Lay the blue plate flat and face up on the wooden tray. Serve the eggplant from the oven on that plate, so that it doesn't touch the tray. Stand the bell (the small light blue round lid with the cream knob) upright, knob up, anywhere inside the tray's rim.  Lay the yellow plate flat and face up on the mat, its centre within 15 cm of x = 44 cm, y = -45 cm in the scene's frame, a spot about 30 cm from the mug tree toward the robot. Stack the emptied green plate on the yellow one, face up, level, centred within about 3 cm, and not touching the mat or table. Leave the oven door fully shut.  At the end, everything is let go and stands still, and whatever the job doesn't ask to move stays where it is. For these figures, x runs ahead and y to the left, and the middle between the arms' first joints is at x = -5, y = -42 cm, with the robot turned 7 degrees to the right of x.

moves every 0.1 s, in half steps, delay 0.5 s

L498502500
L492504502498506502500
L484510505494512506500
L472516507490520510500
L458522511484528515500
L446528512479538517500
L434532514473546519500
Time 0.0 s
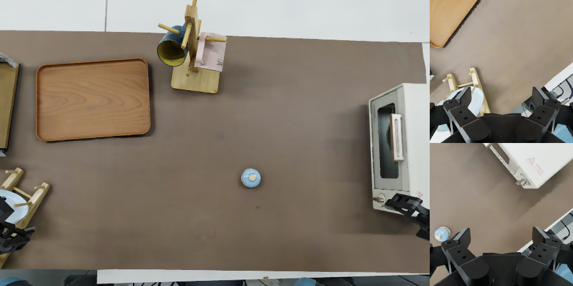C583 R611654224499600502573502432085 L401656226500600500573500431085

L424536514467552519500
L414538513463558517500
L406540511456562515500
L400540509450566514500
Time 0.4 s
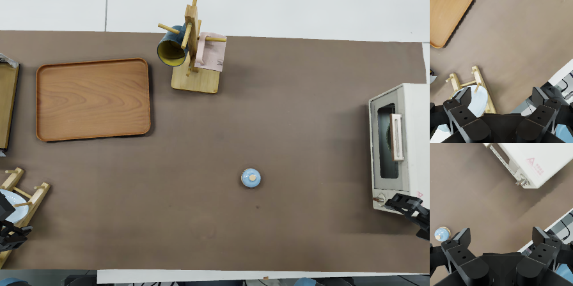C583 R611654224499600502573502432085 L399658227496600497567500426085

L396538505446570510500
L392538503440570506500
L392536499436572500500
L392534497434570496500
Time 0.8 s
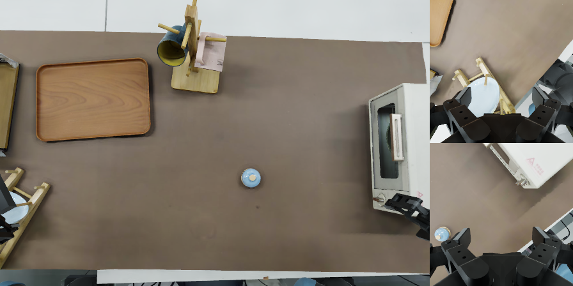C583 R611654224499600502573502432085 L390662229486598486551495414085

L394532493434568490500
L396528491434564486500
L402526491433558482500
L408522491437552480500
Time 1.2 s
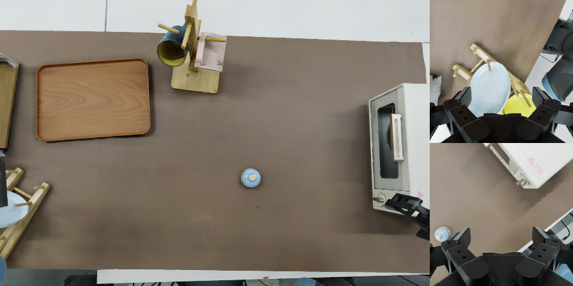C583 R611654224499600502573502432085 L378667230476593471525477406085

L416520491441548480500
L426518490447540480500
L436514490453534481500
L448512492461526483500
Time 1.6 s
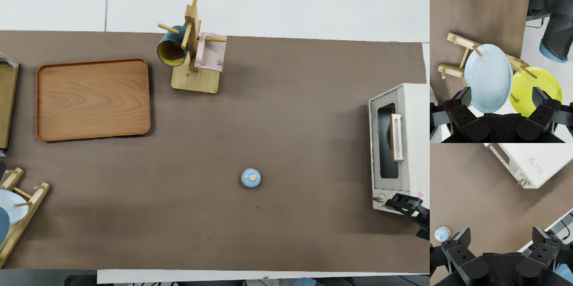C583 R611654224499600502573502432085 L366670230467583455498452412085

L462508493472520487500
L476506495482512493500
L486504496490508494500
L492502498494504498500
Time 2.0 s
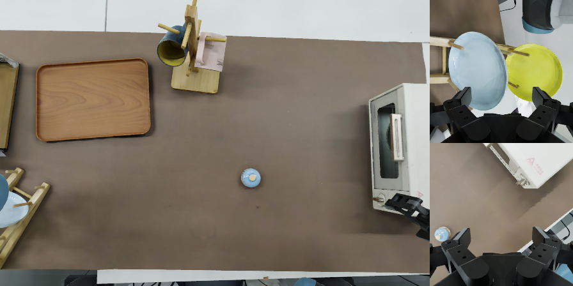C583 R611654224499600502573502432085 L355673229463573443477433429085

L496502498
hold
hold
hold
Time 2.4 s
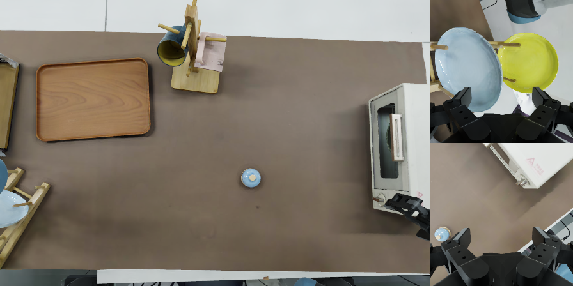C583 R611654224499600502573502432085 L351674228462568437466427441085

hold
L493512484498496500500
L489536456498490500500
L486546442500486500500
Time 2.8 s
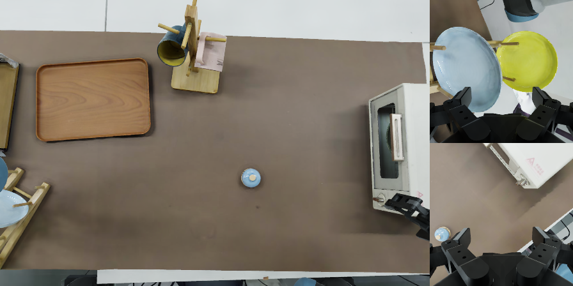C583 R611654224499600502573502432085 L350674228461567437465426442085

L488542448500488500500
L493530462500490500500
L495516478500494500500
L500508488
L500502492
L502500494
L502500496
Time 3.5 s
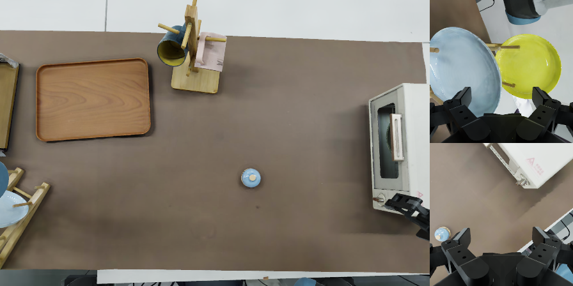C583 R611654224499600502573502432085 L348678223464567435468425442085

hold
hold
hold
hold
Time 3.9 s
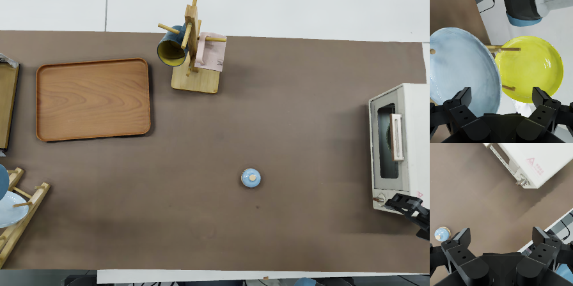C583 R611654224499600502573502432085 L348680221465566434469425441085

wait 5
L498500500500500500460
L498500500500500500460
L498500500500500500460
hold
L500500500500500500460
L500500500500500500460
L500500500500500500460
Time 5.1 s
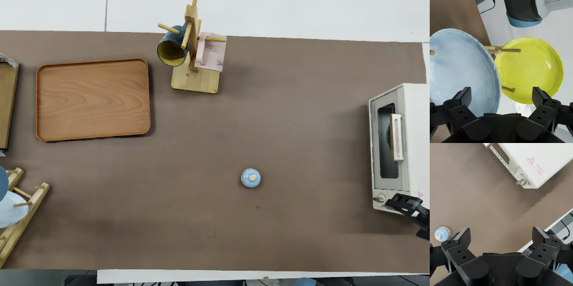C583 R611654224499600502573502432085 L348680221465567434469425441085

L500500500500500500460
L500500500500500500460
L500500500500500500470
L500500500500500500486
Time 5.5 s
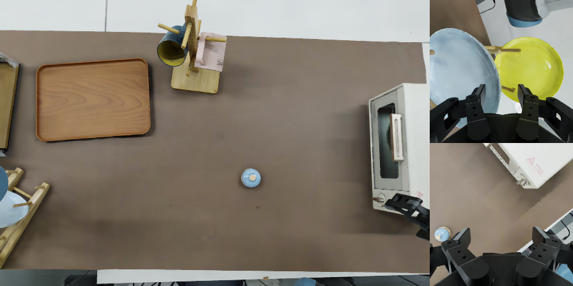C583 R611654224499600502573502432085 L348680221465567434469425441046

L500500500500500500494
hold
hold
hold
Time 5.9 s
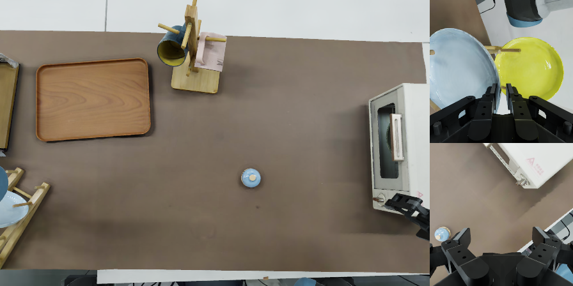C583 R611654224499600502573502432085 L348680221465567434469425441010

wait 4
L500484500
L500470500
L500428502
L500390502
L500352502
L500326502
L500358500
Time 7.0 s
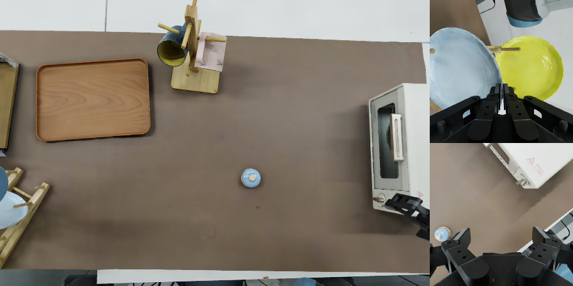C583 R611654224499600502573502432085 L348680220465567434469425441005

L500350500
L500346498
L500378500
L500412500
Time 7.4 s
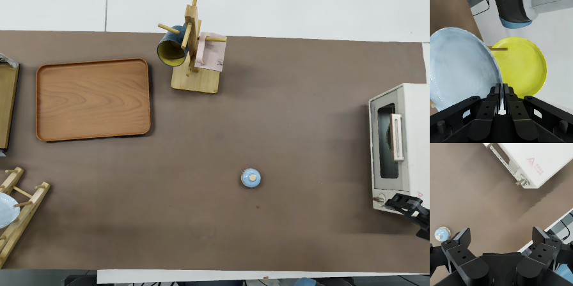C583 R611654224499600502573502432085 L348668221465566434469425441005

L500450500
L500476502
L500490502
L500496502
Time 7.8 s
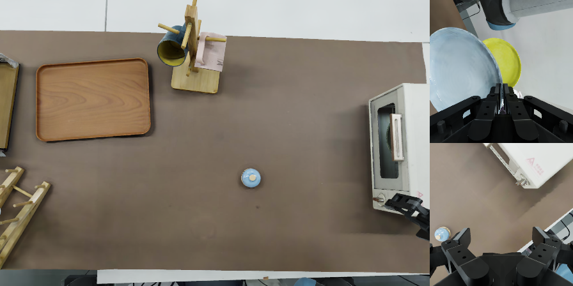C583 R611654224499600502573502432085 L348650221465567434469426441004

hold
hold
hold
hold
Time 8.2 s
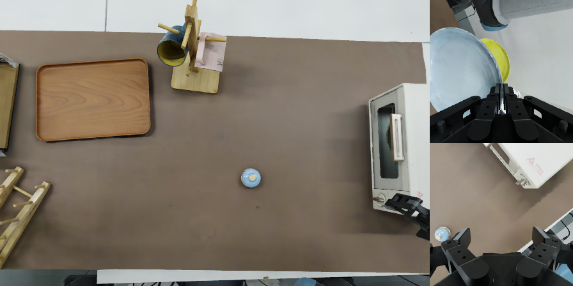C583 R611654224499600502573502432085 L348642220465567434469426441004

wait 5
L502504504
L506512512504500496496
L513528528506500492496
L521548545512500488496
L532570565515502481496
L543590583519502475496
L553608600523504471496
L562622618527506465496
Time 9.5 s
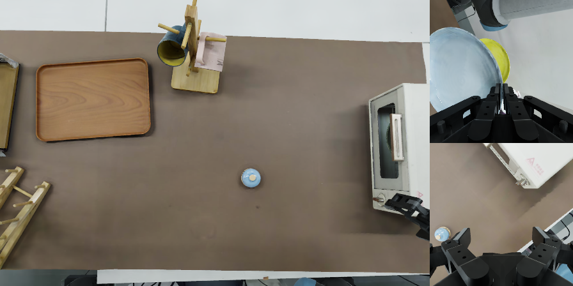C583 R611654224499600502573502432085 L348642221466567434469426441004

L570634632533508461496
L579642644537510459496
L585646653541512457496
L589648659543516455496
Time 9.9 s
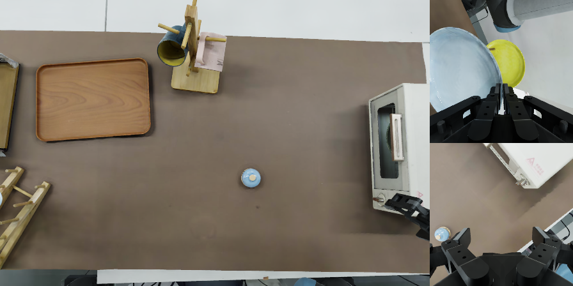C583 R611654224499600502573502432085 L352649228471573439464432436004

L595646663545518453496
L597640665547522452496
L599632663549524452496
L601624657551528452496
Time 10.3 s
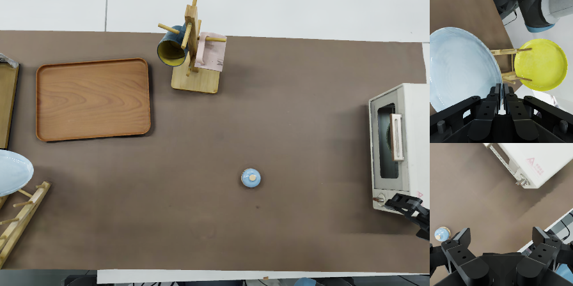C583 R611654224499600502573502432085 L359664243481584450453447429004

L599612649553530454496
L598600639553532456496
L594588627553532460496
L590576615551532462496
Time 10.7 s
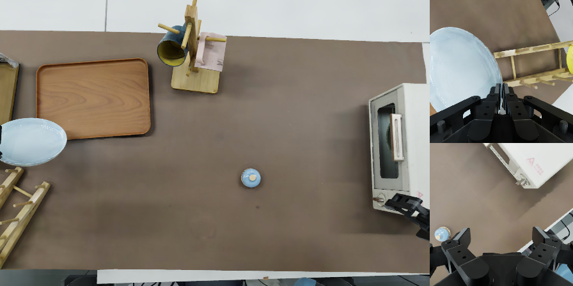C583 R611654224499600502573502432085 L370682263496594467440471425004

L585566601549532466496
L579554588547530470496
L572544574543528475496
L564534560539526477496
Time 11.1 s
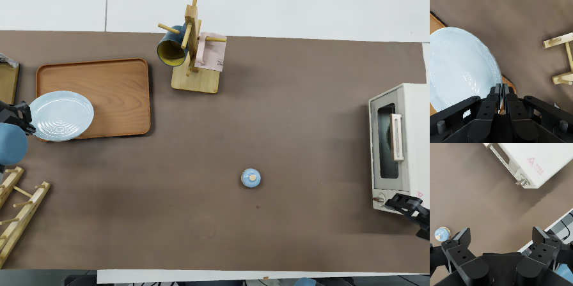C583 R611654224499600502573502432085 L381695282512599488429500430004

L554528546533522481496
L543520535526518485496
L533516523518514489496
L522510513512510494496
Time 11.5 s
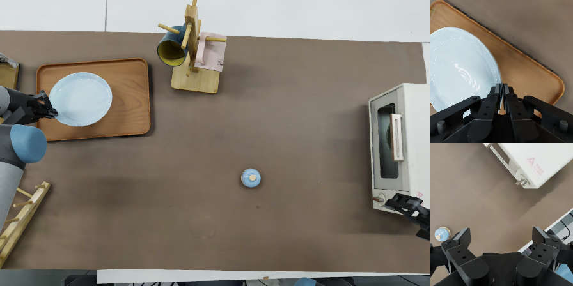C583 R611654224499600502573502432085 L391703295526596506422524442004

L516508505506506496496
L510506502
L508504500
L506504498
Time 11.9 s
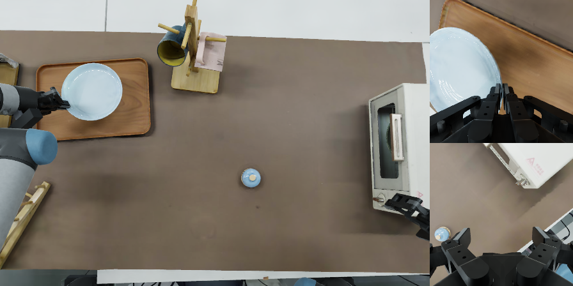C583 R611654224499600502573502432085 L397707301535592517420539454004

L506504498
L506504498
L504504498
L504504498
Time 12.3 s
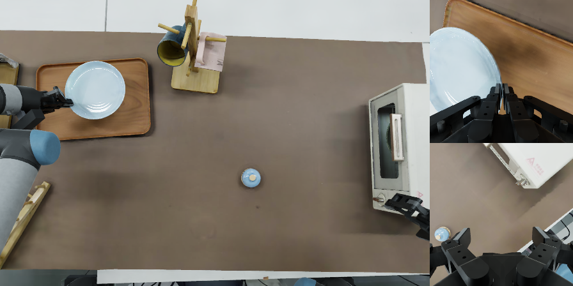C583 R611654224499600502573502432085 L399707303537591519420542458004

L504504498
L504502498
L504502498
L504502498
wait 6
L502530502500498502496
L506588500496494502496
L508618498496492502496
L506604498496494502496
L504576496496496502496
L502544498
L500524498
L498512500
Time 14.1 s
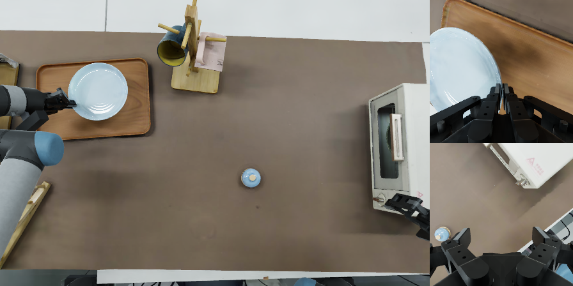C583 R611654224499600502573502432085 L400711302537591519420542457004

L498506500
L498504500
hold
hold
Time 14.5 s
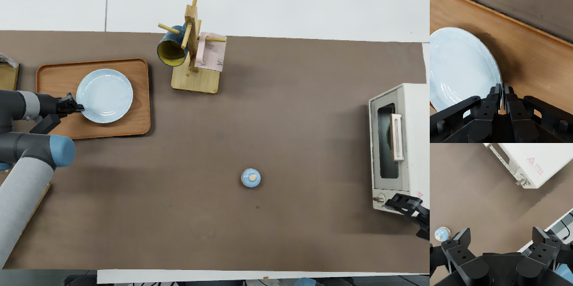C583 R611654224499600502573502432085 L401722302536591519420541455004

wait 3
L500500500500498500516
L500500500500500500516
L500498500500500500516
L500498500502500500516
L496488498502500500511
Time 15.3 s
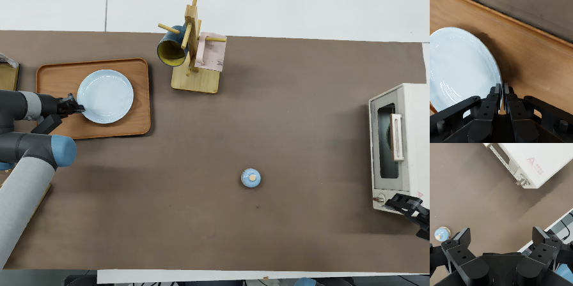C583 R611654224499600502573502432085 L401723302536592518420540455004

L492478496
L486454492
L480432489
L480394491500500500515
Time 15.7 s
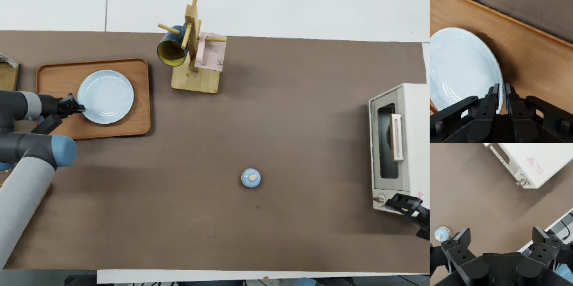C583 R611654224499600502573502432085 L401723302536592518421540454014

L482364493500500500515
L486342496502500500515
L490330498502500500515
L492364498502500498508
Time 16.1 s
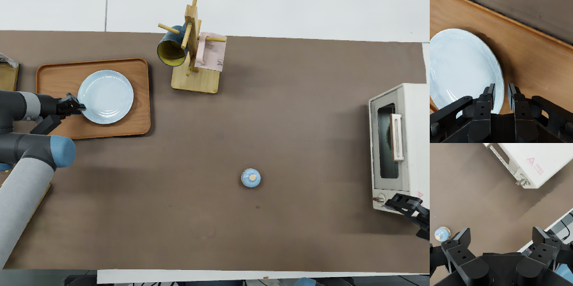C583 R611654224499600502573502432085 L400721301536592518420540455020

L494402498
L496438498
L496462500
L496476500
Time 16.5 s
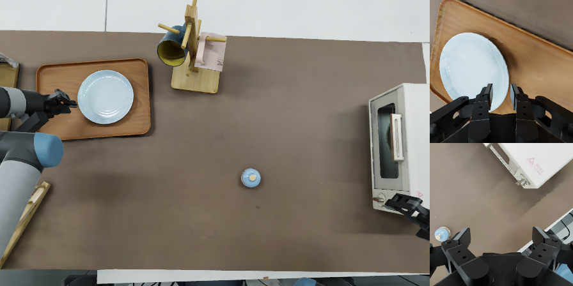C583 R611654224499600502573502432085 L399708300536592518420540454031

L496484500
L498490500
L498494502
L498496502
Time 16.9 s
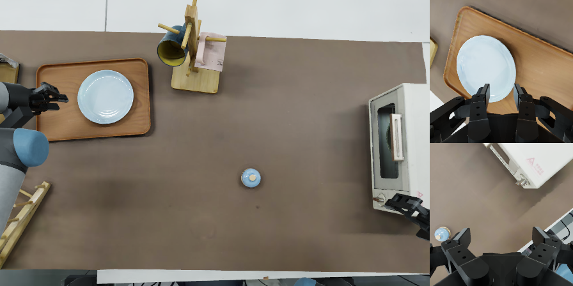C583 R611654224499600502573502432085 L398696300536592518420540454035

L498496502
L498496502
hold
hold
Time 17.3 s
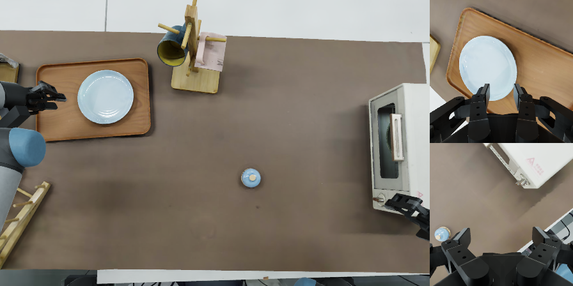C583 R611654224499600502573502432085 L398694300536592518421540455035

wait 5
L496502494498498502500
L483502483494494506500
L463504463486490510500
L438506436477482517500
L413506407467476523500
L388504376457470531500
L369500346451466538500
L354490315443462544500
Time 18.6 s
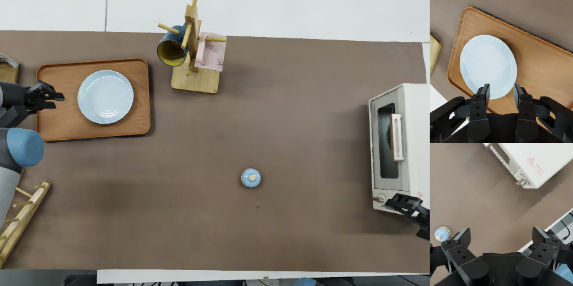C583 R611654224499600502573502432085 L397693300536592518421540454035

L343480287440460548500
L376482328453470538500
L374470312451470542500
L371458294447472544500
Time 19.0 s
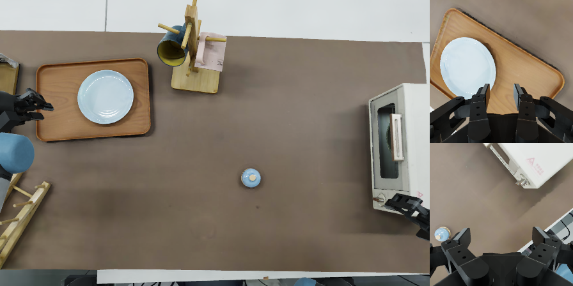C583 R611654224499600502573502432085 L388693291526596510422527443035

L360442266444470550500
L390452309453478540500
L387440297451478544500
L391430291451482544500
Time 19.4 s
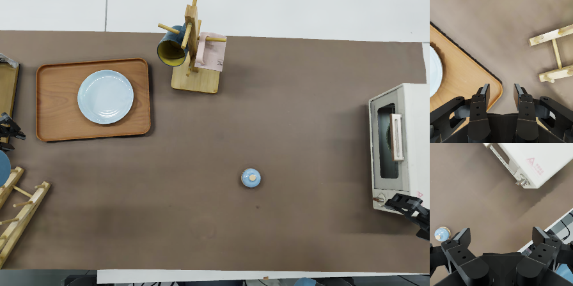C583 R611654224499600502573502432085 L371691269509599491430500429035

L389416277449484548500
L412432323459488537500
L416426323459490537500
L425424332461492535500
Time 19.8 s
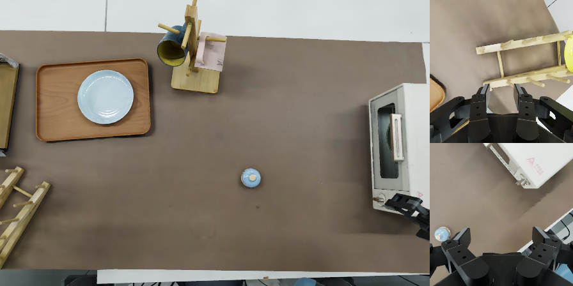C583 R611654224499600502573502432085 L356685245493595471441472424035

L429422334463494535500
L435424346465496533500
L446434370471498527500
L459450403477498521500
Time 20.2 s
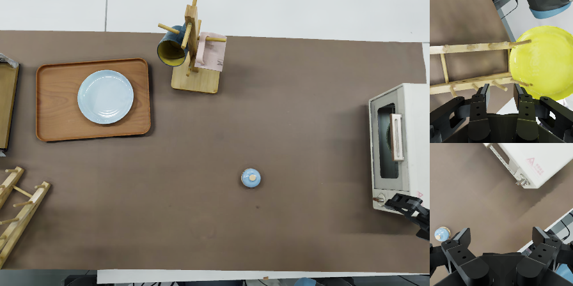C583 R611654224499600502573502432085 L343676221480586452453449428035

L474468437484500513500
L485482462490500508500
L491492480494500504500
L496498490
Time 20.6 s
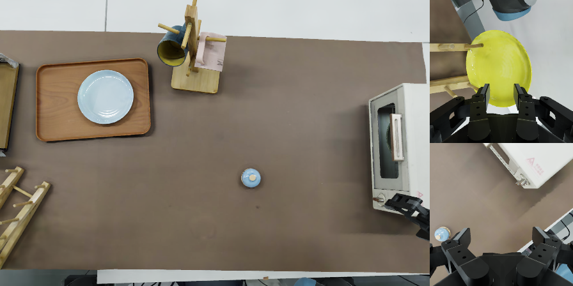C583 R611654224499600502573502432085 L335667202470574440464433435035

L498500494
L498500496
hold
hold
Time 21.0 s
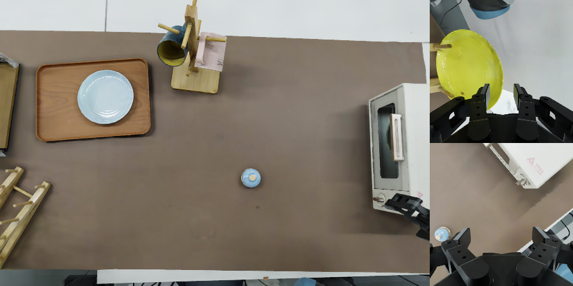C583 R611654224499600502573502432085 L331662193466568435469426440035

L491516484
L481544457
L476560443
L480552449
L485538462
L491524478
L496512488
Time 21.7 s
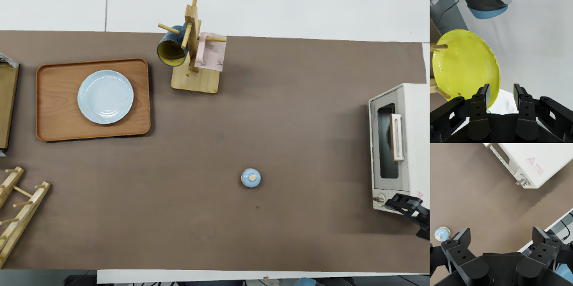C583 R611654224499600502573502432085 L331662191466567434469426441035

L498508494
L500504496
hold
hold
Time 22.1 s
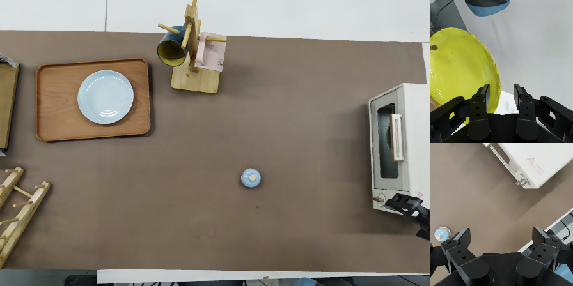C583 R611654224499600502573502432085 L328668185466567434469426441035

hold
hold
L500502500498502500465
L498502500498502500465
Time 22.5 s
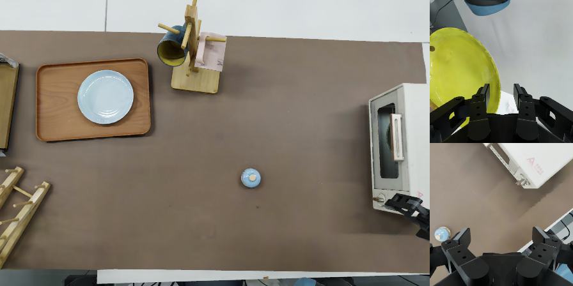C583 R611654224499600502573502432085 L328669184466567434469426441035

L500502500500502500465
L500500502
L500500502500500500473
L500500502500500500489
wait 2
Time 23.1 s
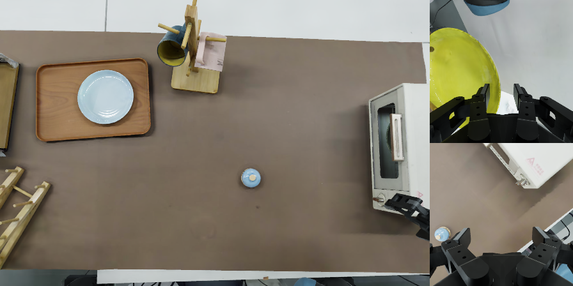C583 R611654224499600502573502432085 L328669184465567434469425441031

hold
hold
hold
hold
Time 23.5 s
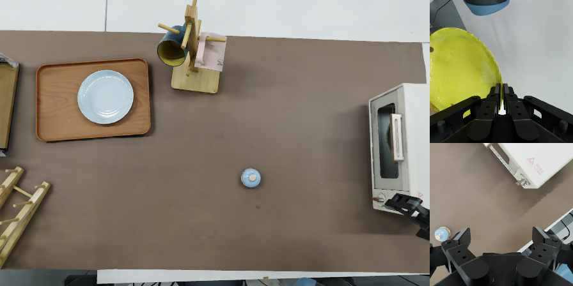C583 R611654224499600502573502432085 L328669184465567434469425441004

hold
L500484502
L500470502
L500428502
L500390500
L500352500
L500326500
L500360498
L516376499
L530396501
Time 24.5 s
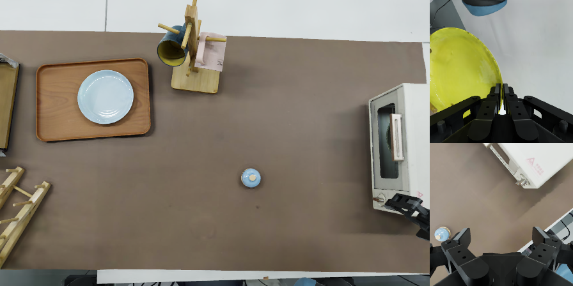C583 R611654224499600502573502432085 L328665184465566434469425441004

L544402503
L554402504
L544424505
L532448503
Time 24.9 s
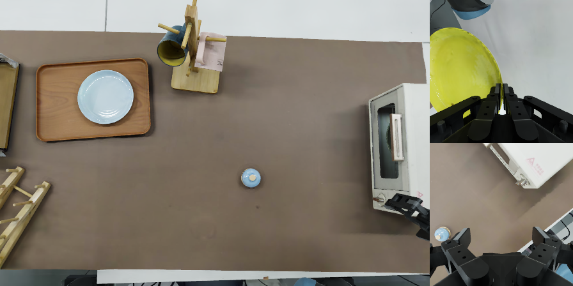C583 R611654224499600502573502432085 L328648185465566434469425441004

L520470501
L510486500
L506494500
L504496500
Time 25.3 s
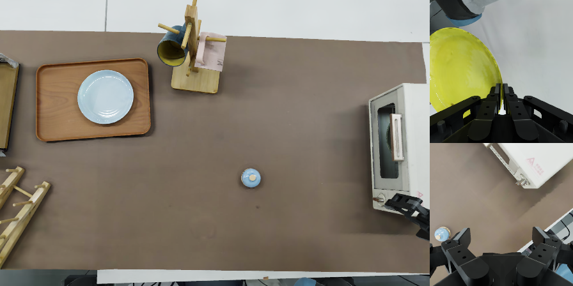C583 R611654224499600502573502432085 L332635185465566434469425441004

hold
hold
hold
hold
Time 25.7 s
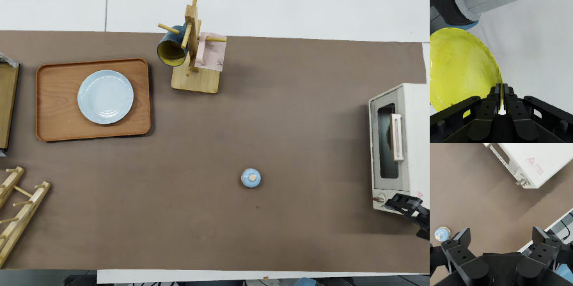C583 R611654224499600502573502432085 L335631185465566434469425441004

L502502506
L507512522504502504496
L514526550510502510496
L527546581519504515496
L542566615527504519496
L563586646537504525496
L586604673545504527496
L614618692553504528496
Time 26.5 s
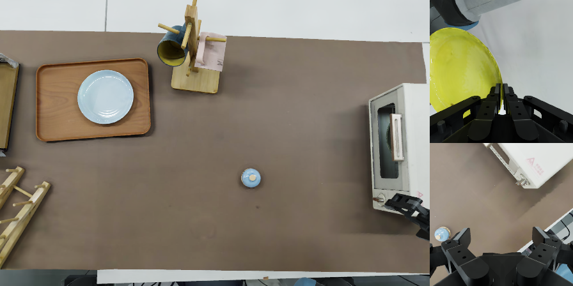C583 R611654224499600502573502432085 L336631186465567434469425441004

L595596653543502521496
L621606658549502518496
L647616663555502516496
L624594628544502513496
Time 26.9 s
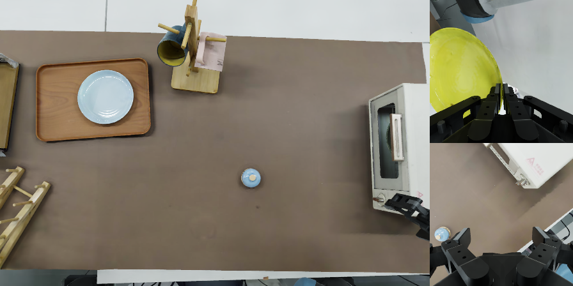C583 R611654224499600502573502432085 L340637199459570442474430434004

L658610637552500510496
L692622636558500506496
L659600607548500504496
L695614606556498500496
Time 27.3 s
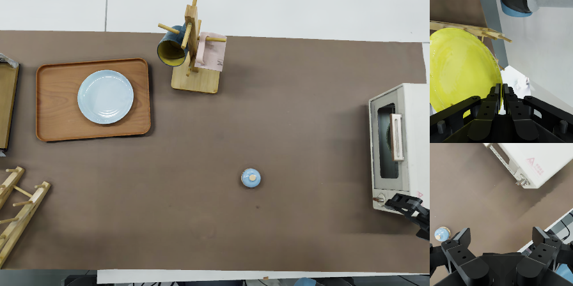C583 R611654224499600502573502432085 L353650219451576457480442421004

L727624597560496494496
L686600572550498492496
L720612563554496486496
L746618544557496480496
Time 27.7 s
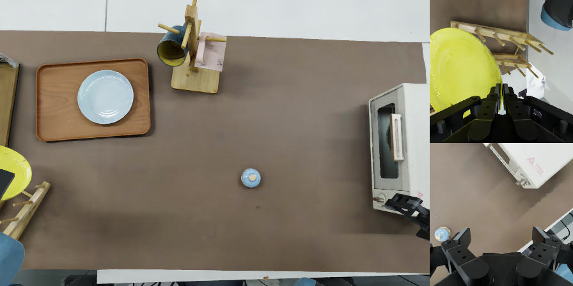C583 R611654224499600502573502432085 L371663237447581475482460410004

L699596530545496483496
L724604511549494476496
L740608490549494468496
L692586486537494475496
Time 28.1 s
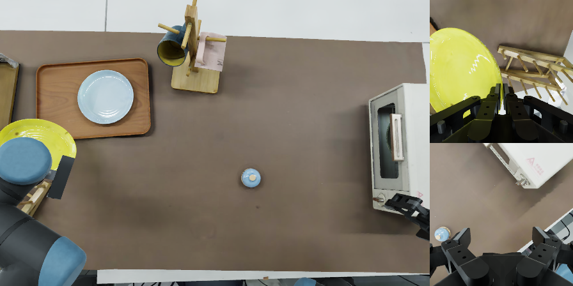C583 R611654224499600502573502432085 L395676249448585494482482403004

L707592467539494469496
L712594447537494463496
L726598427537492457496
L676576436527494465496
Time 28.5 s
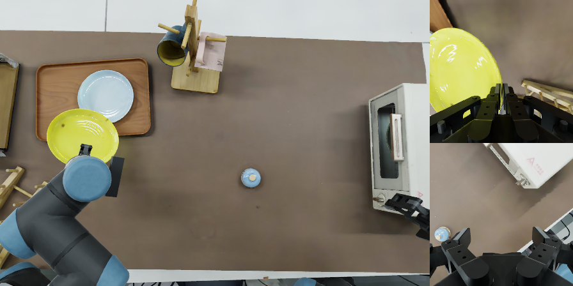C583 R611654224499600502573502432085 L422688253455588512483505401004

L670574423525494463496
L657568415521494461496
L653566405519494459496
L643562401515494460496
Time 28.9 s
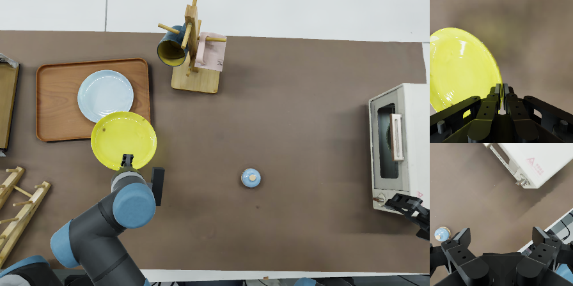C583 R611654224499600502573502432085 L448699250466590526488523404004

L621554406511496464496
L595544419507496470496
L566532440505498480496
L541522461504498488496
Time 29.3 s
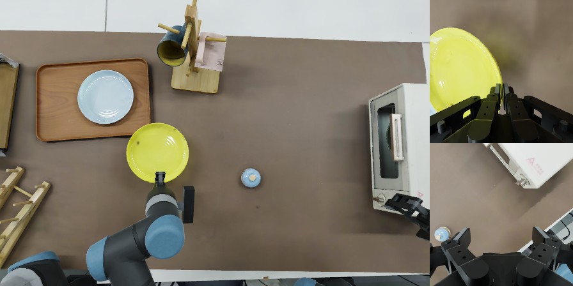C583 R611654224499600502573502432085 L470708241480591536495536407004

L521514477502498494496
L510510490
L502506496
L498504498
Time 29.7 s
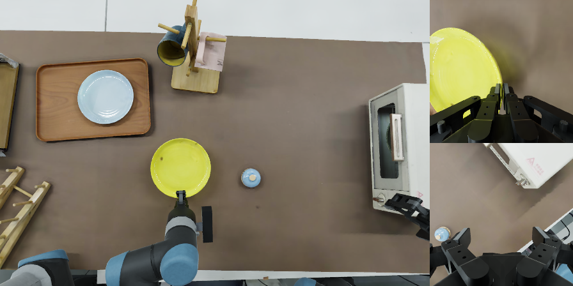C583 R611654224499600502573502432085 L486715230494591540503541409004

L498504500
L496504500
L496504500
L496502500
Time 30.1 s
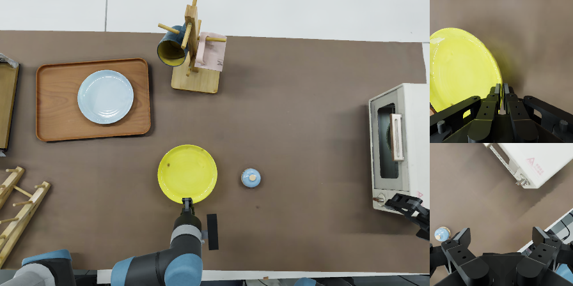C583 R611654224499600502573502432085 L490716227497591541505541409004

L496502500
L496502500
L496502500
L496502500
L496502502
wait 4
L504518502500498498496
L508550504500492494496
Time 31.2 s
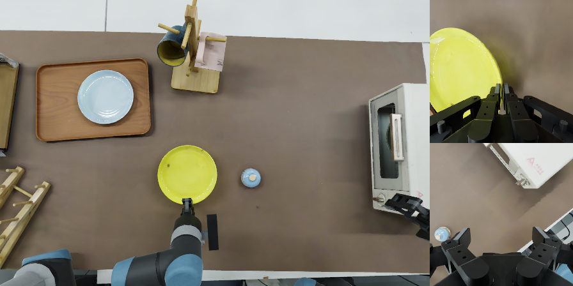C583 R611654224499600502573502432085 L490717226497591541506541409004

L508568506498488494496
L506560506498490494496
L504546504498492496496
L502528502
L500516500
L500508500
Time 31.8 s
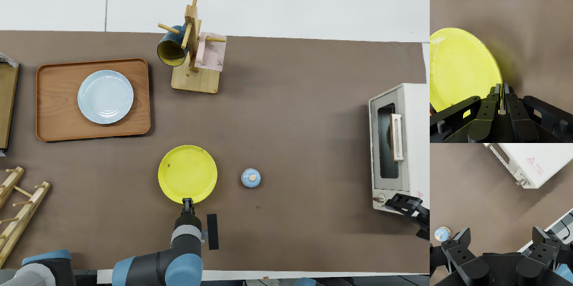C583 R611654224499600502573502432085 L490719227497591541507541409004

L500506500
hold
hold
hold
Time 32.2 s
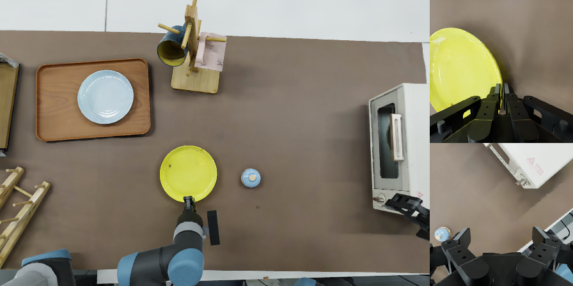C583 R611654224499600502573502432085 L491725227498591541511541409004

L498502500500498500516
L498502500500498500516
L498500500500500500516
L498500500500500500516
L500488494500500500511
L500478490
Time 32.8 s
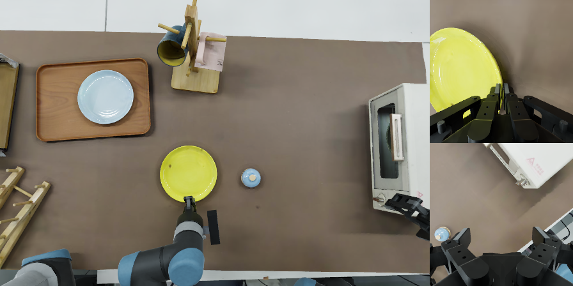C583 R611654224499600502573502432085 L491725227498591541511541409004

L501456484
L503434478
L503398478500500500540
L503368480500500500540
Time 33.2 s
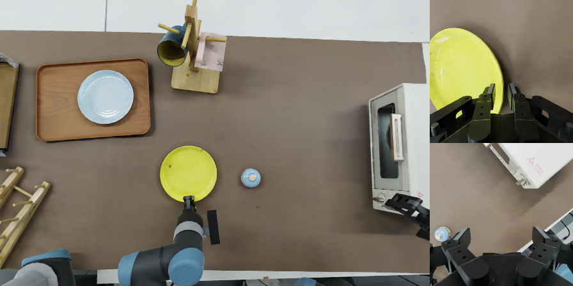C583 R611654224499600502573502432085 L491725227498591541511541409020

L504346486500500500540
L504334492500500500540
L502370494500502500540
L502408496500502498540
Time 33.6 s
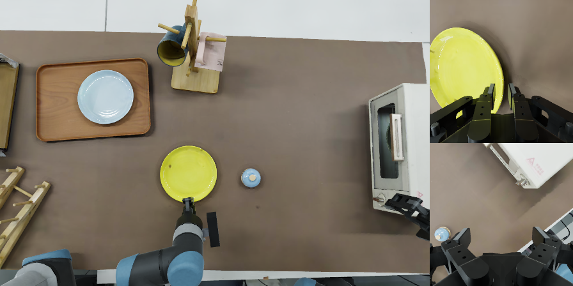C583 R611654224499600502573502432085 L491722226497591540512541409020

L502444496500502498527
L502470498500502498525
L502482498500500500521
L502490498500500500510
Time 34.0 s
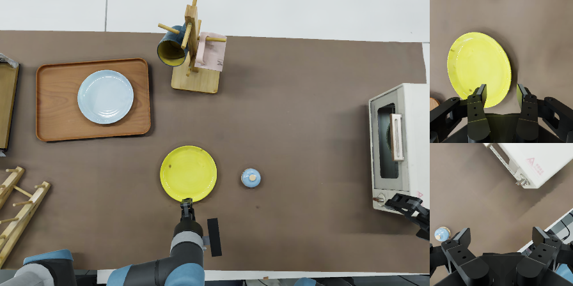C583 R611654224499600502573502432085 L491705224497591540512540409051

L502492498
L502494498
L504494498
L504494498
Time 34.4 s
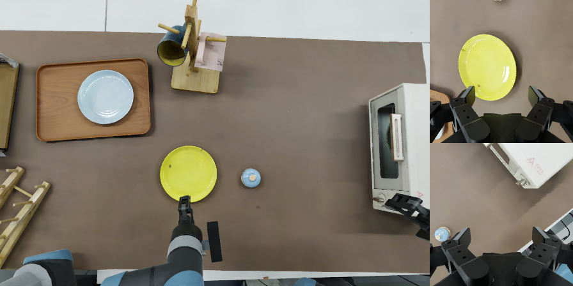C583 R611654224499600502573502432085 L491697224497591540511540409079

L504494498
L502496498
L502496498
L502496498
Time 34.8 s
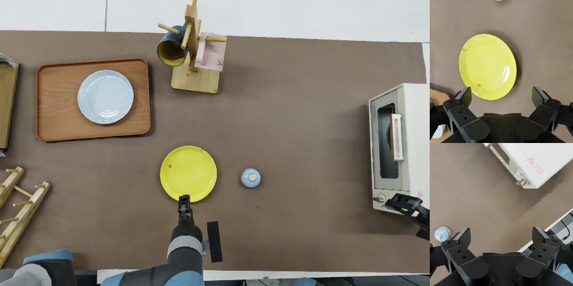C583 R611654224499600502573502432085 L491697224497592540511540409085

L502496500
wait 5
L512500502498500498500
L542502509490496498500
L587510521480490499500
L637522540468484497500
L680542560458478495500
L707564581450474494500
L715586599448470492500
L665574583458476493500
L649584587462478493500
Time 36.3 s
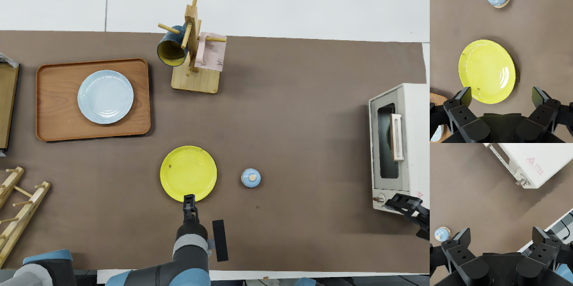C583 R611654224499600502573502432085 L496696224497593537513537408085

L625584580466480493500
L598574569472484495500
L566558550480488497500
L539540533488492498500
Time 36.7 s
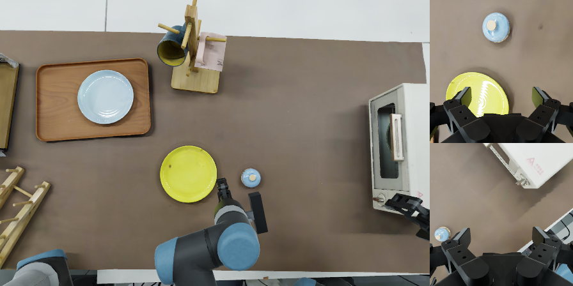C583 R611654224499600502573502432085 L519702232497598519523519404085

L519526519492496498500
L506516510
L502512506
L498510504
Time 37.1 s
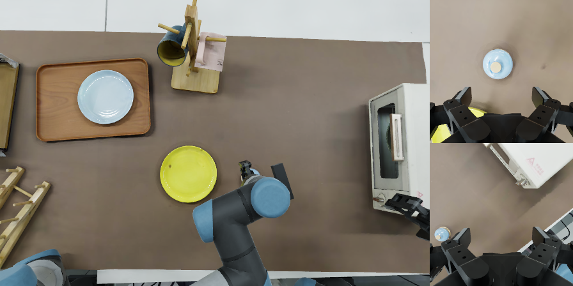C583 R611654224499600502573502432085 L536710242499600504531504405085

L498508504
L498508504
L498508504
L498508504
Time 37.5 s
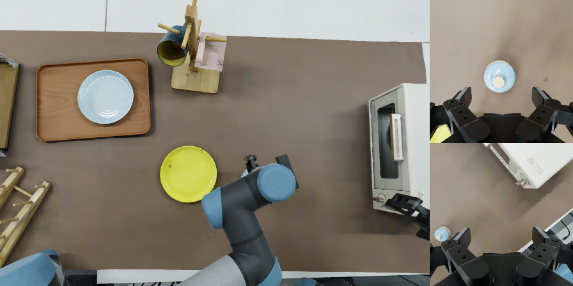C583 R611654224499600502573502432085 L539713244500600500533500405085

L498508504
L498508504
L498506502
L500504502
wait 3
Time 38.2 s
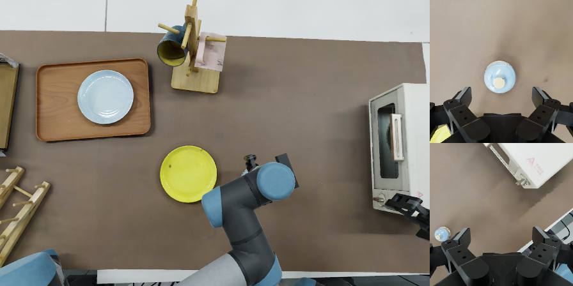C583 R611654224499600502573502432085 L539714245500600500533500406085

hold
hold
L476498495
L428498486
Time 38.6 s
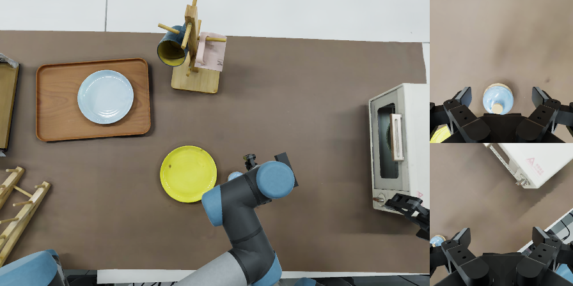C583 R611654224499600502573502432085 L539714245500600499533499406085

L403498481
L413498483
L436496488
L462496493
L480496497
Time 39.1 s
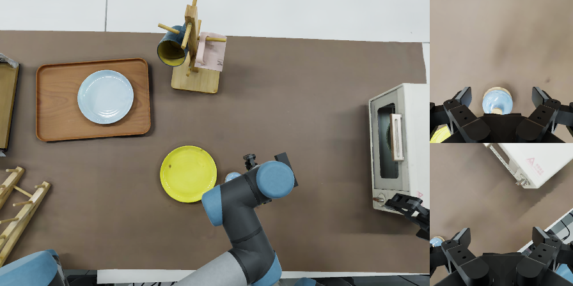C583 R611654224499600502573502432085 L539715245500600499533499406085

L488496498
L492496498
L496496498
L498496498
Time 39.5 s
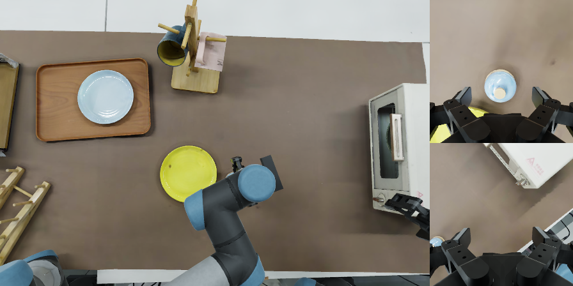C583 R611654224499600502573502432085 L529715243500600499533499406085

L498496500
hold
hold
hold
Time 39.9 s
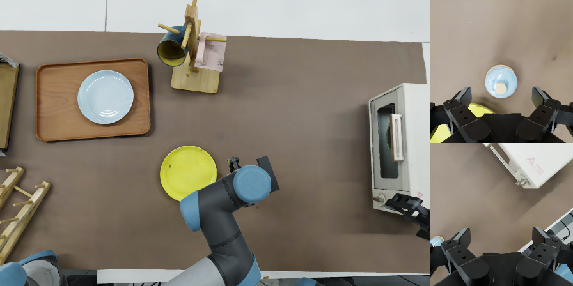C583 R611654224499600502573502432085 L527715243500600499533499406085

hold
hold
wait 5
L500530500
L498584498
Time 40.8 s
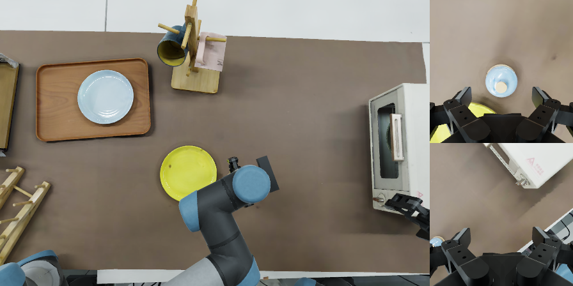C583 R611654224499600502573502432085 L527714243500600500533499406085

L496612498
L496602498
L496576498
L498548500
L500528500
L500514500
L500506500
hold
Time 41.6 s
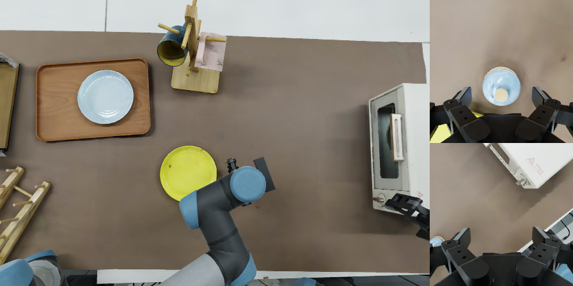C583 R611654224499600502573502432085 L527724243501600500533500406085

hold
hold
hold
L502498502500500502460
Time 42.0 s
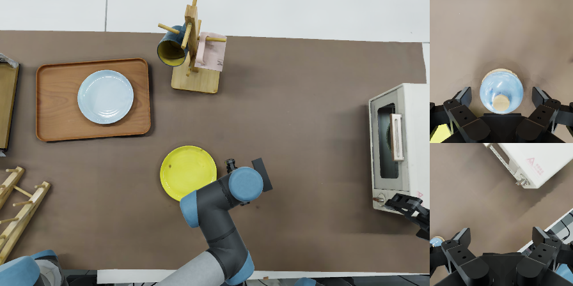C583 R611654224499600502573502432085 L526728243500600500533500406085

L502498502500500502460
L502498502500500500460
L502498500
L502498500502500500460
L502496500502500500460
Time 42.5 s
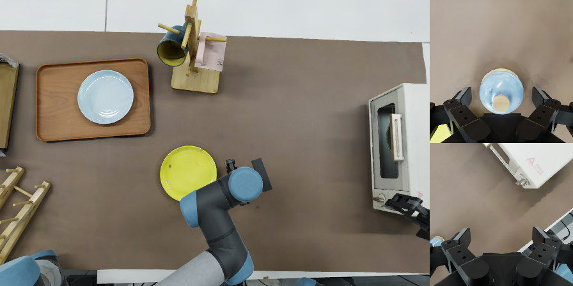C583 R611654224499600502573502432085 L526729242500600500533499406085

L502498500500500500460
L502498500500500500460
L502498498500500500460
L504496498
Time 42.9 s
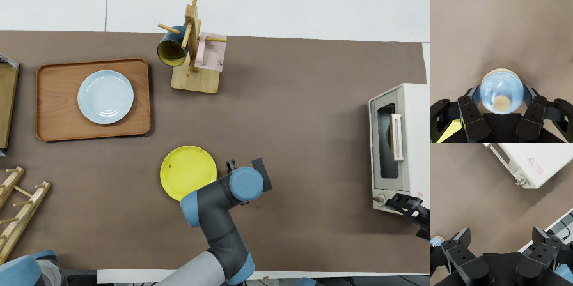C583 R611654224499600502573502432085 L526729243500600499533500406059

L504496498
L504496498
L504498500
L504480500
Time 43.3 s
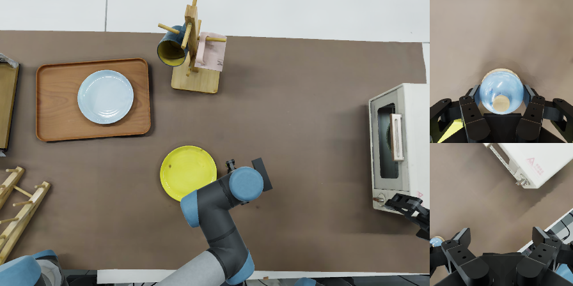C583 R611654224499600502573502432085 L526729243500600500533500406058

L504462500
L502420498
L502382498
L504392498
L504416500
L504446500
L504468500
L502478498
L502484498
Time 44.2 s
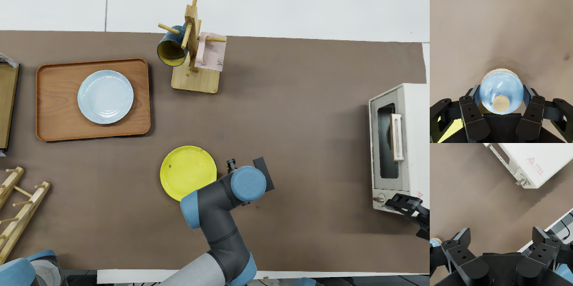C583 R611654224499600502573502432085 L526722243499600499533500406058

L502488498
L502490498
L504492500
L504494500
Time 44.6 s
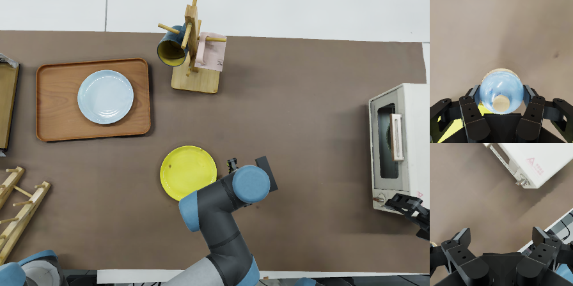C583 R611654224499600502573502432085 L526715243499600499533500406058

L502496500
hold
hold
hold
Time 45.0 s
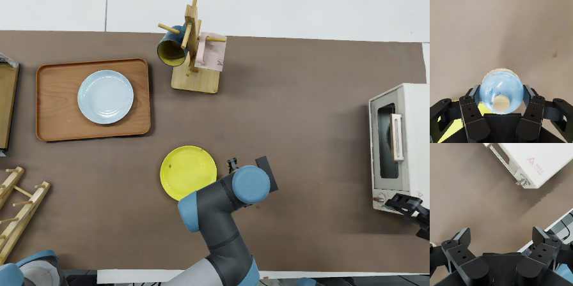C583 R611654224499600502573502432085 L526714243499600500533500406058

L492498510500498500490
L465498543500490500490
L423500591500480500490
L367500646500468500490
L304502694500456500490
L329502664500464500490
L280504685500456500490
L330504635500466500490
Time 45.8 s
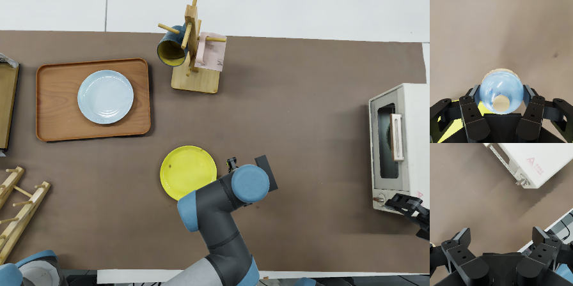C583 R611654224499600502573502432085 L525713244499600500534500406058

L273506657500456500490
L320506618500466500490
L252506638500456500490
L305506604500466500490
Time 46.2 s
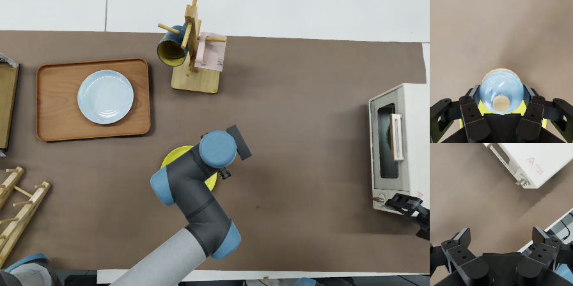C583 R611654224499600502573502432085 L507713263499600500548500412058

L236508617500454500490
L293508585500464500490
L227510591500454500490
L286510565500466500490
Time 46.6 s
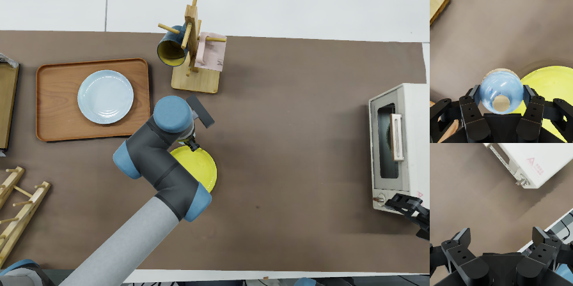C583 R611654224499600502573502432085 L484713281500600500561500421058

L230510563500458500490
L291510543498468500490
L245510536498460500490
L223512525498456500490
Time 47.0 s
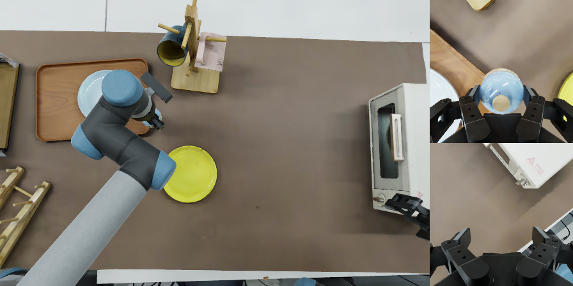C583 R611654224499600502573502432085 L457713294500600500573500432058

L274510515498464500490
L270512505498464500490
L296510497498468500490
L332510491498474500490
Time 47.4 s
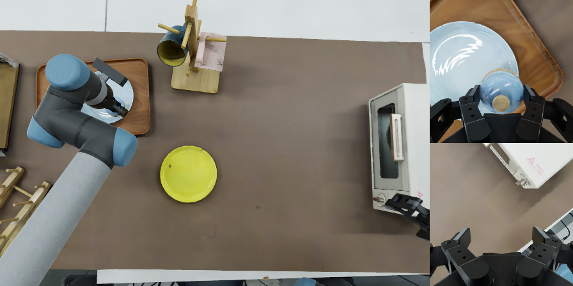C583 R611654224499600502573502432085 L428714302500600501583500444058

L382510492498482500490
L426510494498488500490
L460508495500494500490
L480508499
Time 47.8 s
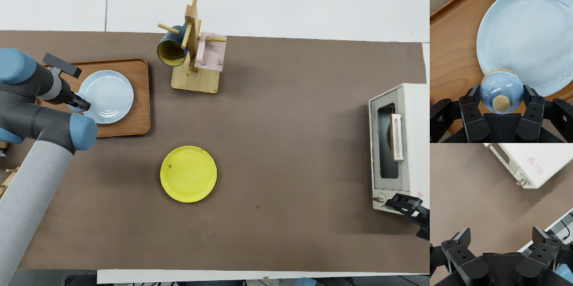C583 R611654224499600502573502432085 L399714305500600500591500458058

L488508498
L494508498
L494508498
L496508498
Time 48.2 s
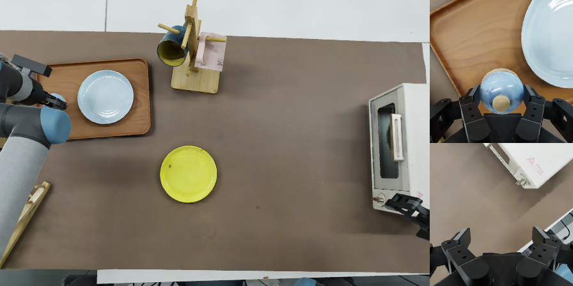C583 R611654224499600502573502432085 L384714304500600500594500466058

L496508498
L496506498
L496506498
L496506498
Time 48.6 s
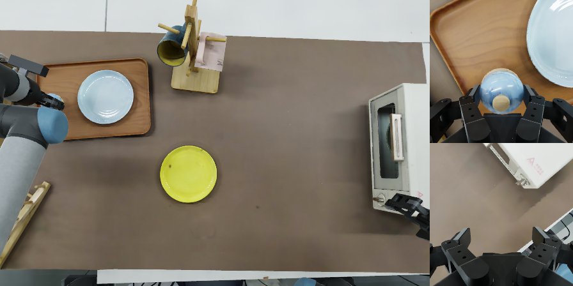C583 R611654224499600502573502432085 L382714304500600501594500467058

L496506498
L498506498
L498506498
L500504500
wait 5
L502518500
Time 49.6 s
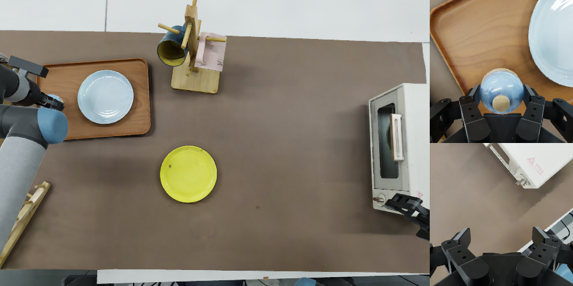C583 R611654224499600502573502432085 L382715304500600500595500467058

L504558498
L506576498
L504570496
L504550498
L504530498
L504516498
L504508498
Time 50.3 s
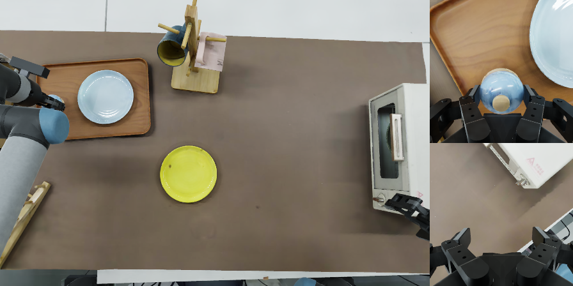C583 R611654224499600502573502432085 L382718304500600500595500467058

L504504498
L504502500
L504502500
L504500500
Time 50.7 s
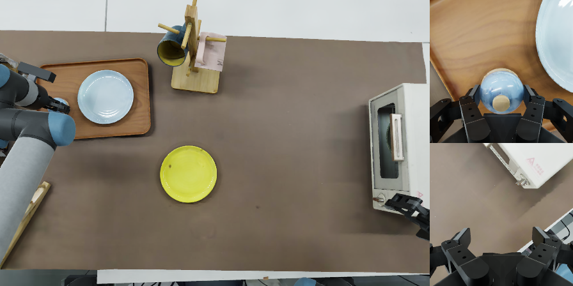C583 R611654224499600502573502432085 L382724304500600500595500467058

L504500500
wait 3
L502500500498500500522
L502500500498500500522
L502500500500500500522
L500498500500500500522
L500478502500500500522
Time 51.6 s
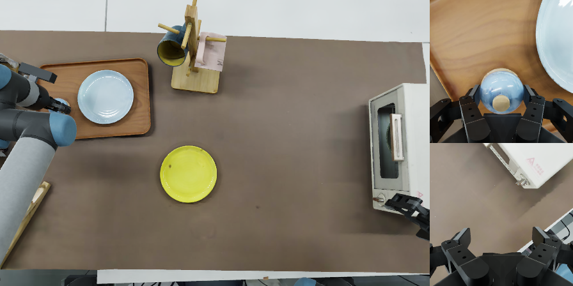C583 R611654224499600502573502432085 L382725303500600500595500467058

L500458502500500500508
L500420502
L500384502
L500350502502500500480
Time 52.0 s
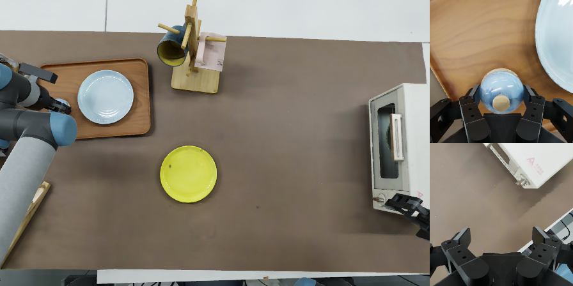C583 R611654224499600502573502432085 L382725303500600500595500467065

L500328502502500500480
L500360502502500500480
L500398500
L500436500502500500488
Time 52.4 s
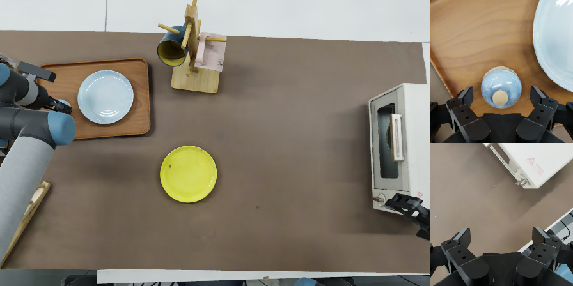C583 R611654224499600502573502432085 L382722303500600499595500467080

L500462500
L500476502
L500484502
L500488502
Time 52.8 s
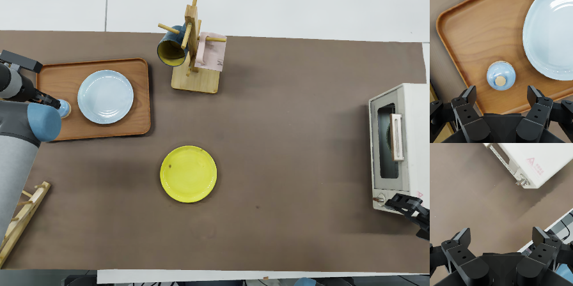C583 R611654224499600502573502432085 L382705303500600499595500467066

L498492502
L498492502
L498494500
L498494500
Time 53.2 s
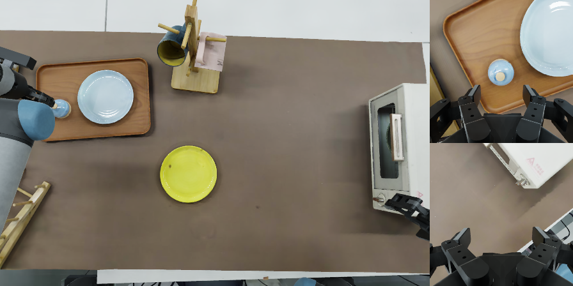C583 R611654224499600502573502432085 L382700303500600499595500467060

L498494500
L498496500
L498496500
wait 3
R502500500498502500500
R506504502490504500500
R512508506478510499500
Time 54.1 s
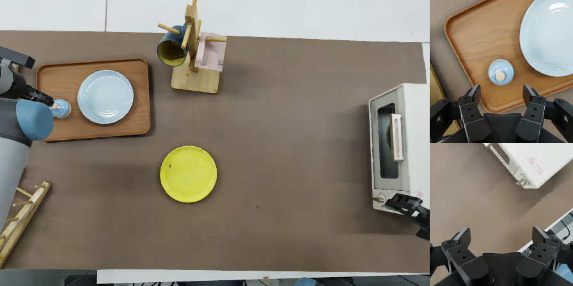C583 R611654224499600502573502432085 L382699303500600499595500467060

R520512509462516495500
R528516515448522492500
R535520523433526484500
R543524533421528477500
R547526545413526467500
R550530560407522457500
R552532576402516445500
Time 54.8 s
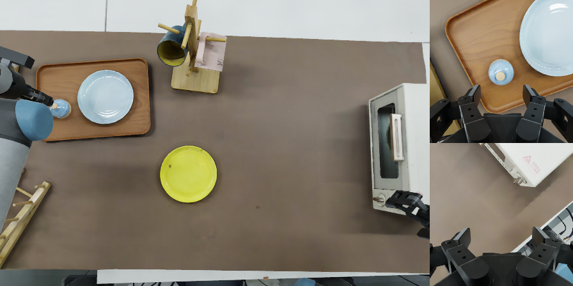C583 R613655225499600494570496429085 L382699303500600500594500467060

R551538594404506437500
R546546613406496429500
R540554631412484425500
R531566645419474423500
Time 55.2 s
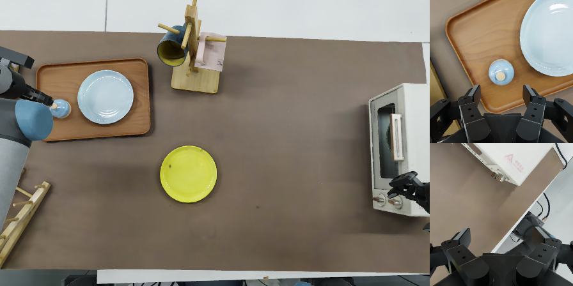C583 R617658228505593463560468427085 L382699303500600500595500467060

R521578655428464424500
R511588658438456428500
R501596654446452436500
R493598642456452445500
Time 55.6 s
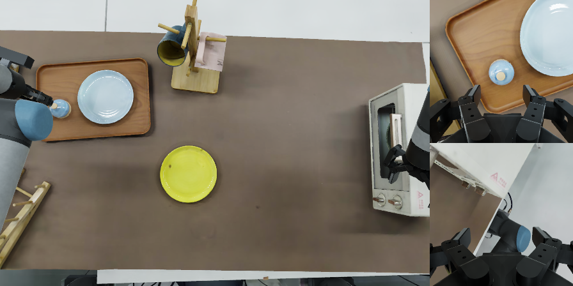C583 R624662238522567429544429446085 L382699303500600500595500467060

R486596627465456455500
R485584605473462465500
R486566576481470475500
R490544550487480484500
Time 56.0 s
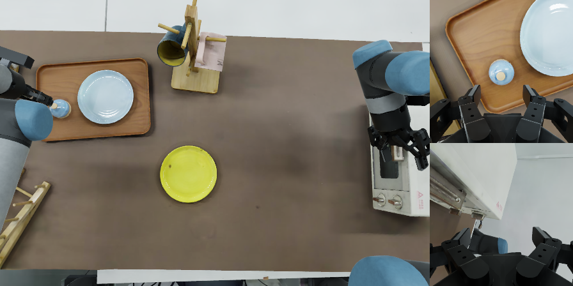C583 R627671255547531418522405477085 L382699303500600500595500467060

R493528528494488492500
R495516516496494496500
R496508508
R498506504
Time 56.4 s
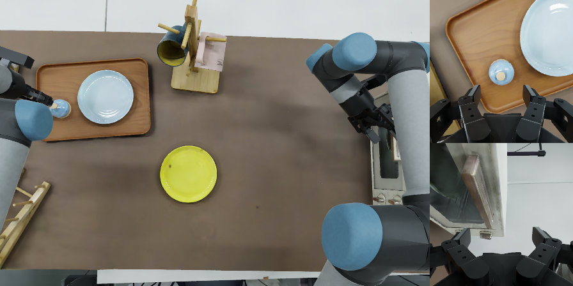C583 R626681271566507425505400496085 L382699303500600500595500467060

R498504502
hold
hold
hold
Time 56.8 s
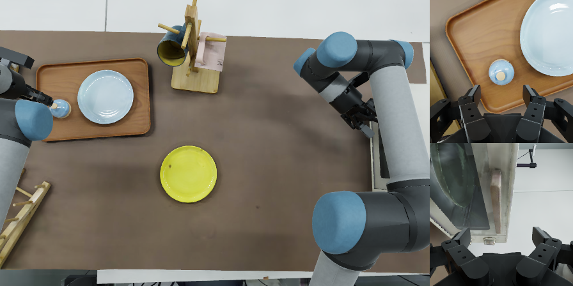C583 R625685275570500429500400500085 L382699303500600500595500467060

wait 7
R518500489
R547502468
R563504456
R557500458
R541498469
R525496479
R514496488
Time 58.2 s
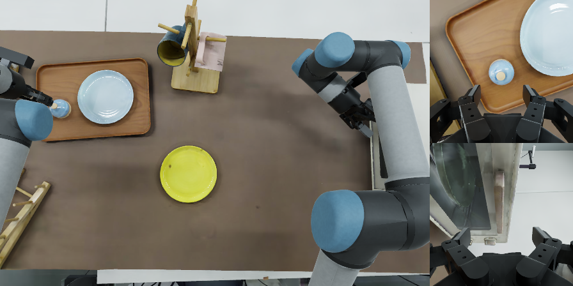C583 R625686275571500430500400500085 L382699303500600500595500467060

R508496494
R504496496
R504496496
R504494496
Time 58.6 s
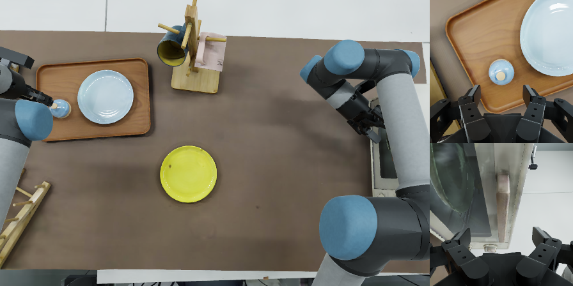C583 R631687271571500430500400501085 L382699303500600500595500467060

R504494496
R504494496
R504494496
R504496496
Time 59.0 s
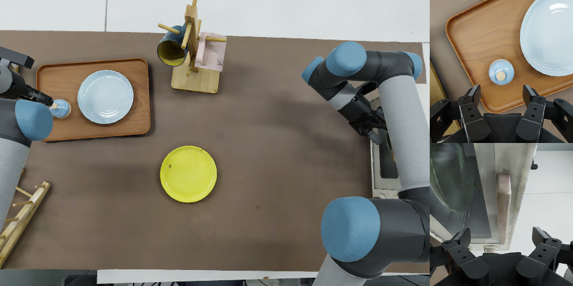C583 R632687270571500430500400501085 L382699303500600500595500467060

R502496498
R502496498
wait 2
R500498500500502500460
R500498500500502500460
R500498500500502500460
hold
R500500500500502500460
R500502500500500500460
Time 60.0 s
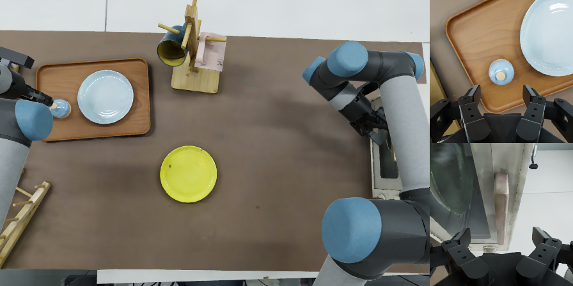C583 R633687270571500429500400500085 L382699303500600500595500467060

R500502500500500500460
R500502500500500500460
R500502500500500500460
R500502500500500500468
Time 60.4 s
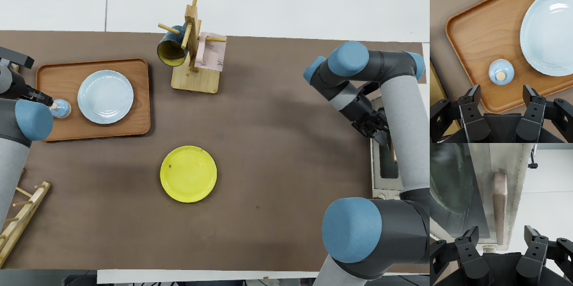C583 R633686270570500429500400500056 L382699303500600500595500467060

R500502500500500500482
R500502500500500500488
R498502500500500500488
R498502500500500500488
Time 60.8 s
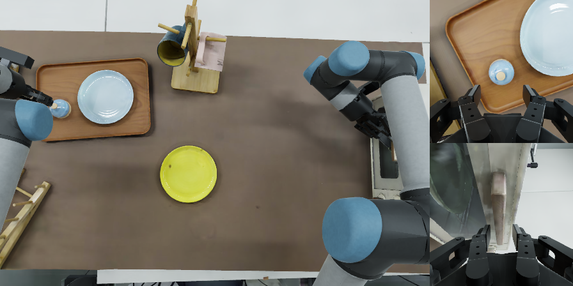C583 R633686270570500429500400500025 L382699303500600500595500467060

hold
hold
hold
hold
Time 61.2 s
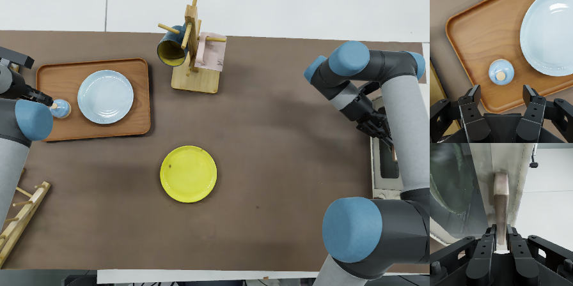C583 R633686270570500429500400500013 L382699303500600500595500467060

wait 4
R488504500504498496490
R476506501508498490490
R466510501512498486490
R466508501510498488490
R462510501512498486490
R458514503514500486490
R454516503517500483490
R460514503516500485490
R460518503515498483490
R458520503517498483490
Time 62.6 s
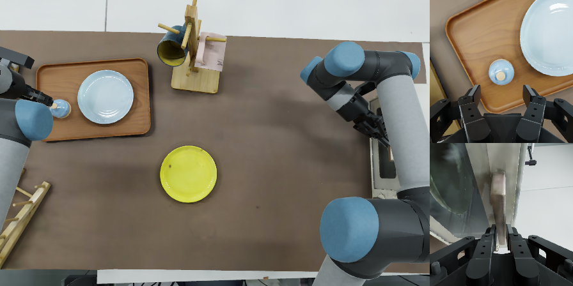C583 R630687270570500429495400496013 L382699303500600500595500467060

R456522503517498481490
R462520503516498485490
R462522503517500483490
R462526503517500483490
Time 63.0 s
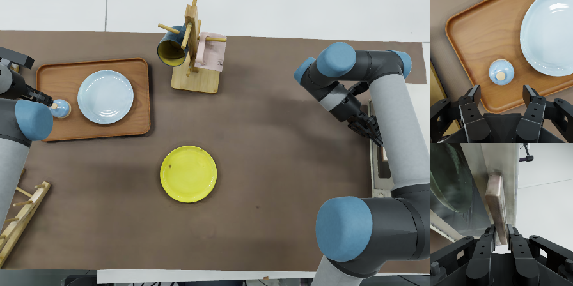C583 R626689270570499429489401490015 L382699303500600500595500467060

R460528503519500481490
R466526503517498483490
R464528503517498483490
R464532503519498481490
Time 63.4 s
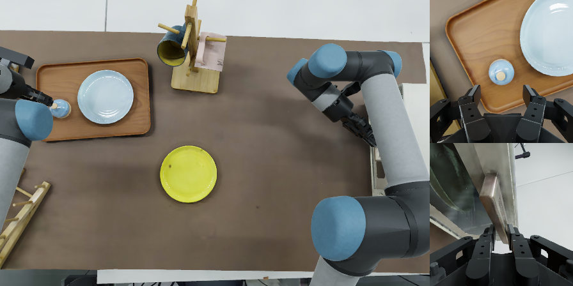C583 R622691270570499429483403484017 L382699303500600500595500467060

R462534503521498479490
R468530503517500483490
R470534503519500481490
R470536503519500481490
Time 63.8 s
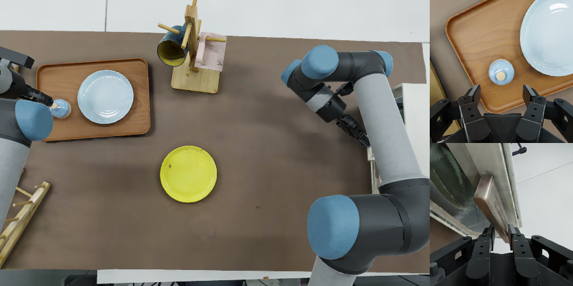C583 R618693270570499429476406477019 L382699303500600500595500467060

R468540505523498477490
R474534505519498481490
R474538505521498479490
R476540505523498479490
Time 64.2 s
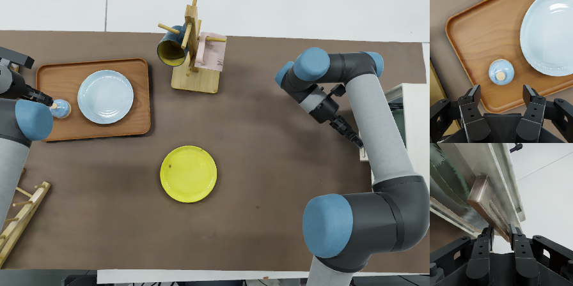C583 R614696270570499429469410471022 L382699303500600500595500467060

R474544505525498477490
R478538505521498479490
R484530505518498485517
R490520506512498490516
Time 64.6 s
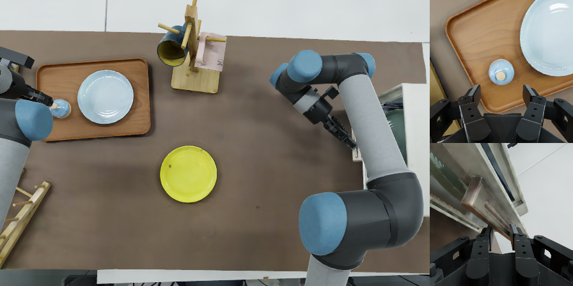C583 R611700270570499429462415464024 L382699303500600500595500467060

R494514506508498494516
R498510506504498498515
R498508506504498498515
R498506504
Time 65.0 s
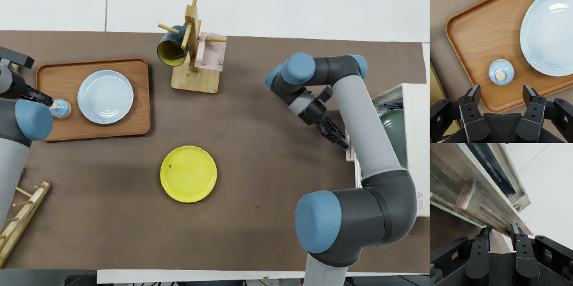C583 R608704270570499429455422457026 L382699303500600500595500467060

R498506504
R498506502
R498506502
R498506502
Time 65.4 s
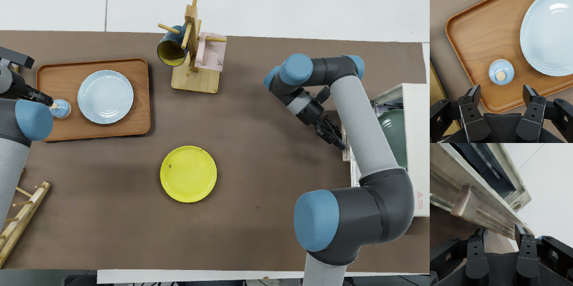C583 R608705270570499429453425454040 L382699303500600500595500467060

R498506502
R498504502
R498504502
R490512504
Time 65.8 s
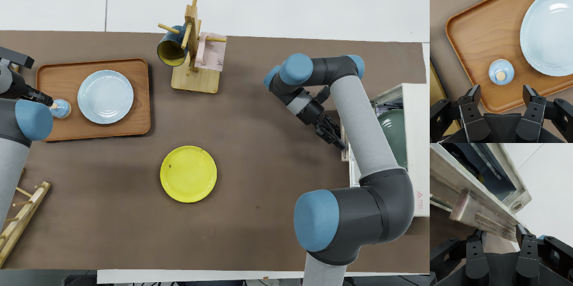C583 R608706271570500429452425454042 L382699303500600500595500467060

R482520507
R476526509
R468524513
R463518517
R459514521
R463508519
R453492526
R443476530
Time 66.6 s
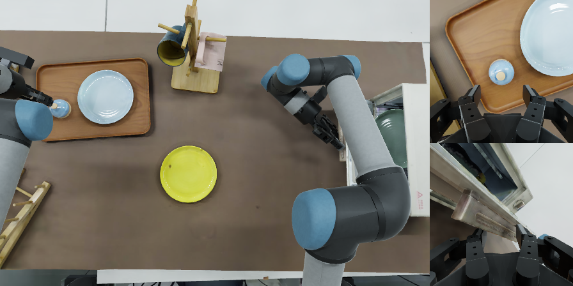C583 R606707271571499429453425453042 L382699303500600500595500467060

R441440528
R443408522
R458384507
R472368497
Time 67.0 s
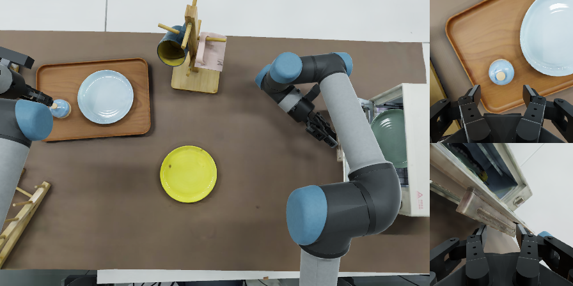C583 R602709274571500429453425453042 L382699303500600500595500467060

R484396493
R492424492
R496454494
R496474496
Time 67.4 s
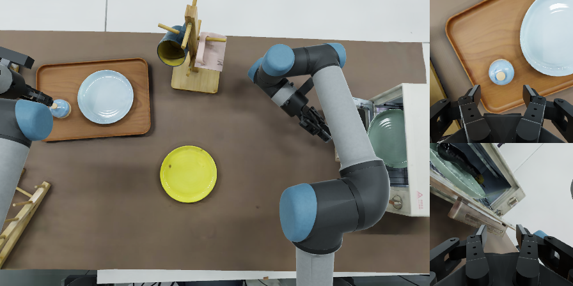C583 R595703277571500429453426453042 L382699303500600500595500467060

R498484496
R498490498
R498494498
R498496498
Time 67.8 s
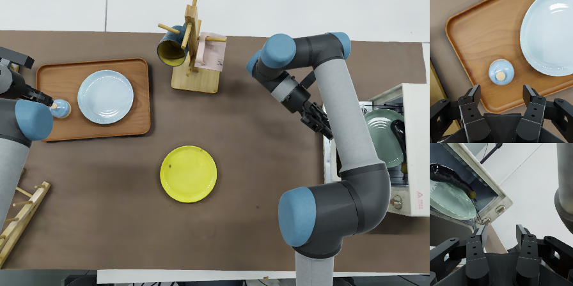C583 R593691277571499429452425454042 L382699303500600500595500467060

R498496498
hold
hold
hold
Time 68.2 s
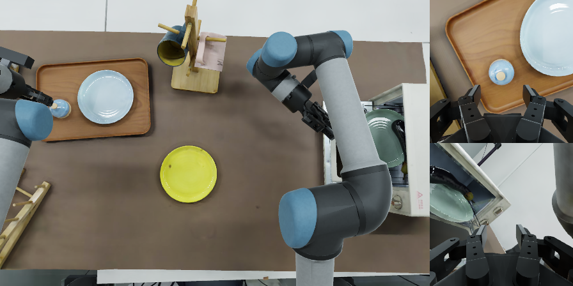C583 R593689277571499429452425454042 L382699303500600500595500467060

hold
hold
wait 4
R502504500
R504506500506500500500
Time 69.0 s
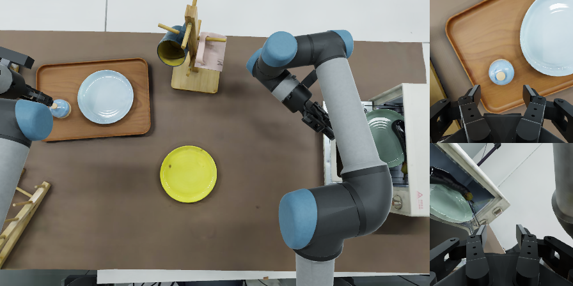C583 R593688277571499429452425453042 L382699303500600500595500467060

R506510498514502498500
R510514496526504495500
R514520496538506493500
R518526493550508490500
R522530493560510490500
R526534495570514488500
R528536497578516486500
R532538499586520485500
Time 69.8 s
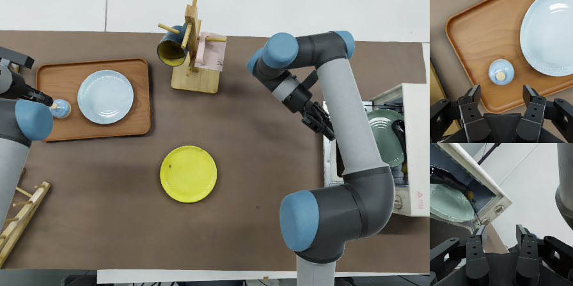C583 R593690276570503429452428450042 L382699303500600500595500467060

R532538501592524483500
R534538503596528483500
R534534505600532483500
R536530507602534483500
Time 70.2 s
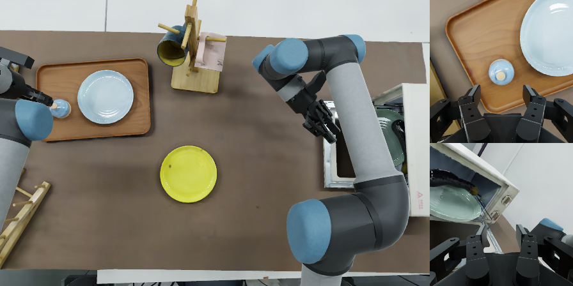C583 R595693275568517429447444436042 L382699303500600500595500467060

R536526507603536483500
R536520509604538485500
R536514509602540487500
R536506509602542489500
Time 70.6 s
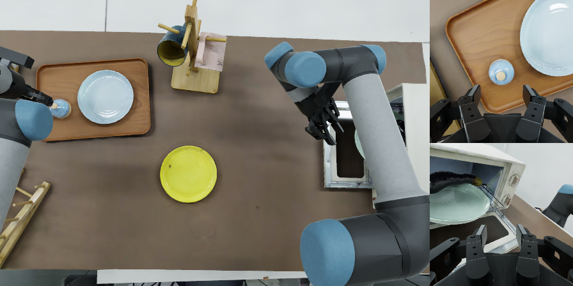C583 R598698275564538433438474426042 L382699303500600500595500467060

R534500507598544491500
R534494505594544491500
R532490503590542493500
R532486501584540495500
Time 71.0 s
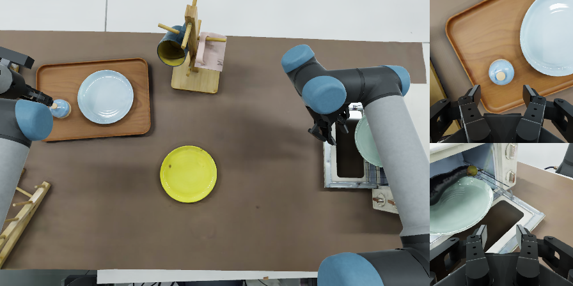C583 R602701276558561446427510432042 L382699303500600500595500467060

R530482499578536498500
R528480497570534498500
R524480495562530500500
R520482493552526500500
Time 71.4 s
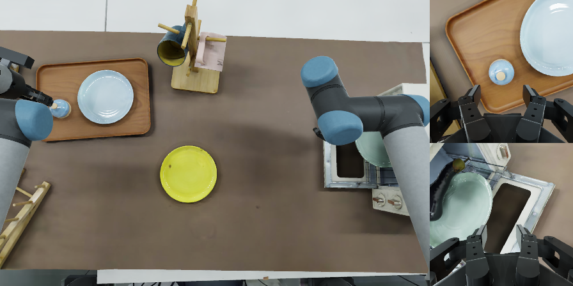C583 R606701277554577465418537456042 L382699303500600500595500467060

R518486493542520501500
R514490496530516501500
R510494498518510499500
R508496498510506500500
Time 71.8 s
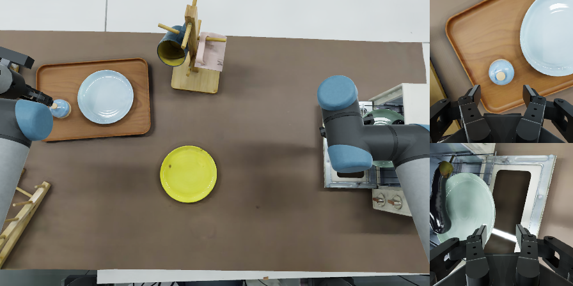C583 R609699277551585484414548483042 L382699303500600500595500467060

R506500500
R504500500
R504502500
R504502500
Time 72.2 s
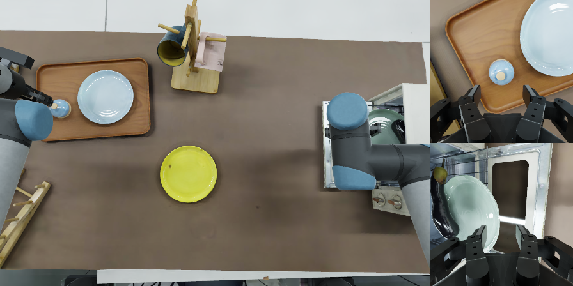C583 R611697276550587496413550500042 L382699303500600500595500467060

R504502500
R504500500
R504500500
R504500500
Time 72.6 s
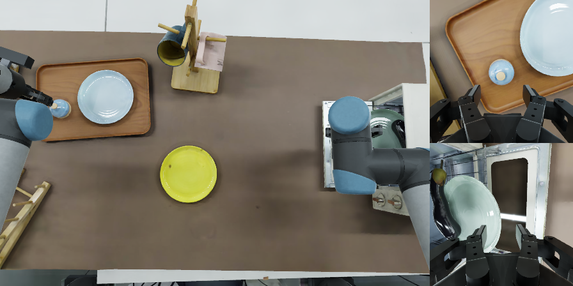C583 R611697276550587498413550503042 L382699303500600500595500467060

R504500500
R504500500
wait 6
R510522504
R532560507
R544578507
R540572507
R528552503
R516532501
R508518500
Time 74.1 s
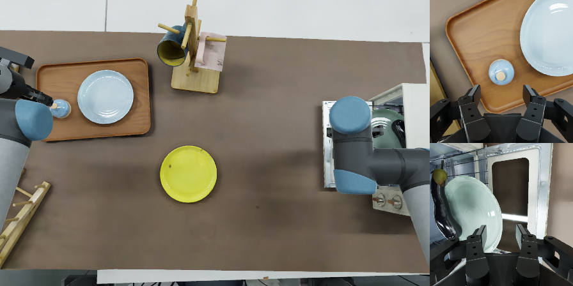C583 R612698276550587498413550504042 L382699303500600500595500467060

R504512500
R502508500
R500506500
R500504500
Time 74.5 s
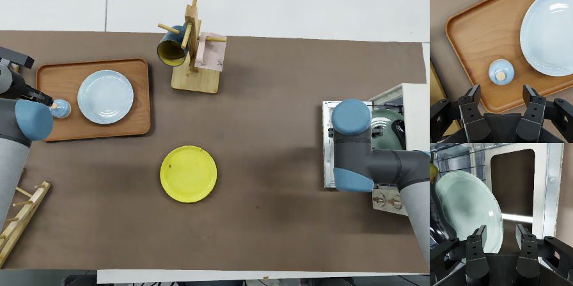C583 R616705277550587498413550504042 L382699303500600500595500467060

hold
hold
hold
hold
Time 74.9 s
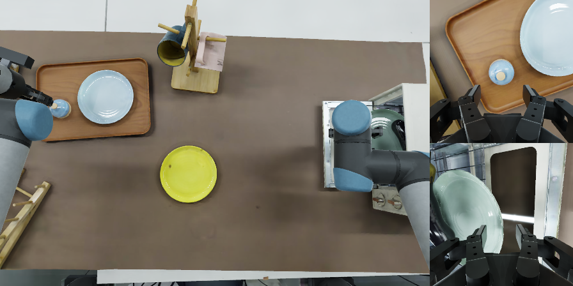C583 R617706277550587498413550504042 L382699303500600500595500467060

hold
R500500500500500500460
R500500500500500500460
R500500500500500500460
hold
R500500500500500500465
R500500500500500500480
R500500500500500500494
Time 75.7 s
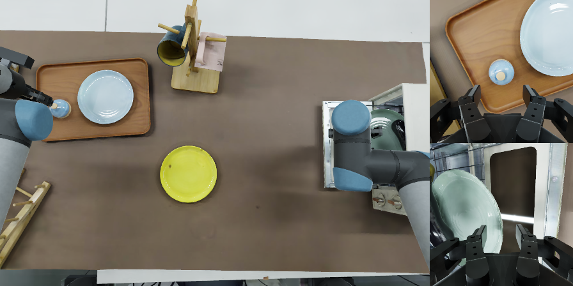C583 R617707277550587498413550503042 L382699303500600500595500467060

hold
hold
hold
hold
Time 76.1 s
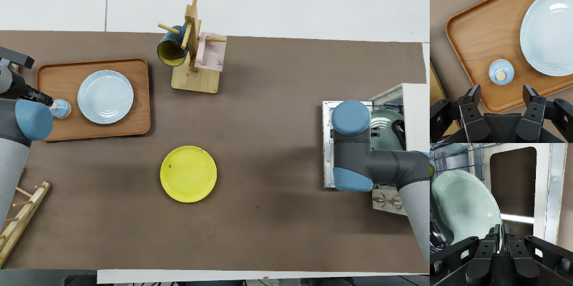C583 R617707277550587498413550503005 L382699303500600500595500467060

hold
hold
hold
R500492500500500496496
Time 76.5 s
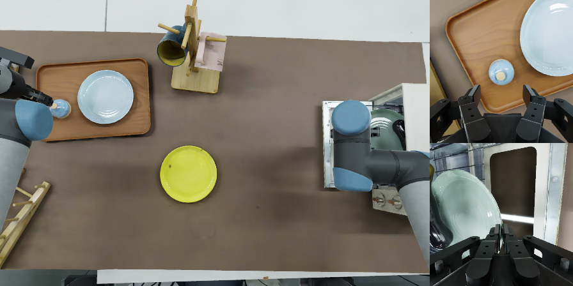C583 R617707277550587498413550503004 L382699303500600500595500467060

R500486500500500492496
R490472500500500488496
R480460503500500486496
R480464503500500488496
R482472505500500492496
R488480504
R492488504
R496492504
R496494502
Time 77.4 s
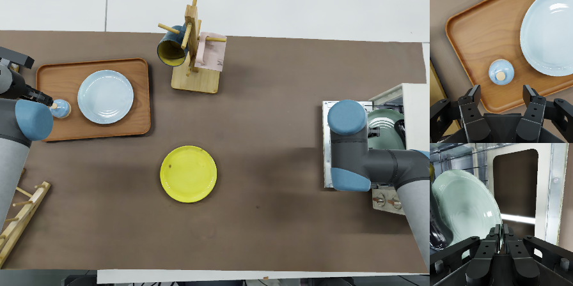C583 R617705277553585497416553503004 L382699303500600500595500467060

R498494502
R498494502
R498494502
R498494502
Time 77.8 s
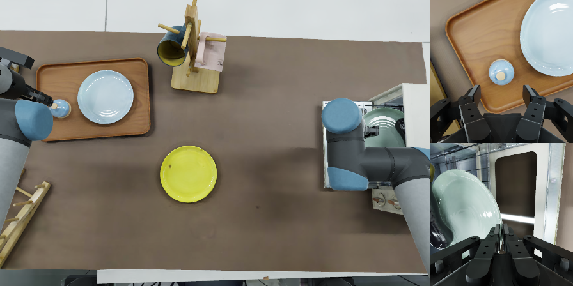C583 R615703277555583497417556503004 L382699303500600500595500467060

R498494502
R498494502
R498494502
R498496502
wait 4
R486500504502498500496
R448502512502490500496
R389508522502478500496
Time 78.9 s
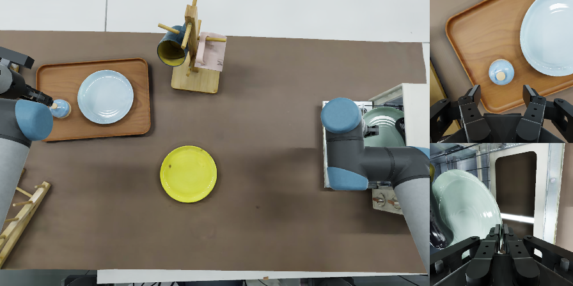C583 R615702277556583497417556503004 L382699303500600500595500467060

R315514528502464500496
R239522524502450500496
R274520517502456500496
R224526501502448500496
R292522495500460500496
R235528470500450500496
R295522473500462500496
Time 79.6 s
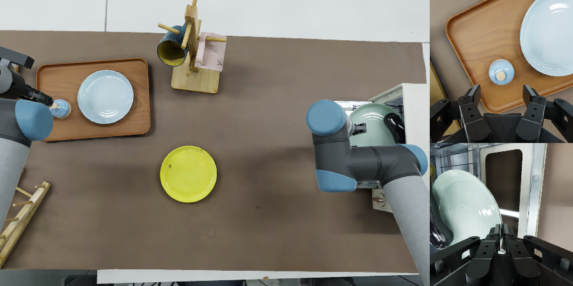C583 R603702279556583502417556497004 L382699303500600500595500467060

R232528443500450500496
R292524449500462500496
R233532412502450502496
R296526426500462500496
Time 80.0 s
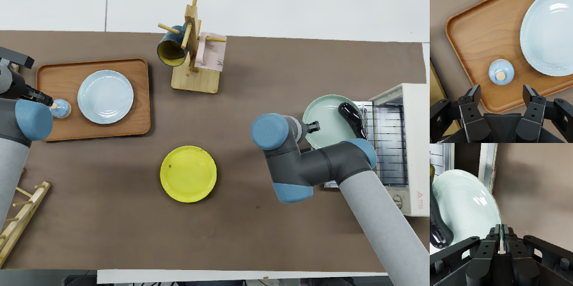C583 R573704281554583514419556481004 L382699303500600500595500467060

R246532388502450502496
R307528408500462500496
R270532369500454500496
R327528395500466500496
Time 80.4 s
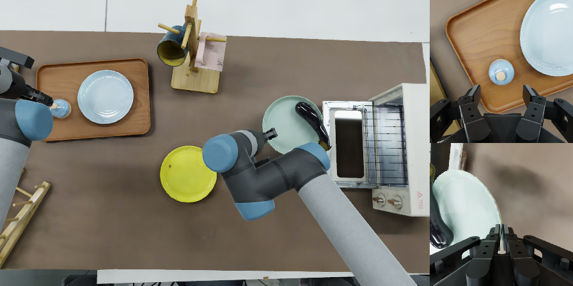C583 R545706276550583524424556467004 L382699303500600500595500467060

R302530364500460500496
R299532346500458500496
R342528375500466500496
R356528375500468500496
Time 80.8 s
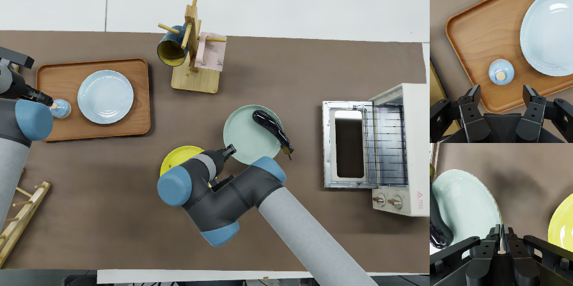C583 R517709265545583534431556454004 L382699303500600500595500467060

R393524399500474500496
R428518428500482500496
R455514455500490500496
R475512477
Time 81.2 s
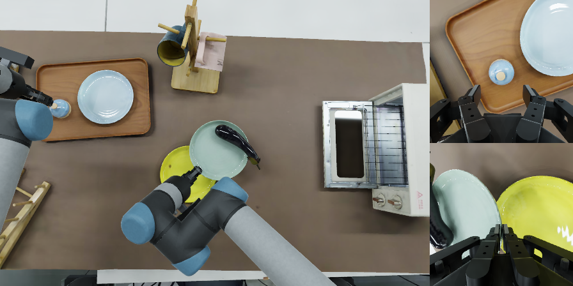C583 R494712250538583541439556443004 L382699303500600500595500467060

R488510488
R496508496
R498508498
R500508500
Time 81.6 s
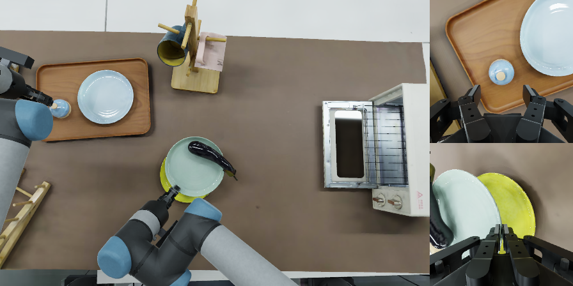C583 R479714237533583545446556437004 L382699303500600500595500467060

R500508500
R500508500
R500508500
R500508500
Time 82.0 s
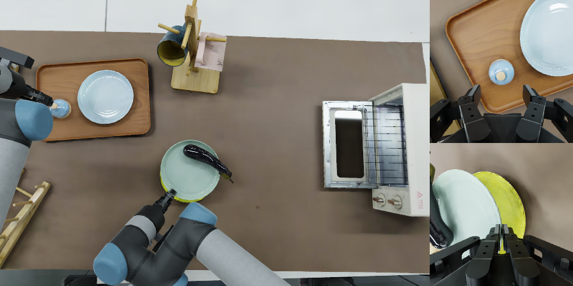C583 R477714235532583546447556436004 L382699303500600500595500467060

R500506500
R500504500
hold
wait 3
R494516496506504500496
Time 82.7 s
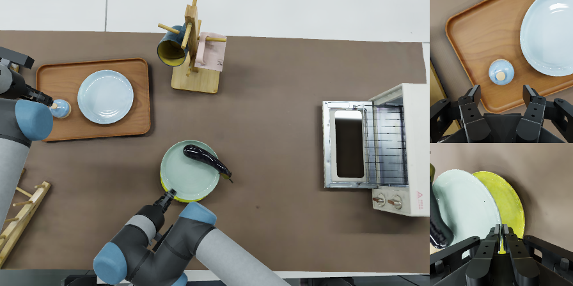C583 R477715235532583546447556436004 L382699303500600500595500467060

R478548491518512499496
R472564487524516499496
R474558489522514499496
R480540491516510499496
R488524494510506500496
R494512498
R498506500
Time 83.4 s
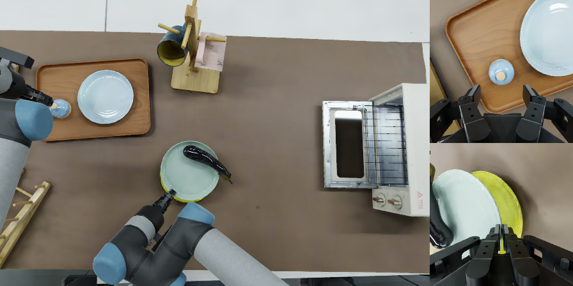C583 R476717234533582547446557439004 L382699303500600500595500467060

hold
hold
hold
R500502500500500500516
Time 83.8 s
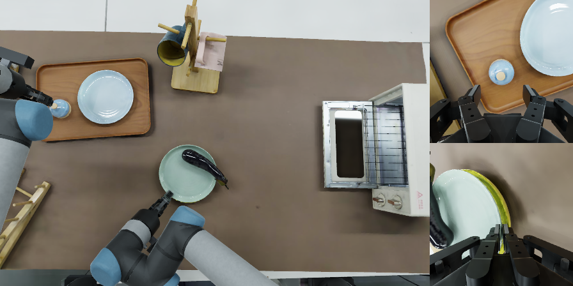C583 R474723233536578551443562446004 L382699303500600500595500467060

R500500500500500500516
R500500500500500500516
R500500500500500500516
R496490492500500500513
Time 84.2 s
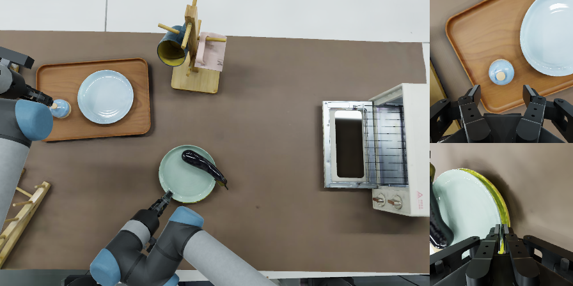C583 R473723233536577552443563447004 L382699303500600500595500467060

R492482486
R485462476
R479442471
R481404473500500500525
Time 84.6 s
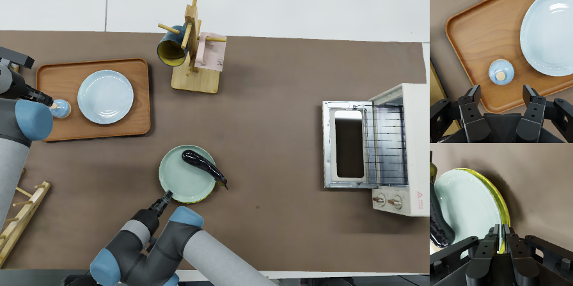C583 R473723233536577552443563447013 L382699303500600500595500467060

R483372477500500500525
R487348484500500500525
R494334490500500502525
R496366494500500502518
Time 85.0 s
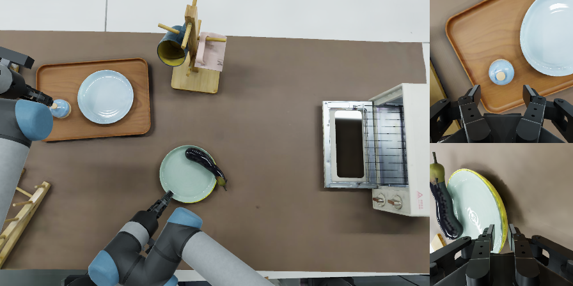C583 R473722232537577552443563447020 L382699303500600500595500467060

R500404496
R500440496
R500466496
R500480496
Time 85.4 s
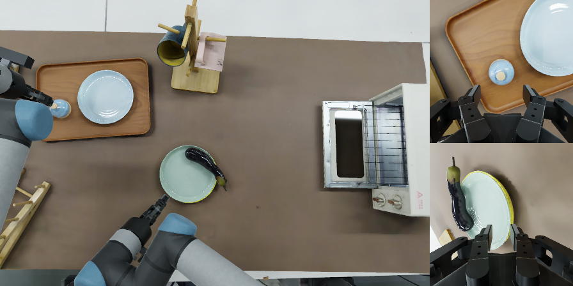C583 R470710229537577552444563447034 L382699303500600500595500467060

R500486498
R500488498
R500488498
R500488498
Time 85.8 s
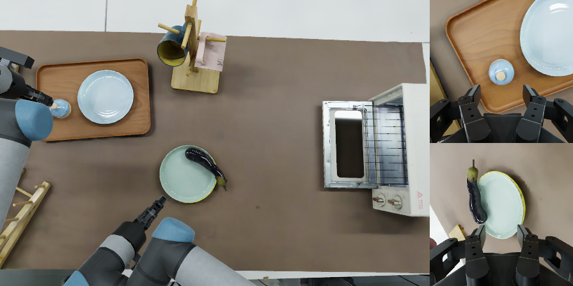C583 R470698229537577552443563447045 L382699303500600500595500467060

R500488498
R500490498
R500492498
hold
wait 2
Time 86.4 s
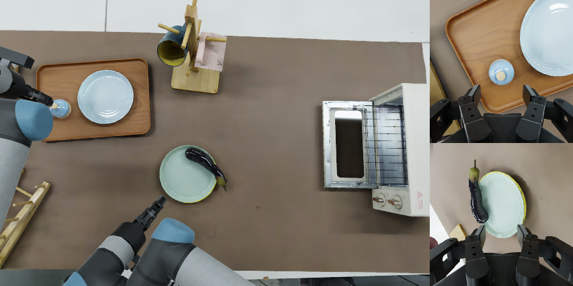C583 R470696229537577552443563447045 L382699303500600500595500467060

hold
hold
hold
hold
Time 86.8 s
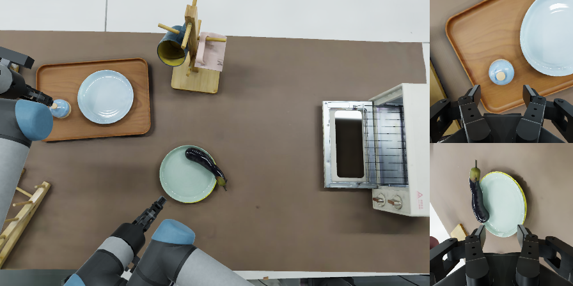C583 R470695229536577552443562447045 L382699303500600500595500467060

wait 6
R519508515500504498500
R570520556502516494500
R652536607504532490500
R749554656505552484500
R724544635504546486500
R675532598504536488500
R731540603504546486500
R814552606503562480500
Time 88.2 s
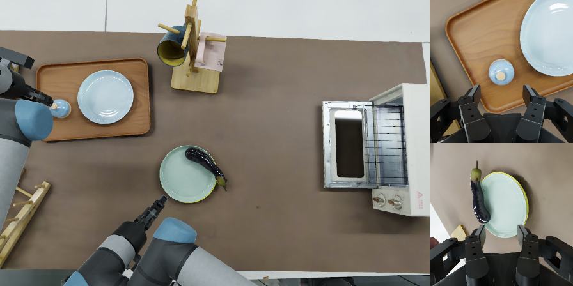C583 R473696231538577551442563448045 L382699303500600500595500467060

R777546589503554482500
R716534561502542486500
R766540546501550484500
R701528528500538488500
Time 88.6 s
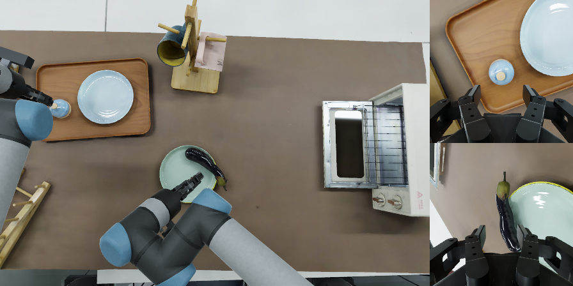C583 R497702247551574544438567460045 L382699303500600500595500467060

R781540515499554482500
R722530505500542486500
R770538483499552482500
R705528479500540488500
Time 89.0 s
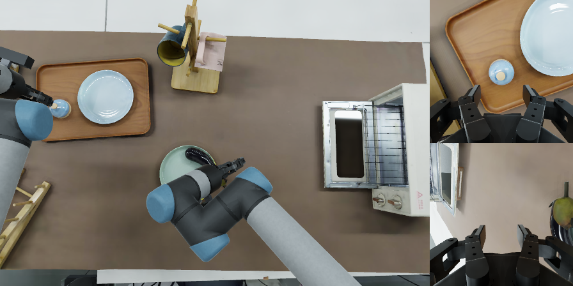C583 R528708258565569533436572474045 L382699303500600500595500467060

R729530459500546486500
R718528447498544486500
R688524446498538488500
R637516458498528490500
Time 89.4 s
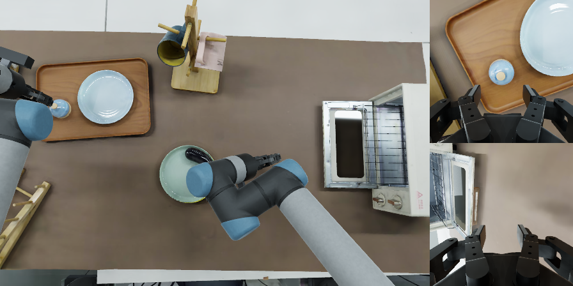C583 R557712261574565519437576486045 L382699303500600500595500467060

R585510471500518494500
R545504483500510496500
R524500491
R512498494
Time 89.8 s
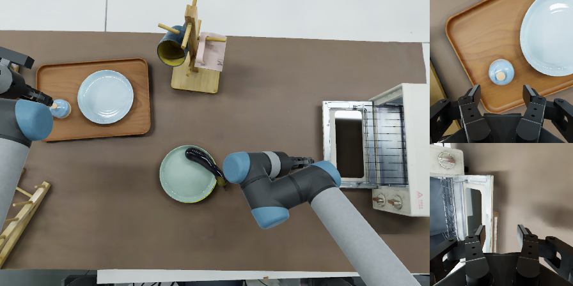C583 R584716257580560505440580497045 L382699303500600500595500467060

R508498496
R506498496
R504498498
R504496498
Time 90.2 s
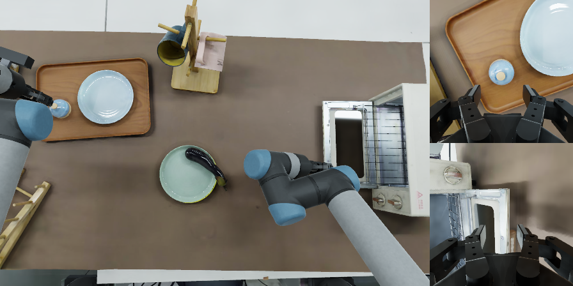C583 R596718253582557497443582502045 L382699303500600500595500467060

R504496498
R504496498
R504496498
R504498498
R502498498
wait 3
R512506498
R520514499
R530520499
R536524499
R538528499
R540530499
R542532497
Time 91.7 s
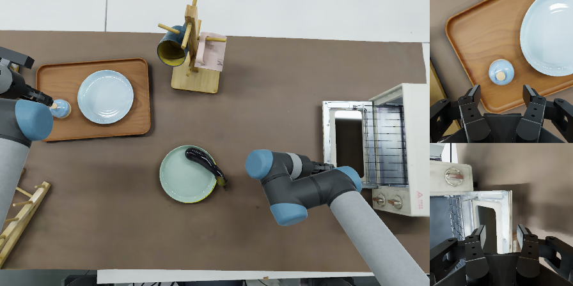C583 R598718253582557496443582502045 L382699303500600500595500467060

R536528497
R528522497
R518516499
R510482500
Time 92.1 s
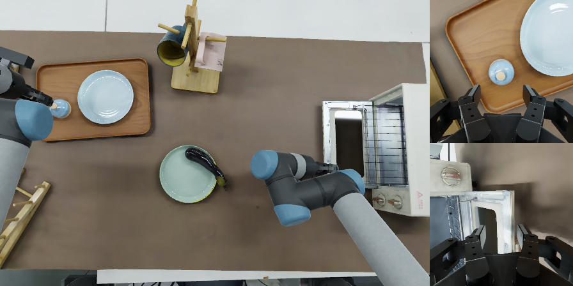C583 R601720252582557497443582503045 L382699303500600500595500467060

R504450500
R512418500498500500481
R520392499500500500481
R538380501500500500481
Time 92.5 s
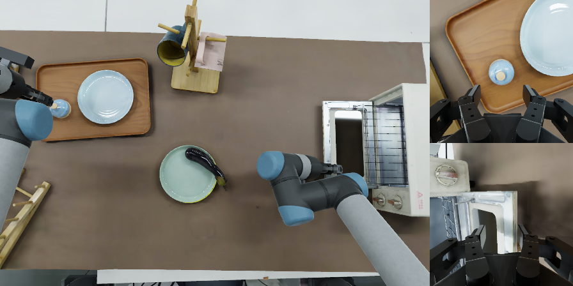C583 R606723252582557497443582503045 L382699303500600500595500467060

R552376500
R558390500500500512488
R560404500501500526500
R552428500501500534500
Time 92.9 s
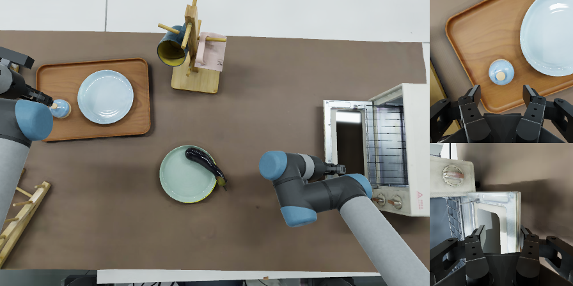C583 R607719252582557496443582502045 L382699303500600500595500467060

R546444501503498538500
R538458501503498538500
R534466501503498536500
R532470501503500536500
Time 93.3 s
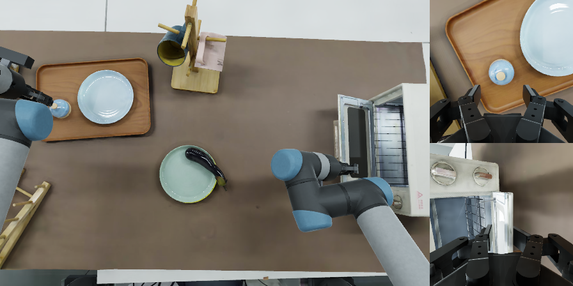C583 R612705252581558496442581502026 L382699303500600500595500467060

R530472501503500536500
R530472501501500536500
R530470501503500536500
R532470503503498538500
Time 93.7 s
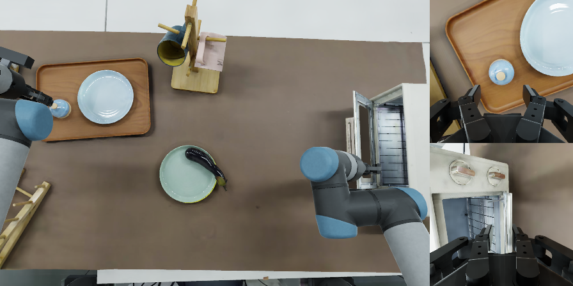C583 R618697251572570496430572503026 L382699303500600500595500467060

R536472503503498538500
R538476503503498540500
R530480503503500530500
R522486503503500522500
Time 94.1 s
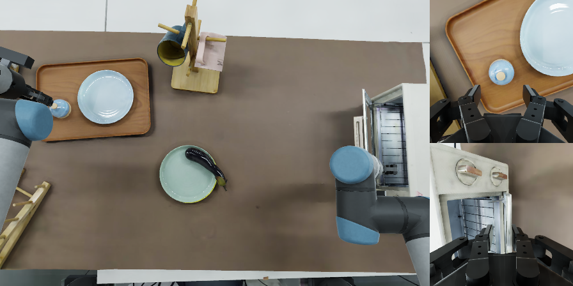C583 R622694251561580497421561503026 L382699303500600500595500467060

R512490504500500512500
R494466504500500506514
R478440505500500504514
R462406505500500502540
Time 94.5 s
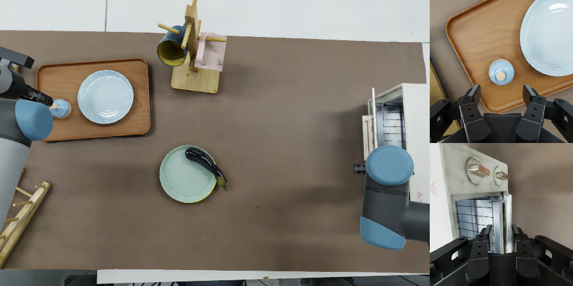C583 R626692251547588498412547504026 L382699303500600500595500467060

R448382506502500502540
R438364504502498500540
R434354504502498500540
R448384504500498500539
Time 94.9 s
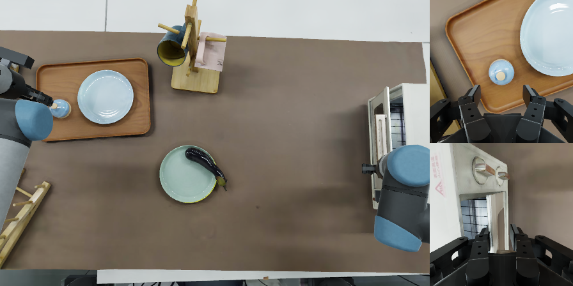C583 R628690251541591498409541504026 L382699303500600500595500467060

R462418503500500500524
R478452503500500500516
R488474502500500500510
R494488502
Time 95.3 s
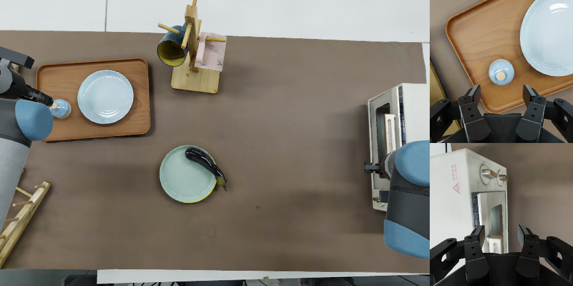C583 R623677251541591498409541504054 L382699303500600500595500467060

R496494502
R496496502
R496498502
R498498502
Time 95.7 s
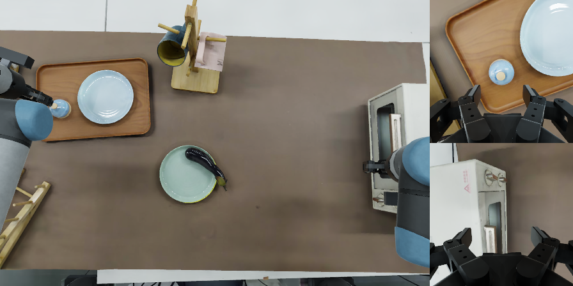C583 R618666251541591498409541504083 L382699303500600500595500467060

R498498504
R498498504
R498498504
R498498504
R498498504
R498498502
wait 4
L514500502500504500500
L548502502500518500500
L602506503500540500500
L666508499500568500500
L732512489500594500500
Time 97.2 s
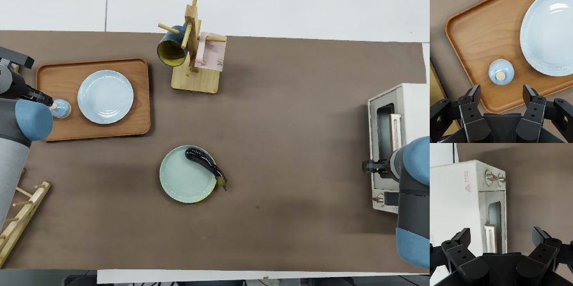C583 R617665252541591498409541504085 L382699303500600500595500467060

L789514471500618500500
L737510472500598500500
L769512449500612500500
L697508458500582500500
L736510432502600500500
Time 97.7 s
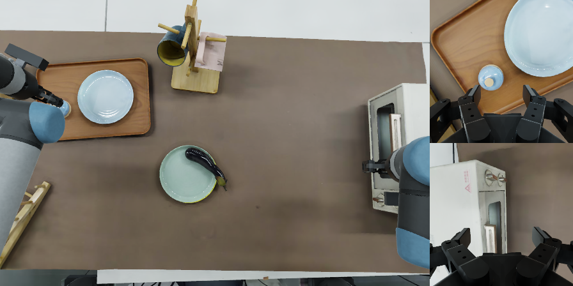C583 R617665252541591498409541504085 L392700304500600500589500454060

L771512405502618500500
L723510417502598500500
L751510388500614500500
L681508412500584500500
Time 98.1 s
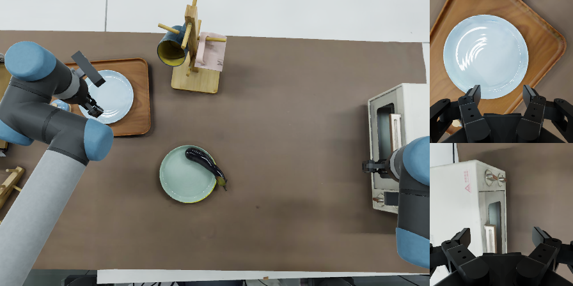C583 R617665252541591498409541504085 L423701301500600499561500421060

L704508385500598500500
L716510361500608500500
L674508384500588498500
L678508368500592498500
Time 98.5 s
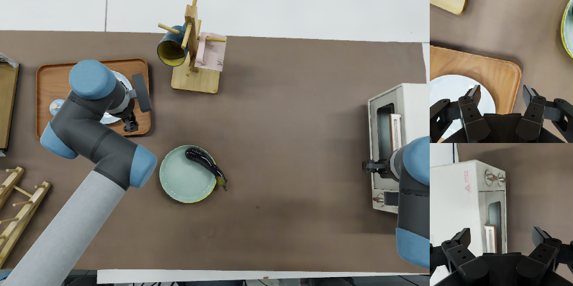C583 R617665252541591498409541504085 L452703292500600500522500402060

L662508367500588498500
L648508371500582498500
L617506392500566500500
L580502423500546500500
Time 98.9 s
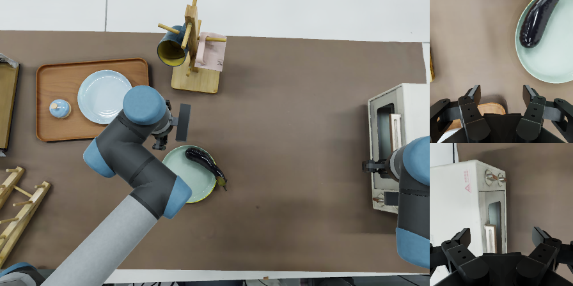C583 R617665252541591498409541504085 L477704279499600500482499402060

L547500452500526500500
L523498475500514500500
L512498488502506500500
L506498494
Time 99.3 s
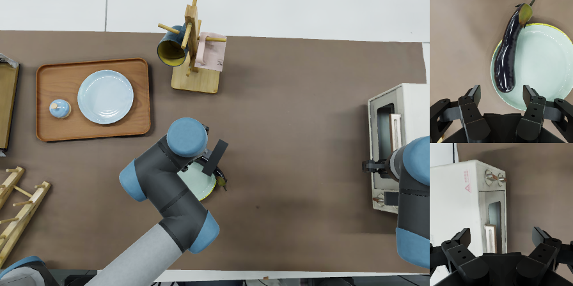C583 R617665252541591498409541504085 L497706264500600500448499415060

L502498496
L502496498
L500496498
L500496498
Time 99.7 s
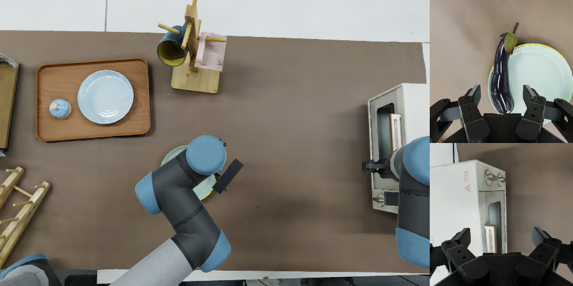C583 R617665252541591498409541504085 L504706257499600499436499423060

L500496498
hold
hold
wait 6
L504538502498504500500
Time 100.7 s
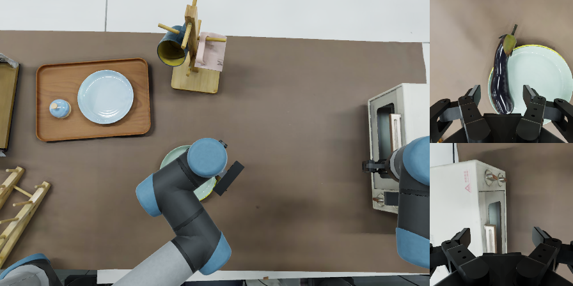C583 R617665252541591498409541504085 L504706256499600500435500424060

L506604504498508500500
L506638502498512500500
L504626502498510500500
L500592500500508500500
L498556500
L498532500
L498520500
L498514500
L498510500
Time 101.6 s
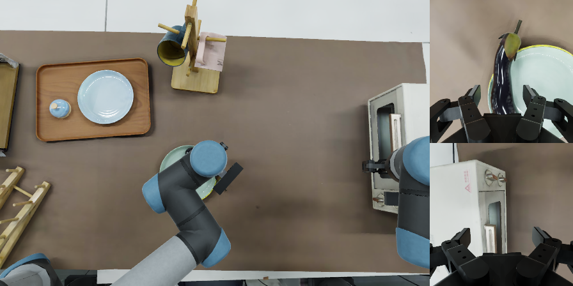C583 R617665252541591498409541504085 L505718257500600500432500426060

L500506500
hold
hold
hold
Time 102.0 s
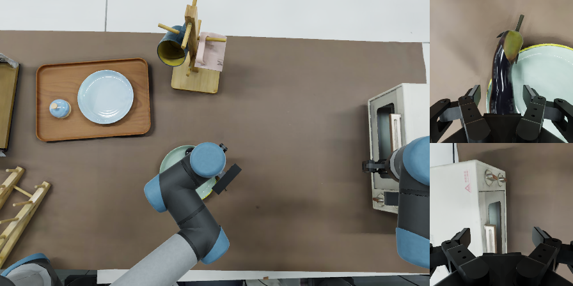C583 R617665252541591498409541504085 L505722257500600501431501427060

L500496500
L500496500
L500496500
L500494500
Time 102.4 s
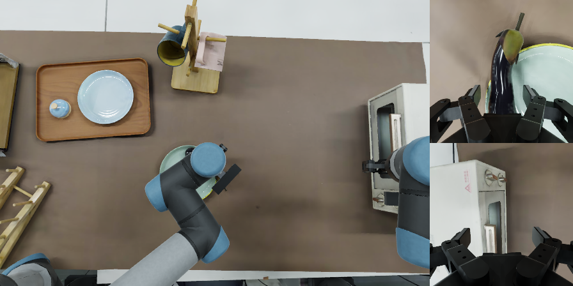C583 R617665252541591498409541504085 L505724257500600500431500428060

L500494500
L500494500
L500494500
L502494500
L502494500
L502494502
L502494502
L502494502
L502496502
L502496500
L502496500
L502496500500500500460
L502496500500500500460
L502496500500500500460
L502496500
L502496500500500498460
L500498500500500498464
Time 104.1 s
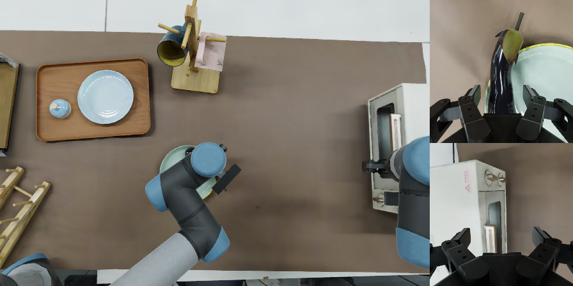C583 R617665252541591498409541504085 L505724256499600500431500428060

L500498500500500498469
L500500500500500500470
L500500500500500500470
hold
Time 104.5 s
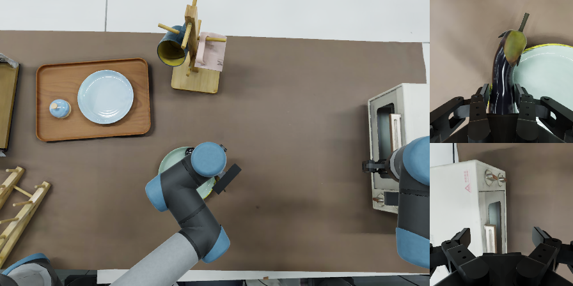C583 R617665252541591498409541504085 L505724257499600500431499427034

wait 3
L500480500
L500460500
L500412500
L500370500
L500384500
L498412500
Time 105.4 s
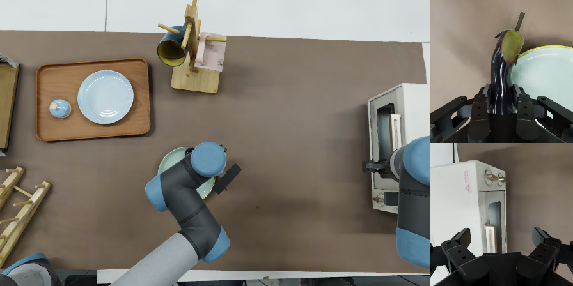C583 R617665252541591498409541504085 L505723256500600500431500427030

L498446500
L498472500
L500486500
L500492500
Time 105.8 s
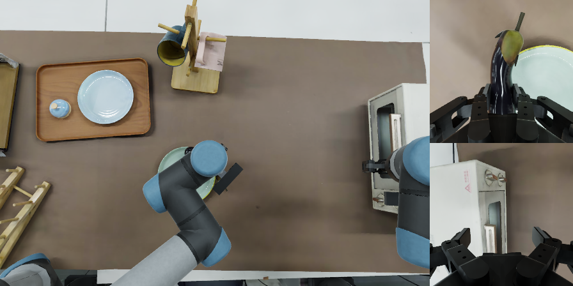C583 R617665252541591498409541504085 L505715257499600500431499427030

L500496502
hold
hold
hold
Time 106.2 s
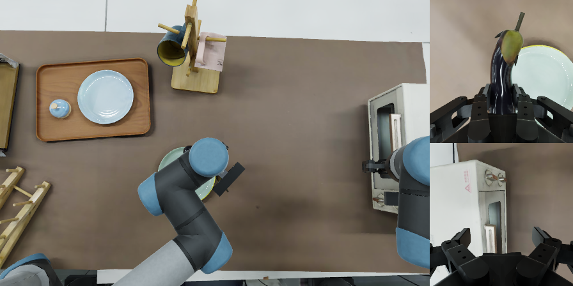C583 R617665252541591498409541504085 L505707256499600500431500427030

hold
hold
L485502519500494500490
L446504564500482500490
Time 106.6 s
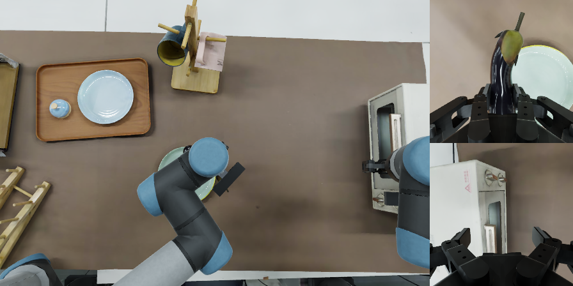C583 R617665252541591498409541504085 L505706257500600500431500427030

L386506630500464500490
L310512696500446500490
L329512672500452500490
L268516702498440500490
L319516648498454500490
L255518670498442500490
L308516626498456500490
L250520640498446500490
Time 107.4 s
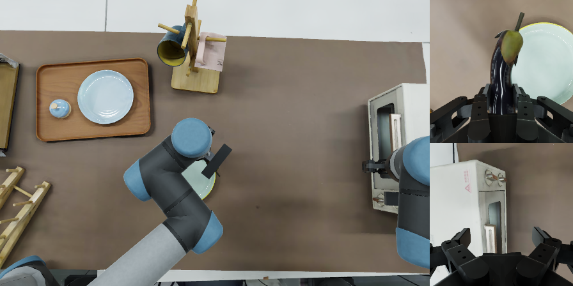C583 R617665252541591498409541504085 L494706270500600500440500420030

L307516602498458500490
L265520608498452500490
L257520596498450500490
L306518572498460500490
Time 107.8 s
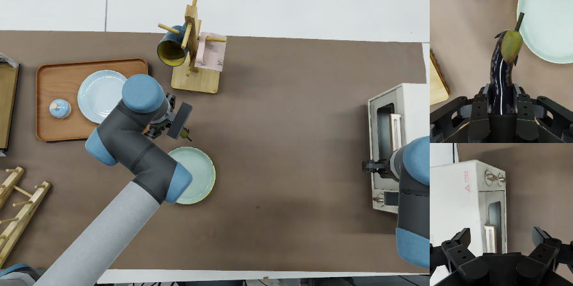C583 R617665252541591498409541504085 L469707291500600500459500409030

L338516553498468500490
L397514531498480500490
L438512516498488500490
L466510509498494500490
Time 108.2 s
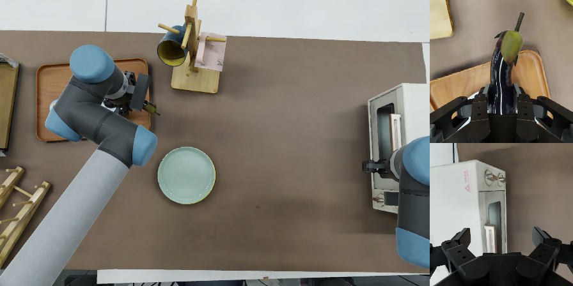C583 R617665252541591498409541504085 L443708305500600500478500402030

L484510503
L492508502
L496508500
L498508500
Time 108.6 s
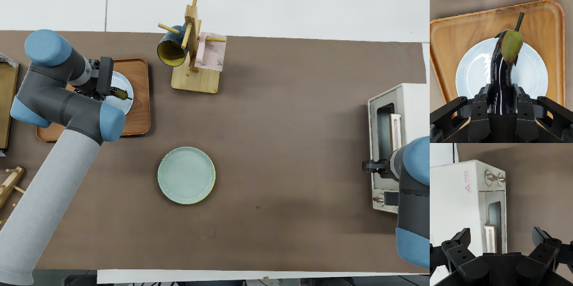C583 R617665252541591498409541504085 L422709313500600500492500400030

L498508500
L500508500
L500508500
L500508498
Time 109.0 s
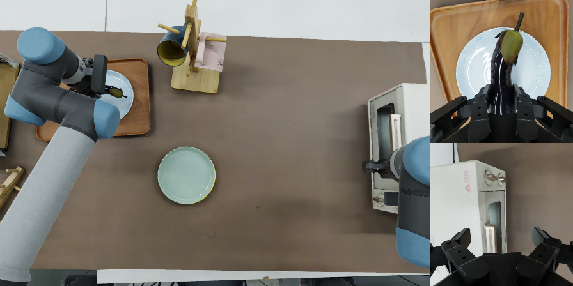C583 R617665252541591498409541504085 L419709314500600500494500400030

L500506498
L500504498
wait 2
L500526500
L500572500
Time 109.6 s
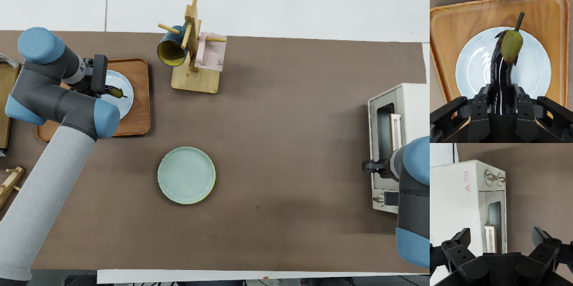C583 R617665252541591498409541504085 L419710314500600500494500400030

L502594500
L500582498
L500560498
L500534498
L500518498
L500508500
L500504500
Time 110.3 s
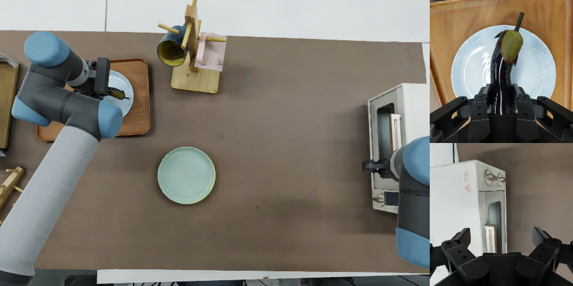C583 R617665252541591498409541504085 L419716314500600500494500400030

hold
hold
hold
L500502500500500500525
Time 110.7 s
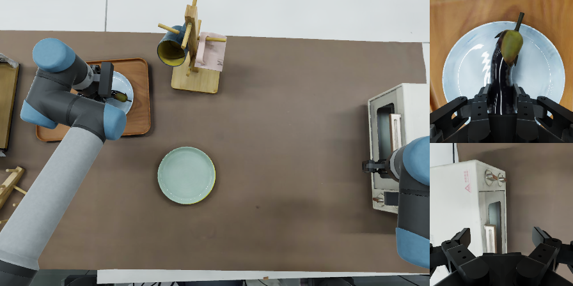C583 R617665252541591498409541504085 L419721314500600500494500400030

L500500500500500500525
L500500498500500500525
L500500498500500500525
L500480498500500500525
L500460500500500500510
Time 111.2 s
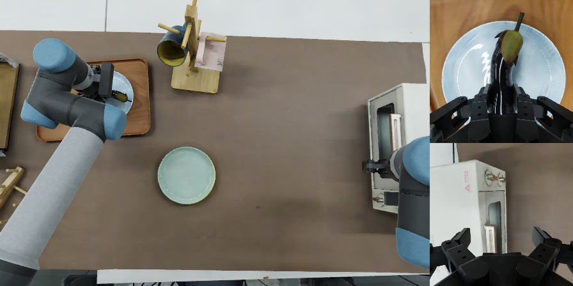C583 R617665252541591498409541504085 L419721314500600499494499400030

L502420500500500500530
L502382500502500500530
L502350502502500500530
L502326500502500500530
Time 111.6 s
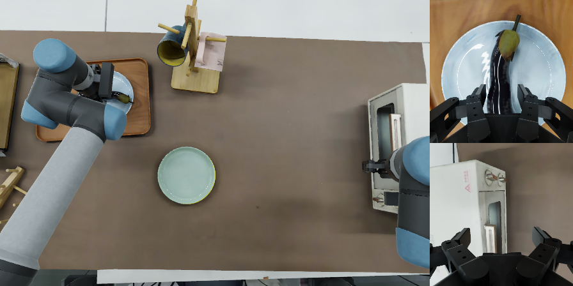C583 R617665252541591498409541504085 L419722313500600499494499400050

L502358500502500500522
L500394500502500500507
L500434500
L500460500
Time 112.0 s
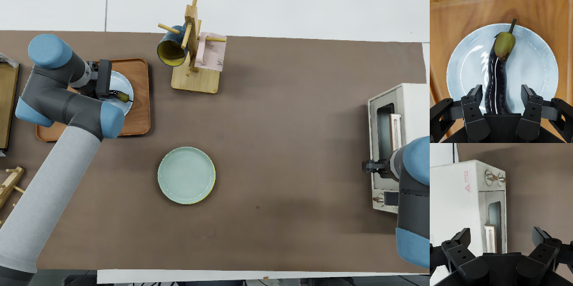C583 R617665252541591498409541504085 L419715313500600499494499400059

L502474500
L502480500
L502484500
L502484500
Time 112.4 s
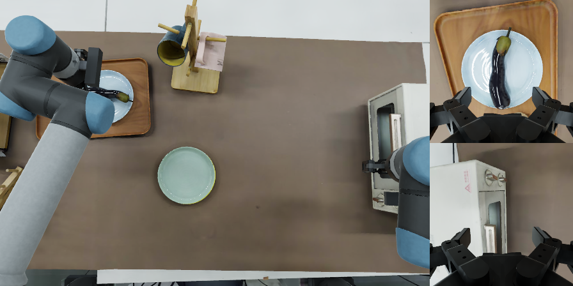C583 R617665252541591498409541504085 L419700313500600499494499400085

L502486500
L502486500
L502486500
L502486500
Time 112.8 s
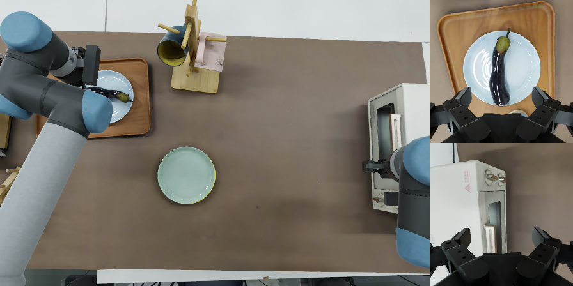C583 R617665252541591498409541504085 L419697313500600499494499400085

L502486500
L502486500
L502490500
L502494500
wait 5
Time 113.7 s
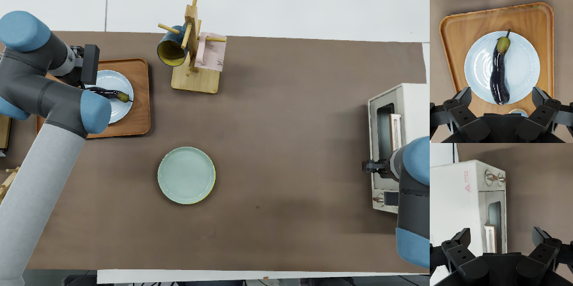C583 R617665252541591498409541504085 L419696313500600500494500400085

hold
hold
hold
hold
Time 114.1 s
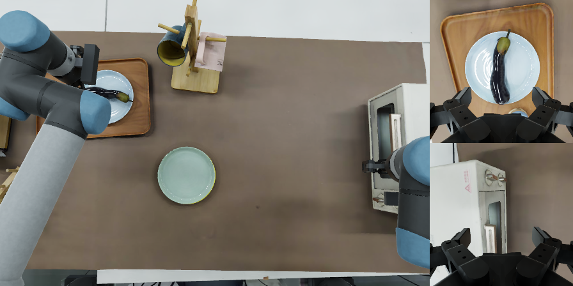C583 R617665252541591498409541504085 L419695313500600500494500400085

hold
hold
hold
hold
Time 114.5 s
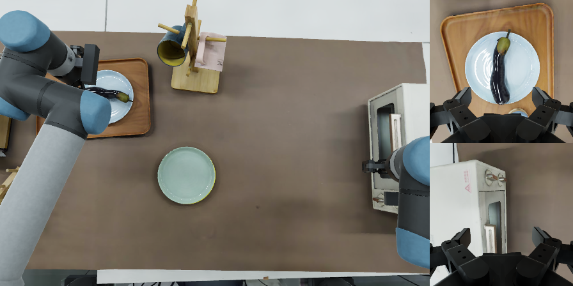C583 R617665252541591498409541504085 L420695313500600500494500400085

hold
hold
hold
hold
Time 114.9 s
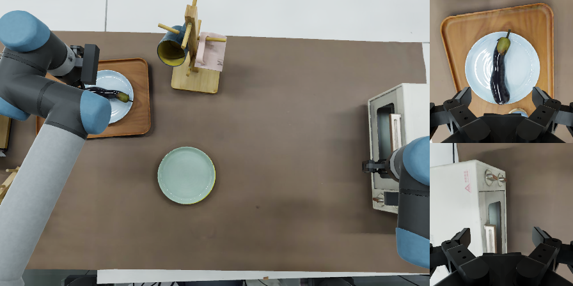C583 R617665252541591498409541504085 L420695313500600500494500400085

done
